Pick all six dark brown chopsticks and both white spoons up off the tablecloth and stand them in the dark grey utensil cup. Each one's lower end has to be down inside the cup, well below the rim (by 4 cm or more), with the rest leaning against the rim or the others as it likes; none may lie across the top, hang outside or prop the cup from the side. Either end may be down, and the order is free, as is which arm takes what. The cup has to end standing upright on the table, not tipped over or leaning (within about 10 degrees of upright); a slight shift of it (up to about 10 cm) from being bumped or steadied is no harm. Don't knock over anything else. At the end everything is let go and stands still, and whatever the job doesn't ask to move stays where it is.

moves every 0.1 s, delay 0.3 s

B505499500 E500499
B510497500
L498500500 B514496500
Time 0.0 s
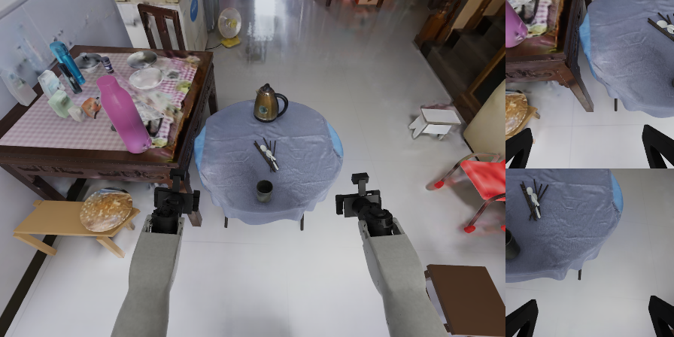C553 R587684363505562578599486505090e584650212 L442679363491560579599517498089e451650212 E500553

B518495500
B519494500
B520494500
B520493500
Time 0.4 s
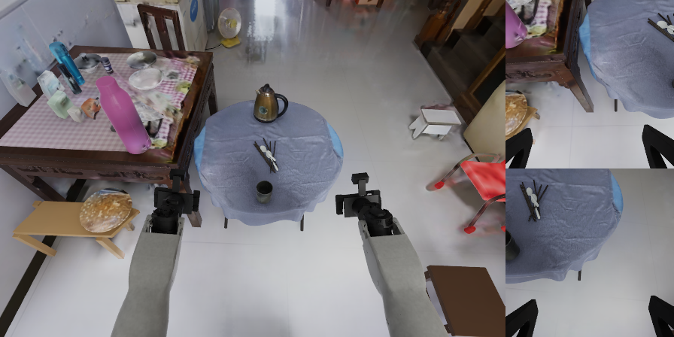C553 R587684364505562578599486505090e584650213 L442680364491560579599517498089e451650212 E500553

B520493500
B520493500
B520493500
B519494500
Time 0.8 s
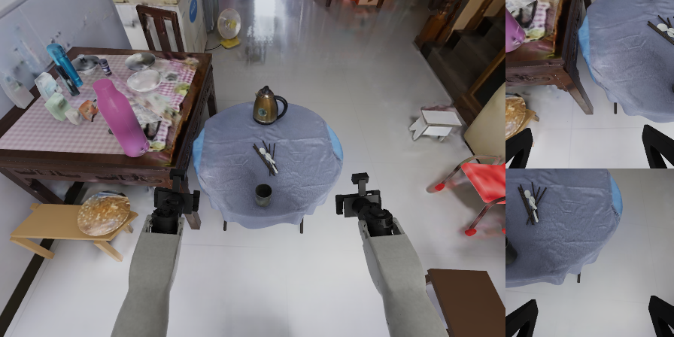C553 R590686361506562578599486504090e585652210 L445682362492560579599517498089e453652211 E500553

B519494500
B519494500
B520493500
B520493500
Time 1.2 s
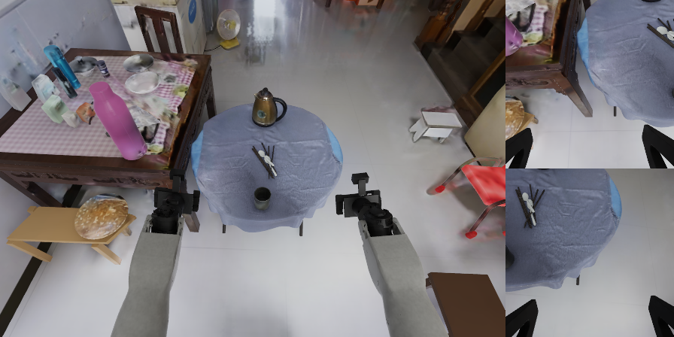C552 R588686363506562578599486504090e584652212 L443682364491560579599517498089e451652212 E500553

B520493500
B520493500
B520494500
B520494500
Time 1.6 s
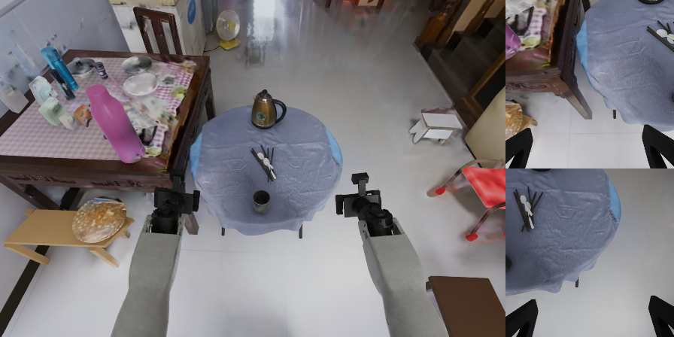C554 R584688358506562578599486504090e580654207 L439684359491560579599517498089e447654207 E500553

B520494500
B519493500
B519493500
B519493500
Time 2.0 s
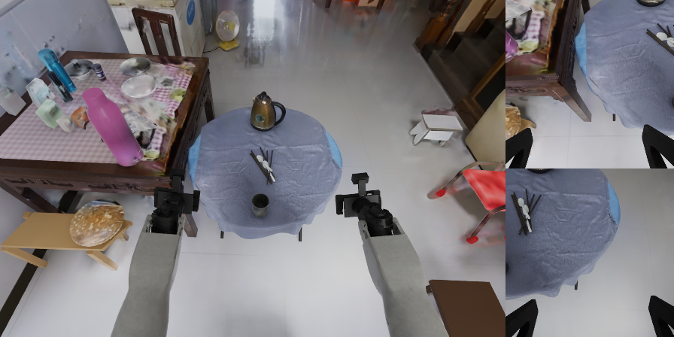C554 R584685356505562578599486505090e581651205 L439681357491560579599517498089e448651205 E500553

B520493500
B520494500
B520494500
B520494500
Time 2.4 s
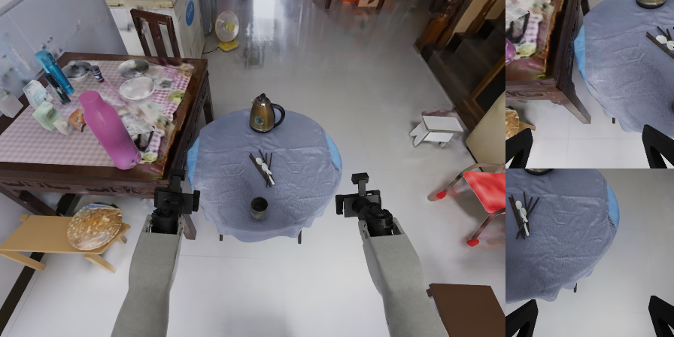C553 R588686365505562578599486505090e585652214 L443682365491560579599517498089e452652213 E500553

B519493500
B519493500
B519493500
B520494500
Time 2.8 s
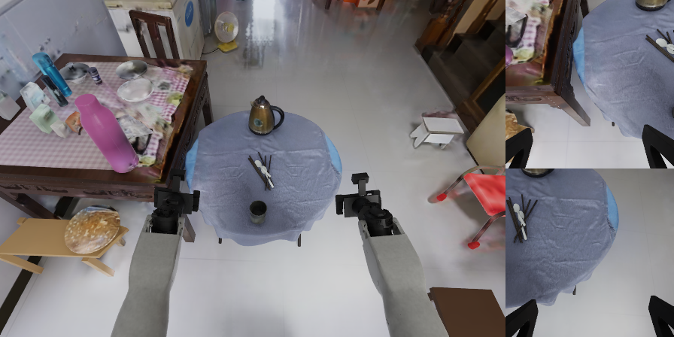C553 R588688365506562578599486504090e584654214 L443684366491560579599517498089e451654215 E500553

B520494500
B520494500
B520493500
B520493500
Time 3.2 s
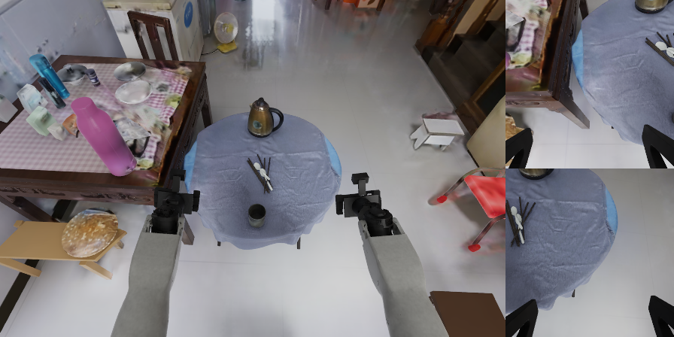C553 R581685362506562578599486504090e577651211 L436681362491560579599517498089e444651211 E500553

B520493500
B520493500
B520494500
B519494500
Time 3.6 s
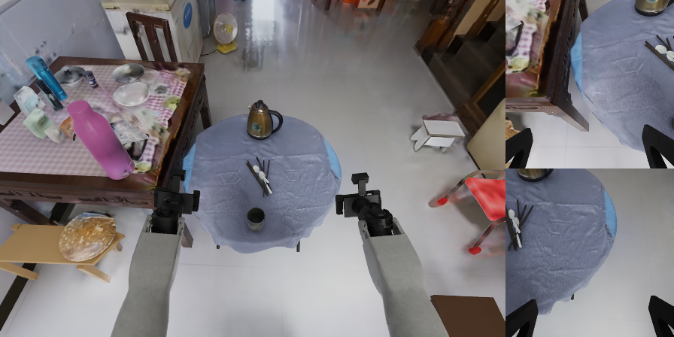C553 R586685362506562578599486504090e581651212 L441681364492560579599517497089e449651212 E500553

B519494500
B519493500
B519493500
B520493500
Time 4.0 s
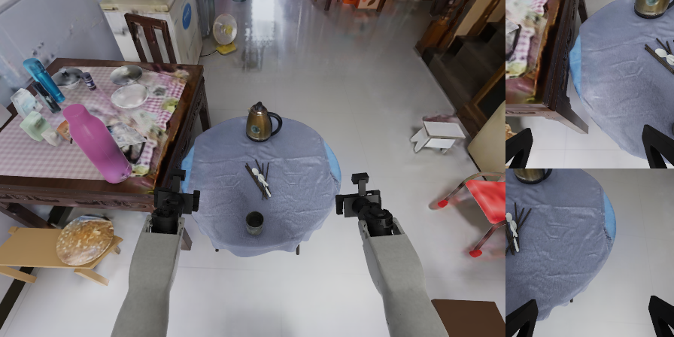C553 R589682364506562578599486504090e585648213 L444678365491560579599517498089e452648213 E500553

B520493500
B520494500
B520494500
B520494500
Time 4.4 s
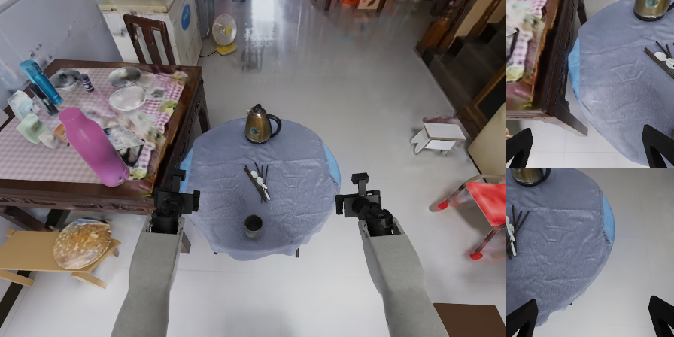C554 R587686361505562578599486505090e583652210 L441682361491560579599517498089e450652210 E500553

B520494500
B520493500
B519493500
B519493500
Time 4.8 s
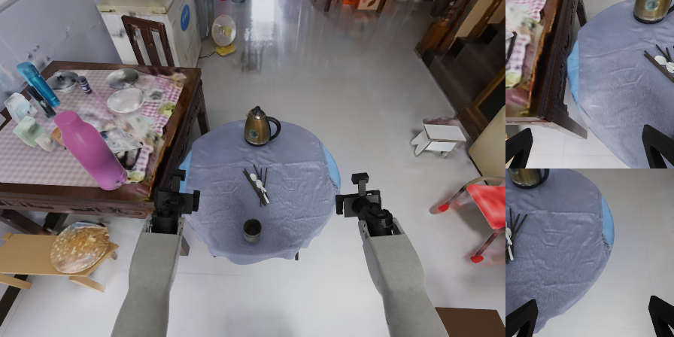C554 R585685363506562578599486504090e581651212 L440681365492560579599517497089e448651213 E500553

B519493500
B520494500
B520494500
B520494500
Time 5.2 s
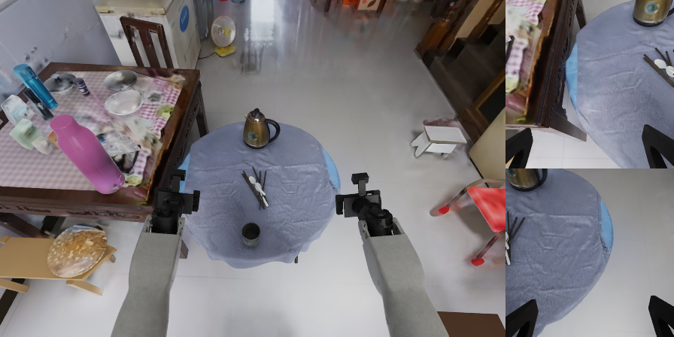C553 R587687361506562578599486504090e582653210 L441683362492560579599517497089e449653210 E500553

B520493500
B520493500
B520493500
B520493500
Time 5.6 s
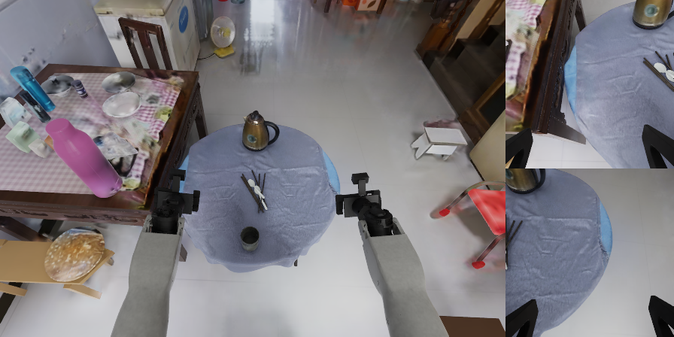C554 R587683355506562578599486504090e582649204 L442679357492560579599517497089e449649205 E500553

B519494500
B519494500
B519494500
B519493500
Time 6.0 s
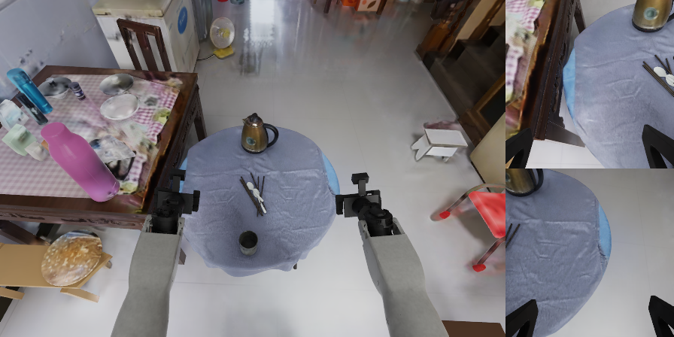C554 R584687359506562578599486504090e579653208 L439683360492560579599517498089e447653208 E500553

B520493500
B520493500
B520493500
B520494500
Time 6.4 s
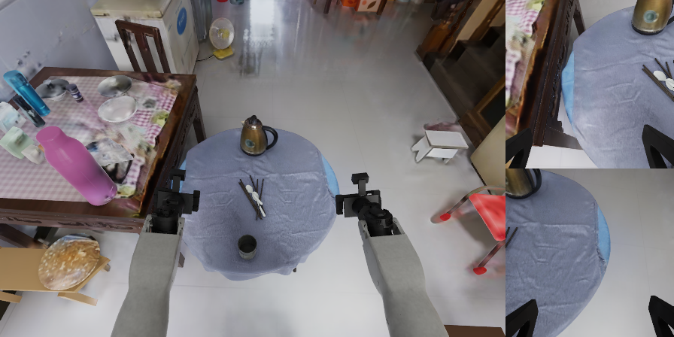C553 R588683365505562578599486505090e585650215 L443679365491560579599517498089e452650214 E500553

B520494500
B520494500
B520493500
B519493500
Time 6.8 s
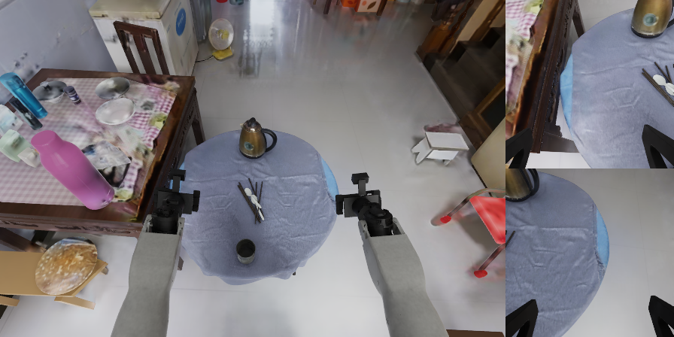C553 R586684361507562578599486503090e580651210 L441680364492560579598517497089e448651212 E500553

B519493500
B519493500
B520494500
B520494500
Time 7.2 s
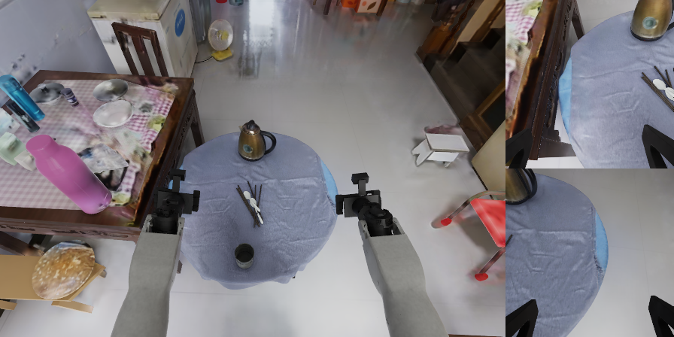C553 R585684362505562578599486505090e582650211 L440680362491560579599517498089e449650211 E500553

B520494500
B520493500
B520493500
B520493500
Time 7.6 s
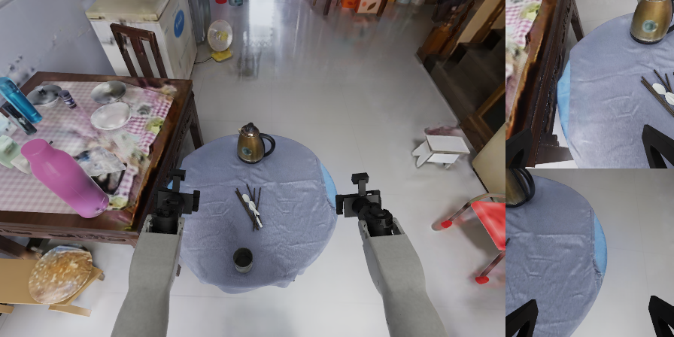C553 R585687362506562578599486504090e580653211 L439683362491560579599517498089e448653211 E500553

B520493500
B519494500
B519494500
B519494500
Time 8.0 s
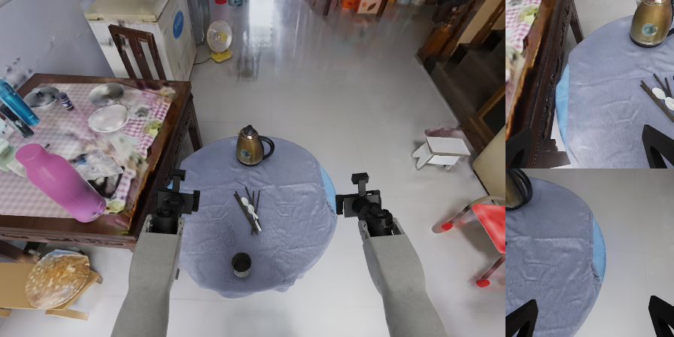C553 R585686362506562578599486504090e581652211 L440682363492560579599517497089e448652212 E500553

B519494500
B520493500
B520493500
B520493500
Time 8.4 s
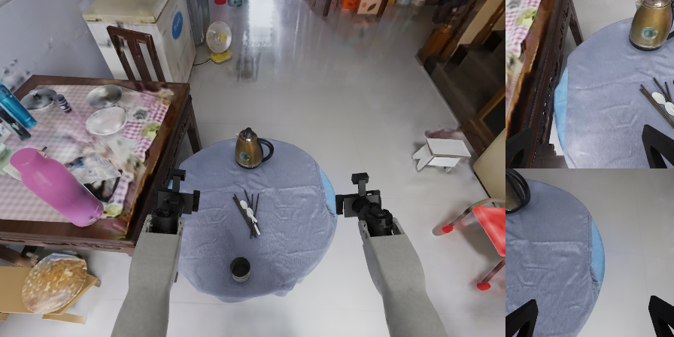C553 R586685362505562578599486505090e583651211 L441681363491560579599517498089e450651211 E500553

B520493500
B520493500
B520494500
B520494500
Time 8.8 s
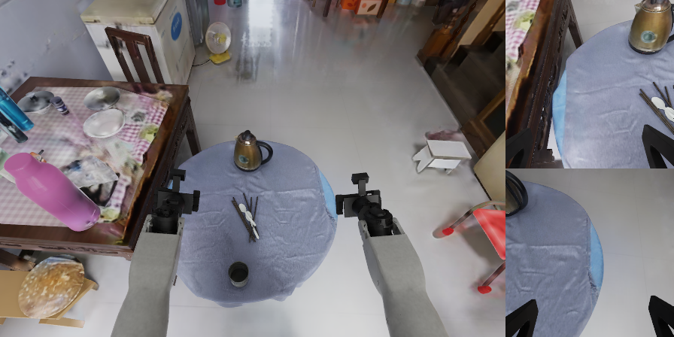C553 R587685364505562578599486505090e583651213 L442681364491560579599517498089e451651213 E500553

B519494500
B519493500
B519493500
B520493500
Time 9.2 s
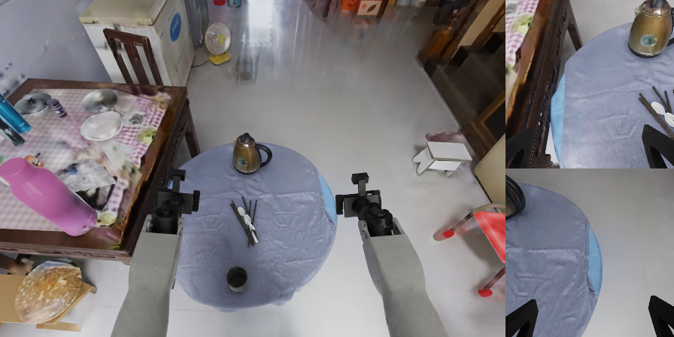C554 R588687358506562578599486504090e583654207 L443683360492560579598517497089e450654208 E500553

B520493500
B520494500
B520494500
B520494500
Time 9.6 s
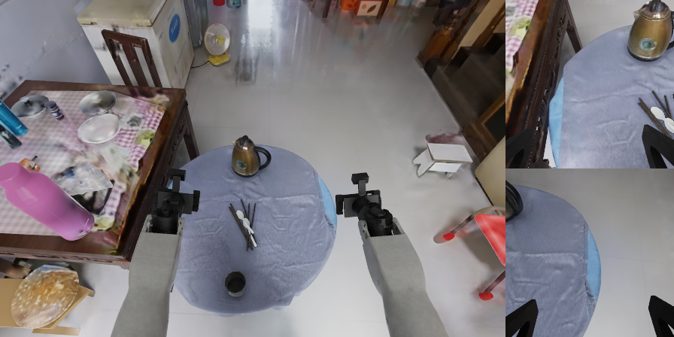C553 R589686362506562578599486504090e584652211 L444682364492560579599517497089e451652212 E500553

B520494500
B519493500
B519493500
B519493500
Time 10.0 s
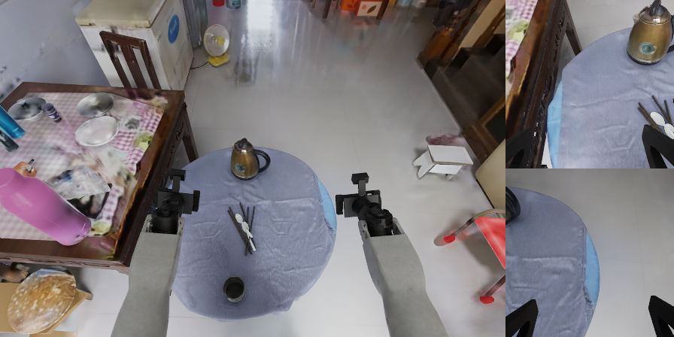C553 R586684360506562578599486504090e581651209 L441680362492560579599517497089e448651210 E500553

B520493500
B520494500
B520494500
B520494500
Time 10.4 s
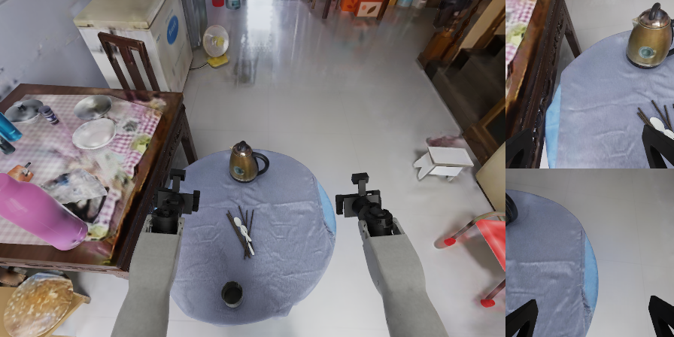C553 R589683367506562578599486504090e584649216 L444679369492560579599517497089e451649217 E500553

B520493500
B520493500
B520493500
B519493500
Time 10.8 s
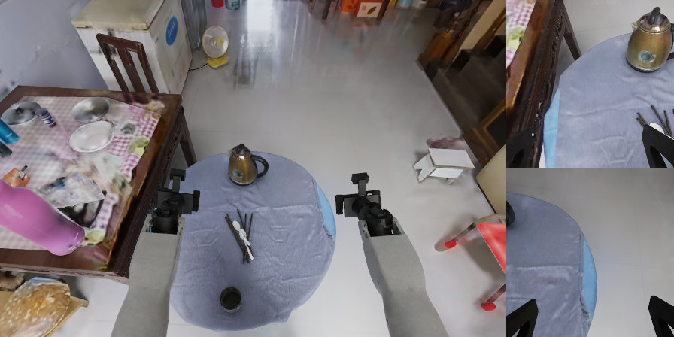C553 R586685362507562578599486503090e580651212 L441681365492560579598517496089e447651213 E500553

B519494500
B514495500
B510497500
B506498500
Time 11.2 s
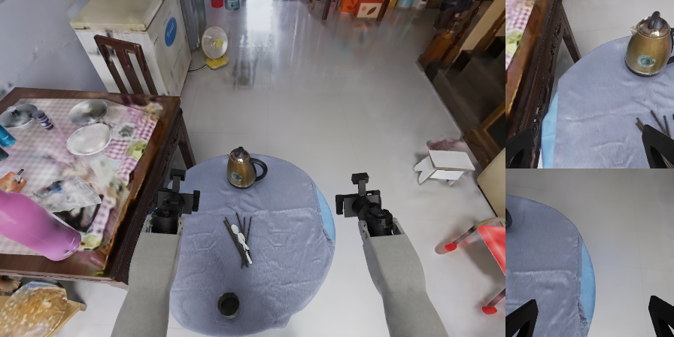C552 R586683364505562578599486505090e583649213 L441679364491560579599517498089e450649212 E500553

hold
hold
hold
hold
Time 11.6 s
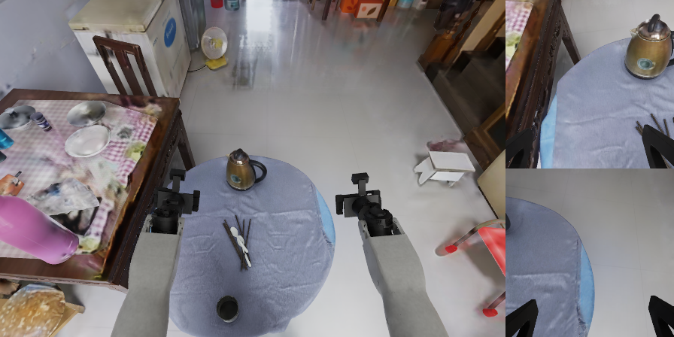C553 R587685360506562578599486504090e583652209 L442681361492560579599517498089e450652209 E500553

R500507500e500507500 L500506500e500507500
R500514500e500514500 L500514500e500514500
R500520500e500520500 L500520500e500520500
R500523500e500523500 L500523500e500523500
R500523500e500523500 L500524500e500523500
R500524500e500524500 L500524500e500524500
R500524500e500524500 L500523500e500524500
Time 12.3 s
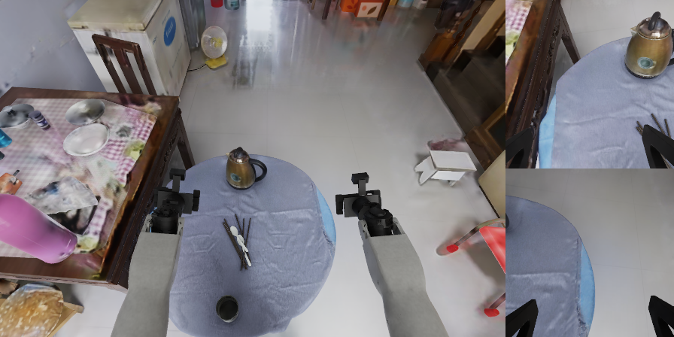C554 R582690362506562578599486504090e578656211 L437686363492560579599517498089e445656212 E500553

R500524500e500524500 L500523500e500524500
R500523500e500523500 L500524500e500523500
R500523500e500523500 L500524500e500523500
R500523500e500523500 L500523500e500523500
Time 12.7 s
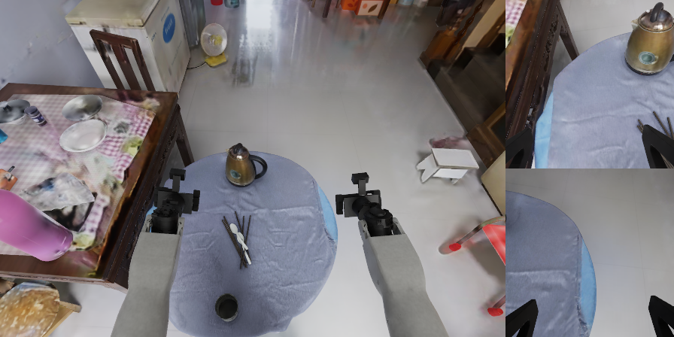C553 R586687361506562578599486504090e582654210 L441683362491560579599517498089e449654210 E500553

R500523500e500523500 L500523500e500523500
R500524500e500524500 L500523500e500524500
R500524500e500524500 L500524500e500524500
R500524500e500524500 L500524500e500524500
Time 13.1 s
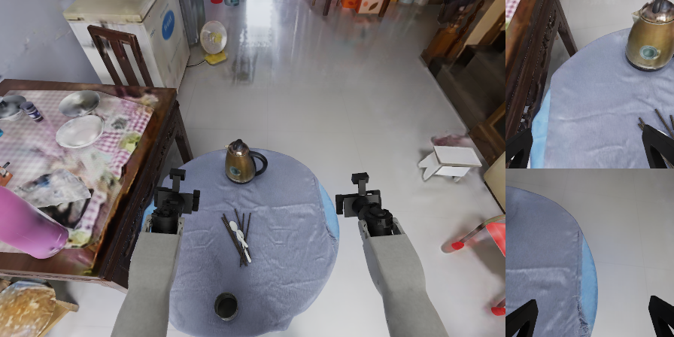C553 R585687359506562578599486503090e579653208 L439682362492560580598517497089e446653210 E500553

R500524500e500523500 L500524500e500523500
R500523500e500523500 L500523500e500523500
R500523500e500523500 L500523500e500523500
R500523500e500523500 L500523500e500523500
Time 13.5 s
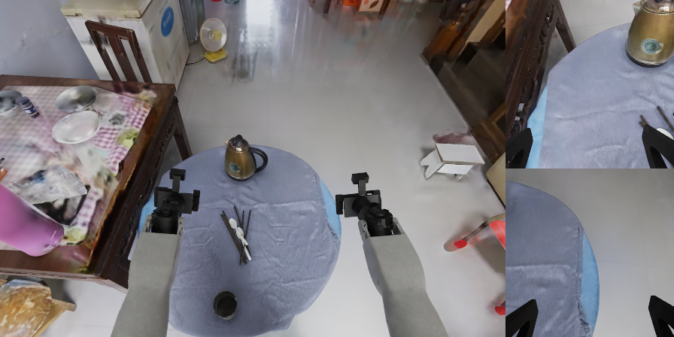C554 R586689359506562578599486504090e581655209 L441685361492560579599517497089e448655209 E500553

R500523500e500524500 L499524500e500523500
R500523500e500524500 L500524500e500524500
R500524500e500524500 L500523500e500524500
R500524500e500523500 L500523500e500523500
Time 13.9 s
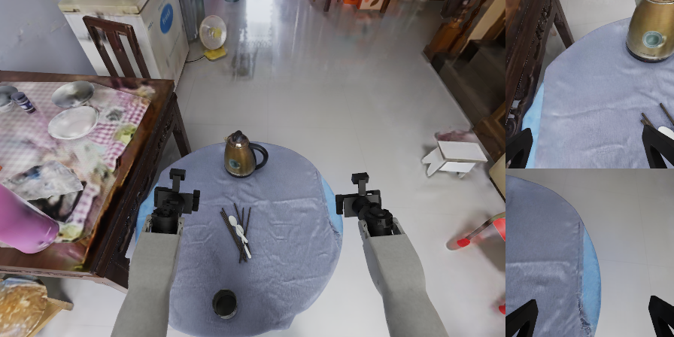C553 R584687362505562578599486505090e581653212 L439682362491560579599517498089e448653211 E500553

R500524500e500523500 L500523500e500523500
R500523500e500523500 L500523500e500523500
R500523500e500524500 L500524500e500524500
R499518500e500518500 L500518500e500518500
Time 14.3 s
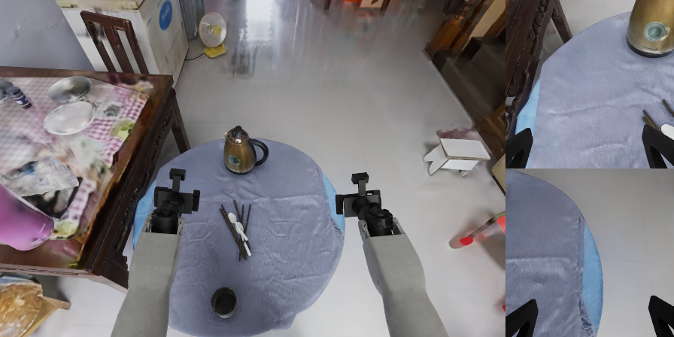C553 R586686360505562578599486505090e583652209 L441682361491560579599517498089e450652209 E500553

R500512500e500512500 L500512500e500512500
R500506500e500507500 L500506500e500507500
R500504500e500506500 L500504500e500506500
R500504500e500506500 L500504500e499506500
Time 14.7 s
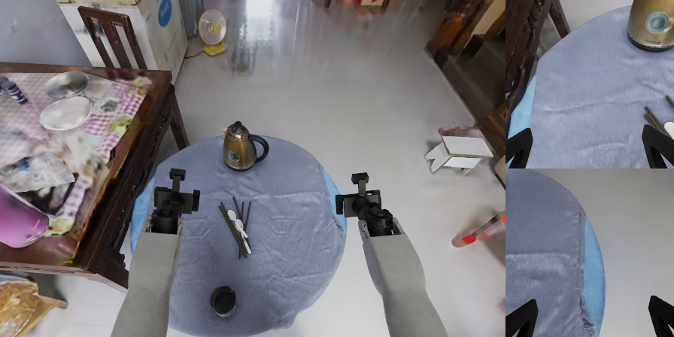C553 R585687365506562578599486504090e581653214 L440683366492560579599517498089e448653214 E500553

R500505500e500507500 L500505500e499507500
R500506500e500508500 L499506500e500508500
R500506500e500506500 L500505500e500506500
R500505500e500506500 L500504500e500507500
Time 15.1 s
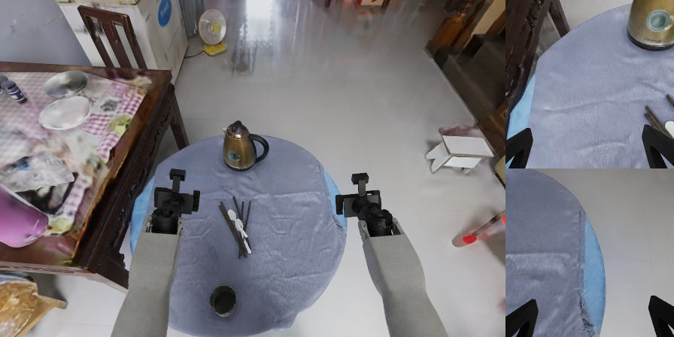C553 R585687365506562578599486504090e581653214 L440683366492560579599517498089e448653214 E500553

R500505500e500507500 L500504500e499507500
R500506500e500507500 L500506500e500507500
R500505500e500506500 L500505500e500506500
R500504500e500506500 L500505500e500506500
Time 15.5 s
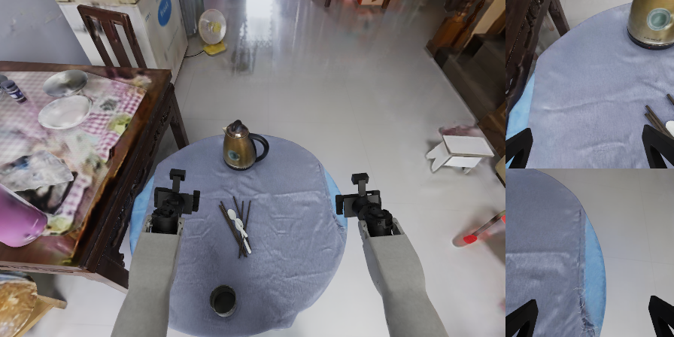C553 R586686361506562578599486504090e582652210 L440682362491560579599517498089e449652210 E500553

R500505500e500507500 L500504500e500507500
R500505500e501508500 L500504501e500508500
R500506500e500508500 L500506500e500508500
R501506500e500506500 L500506500e500506500
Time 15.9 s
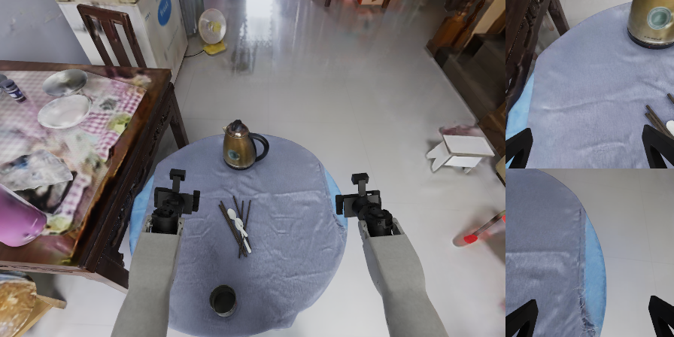C553 R586686361506562578599486504090e582652210 L440682362491560579599517498089e449652210 E500553

R500505500e500506501 L500505500e499506500
R500503500e500506500 L500503500e499506500
R500503500e500506500 L499503500e500506500
R500503500e500505500 L500503500e500505500
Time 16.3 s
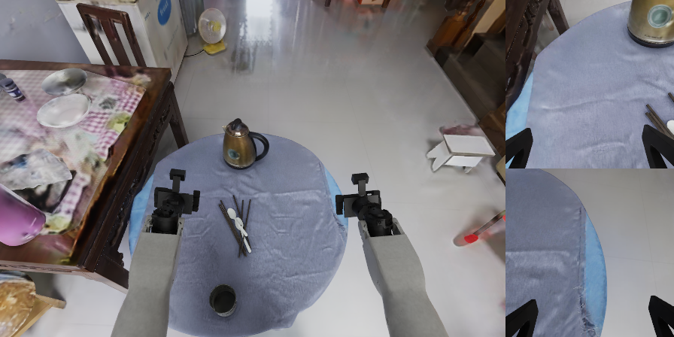C554 R586689362505562578599486505090e582655211 L441685362491560579599517498089e449655211 E500553

R500502500e500503500 L501502500e500503500
Re500502500 Le500502500
hold
hold
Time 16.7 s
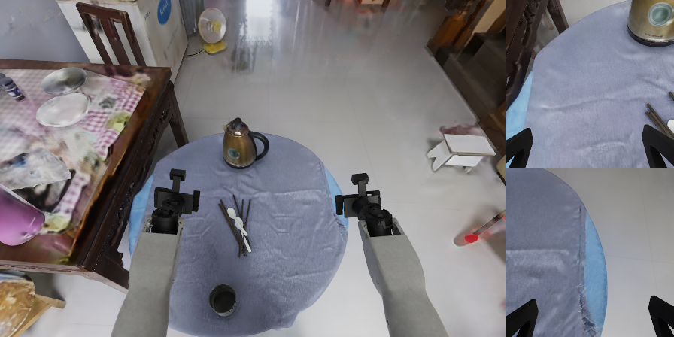C554 R586689362505562578599486505090e582655211 L441685362491560579599517498089e449655211 E500555

hold
R500502500 L500502500
R500502500 L499502500
L500502500
L500502500
R500502500 L500502500
L500502500
R500502500 L500502500
R500502500 L500502500
R500502500 L500502500
R500502500 L500502500
R500502500 L500502500
L500502500
R500502500 L500502500
R500502500 L500502500
R500502500 L500502500
R500502500 L500502500
R500502500 L500502500
L500502500
L500502500
R500502500 L500502500
R500502500
R500502500
R500502500 L500502500 E500584
L500502500 E500584
L500502500 E500544
R500502500
R500502500
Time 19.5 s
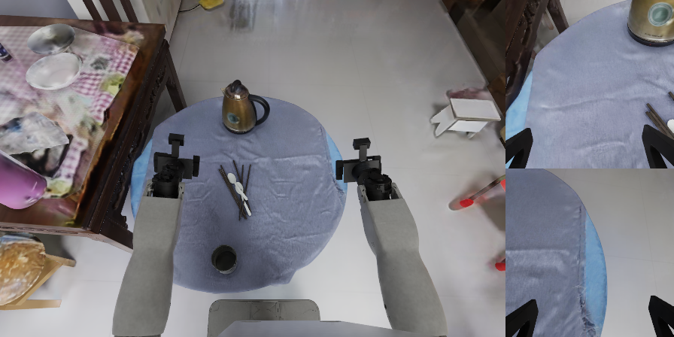C561 R587686357507562578599485503090e581651207 L441681360492560579598517497089e448651208 E500562

R500502500 L508504493499500499500
R500502500 L517507487497500498500
R500502500 L531512475494501496494
R500502500 L545517466493502494494
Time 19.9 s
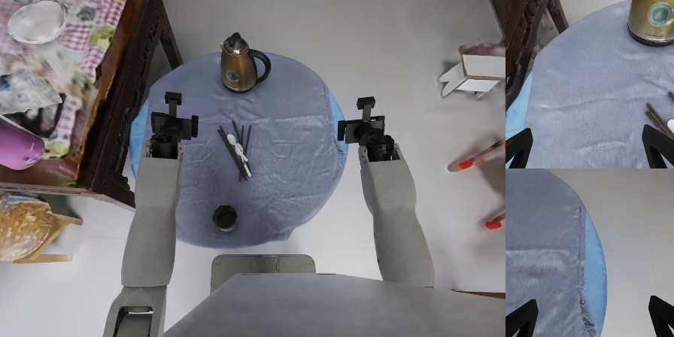C570 R586681358506562578599485504090e580647207 L441676360492560579599517497089e448647208 E500570

R500502500 L555519458491502493490
R500502500 L557521454490502492494
R500502500 L554518457491502492492
R500502500 L548516461492501493495
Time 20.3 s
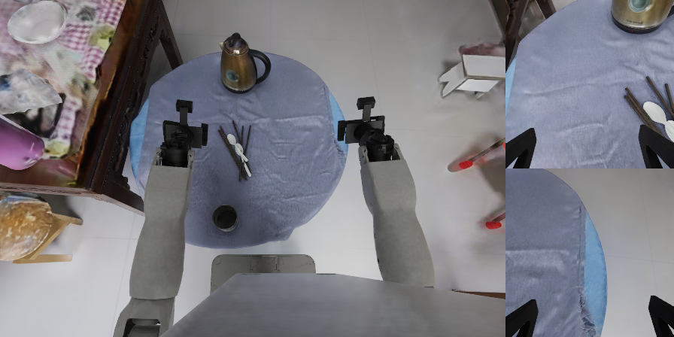C570 R586681358506562578599485504090e580647207 L455680348497568574599511494081e454647200 E500570

R500502500 L534513471494501496495
L525510479495501497500
R500502500 L512506489497500498500
R500502500 L504502497e497502498
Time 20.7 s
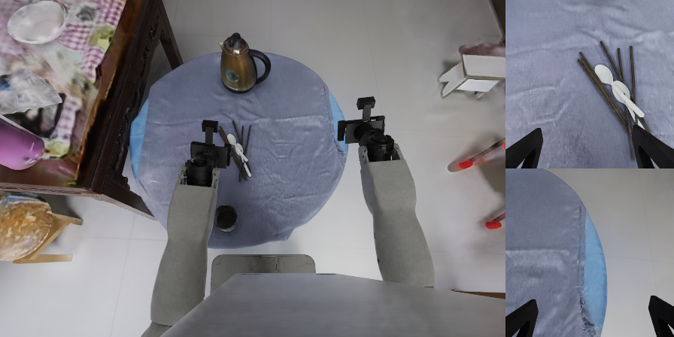C570 R586681358506562578599485504090e580647207 L472685335504575566600502491072e463646191 E500570

R500502500 L498501500e494502500
hold
R500502500 L498501501
R500502500
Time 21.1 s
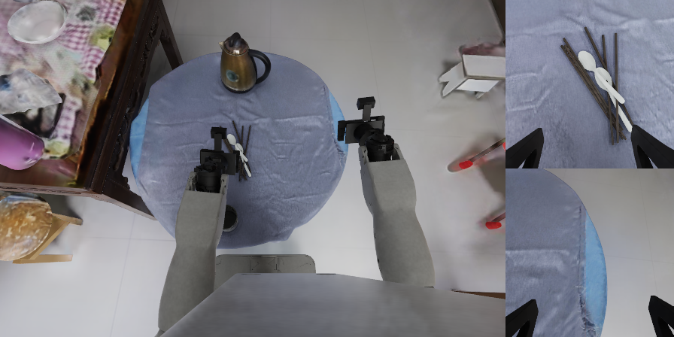C570 R586681358506562578599485504090e580647207 L477687331507577564600499491071e466645188 E500570

R500502500
hold
hold
hold
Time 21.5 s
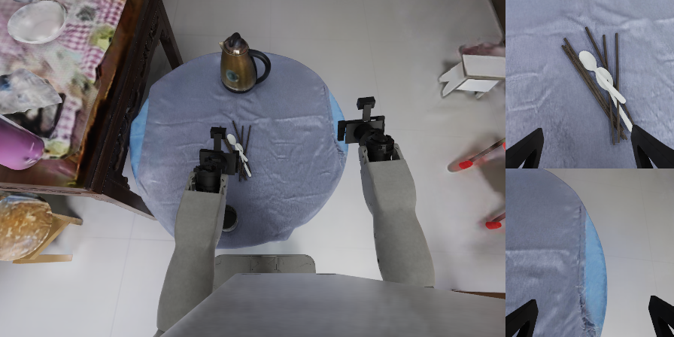C570 R586681358506562578599485504090e580647207 L477687331506577564600499491071e466645189 E500570

R500502500
hold
R500502500
R500502500
R500502500
hold
R500502500
R500502500 L500502500
R500502500
R500502500 L501502500
R500502500 L501502500
R500502500
hold
L500502500
hold
R500502500 L499507508499497500500
R500502500 L498512517499494500500
R500502500 L497519531498489500490
L500523540497486499490
L502529550496483498488e533502558
Re500502500 L505516535498490498494e510502540
L503520538498489498500
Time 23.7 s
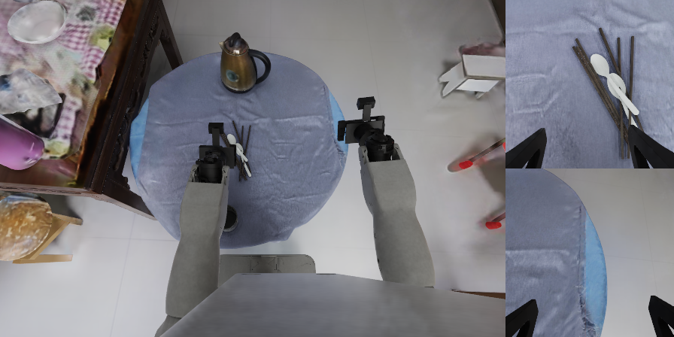C570 R586681358506562578599485504090e580647207 L473694340497579561600501504060e472646198 E500570

Re500502500 L493516524498491501494e503501529
Re500502500 L495513512498495500494e494502517
L507515523499494498500
R500502500e500502500 L495518518499492500500e500500525
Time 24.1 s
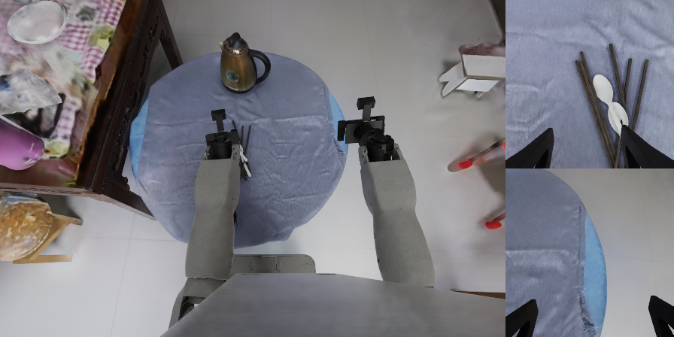C570 R586681358506562578599485504090e580647207 L471703352486582555597502522052e479646213 E500570

L491528531497487500500e504495545
L502527536498488498500
L495536536496486499500e506489557
L500526527498489498500e498492542
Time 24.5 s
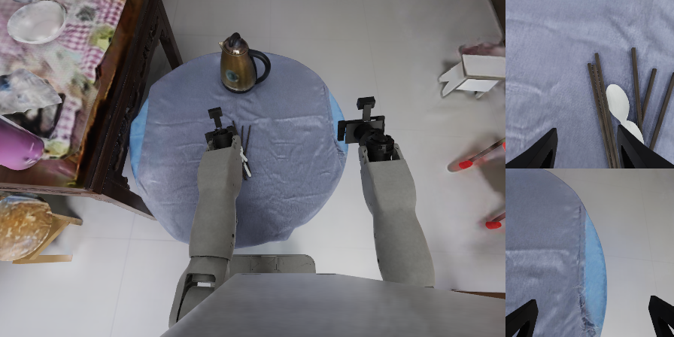C570 R586681358506562578599485504090e580647207 L473707359484583553595499530048e480644225 E500570

L504518517499494499500
L498511506
L495507500
L498504498
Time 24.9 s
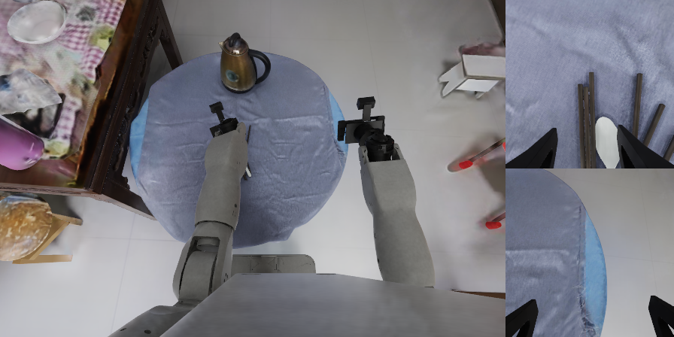C570 R586681358506562578599485504090e580647207 L474718370479585547590499543048e481641239 E500570

R500502500 L499503499
L499504499
R500502500 L499504499
L500503499
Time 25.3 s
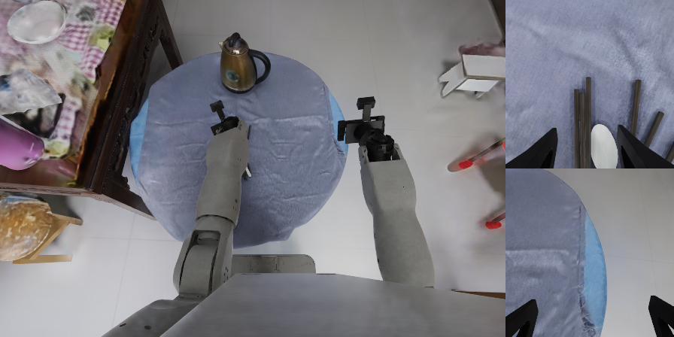C570 R586681358506562578599485504090e580647207 L473719370477586546589499545048e481640241 E500570

L499502499
L499503499
L500503499
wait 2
R500502499
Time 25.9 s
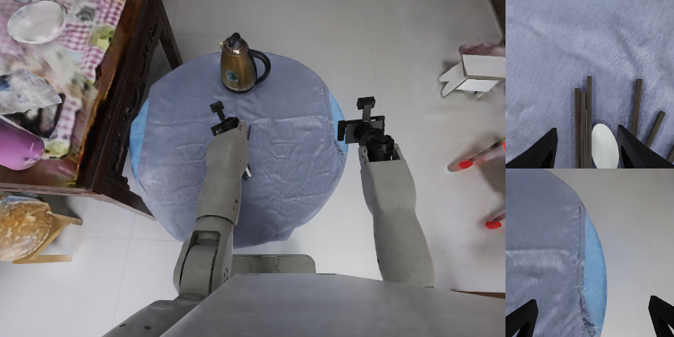C570 R586681358506562578599485504090e580647207 L472719370477586546589499545048e481640242 E500570

R500502499
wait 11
L496508504498500499500
L493515507497500498500
L490521510496500497500
L489521512497499498500e480495527
L492518510e481496522
L492516506499501500500
L492511502
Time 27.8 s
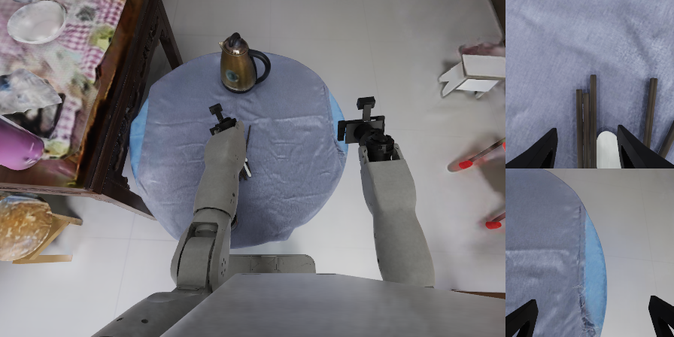C570 R586681358506562578599485504090e580647207 L471726371479588542589499545048e479639246 E500570

L498506501
L499504501
L500503502
L500503502e491501504
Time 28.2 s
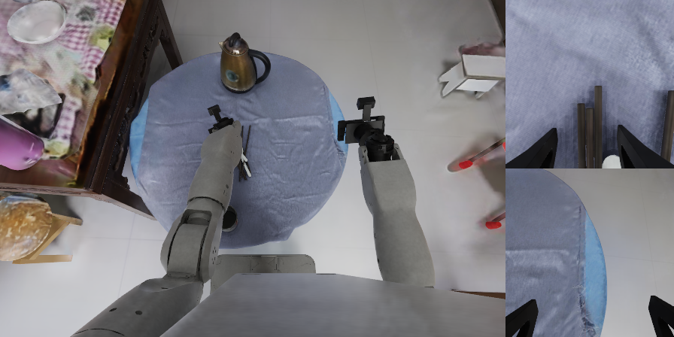C570 R586681358506562578599485504090e580647207 L469731372480589541589500545048e474637252 E500570

L500504502e489502503
L497503502
L496503501
L496503500500499500460
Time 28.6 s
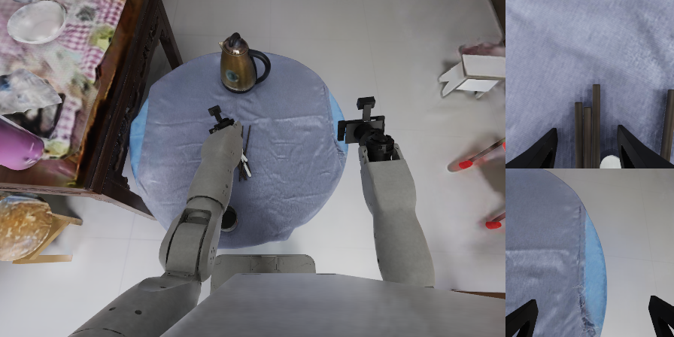C570 R586681358506562578599485504090e580647207 L470732373480589541590500545048e473637252 E500570

L498503500500499500460
L500503500500500499465
L498503499500500499484
L497502499500500499484
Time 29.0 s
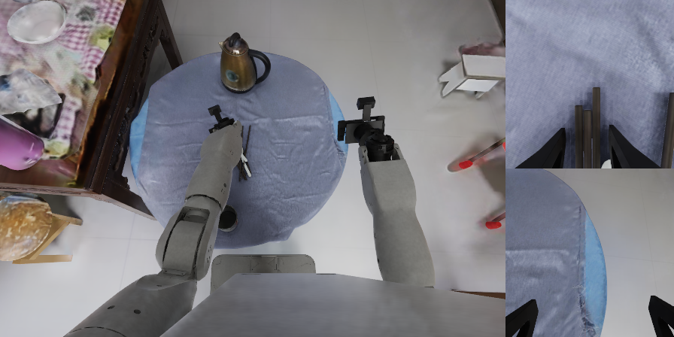C570 R586681358506562578599485504090e580647207 L469732373479589541589500545026e472637253 E500570

L500502499499500499484
L500503498
L500502499
L501502499
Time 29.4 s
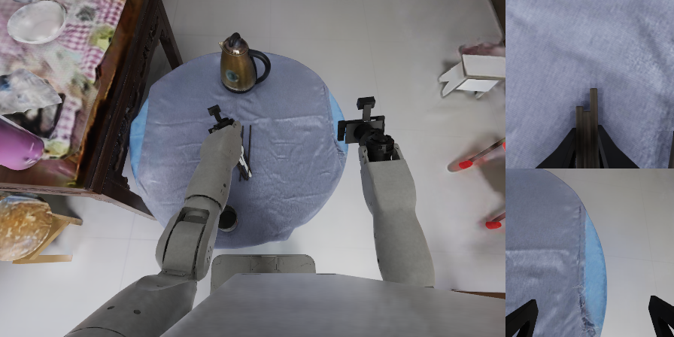C570 R586681358506562578599485504090e580647207 L469732373479589541589500545017e472637253 E500570

L501503499
L501503499
hold
hold
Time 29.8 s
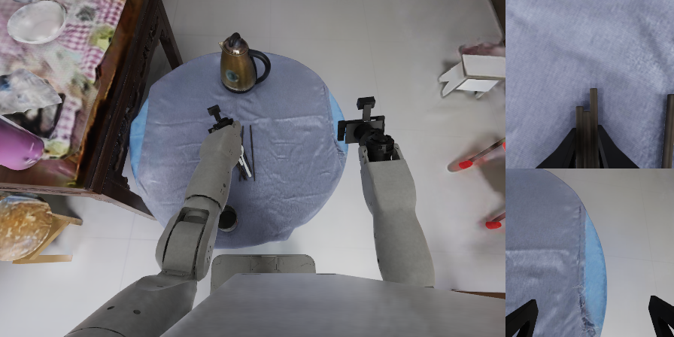C570 R586681358506562578599485504090e580647207 L469731373480589541589499545017e472637253 E500570

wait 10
R500502500
hold
hold
hold
hold
R500502500
hold
hold
L495495508503500502490
L490489516505500503490
L481475525511500506490
L476460533517500509490
L480443525520500510490
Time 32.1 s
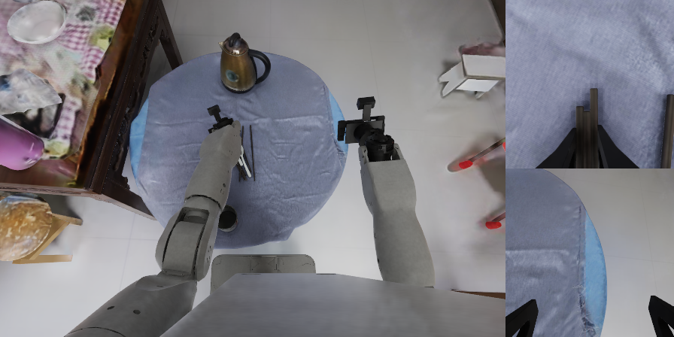C570 R586681358506562578599485504090e580647207 L469731373480589541589499545017e471638252 E500570

R500502500 L486437510519500510490
L500438490518503509490e483520452
L510442478517506509490e482519447
L519447471516511508490
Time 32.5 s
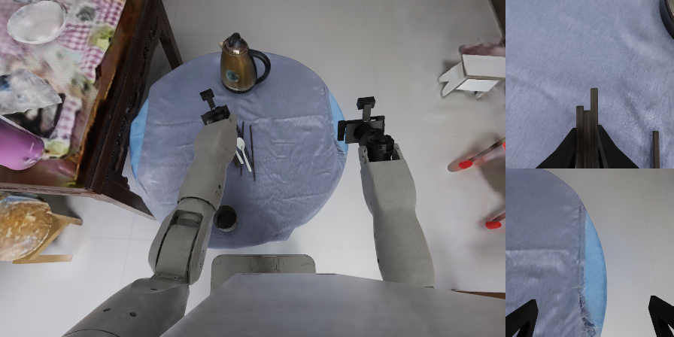C570 R586681358506562578599485504090e580647207 L461712385471575560589498545017e467639248 E500570

R500502500 L525448470516515507490
L530452470515520505490
L529456468515522504490
L526463464514523503490
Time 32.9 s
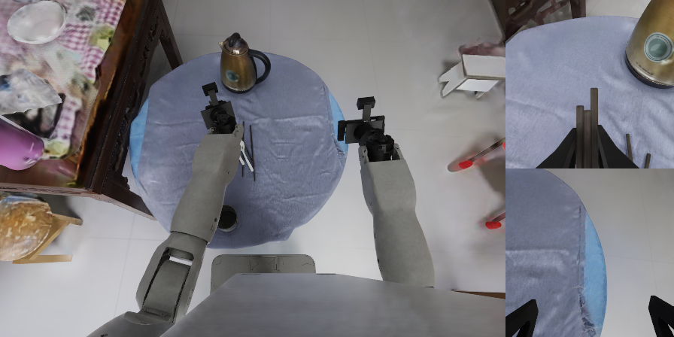C570 R586681358506562578599485504090e580647207 L469685376474553581595499532017e458645228 E500570

L524468461513523503490
L522472458513523502490
L523474456513524500490
L520478451511524499490e453487466
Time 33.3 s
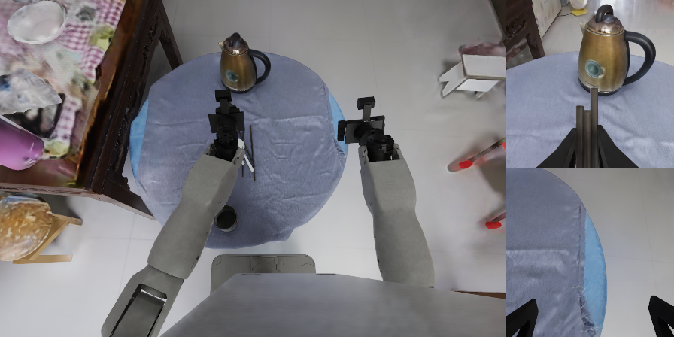C570 R586681358506562578599485504090e580647207 L483668364501535594600498500017e442645212 E500570

L517481449510524499490e454484468
L514484446510524498490
L511485445510524497490
L506487444510524496490
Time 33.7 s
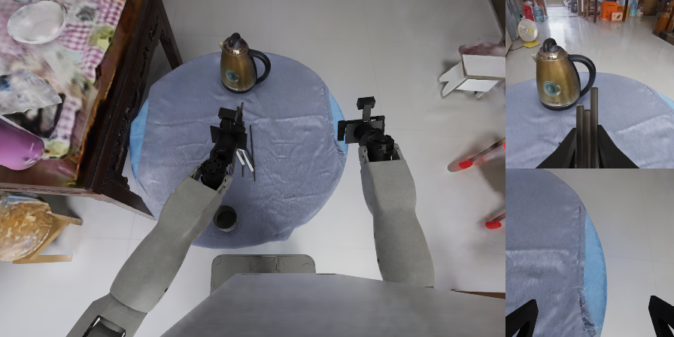C570 R586681358506562578599485504090e580647207 L493657346534519592594498466017e423640200 E500570

L504489442509525495490
L500493442508525494490
L496493443507524494490
L492494444507524493490
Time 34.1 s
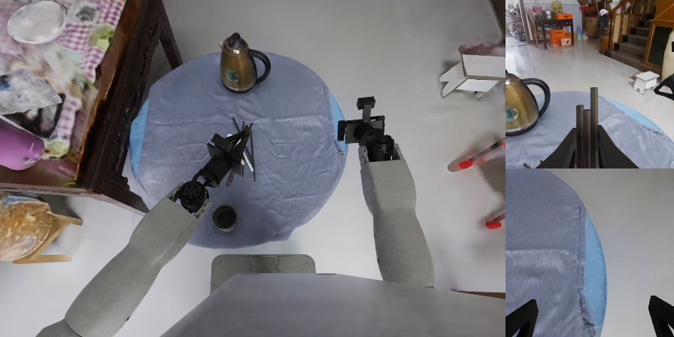C570 R586681358506562578599485504090e580647207 L497650328561505579579499439017e408632192 E500570

L490495444507524492490e471476493
L487498449505522492490e477480496
L485501454504520492490
L487502465503516493490
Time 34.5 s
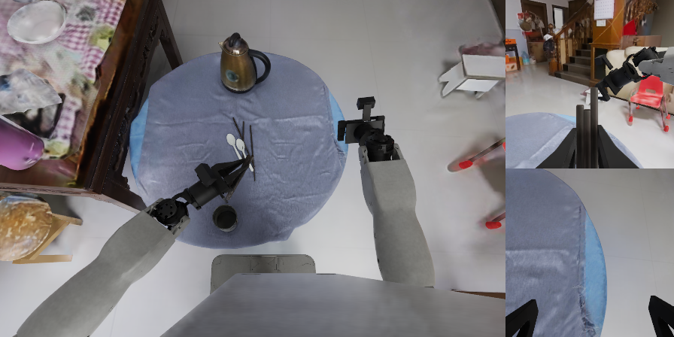C570 R586681358506562578599485504090e580647207 L497645304585489552552500415017e394621188 E500570

R500502500 L490503474502512495490
L494502488502506497490
L498501497
hold
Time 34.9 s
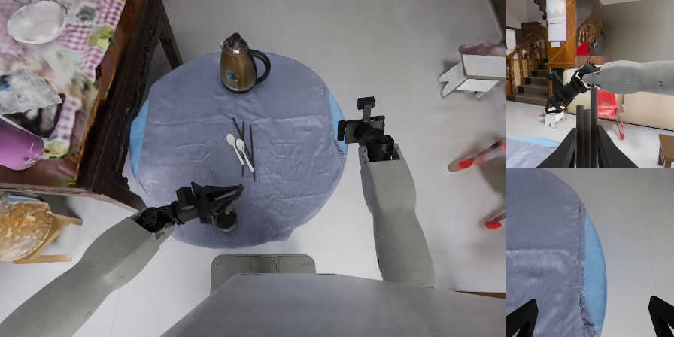C570 R586681358506562578599485504090e580647207 L492644286594476526527499404017e387615188 E500570

hold
R500502500
hold
hold
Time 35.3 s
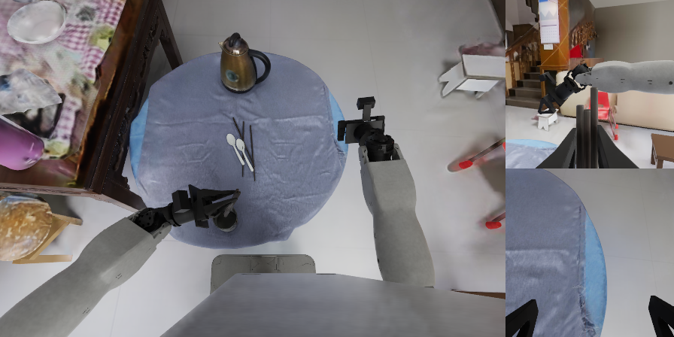C570 R586681358506562578599485504090e580647207 L491645286594476524525500403017e386614189 E500570

hold
hold
hold
L500502500
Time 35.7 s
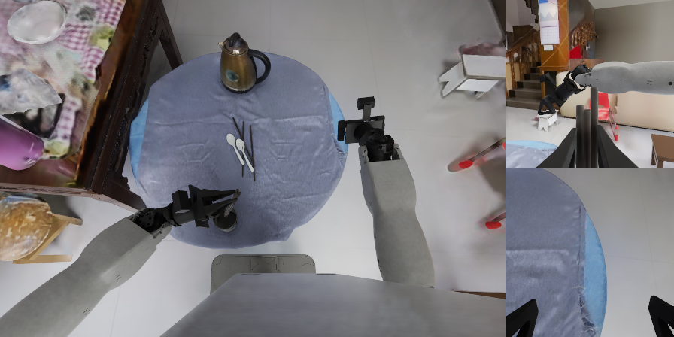C570 R586681358506562578599485504090e580647207 L491645286594475524525500403017e386614189 E500570

L500502500
hold
hold
L499502500
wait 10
L497509500
L493517500
L491530500
L490538500
L493539501e523522492
L495537501e527524491
L498533502
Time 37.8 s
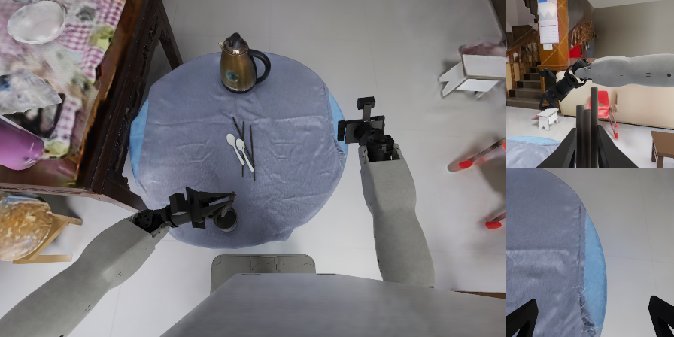C570 R586681358506562578599485504090e580647207 L487652285594476523524501403017e387616189 E500570

L500533498
L499529499
L497523504e523517495
L499512504e519514493
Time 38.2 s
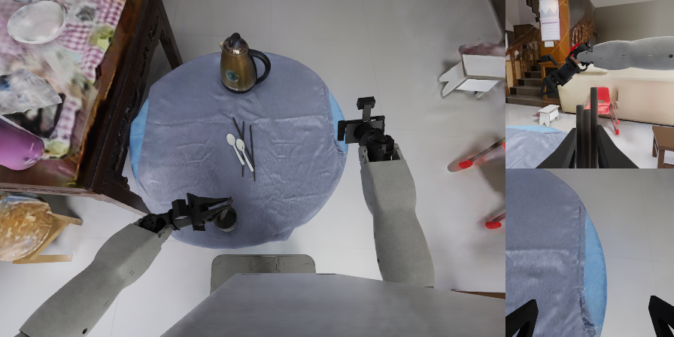C570 R586681358506562578599485504090e580647207 L486667284594475523524500403017e396623187 E500570

R499502500 L503505502
L506504495498500500517
L501504497499500501517
L500503499499500501515
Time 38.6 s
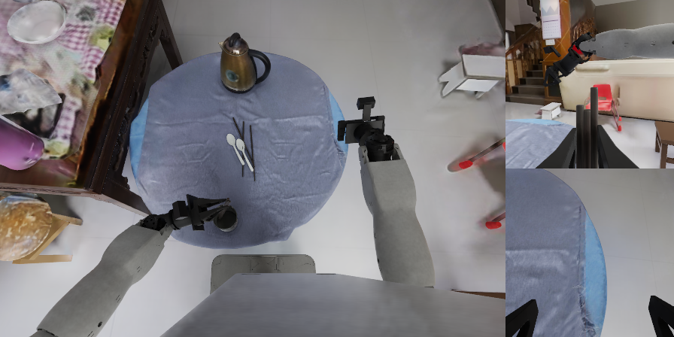C570 R586681358506562578599485504090e580647207 L485672286593474525526501403017e401627187 E500570

R500502500 L499502501
L500502501
L499502500
L500502500
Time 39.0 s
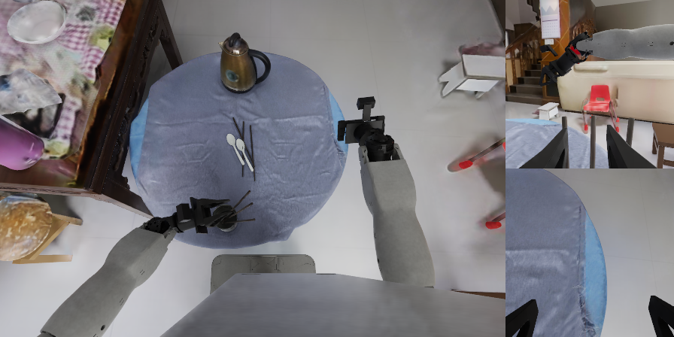C570 R586681358506562578599485504090e580647207 L485673285594475524525500403031e402627186 E500570

L494501504499497502500
L487500507499493505500
L482500516497487509500
L483502521495484512500e502496475
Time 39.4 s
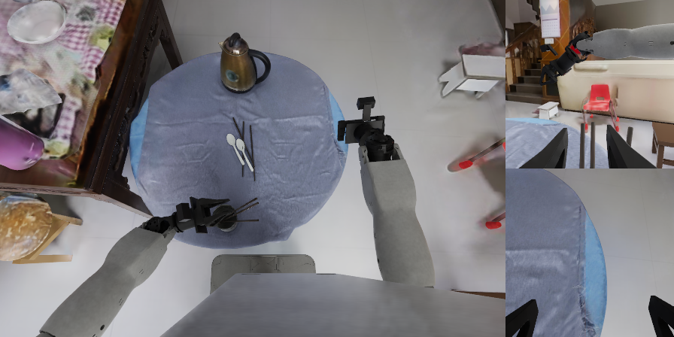C570 R586681358506562578599485504090e580647207 L485673285594476525526500403031e401627186 E500570

L489503526493481512507e510500476
R500502500 L493504531492479512507
L503506529490480510506
L500506533491480510500
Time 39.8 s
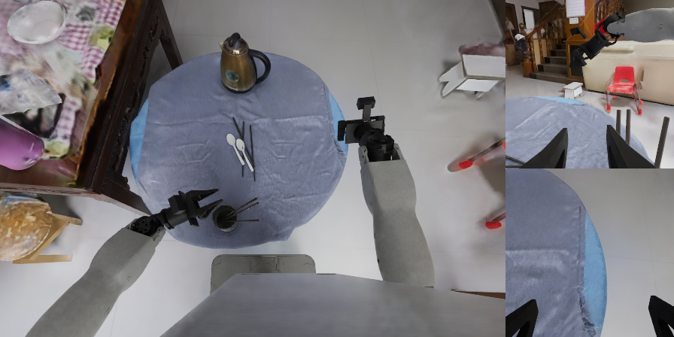C570 R586681358506562578599485504090e580647207 L476672295589492545545501411033e400624181 E500570

L499507538490479510500
L502508538489479510500
L505507539489479508505
R500502500 L506508540489479507505
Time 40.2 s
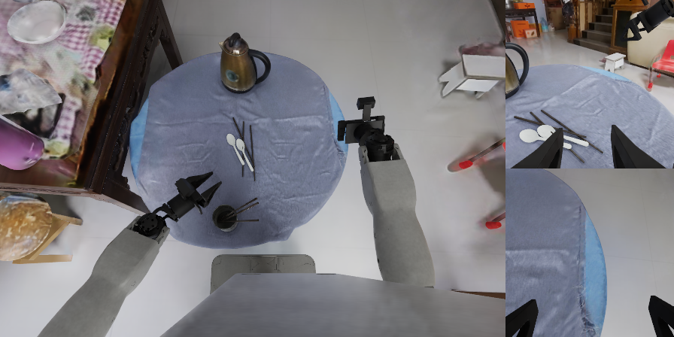C570 R586681358506562578599485504090e580647207 L474676308571514569569500428039e405626176 E500570

R500502500 L508512540488479506506
L510514539487479505500
R500502499 L512516539487479503500e560530526
L512516538488480502500e563528529
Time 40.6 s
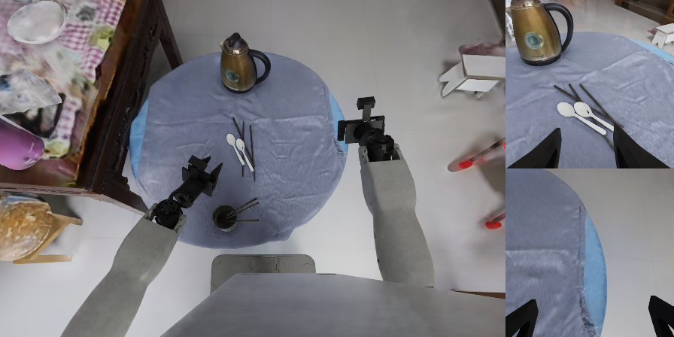C570 R586681358506562578599485504090e580647207 L472680324544536582588501453043e416633179 E500570

L510513526491486501500e546519522
L510515525491486500500e547516525
L507512518493490499500
L507517525491486500500
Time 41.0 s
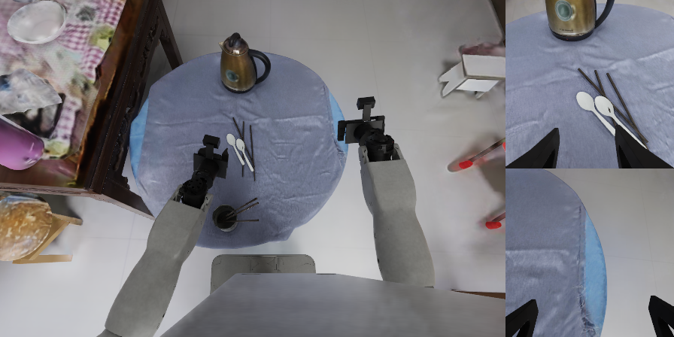C570 R586681358506562578599485504090e580647207 L476687337517554583598501480045e437642188 E500570

L508525529487481500505
L514533535484477498505e574508551
L521537538484476495500e576503561
L521543539483475494500e572496569
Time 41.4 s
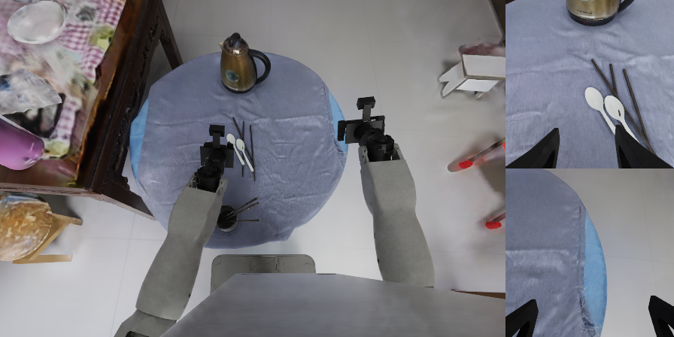C570 R586681358506562578599485504090e580647207 L474694345499564577600503499047e453646198 E500570

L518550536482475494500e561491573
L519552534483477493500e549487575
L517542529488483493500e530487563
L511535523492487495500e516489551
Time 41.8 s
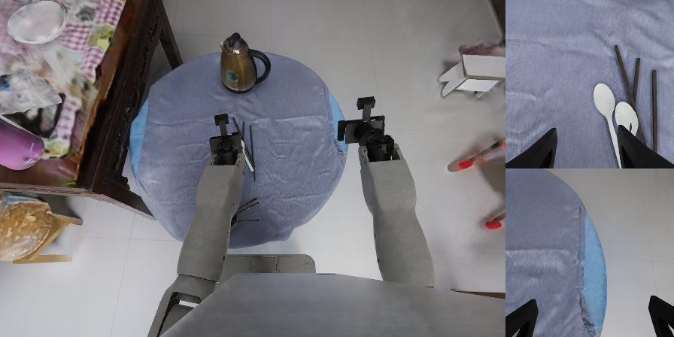C570 R586681358506562578599485504090e580647207 L476706354484576563597502523049e471647213 E500570

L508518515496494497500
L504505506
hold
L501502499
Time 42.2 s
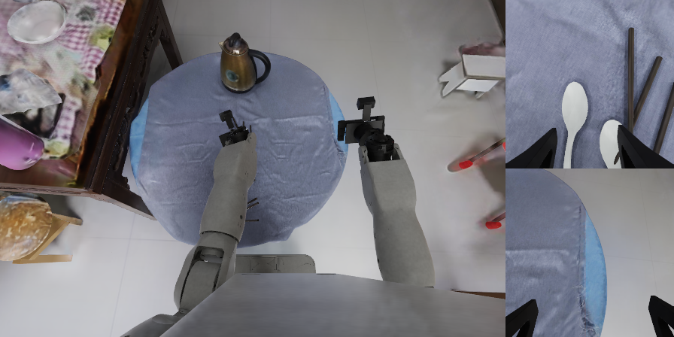C570 R586681358506562578599485504090e580647207 L481721362478586547591500542049e481643233 E500570

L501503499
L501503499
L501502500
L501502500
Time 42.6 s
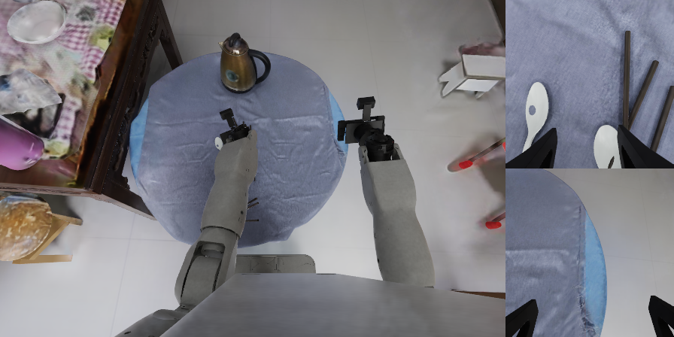C570 R586681358506562578599485504090e580647207 L481721363478586547590499543049e481642235 E500570

L501502500
hold
hold
hold
R500502500
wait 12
L491502498498501499500
L482502497496503498500
R500502500 L469503496494504498500
L458504495492504498500e462506504
L464511496493503498500e462505507
L470516499496502500500
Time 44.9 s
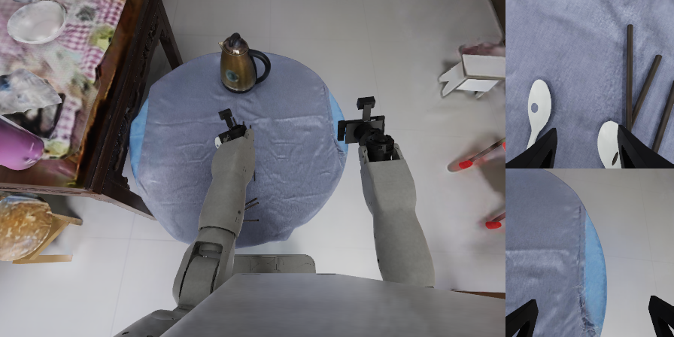C570 R586681358506562578599485504090e580647207 L479721362482588543592499540049e479642235 E500570

L482517502
L497520500
R500502500 L505518501e490500507
L502516501e488500507
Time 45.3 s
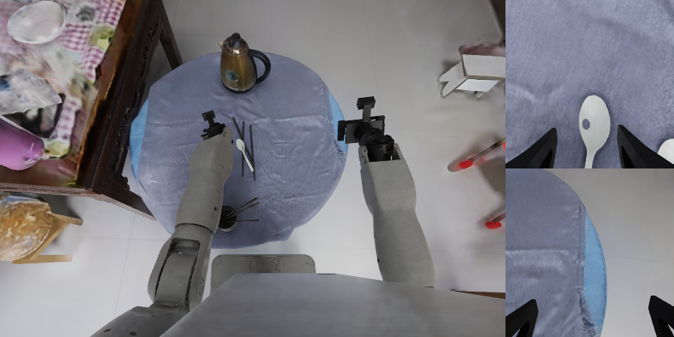C570 R586681358506562578599485504090e580647207 L464725361484592537593501538049e468643237 E500570

L498508503
L488503503
L493503502
L498504501
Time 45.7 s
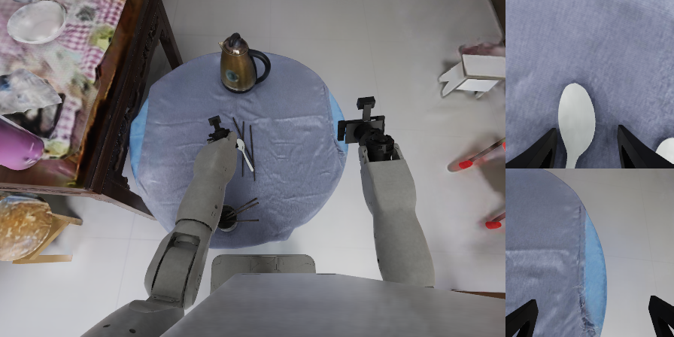C570 R586681358506562578599485504090e580647207 L469732360487592537593499536049e466643239 E500570

L500504501
L500504500e492501502
L500505500e492502501
L498504499
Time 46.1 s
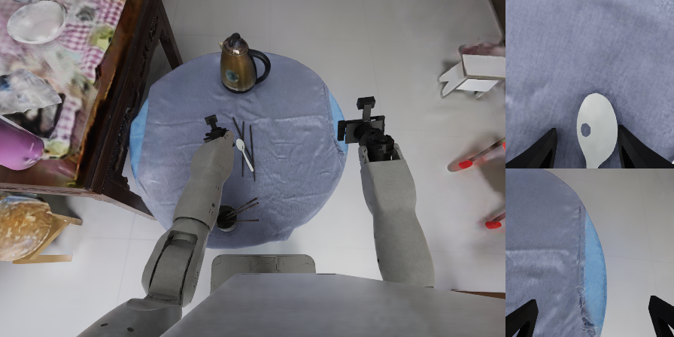C570 R586681358506562578599485504090e580647207 L467732361486592537593500537049e464643240 E500570

L498504499500500499460
L499504499500500499460
L500504499500501499464
R500502500 L502507496498501499481
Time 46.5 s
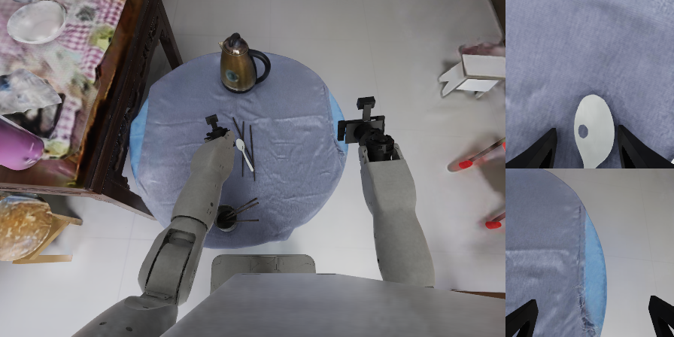C570 R586681358506562578599485504090e580647207 L467732361485592537593500537043e463643241 E500570

L500511490497500500490
L500511490497500500490
L501512490497500500490
L501512490
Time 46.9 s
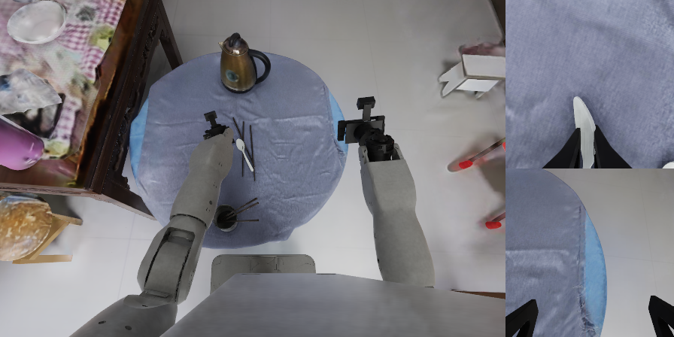C570 R586681358506562578599485504090e580647207 L466729364486591540593499537011e462643240 E500570

L500511490
L499511490
L500512490
L501512490
L501512490
L500511490
L500511490
L500512490
L500512490
L500511490
L500512490
L500511490
L499511490
L500512490
L500512490
L500511490
L500511490
L500512490
R499502500 L500512490
L500511490
L500511490
L501511490
R500502500 L501512490
L500512490
L500500490502500501490
L500488489506500503490
L500470485512500506490
L498454487518501508490
L499443481522502509490
L499443472523502510490
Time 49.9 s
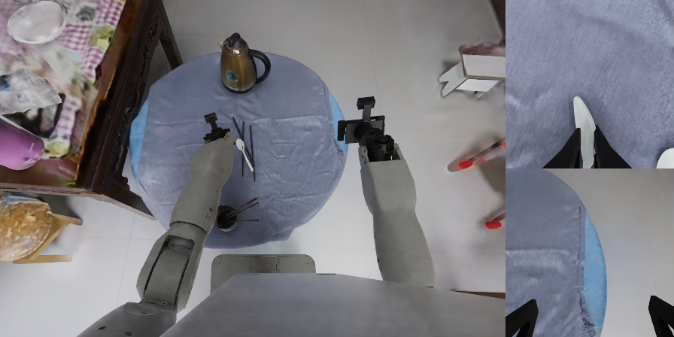C570 R586681358506562578599485504090e580647207 L467726361483588544593499537011e461644235 E500570

L504450466522509508490e476504435
L511456465520515507490e467500439
L514465464517519505490
L513471466515521505490
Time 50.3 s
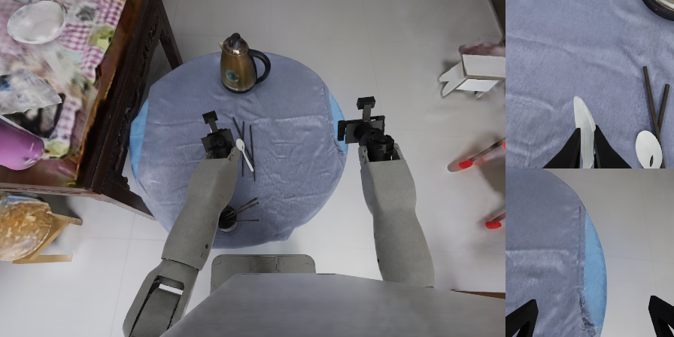C570 R586681358506562578599485504090e580647207 L468700355476566572595499532011e453647213 E500570

L511477468514522503490
L509479468513522502490
L509483466512523501490
L511485464512523501490
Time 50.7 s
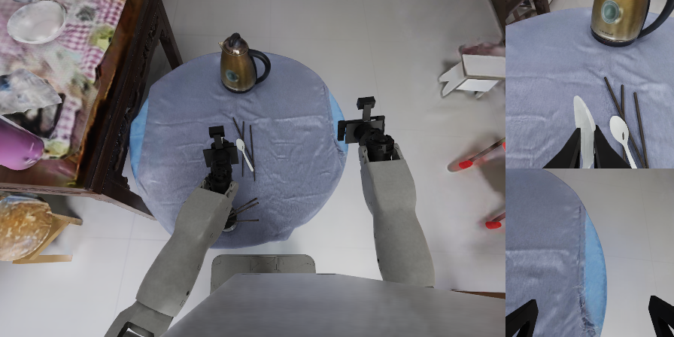C570 R586681358506562578599485504090e580647207 L476687342498546589600498503010e437643195 E500570

L511489463511524500490
L510490462510524498490
L506491462510523497490
L505492462510523497490
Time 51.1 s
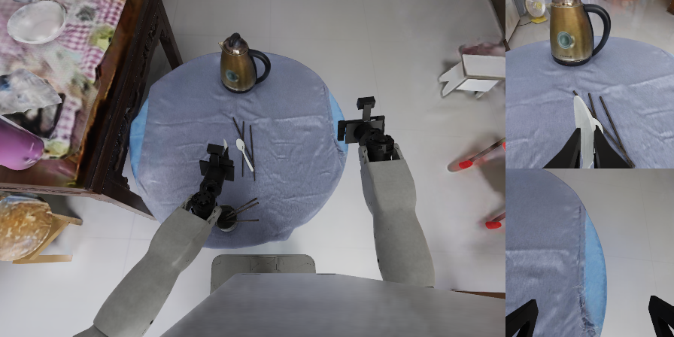C570 R586681358506562578599485504090e580647207 L481679330528530591596499471010e418636187 E500570

L506495460508524496490
L504496460508524495490e473482497
L501496462508523494490e477485500
L499500462507523493490
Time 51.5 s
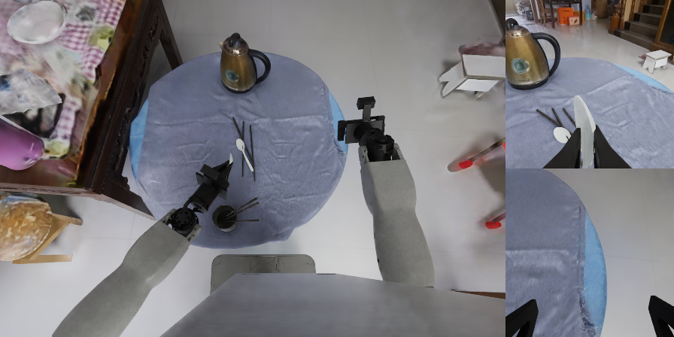C570 R586681358506562578599485504090e580647207 L485675317556516582583499444010e404628184 E500570

L499499463506523492490
L497500465506523492490
L495499471506521492490
L495500474505519492490
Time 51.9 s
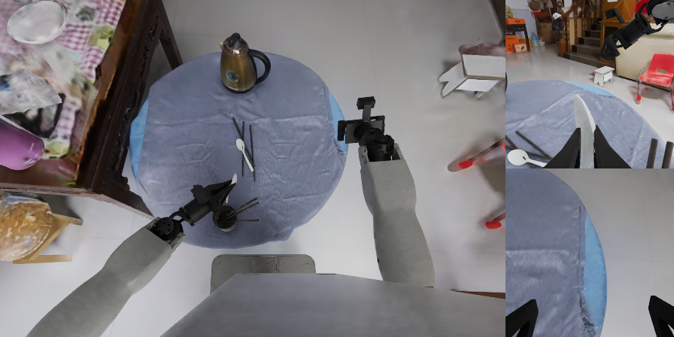C570 R586681358506562578599485504090e580647207 L488672300581500558558499419010e395622185 E500570

L496500482503514493490e503506507
L498501487502511494490e508509502
L499501496502504497490
L504502497
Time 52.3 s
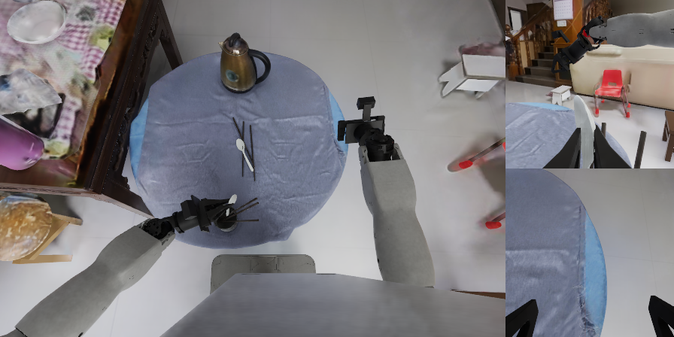C570 R586681358506562578599485504090e580647207 L487671286594487531531499405010e391619190 E500570

R500502500 L503501499
hold
hold
hold
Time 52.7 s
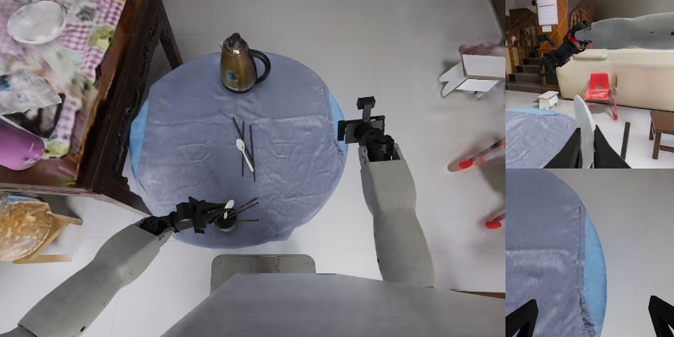C570 R586681358506562578599485504090e580647207 L485672284596484524525501403010e392621190 E500570

hold
hold
hold
hold
hold
hold
hold
R500502500
hold
hold
L500502500
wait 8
L496508502
L493513504
L489524507
L488532508e524521502
L490535508e530525500
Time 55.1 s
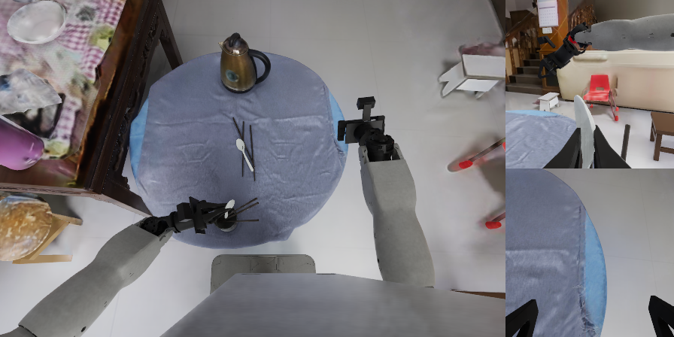C570 R586681358506562578599485504090e580647207 L485672284595483524525501403010e393621190 E500570

L494534507
L499533500498500498491
L496531502
L495524506e527518502
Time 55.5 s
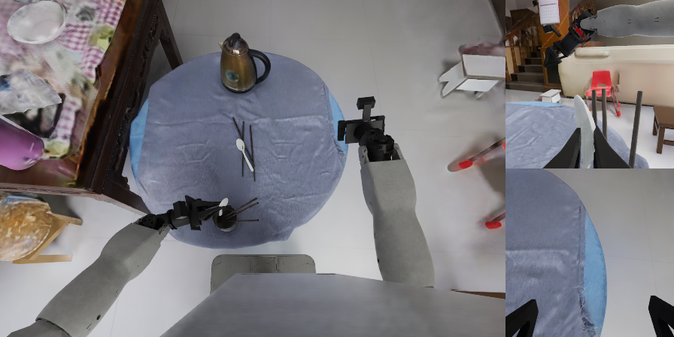C570 R586681358506562578599485504090e580647207 L480685287595483524525501403010e401628192 E500570

L496519507e529518499
L501512504
R500502500 L507508494
L502504497499500500517
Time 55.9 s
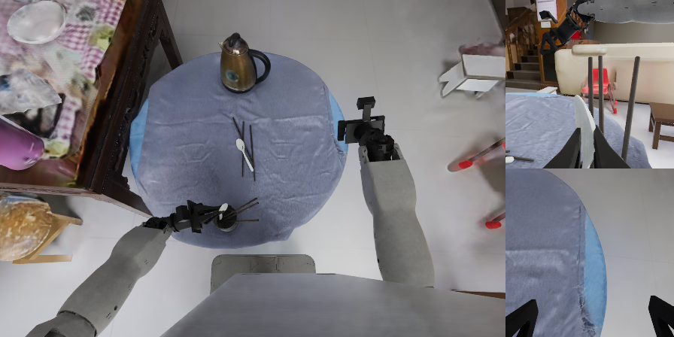C570 R586681358506562578599485504090e580647207 L476694290595483525526501403010e408632194 E500570

L498503499500500501517
L499502500500500500515
L498502500
L499502500
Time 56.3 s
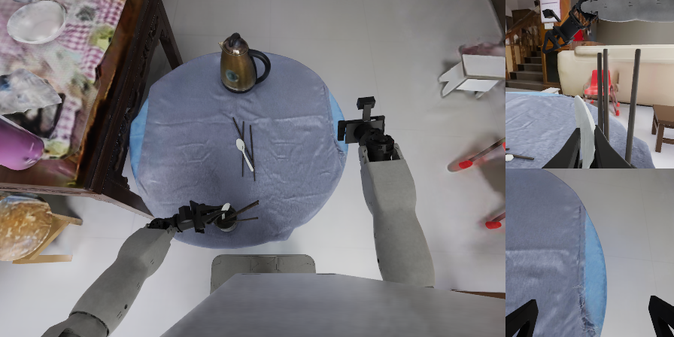C570 R586681358506562578599485504090e580647207 L480696287595482525525500403023e412635193 E500570

L499502500
L500502500
L493496505498497503500
L487490509497493505500
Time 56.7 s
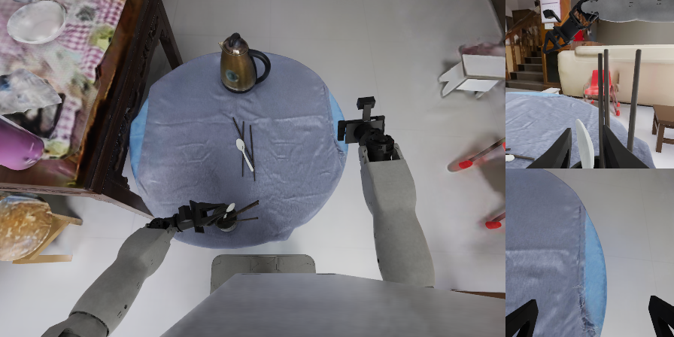C570 R586681358506562578599485504090e580647207 L480696288595482525525500403025e412634193 E500570

L482486520494487508500e490491476
L483487528492483511500e494492474
L491488536490481511500
L501490538489482510500
L503493544488480510500
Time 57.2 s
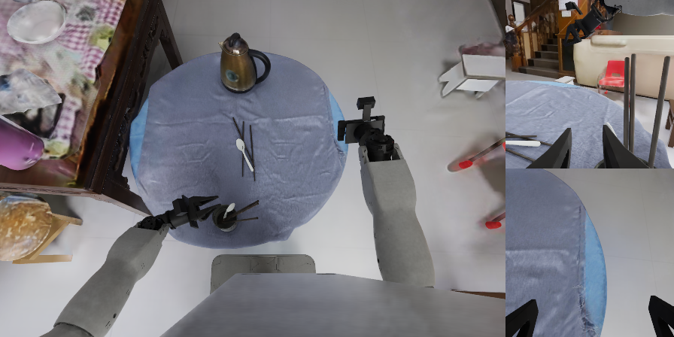C570 R586681358506562578599485504090e580647207 L473692296591493540540497408025e409632188 E500570

L504494549488479510500
L508496550488479509500
L510498552488480508500
L513500553488480507500
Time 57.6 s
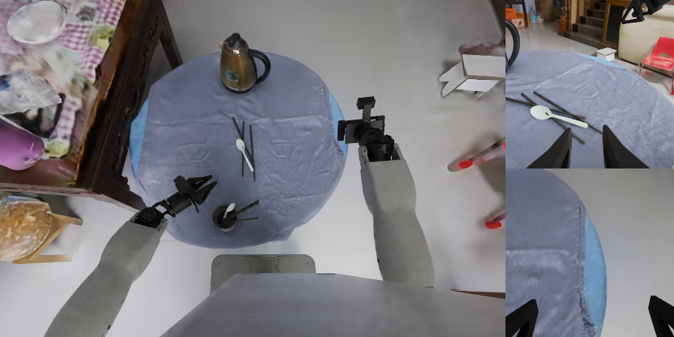C570 R586681358506562578599485504090e580647207 L470689313575516564565491425025e409631184 E500570

L514502554487479507500
L518505552487479506505
L520506551487479505505
L520509547488481503500
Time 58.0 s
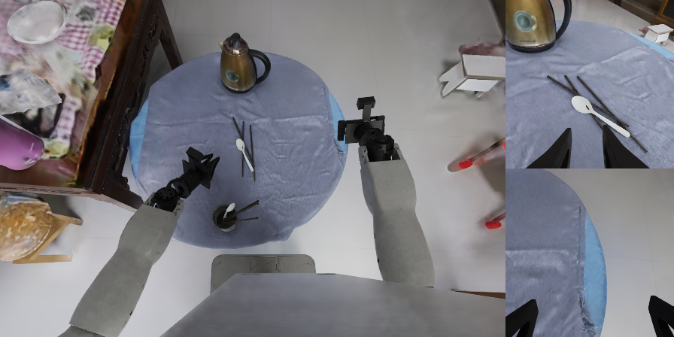C570 R586681358506562578599485504090e580647207 L471691332549539578586490450025e420637189 E500570

L515507532491488501500
L515508530492488501500e546511530
L510509521493491502500e536507522
L509518530489485503500e551506535
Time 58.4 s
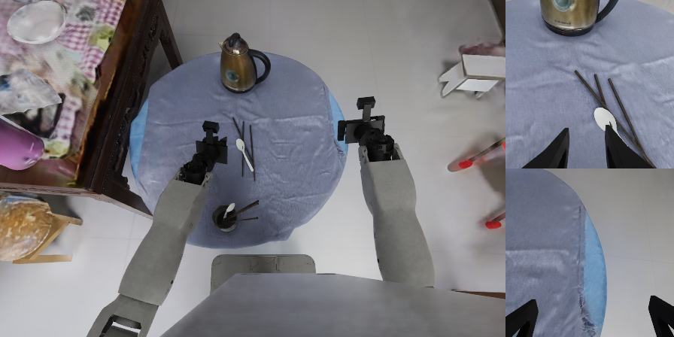C570 R586681358506562578599485504090e580647207 L477694352522557579598490480029e440645203 E500570

L519520538486481501500
L525525544484478501500e573496563
L529531547483476500500e574488574
L526539544482476499500e565480579
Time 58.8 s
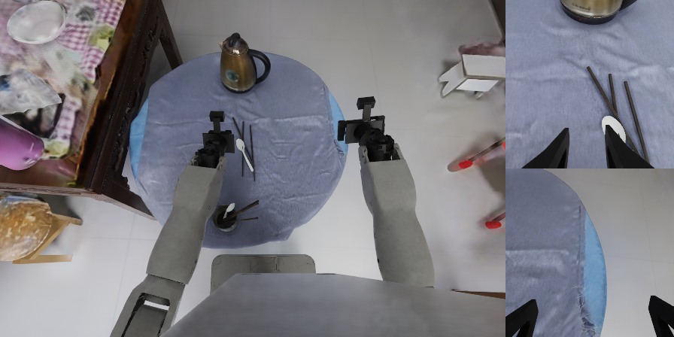C570 R586681358506562578599485504090e580647207 L477700360505568573600494499029e456646215 E500570

L524543540482477499500e555473584
L520540533485482499500e537473575
L516536527488485499500e524474567
R500502499 L511523519493491499500e514482545
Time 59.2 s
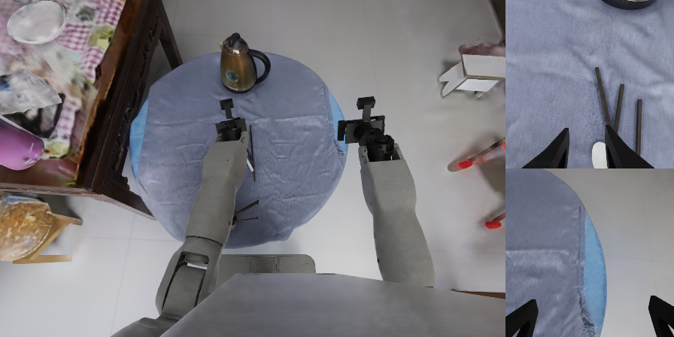C570 R586681358506562578599485504090e580647207 L481710371489579561597497522029e473644232 E500570

L506509512497495499500e507490525
L503501506
L502501501
hold
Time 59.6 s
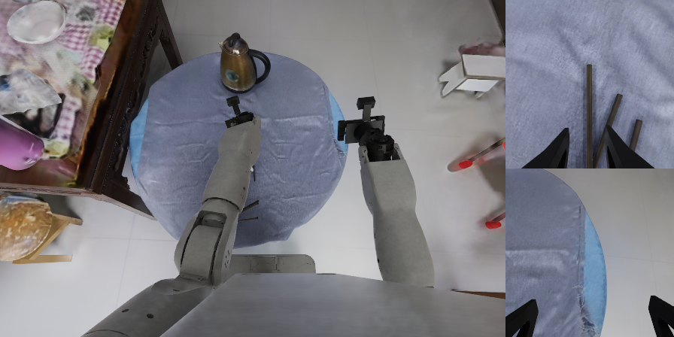C570 R586681358506562578599485504090e580647207 L486721378481586548593500537029e481637250 E500570

hold
hold
hold
hold
hold
L500502500
hold
hold
L500502500
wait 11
L497508504499501500500
L494514508498502500500
L492519512
L489519515499501500500
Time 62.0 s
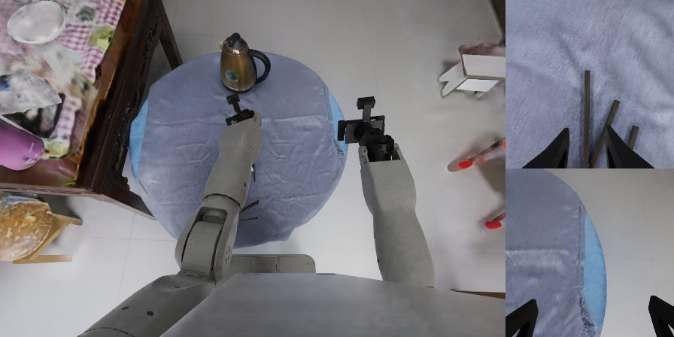C570 R586681358506562578599485504090e580647207 L486721379481586548592499538029e482635253 E500570

L492517510e488490526
L495514506e490492520
L495509504
L494507501
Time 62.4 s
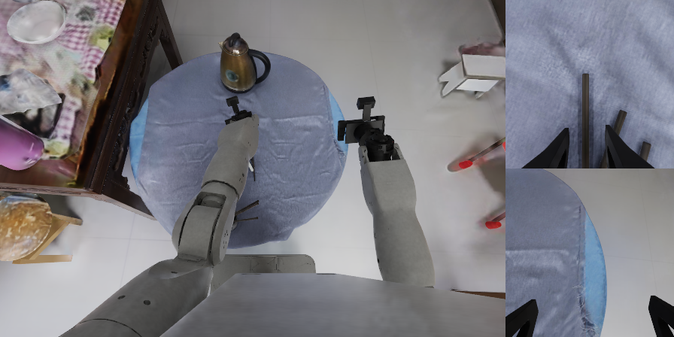C570 R586681358506562578599485504090e580647207 L485729381483587546593499536029e480632261 E500570

L497503501
L497502501
L498502500500500500495
L497503500499500500495
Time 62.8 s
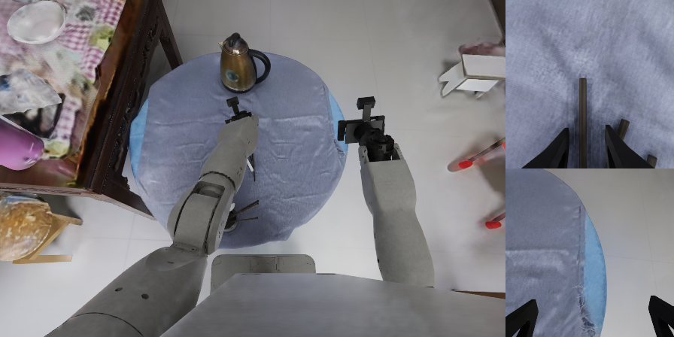C570 R586681358506562578599485504090e580647207 L485731383483587546593499536029e479630265 E500570

L498503500500500500494
L499503500500500500494
L498502500500500500494
L499502500500500500494
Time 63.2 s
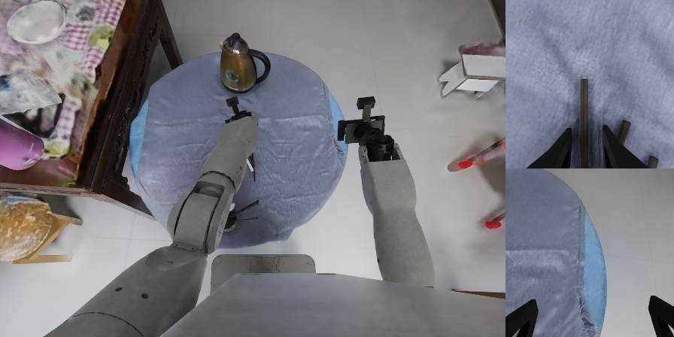C570 R586681358506562578599485504090e580647207 L485731383483587546593499536024e479630265 E500570

L499501500500500500494
L500501500500500500494
L500502499500500500495
L500503499500500500495
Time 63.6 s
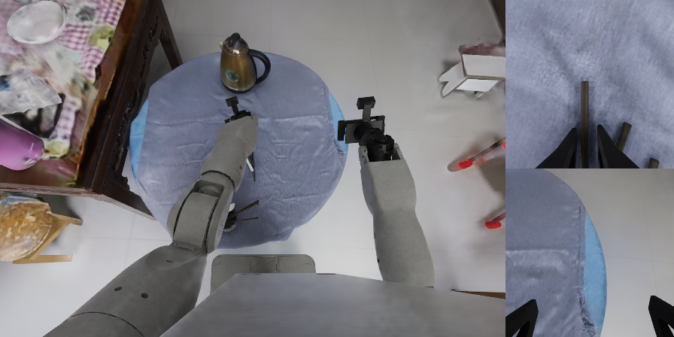C570 R586681358506562578599485504090e580647207 L484731383483587546593499536014e478629265 E500570

L501503499500500500495
L502502500500501500495
L501501500500500500495
L501501500500500500495
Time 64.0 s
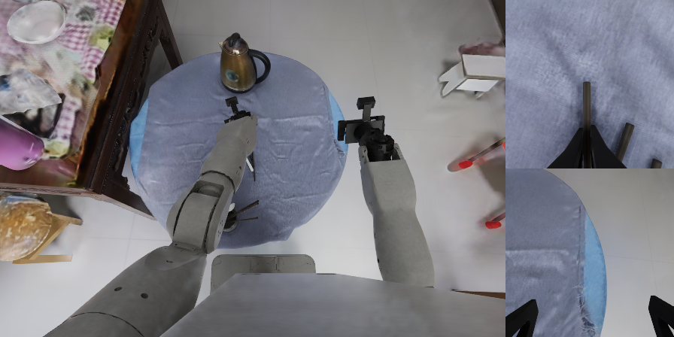C570 R586681358506562578599485504090e580647207 L484731383483587546593499536006e478629265 E500570

L501502499499500500495
L500503499499500500507
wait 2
L500502500
L500502500
L500502500
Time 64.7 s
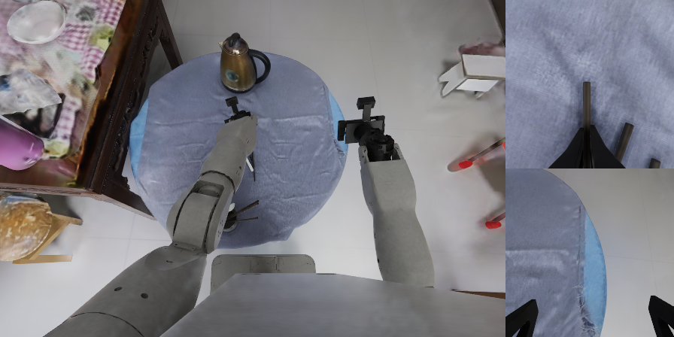C570 R586681358506562578599485504090e580647207 L484731383483587546593499536005e478629265 E500570

L500502500
hold
L500502500
hold
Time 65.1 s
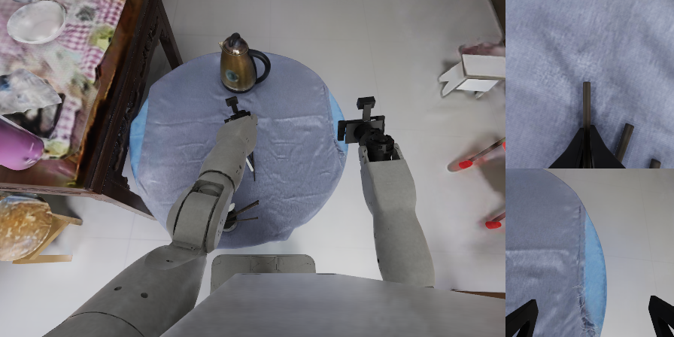C570 R586681358506562578599485504090e580647207 L484731383483587546593500536005e478629266 E500570

hold
hold
hold
hold
hold
hold
L500502500
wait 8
L499496508503500501490
L497491517505500502495
L495477528511500505495
L496462538517501506495
L498444524519501507495
L495436505517500507495
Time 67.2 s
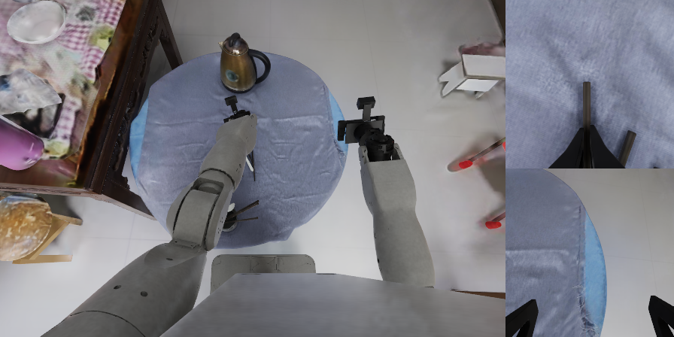C570 R586681358506562578599485504090e580647207 L483730387480584550593500537005e478629265 E500570

L495435481517501507495e471540434
L498435466517504507495e466539428
L505432458519510507495e459536423
L511428453520514507495e455530423
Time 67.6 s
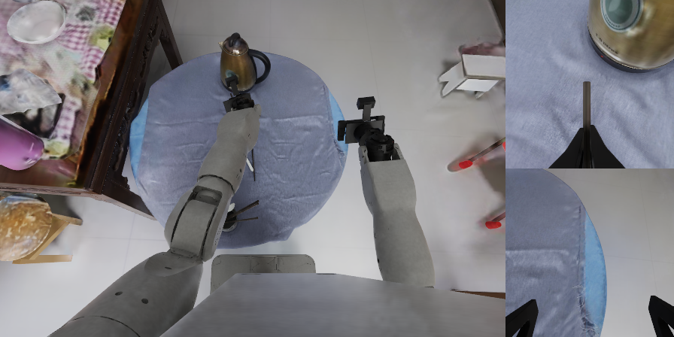C570 R586681358506562578599485504090e580647207 L483708396475570567593498536005e475633259 E500570

L519428450521520506495e448524425
L526434445520525505495e442517429
L527445442518528503495e436510435
L522456441517527502495e434503444
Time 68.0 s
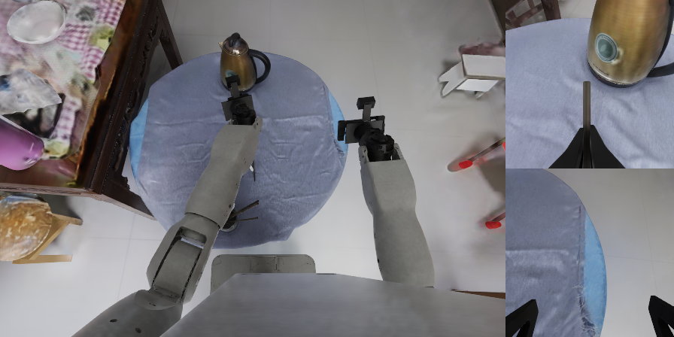C570 R586681358506562578599485504090e580647207 L485685384480551583597499524005e462643236 E500570

L518462443515527501495e435496451
L516469443514527500495e436491457
L514473441513527499495e437486461
L512476440512526498495e439482465
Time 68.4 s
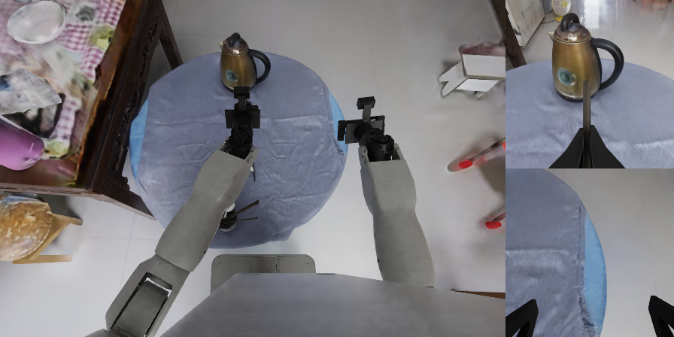C570 R586681358506562578599485504090e580647207 L496666365510532594599498490005e442645217 E500570

L509480438511526497495e441479467
L505482437510526496495
L500486437509526495495
L497488437509526495495
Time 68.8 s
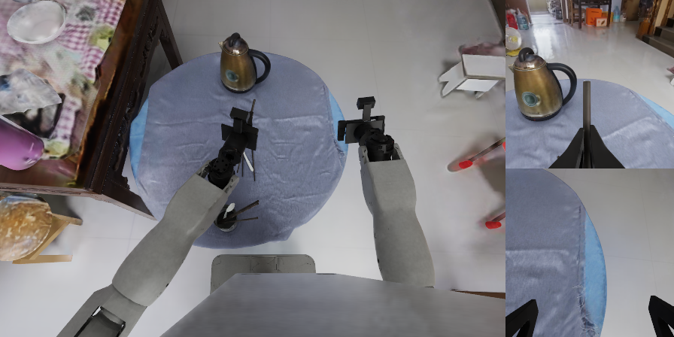C570 R586681358506562578599485504090e580647207 L501656348539517590592499460005e424641206 E500570

L492490438508525494495
L490491438507524494495
L485493441506523493495e464471485
L484494441506523492495e469473489
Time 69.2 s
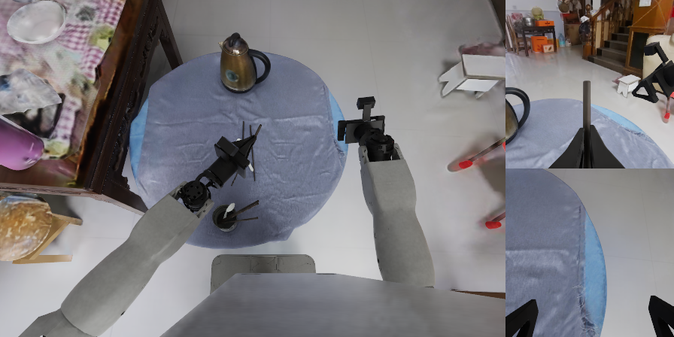C570 R586681358506562578599485504090e580647207 L502649324570501572572499430005e404630197 E500570

L482497446505521491495
L483500448504521492495
L484503462502515494495
L488502473502511495495
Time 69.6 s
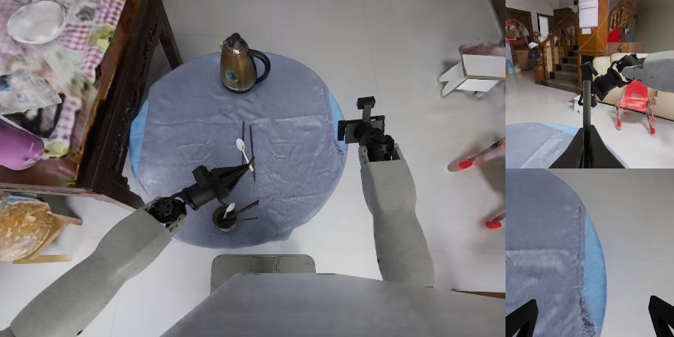C570 R586681358506562578599485504090e580647207 L497643298590482540541500409005e389618192 E500570

L494502486501505497495
L499502494e502503496
Le503504495
L502501498
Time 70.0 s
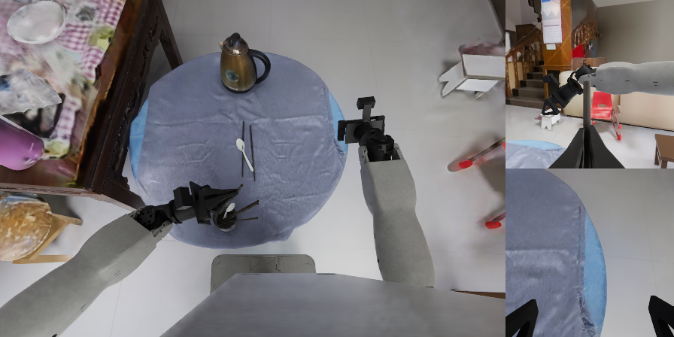C570 R586681358506562578599485504090e580647207 L491644286594476524525501403005e383612192 E500570

L503501498
L502501498
L501501499
L501501499
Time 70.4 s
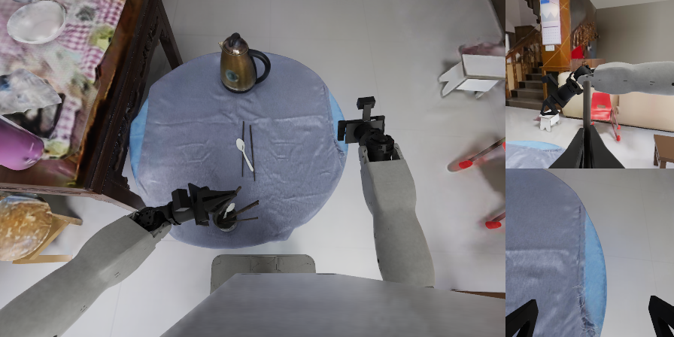C570 R586681358506562578599485504090e580647207 L491644286594476525526501403005e384613191 E500570

L501502499
L501502500
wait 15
L500511498
L500521497
L500535496
L499543496
L498543498e528525491
L498541499e530525490
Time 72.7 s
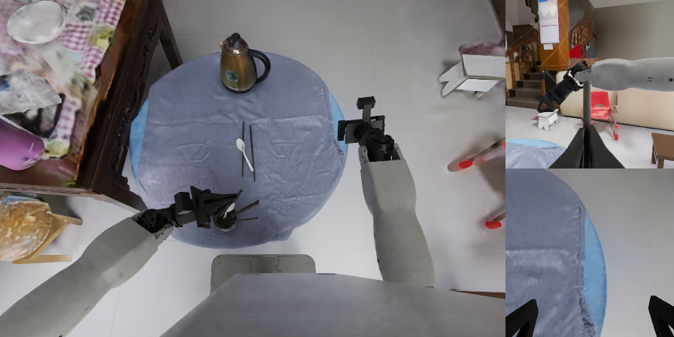C570 R586681358506562578599485504090e580647207 L491651284594476524525500403005e387616190 E500570

L498537500
L499536496
L498530499e523517495
L497524504e525518494
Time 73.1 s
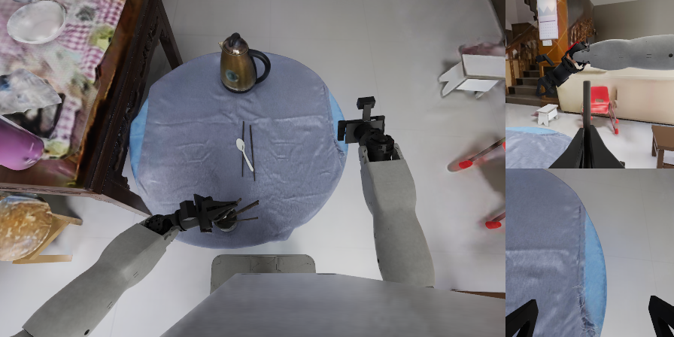C570 R586681358506562578599485504090e580647207 L490665284594476524525501403005e395622188 E500570

L499513505
L503506498
L501501498500501500517
L499501500500500500517
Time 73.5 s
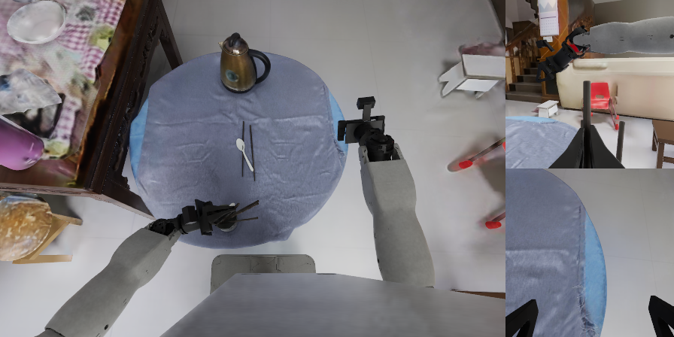C570 R586681358506562578599485504090e580647207 L489677284594476525526500403005e403628187 E500570

L499501500500500500514
hold
hold
L499502500
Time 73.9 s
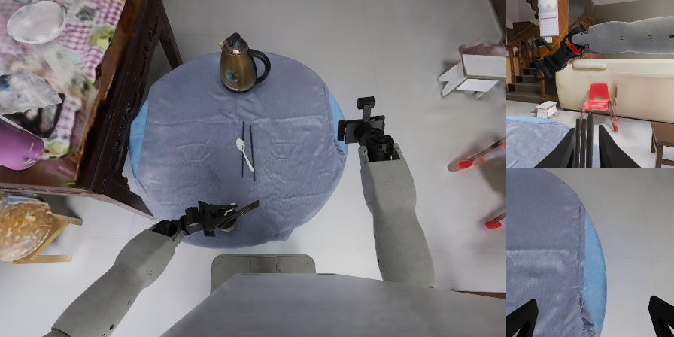C570 R586681358506562578599485504090e580647207 L490677283594475524525500403020e404629187 E500570

L499502500
L493501504499497503500
L486500509499494505500
L481500519497489509509e498496483
L480501528495486512509e501497483
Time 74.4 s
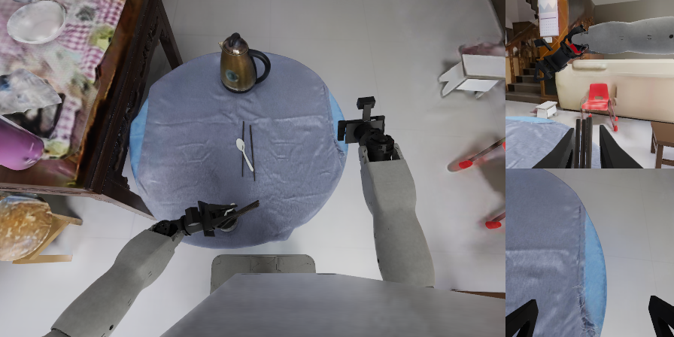C570 R586681358506562578599485504090e580647207 L490676284594476525526500403020e403628186 E500570

L486502536493483514511
L495504538492484514507
L499505543491483513509
L497505549491482513507
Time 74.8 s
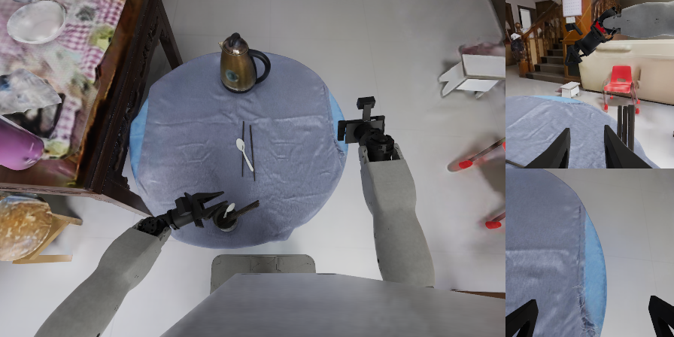C570 R586681358506562578599485504090e580647207 L481676294591492542542501409029e402626182 E500570

L501507550490482512509
L505507551490482512507
L507509551490482511509
L510510551489482510506
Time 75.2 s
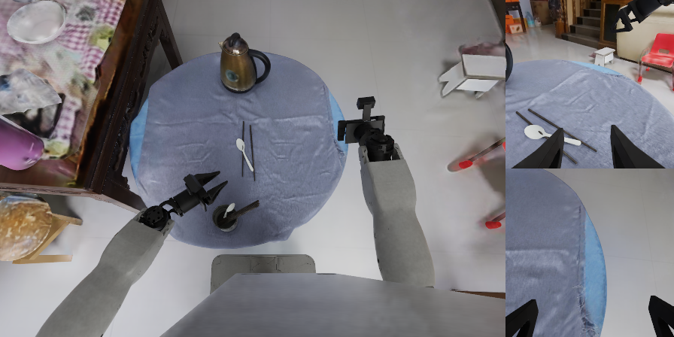C570 R586681358506562578599485504090e580647207 L479680311577517562563499422039e405628183 E500570

L514514549488482508508
L516515549487482507505
L517520548486482506507
L517521547486482506505e561524540
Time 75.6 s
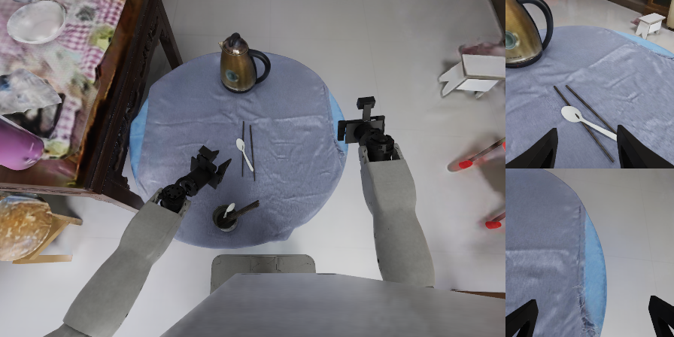C570 R586681358506562578599485504090e580647207 L480685333550542576583501444050e417636192 E500570

L515512531492489503500e544516527
L517515528492489502500e545513527
L512516518493492501500
L512524527489488503500
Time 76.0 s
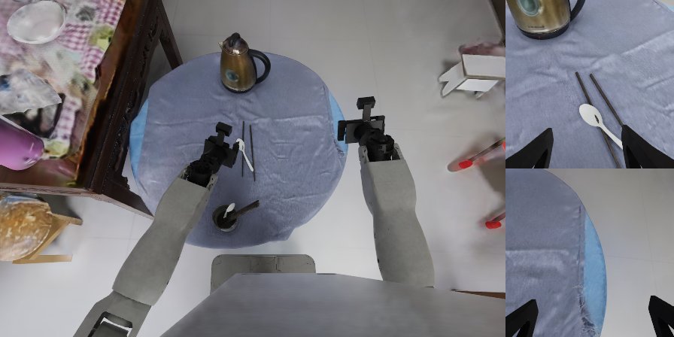C570 R586681358506562578599485504090e580647207 L484692347530558576593501462056e433644203 E500570

L518530535486484502507
L526540543483480502507e576501559
L533543541484482500505e574495563
L533547537484483499500e566488566
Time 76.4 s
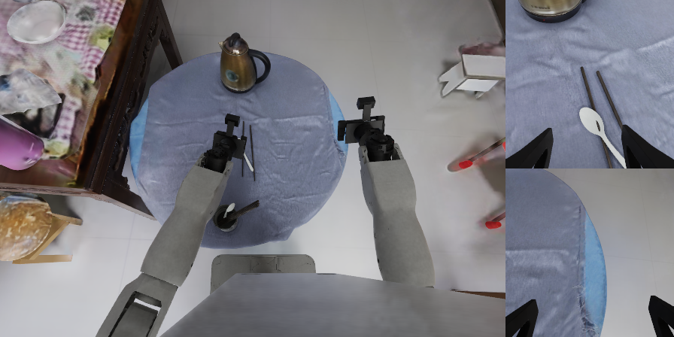C570 R586681358506562578599485504090e580647207 L486700354517568572597501476057e447646213 E500570

L526541528487487499500e547487556
L519531521491491499500e529488545
L512513513496496499500
R500502500 L502502506
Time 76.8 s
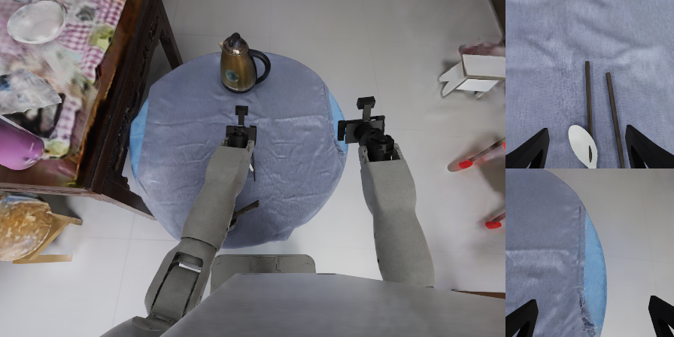C570 R586681358506562578599485504090e580647207 L493718367500582557600501500062e468645232 E500570

L498503500
L499503500
L500503499
L500503499
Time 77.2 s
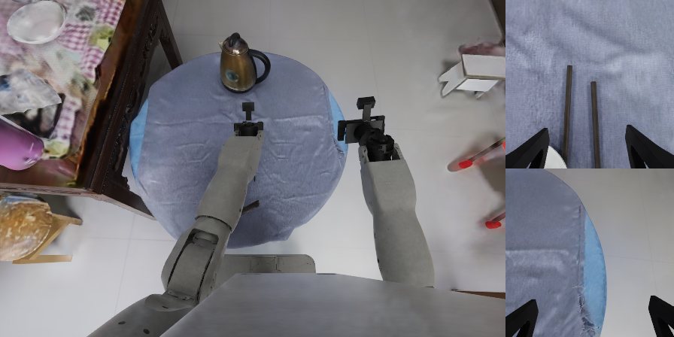C570 R586681358506562578599485504090e580647207 L497720371499584555600499503062e474642241 E500570

L500502500
L500502500
R500502500 L500502500
L500502500
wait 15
L498508504498500499500
L496514509496500499500
L494520512495500500500
L496519515497500500500
L499516512e494493524
L500515506499500499500e493495517
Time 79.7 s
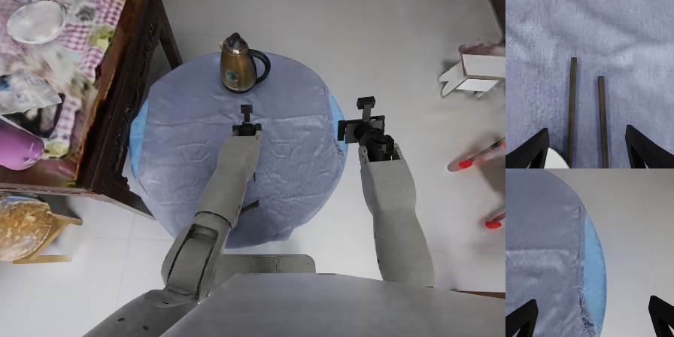C570 R586681358506562578599485504090e580647207 L495726371498587550600500503062e474640245 E500570

L501510502
L495505502
L497503501
L498504501
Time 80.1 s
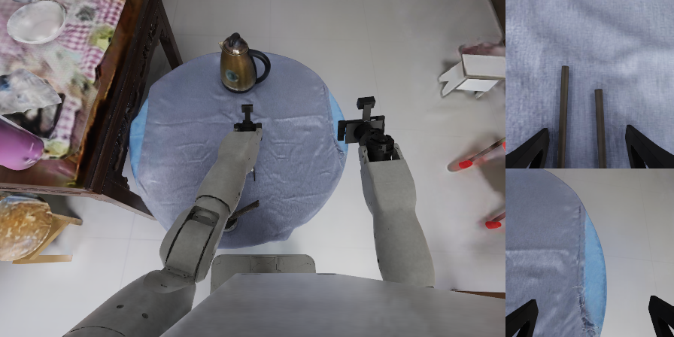C570 R586681358506562578599485504090e580647207 L496731374500587549600499503062e473637252 E500570

R500502500 L498504501
L498504500e494501502
L498503499500500500495e494502501
L497503499500501500495
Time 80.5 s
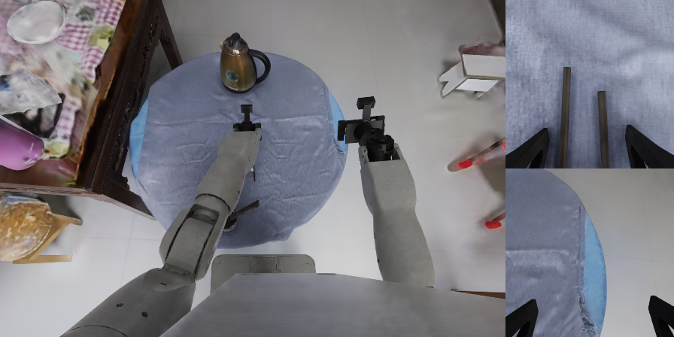C570 R586681358506562578599485504090e580647207 L496731375500587549600499503062e473637253 E500570

L499502500500500500494
L501502499500500500494
L502502499500500500494
L501502500500500500494
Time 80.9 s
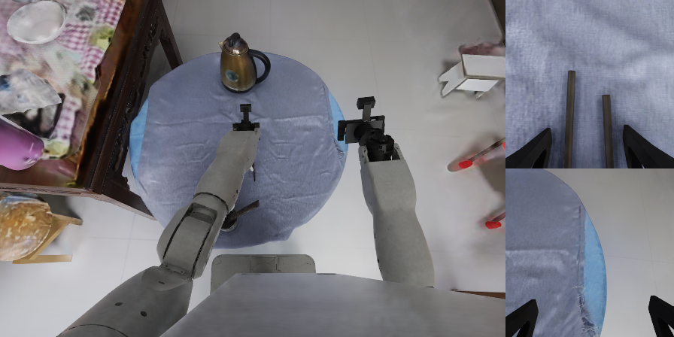C570 R586681358506562578599485504090e580647207 L495731375499587550600499503057e472637253 E500570

L501502500500500500494
L501502500500500500494
L502502499499500499494
L503502499499500499494
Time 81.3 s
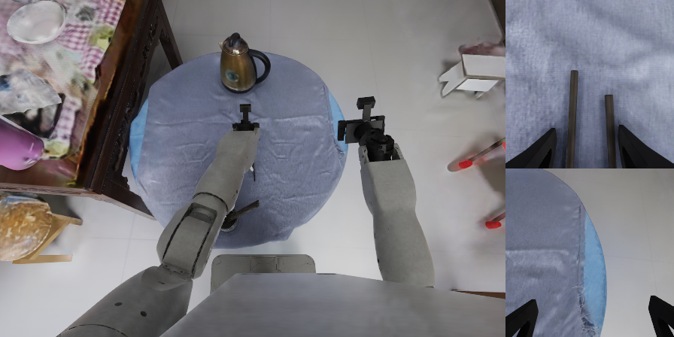C570 R586681358506562578599485504090e580647207 L494731375498587549600500504047e472637253 E500570

L502502500500501500494
L501502500500501500494
L501502500500500500494
L500502500500500500494
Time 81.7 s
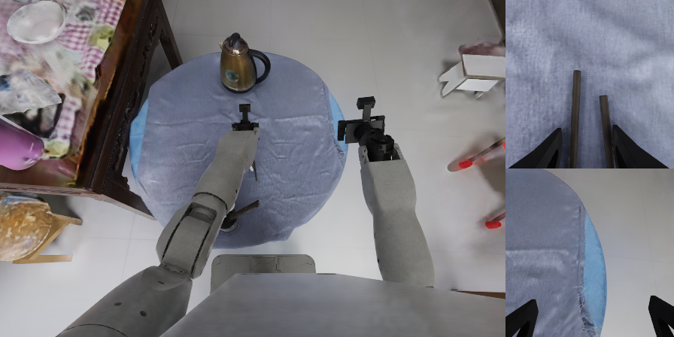C570 R586681358506562578599485504090e580647207 L494731375498587549600500504040e472637253 E500570

L500502500500500500494
L500502500500500500494
L501502500500500500494
L500502500500500499494
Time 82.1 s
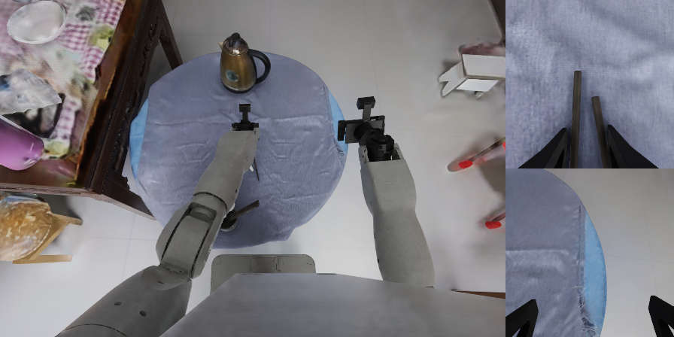C570 R586681358506562578599485504090e580647207 L494731375498587549600500503031e472637254 E500570

L500502499500500499494
L500502499500500500494
L500502499500500500494
L499502499500500500494
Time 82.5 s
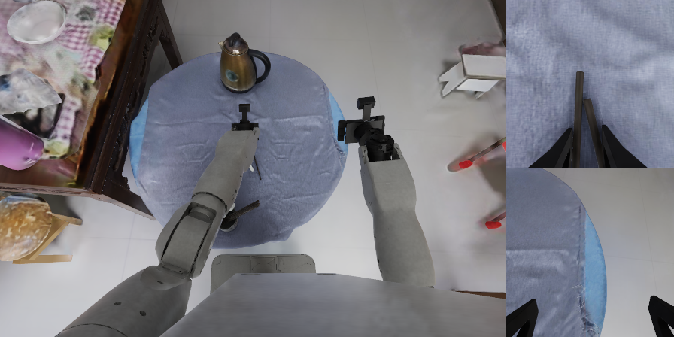C570 R586681358506562578599485504090e580647207 L494731376499587549600499503021e471637254 E500570

L499502499500500500494
L500502499500500501494
L500502500500500501495
L499502500500500500495
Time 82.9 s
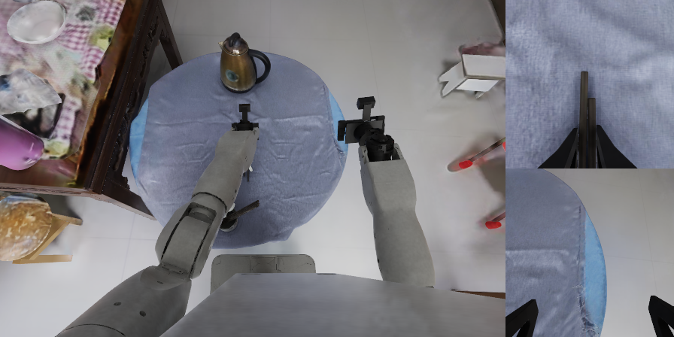C570 R586681358506562578599485504090e580647207 L494731375499587549600499503014e471637253 E500570

L499502500500500500495
L500502500500500500507
L500502500
L500502500
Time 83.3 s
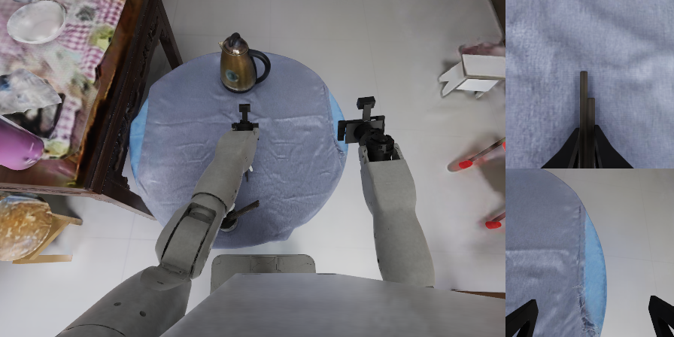C570 R586681358506562578599485504090e580647207 L494731375499587549600499503012e471637253 E500570

L500502500
hold
L499502500
L500502500
L500502500
L500502500
L499502500
L500502500
L500502500
L500502500
L499502500
L500502500
L500502500
L500502500
L500502500
L500502500
L500502500
L499502500
L500502500
L499502500
L500502500
L500502500
L500502500
L504497507502500501490
R500502500 L508492515504500501490
L514479525511500501490
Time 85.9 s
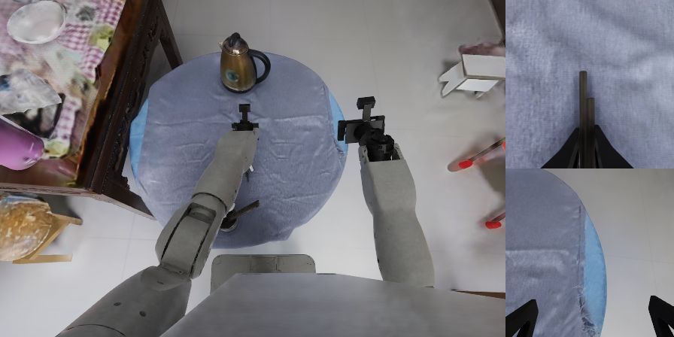C570 R586681358506562578599485504090e580647207 L494731375499587549600499503012e471637254 E500570

L520466533517500500490
L521448528520500500490
L517439518520500500490
L508435499520501500490e477520461
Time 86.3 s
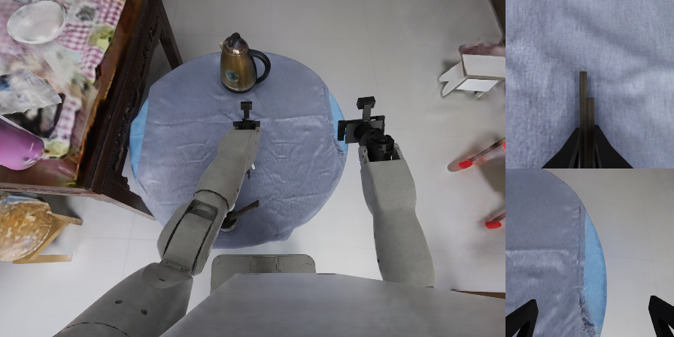C570 R586681358506562578599485504090e580647207 L497727382498581559600500503012e472637253 E500570

L501439482517502500490e468521453
L491444470516506501490
L491445466516508501490
L500447462517513500490
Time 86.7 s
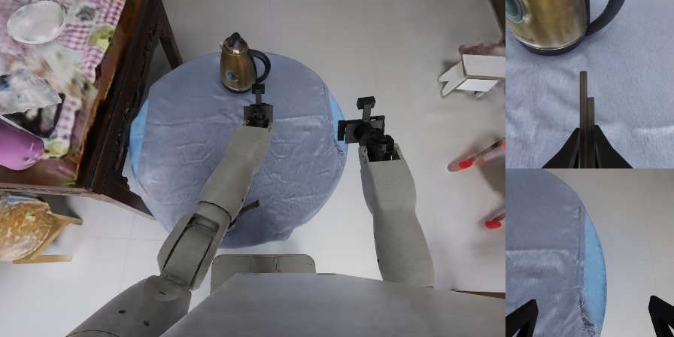C570 R586681358506562578599485504090e580647207 L507702386501564577600498500012e470640245 E500570

L508448459516516498490
L508452454515519498490
L503455451515520498490
L498459448515521497490e444493460
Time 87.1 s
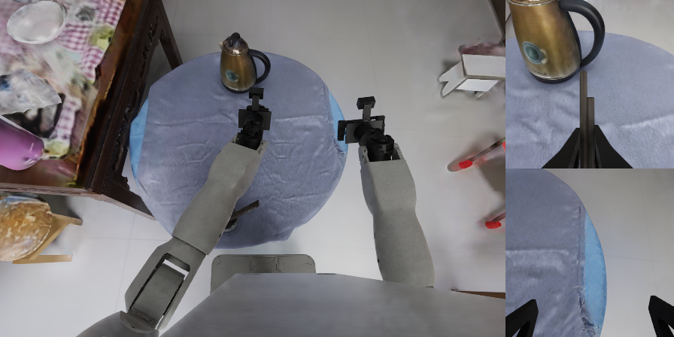C570 R586681358506562578599485504090e580647207 L508679370516544588599498483012e451645225 E500570

L498462445514521496490e445489461
L496468441512521495490
L495472441511521494490
L490474440510522493490
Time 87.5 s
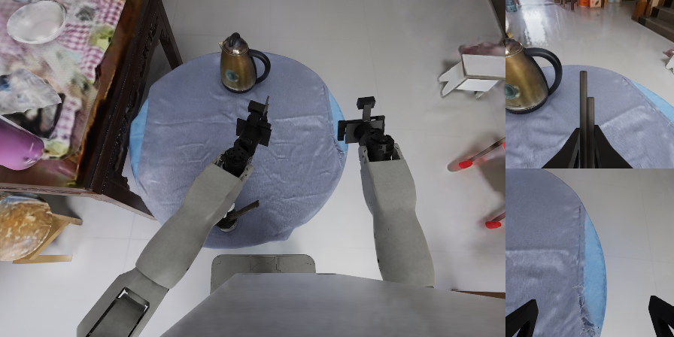C570 R586681358506562578599485504090e580647207 L510663354541527587591499458011e433644212 E500570

L487476438510522493490
L481481438509522492490
L479483438509522492490
L476487438508522491490
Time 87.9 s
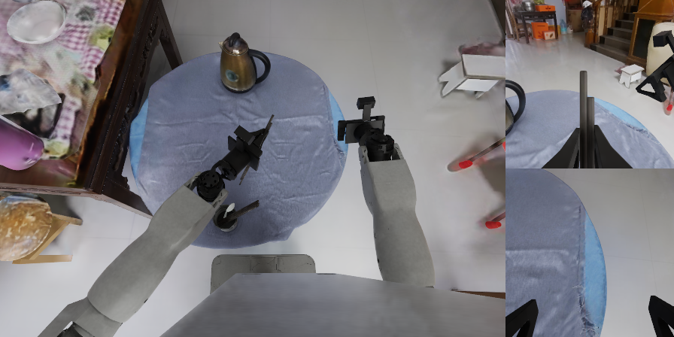C570 R586681358506562578599485504090e580647207 L509651328570507571571498430011e411634199 E500570

L474488439507521490490e463469481
L473492446505519490490e471473485
L474496450504517491490
L481499462503513493490
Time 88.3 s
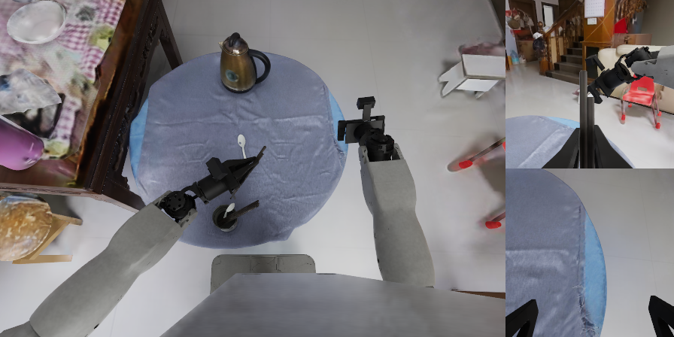C570 R586681358506562578599485504090e580647207 L502645306587491548548499412011e395624193 E500570

L485500473502509494490
L492499487501504497490
L498499497
hold
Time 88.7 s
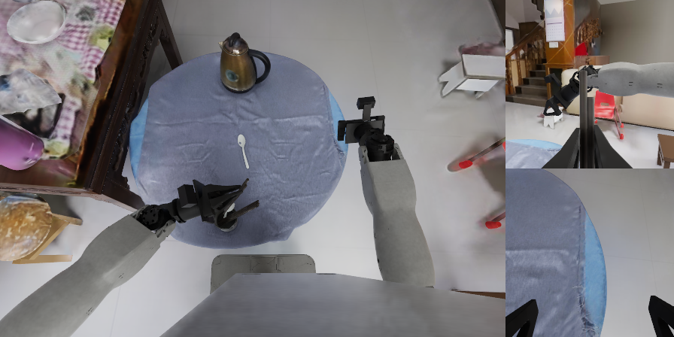C570 R586681358506562578599485504090e580647207 L492643287594476525526500403011e386615189 E500570

L501497501
L501498500
L501498501
hold
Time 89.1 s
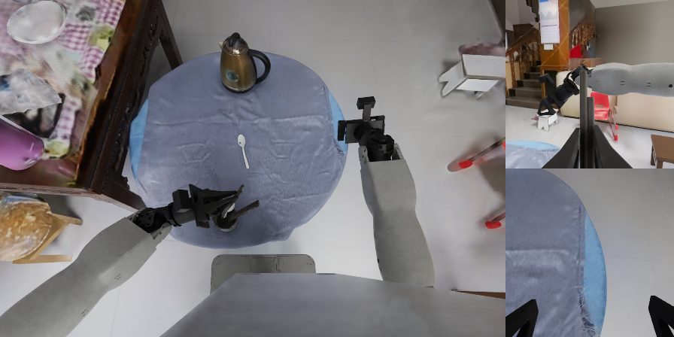C570 R586681358506562578599485504090e580647207 L491643285594476524525499403011e385613189 E500570

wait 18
L499511499
L498520500
L496535500
L496544500
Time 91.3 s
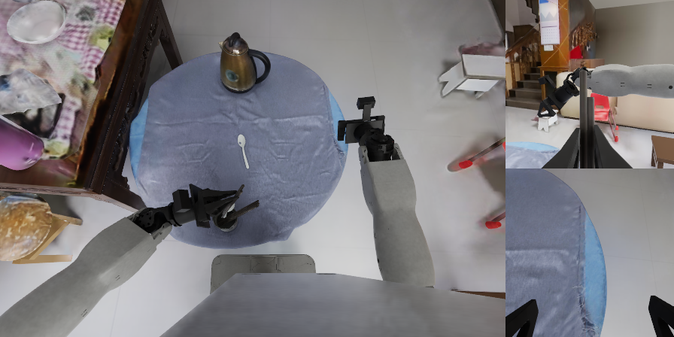C570 R586681358506562578599485504090e580647207 L492643285594475524525500403011e385614189 E500570

L497545499e528525493
L497541500e530525492
L497537501
L498537498
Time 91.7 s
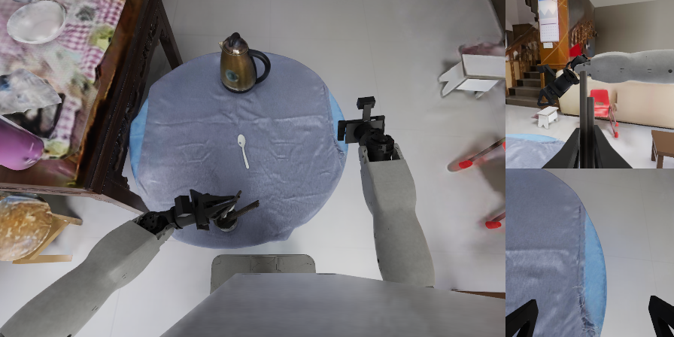C570 R586681358506562578599485504090e580647207 L490655285594476523524500403011e389618189 E500570

L498531499
L497525502e524518496
L498514503e520514494
L503506502
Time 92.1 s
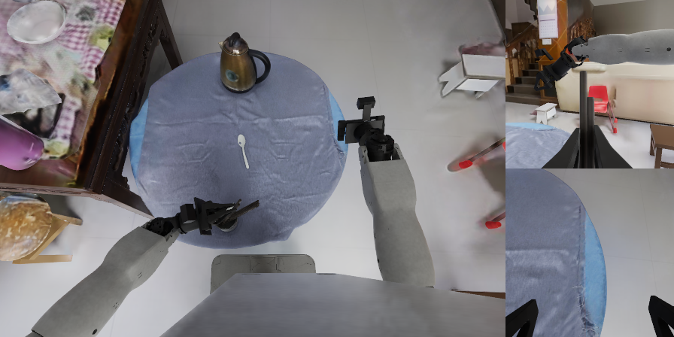C570 R586681358506562578599485504090e580647207 L489670283594476524524500403011e398625187 E500570

L506504494498501499517
L501504497499501500517
L500503499499501500515
L500503500
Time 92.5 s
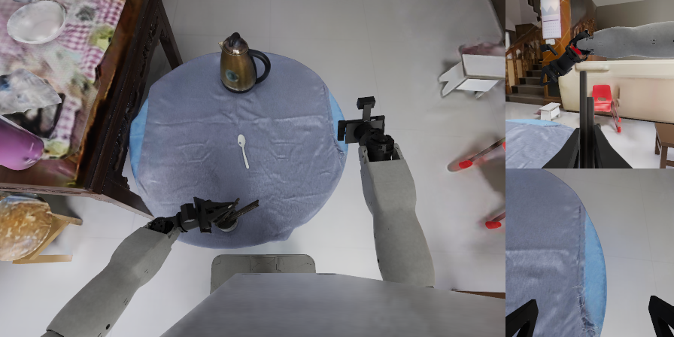C570 R586681358506562578599485504090e580647207 L488674285594475525526501403012e404628186 E500570

hold
hold
hold
L493500504499496503500
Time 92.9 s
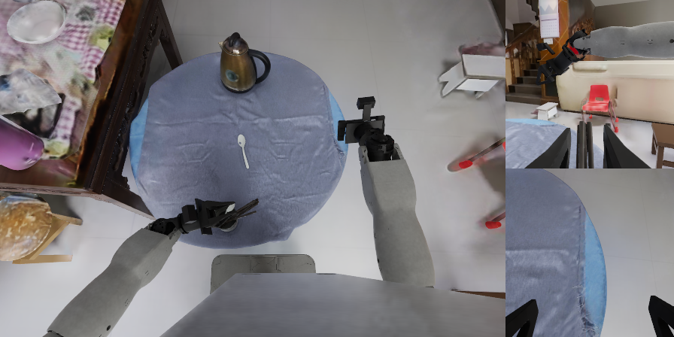C570 R586681358506562578599485504090e580647207 L489674284594475524525500403026e404628186 E500570

L486499508499493506500
L481500516497488510505
L481502523495485513505e499494478
L486503529493482514507e506499478
L491504532492480514505
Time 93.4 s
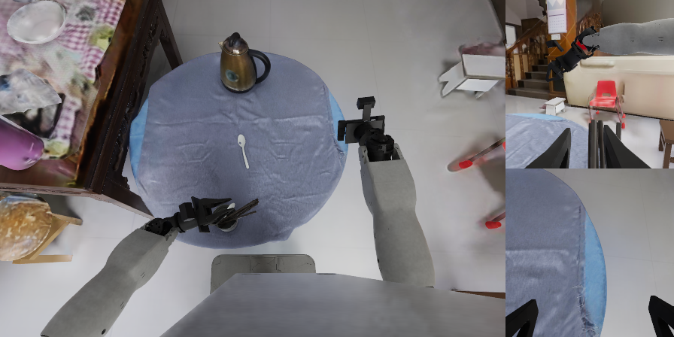C570 R586681358506562578599485504090e580647207 L484674289592483534535500406028e402626183 E500570

L502507531490481512506
L502507534490481512500
L501509539489480512505
L502508541489480511500
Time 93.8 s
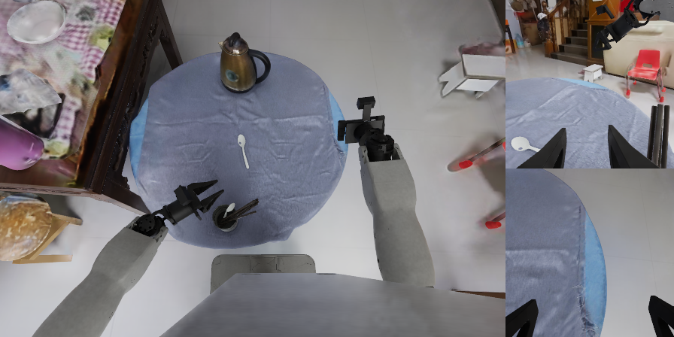C570 R586681358506562578599485504090e580647207 L478675301583505556556500417034e402625178 E500570

L506509542489480510505
L509511542488480509500
L513515541487480507505
L514516541486480506500
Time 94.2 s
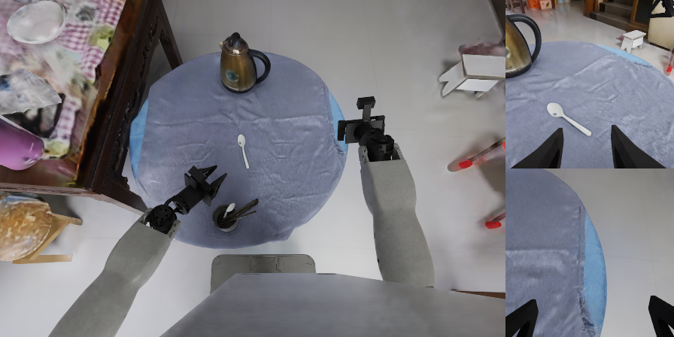C570 R586681358506562578599485504090e580647207 L477680316561530574577500437039e410630179 E500570

L515517540486481505505
L512511527492488503500
L512512525493489502500
L507514515493491502500
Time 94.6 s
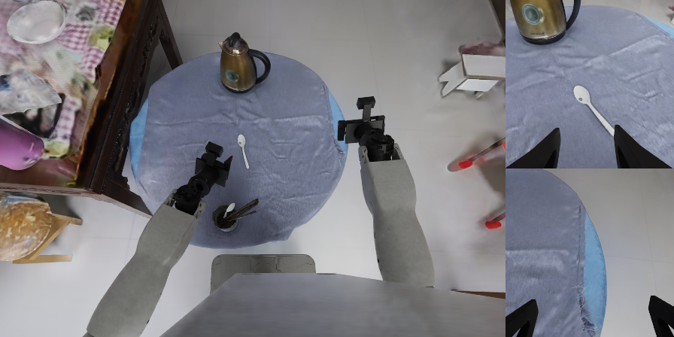C570 R586681358506562578599485504090e580647207 L480688333530554579593500464045e428640187 E500570

L508523523489487502500
L515526531487482502500
L521535539483478501500e582511550
L527541541482477499500e587505560
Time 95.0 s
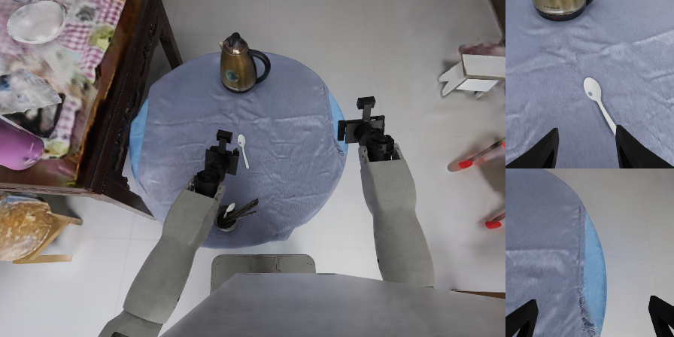C570 R586681358506562578599485504090e580647207 L482693339518562576597501476046e441645195 E500570

L526551540480476498505e582499566
L526558539480476497505e575492574
L525552533483481497500e555490567
L523542526487487497500e536490557
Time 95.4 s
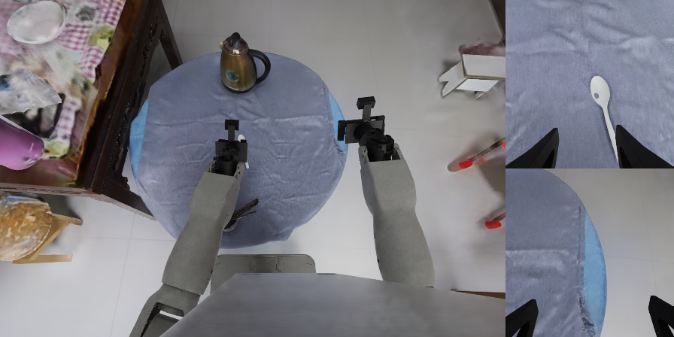C570 R586681358506562578599485504090e580647207 L485703349501574567600501498047e461647208 E500570

L516522517494493498500e517494534
R500502500 L506505509
L498500502
L496503499
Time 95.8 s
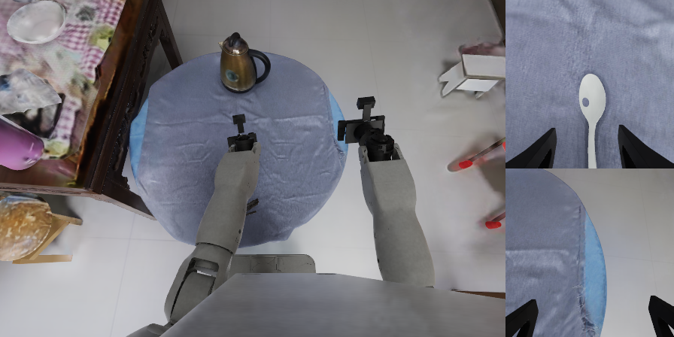C570 R586681358506562578599485504090e580647207 L493721359491586550598499519050e477645227 E500570

L497504498
L497504499
L497503499
L498502500
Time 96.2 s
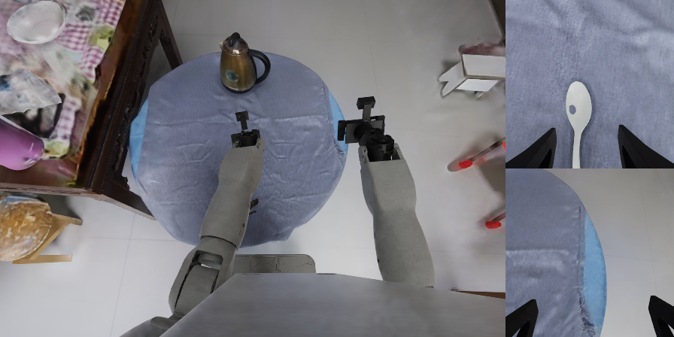C570 R586681358506562578599485504090e580647207 L493719360491585551598499520050e479644229 E500570

hold
hold
hold
R500502499
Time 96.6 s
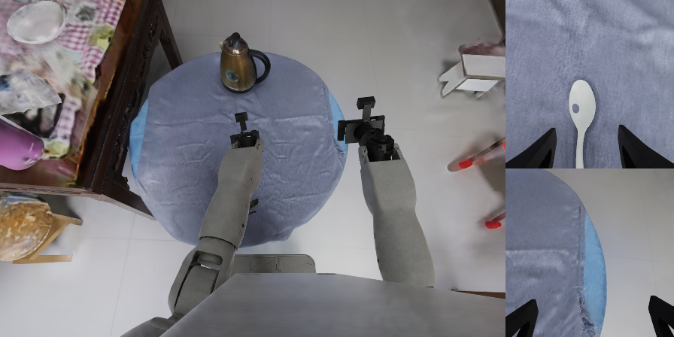C570 R586681358506562578599485504090e580647207 L493720360490586551598499520050e478644230 E500570

hold
hold
hold
hold
hold
L500502500
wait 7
R499502500 L498506504496500499500
L496512507493500498500
L494519511491500498500
L494520514491500498500e486494537
L498518511494500498500e483495530
L493516508
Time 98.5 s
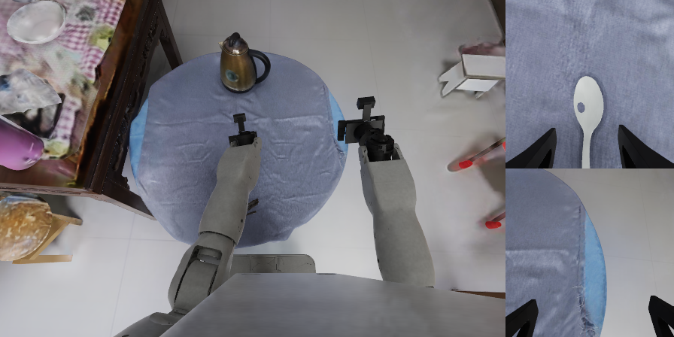C570 R586681358506562578599485504090e580647207 L490725360490589544598500521050e477643235 E500570

L488512503
L496509499
L501505499
L501503500e489502504
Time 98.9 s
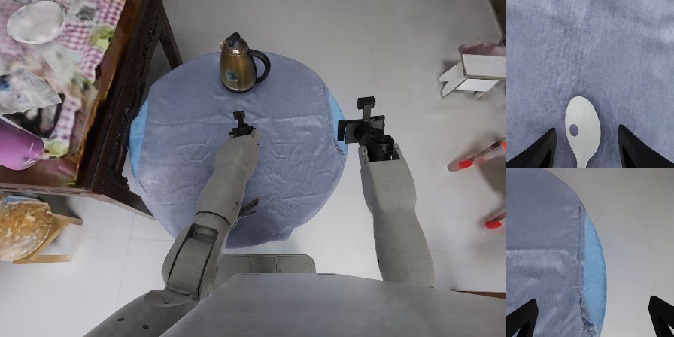C570 R586681358506562578599485504090e580647207 L490730364493591540598499520050e474641243 E500570

L501503500e487502504
L496504501
L491503502
L495503500
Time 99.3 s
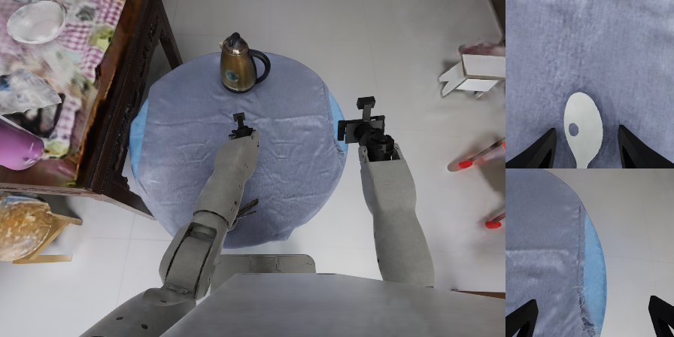C570 R586681358506562578599485504090e580647207 L492731363494592539598498520050e473641244 E500570

L497503499499500500460
L498503499499500500460
L498503500499500500463
L500506497499500499481
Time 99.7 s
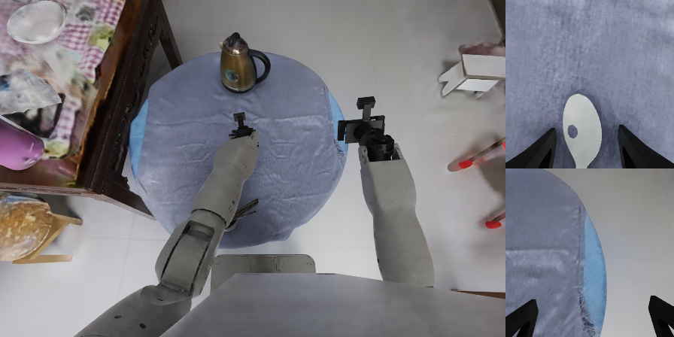C570 R586681358506562578599485504090e580647207 L491732363493592539598499520038e471641245 E500570

L500511491498500499490
L500510491498500500490
L500510491498501500490
L500510491
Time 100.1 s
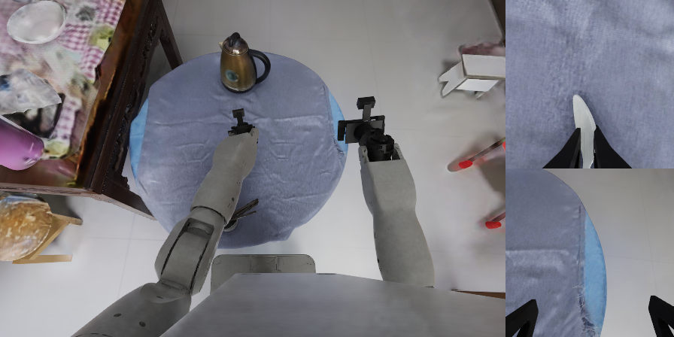C570 R586681358506562578599485504090e580647207 L490729366492591541598499520010e471640245 E500570

L498510492
L499510492
L499509492
L499509492
L499510492
L499510492
L499509492
L499509492
L499510492
L499510492
L499510492
L498498492502500501490
L498486491506500502490
L497466487513500503490
L497448490519500504490
L495436484524501505490e472514442
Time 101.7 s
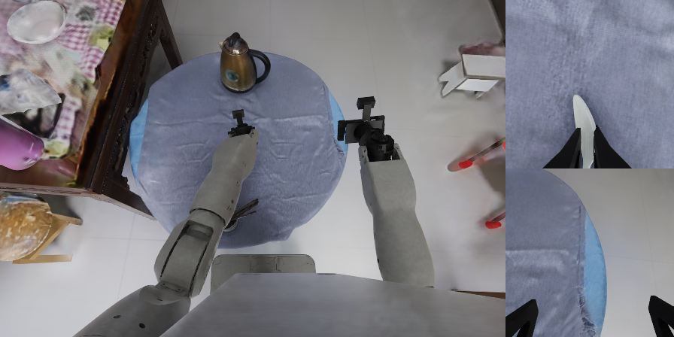C570 R586681358506562578599485504090e580647207 L490729365492590542598499520010e470642242 E500570

L493436476525502505490e468511439
L495443468523508504491
L498448466522514503491
L502459466519518503491
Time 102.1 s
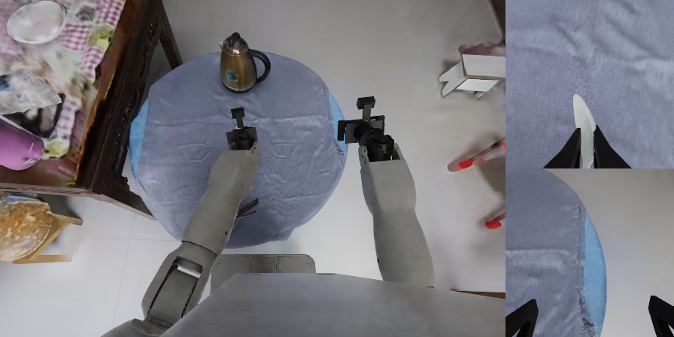C570 R586681358506562578599485504090e580647207 L490704359488572568598498518010e460646221 E500570

L498477478511512502491
L499478478511513501491
L503475477513517500491
L507477480511515499491
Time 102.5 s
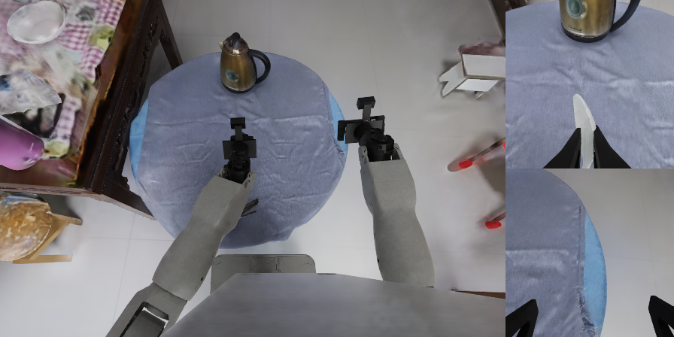C570 R586681358506562578599485504090e580647207 L490688347502553585600499499010e443646204 E500570

L499485474509515500491
L498484471510518499491
L503483477509514498491
L498488473508515499491
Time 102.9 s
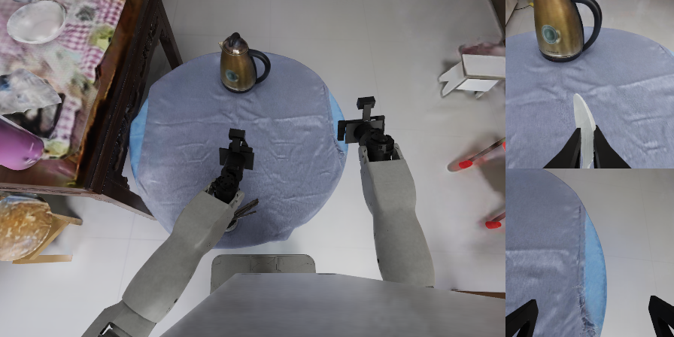C570 R586681358506562578599485504090e580647207 L492681340518542589598498481010e429642198 E500570

L501487466510520497491
L502481459512525495491
L493488456511524495491e455472486
L491492457510524495491e462474489
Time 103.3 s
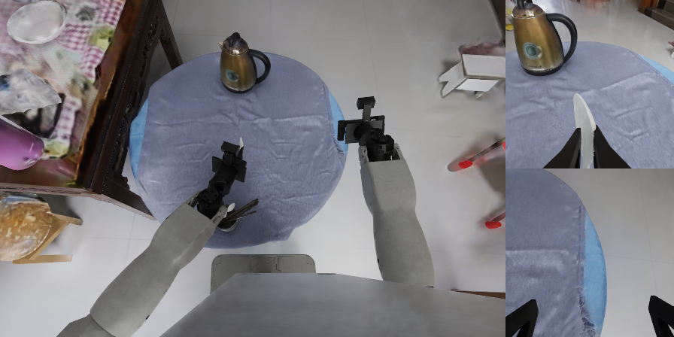C570 R586681358506562578599485504090e580647207 L495673328543526586590497456010e413634192 E500570

L491492457509523493491
L492493457508523492491
L490495457507523491491
L487498458507523491491
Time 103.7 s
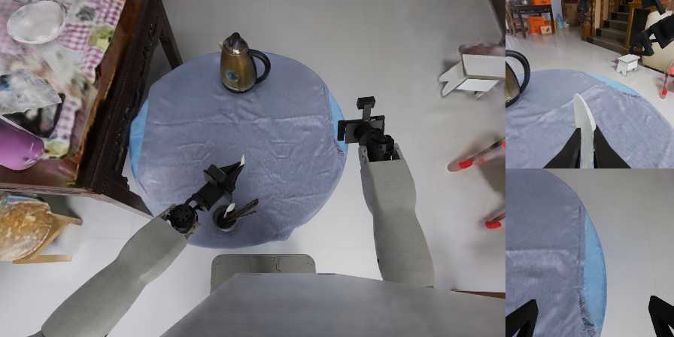C570 R586681358506562578599485504090e580647207 L493667310573509568568499427010e397624188 E500570

L486500462506521491491
L487500465505520490491
L490498476504515492491
L492498486503510494491e503505501
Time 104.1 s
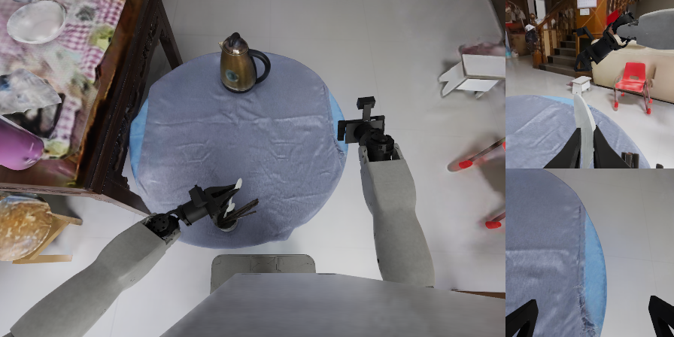C570 R586681358506562578599485504090e580647207 L489665292591492541541499409010e389618190 E500570

L497499495502505497491e506507497
hold
L505501499
L503500499
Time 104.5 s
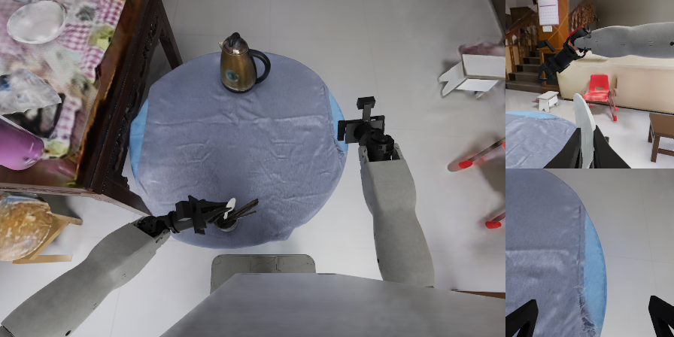C570 R586681358506562578599485504090e580647207 L484665284596484524524500403010e387616192 E500570

L502499500
hold
hold
hold
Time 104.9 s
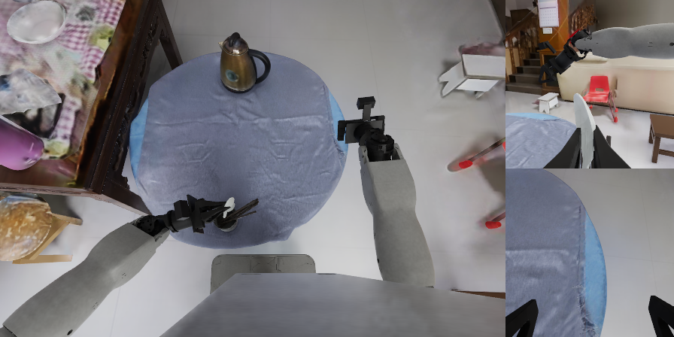C570 R586681358506562578599485504090e580647207 L485666284595483525525500403010e387616191 E500570

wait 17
L498511502
L495519503
L492533506
L491541507e528525499
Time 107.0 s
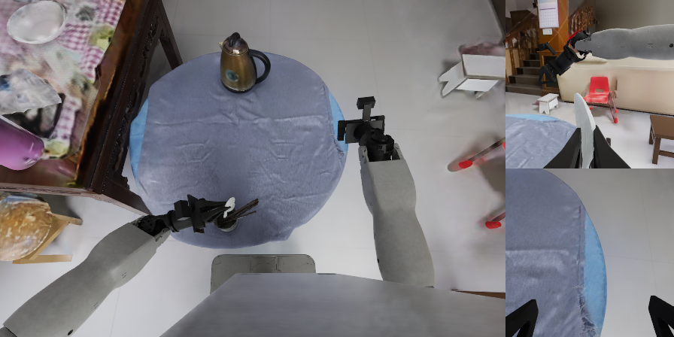C570 R586681358506562578599485504090e580647207 L486665284595482524524500403010e389618191 E500570

L492543508e534529498
L495541507
L497539501
L496535502
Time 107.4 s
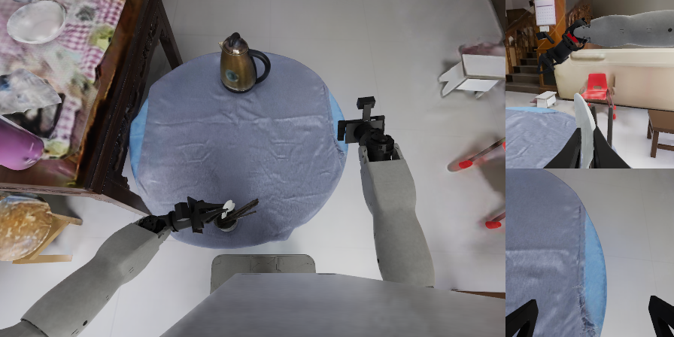C570 R586681358506562578599485504090e580647207 L481678287596483524524501403010e395623193 E500570

L495528506e529520502
L495523507e531520499
L500515504
L507510494
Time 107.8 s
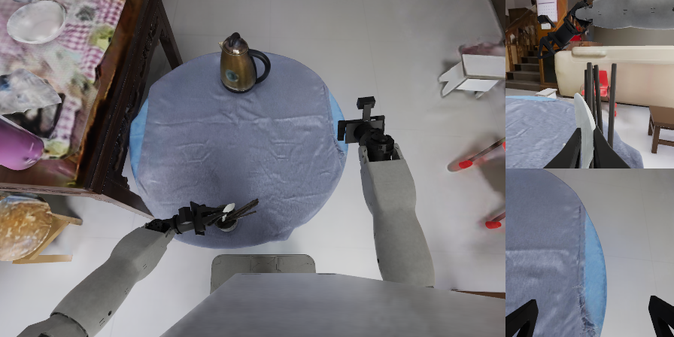C570 R586681358506562578599485504090e580647207 L480692286596483523523501403010e405630194 E500570

L502505496499500500517
L499502500500500500517
L498502500500500500515
L498503500
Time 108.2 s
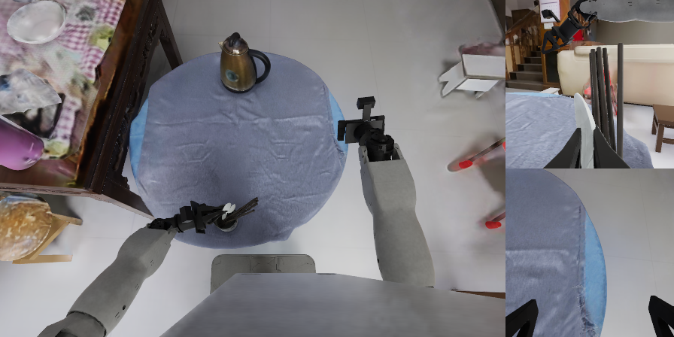C570 R586681358506562578599485504090e580647207 L481695287595481525525500403011e411634193 E500570

L499502500
hold
hold
L499502500
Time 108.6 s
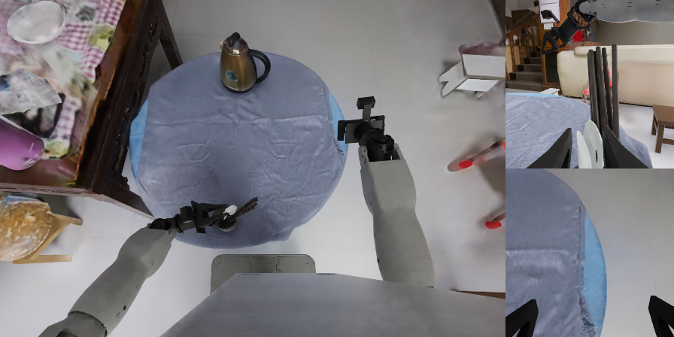C570 R586681358506562578599485504090e580647207 L481695287595481525525500403025e411634193 E500570

L499502500
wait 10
L500502500
L500502500
hold
hold
hold
hold
hold
hold
hold
hold
L500502500
hold
hold
L493498498
L485494496
L468489491500500501511
L458485488499501501511e486489478
L454484486499501502513e489489475
L458485486499499500508
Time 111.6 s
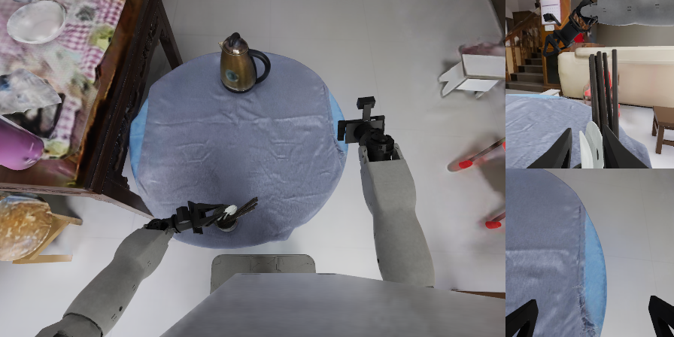C570 R586681358506562578599485504089e580647207 L476692286595481525526500403029e408632191 E500570

L475492481498501500508
L481495487
L489498495e502501492
L495499500e506505495
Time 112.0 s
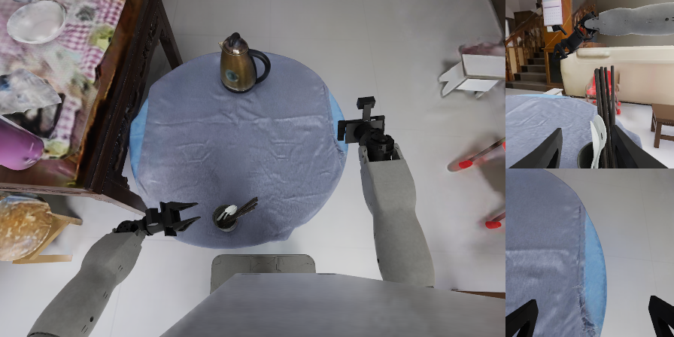C570 R586681358506562578599485504089e580647207 L460686283595482525525501403041e403627185 E500570

hold
L508504495
L504504497
L501503498
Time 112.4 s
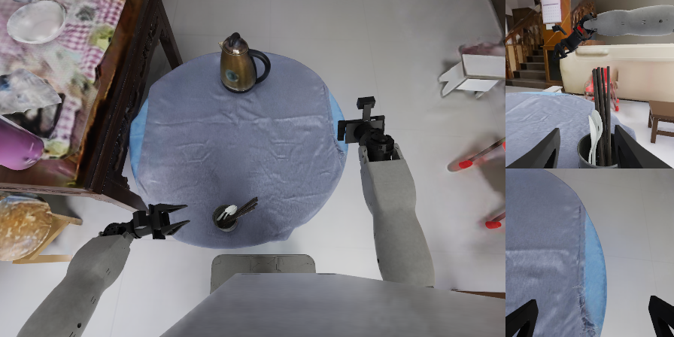C570 R586681358506562578599485504089e580647207 L454684282595484525526501403044e401625183 E500570

L501502499
L501502499
L501502500
hold
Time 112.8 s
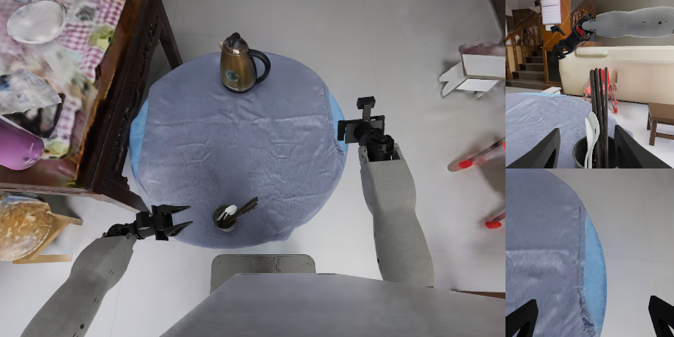C570 R586681358506562578599485504089e580647207 L455684281595483525525500403044e401626183 E500570

hold
hold
hold
hold
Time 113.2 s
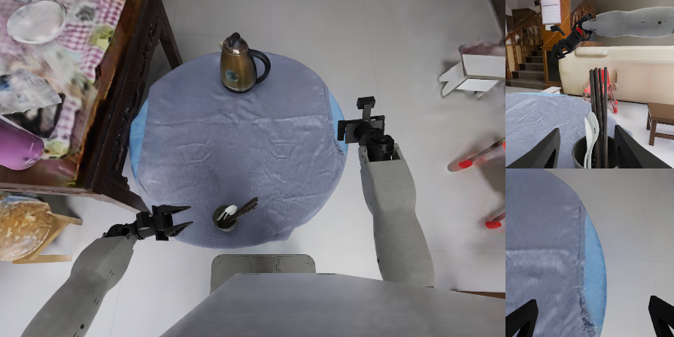C570 R586681358506562578599485504089e580647207 L455684281595483525525500403044e402626182 E500570

hold
hold
hold
hold
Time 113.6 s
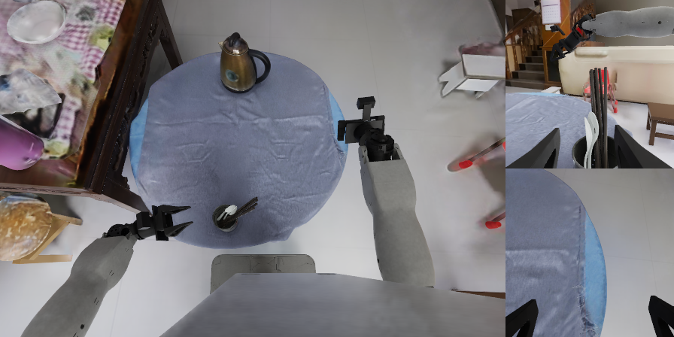C570 R586681358506562578599485504089e580647207 L455684281595483525525500403044e402626182 E500570

R500502500
hold
hold
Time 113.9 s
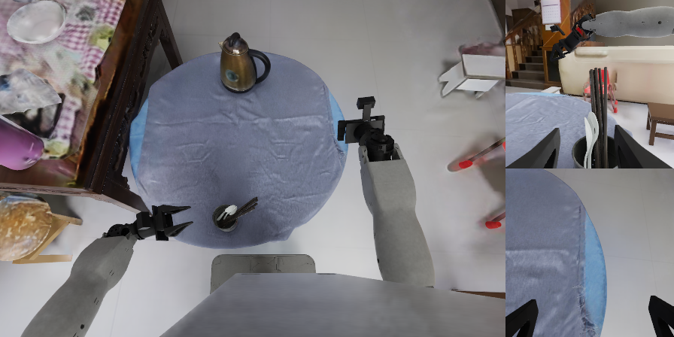C570 R586681358506562578599485504089e580647207 L455684281595483525525500403044e402626182 E500570

hold
hold
hold
L500502500
L499502500
L499502500
done
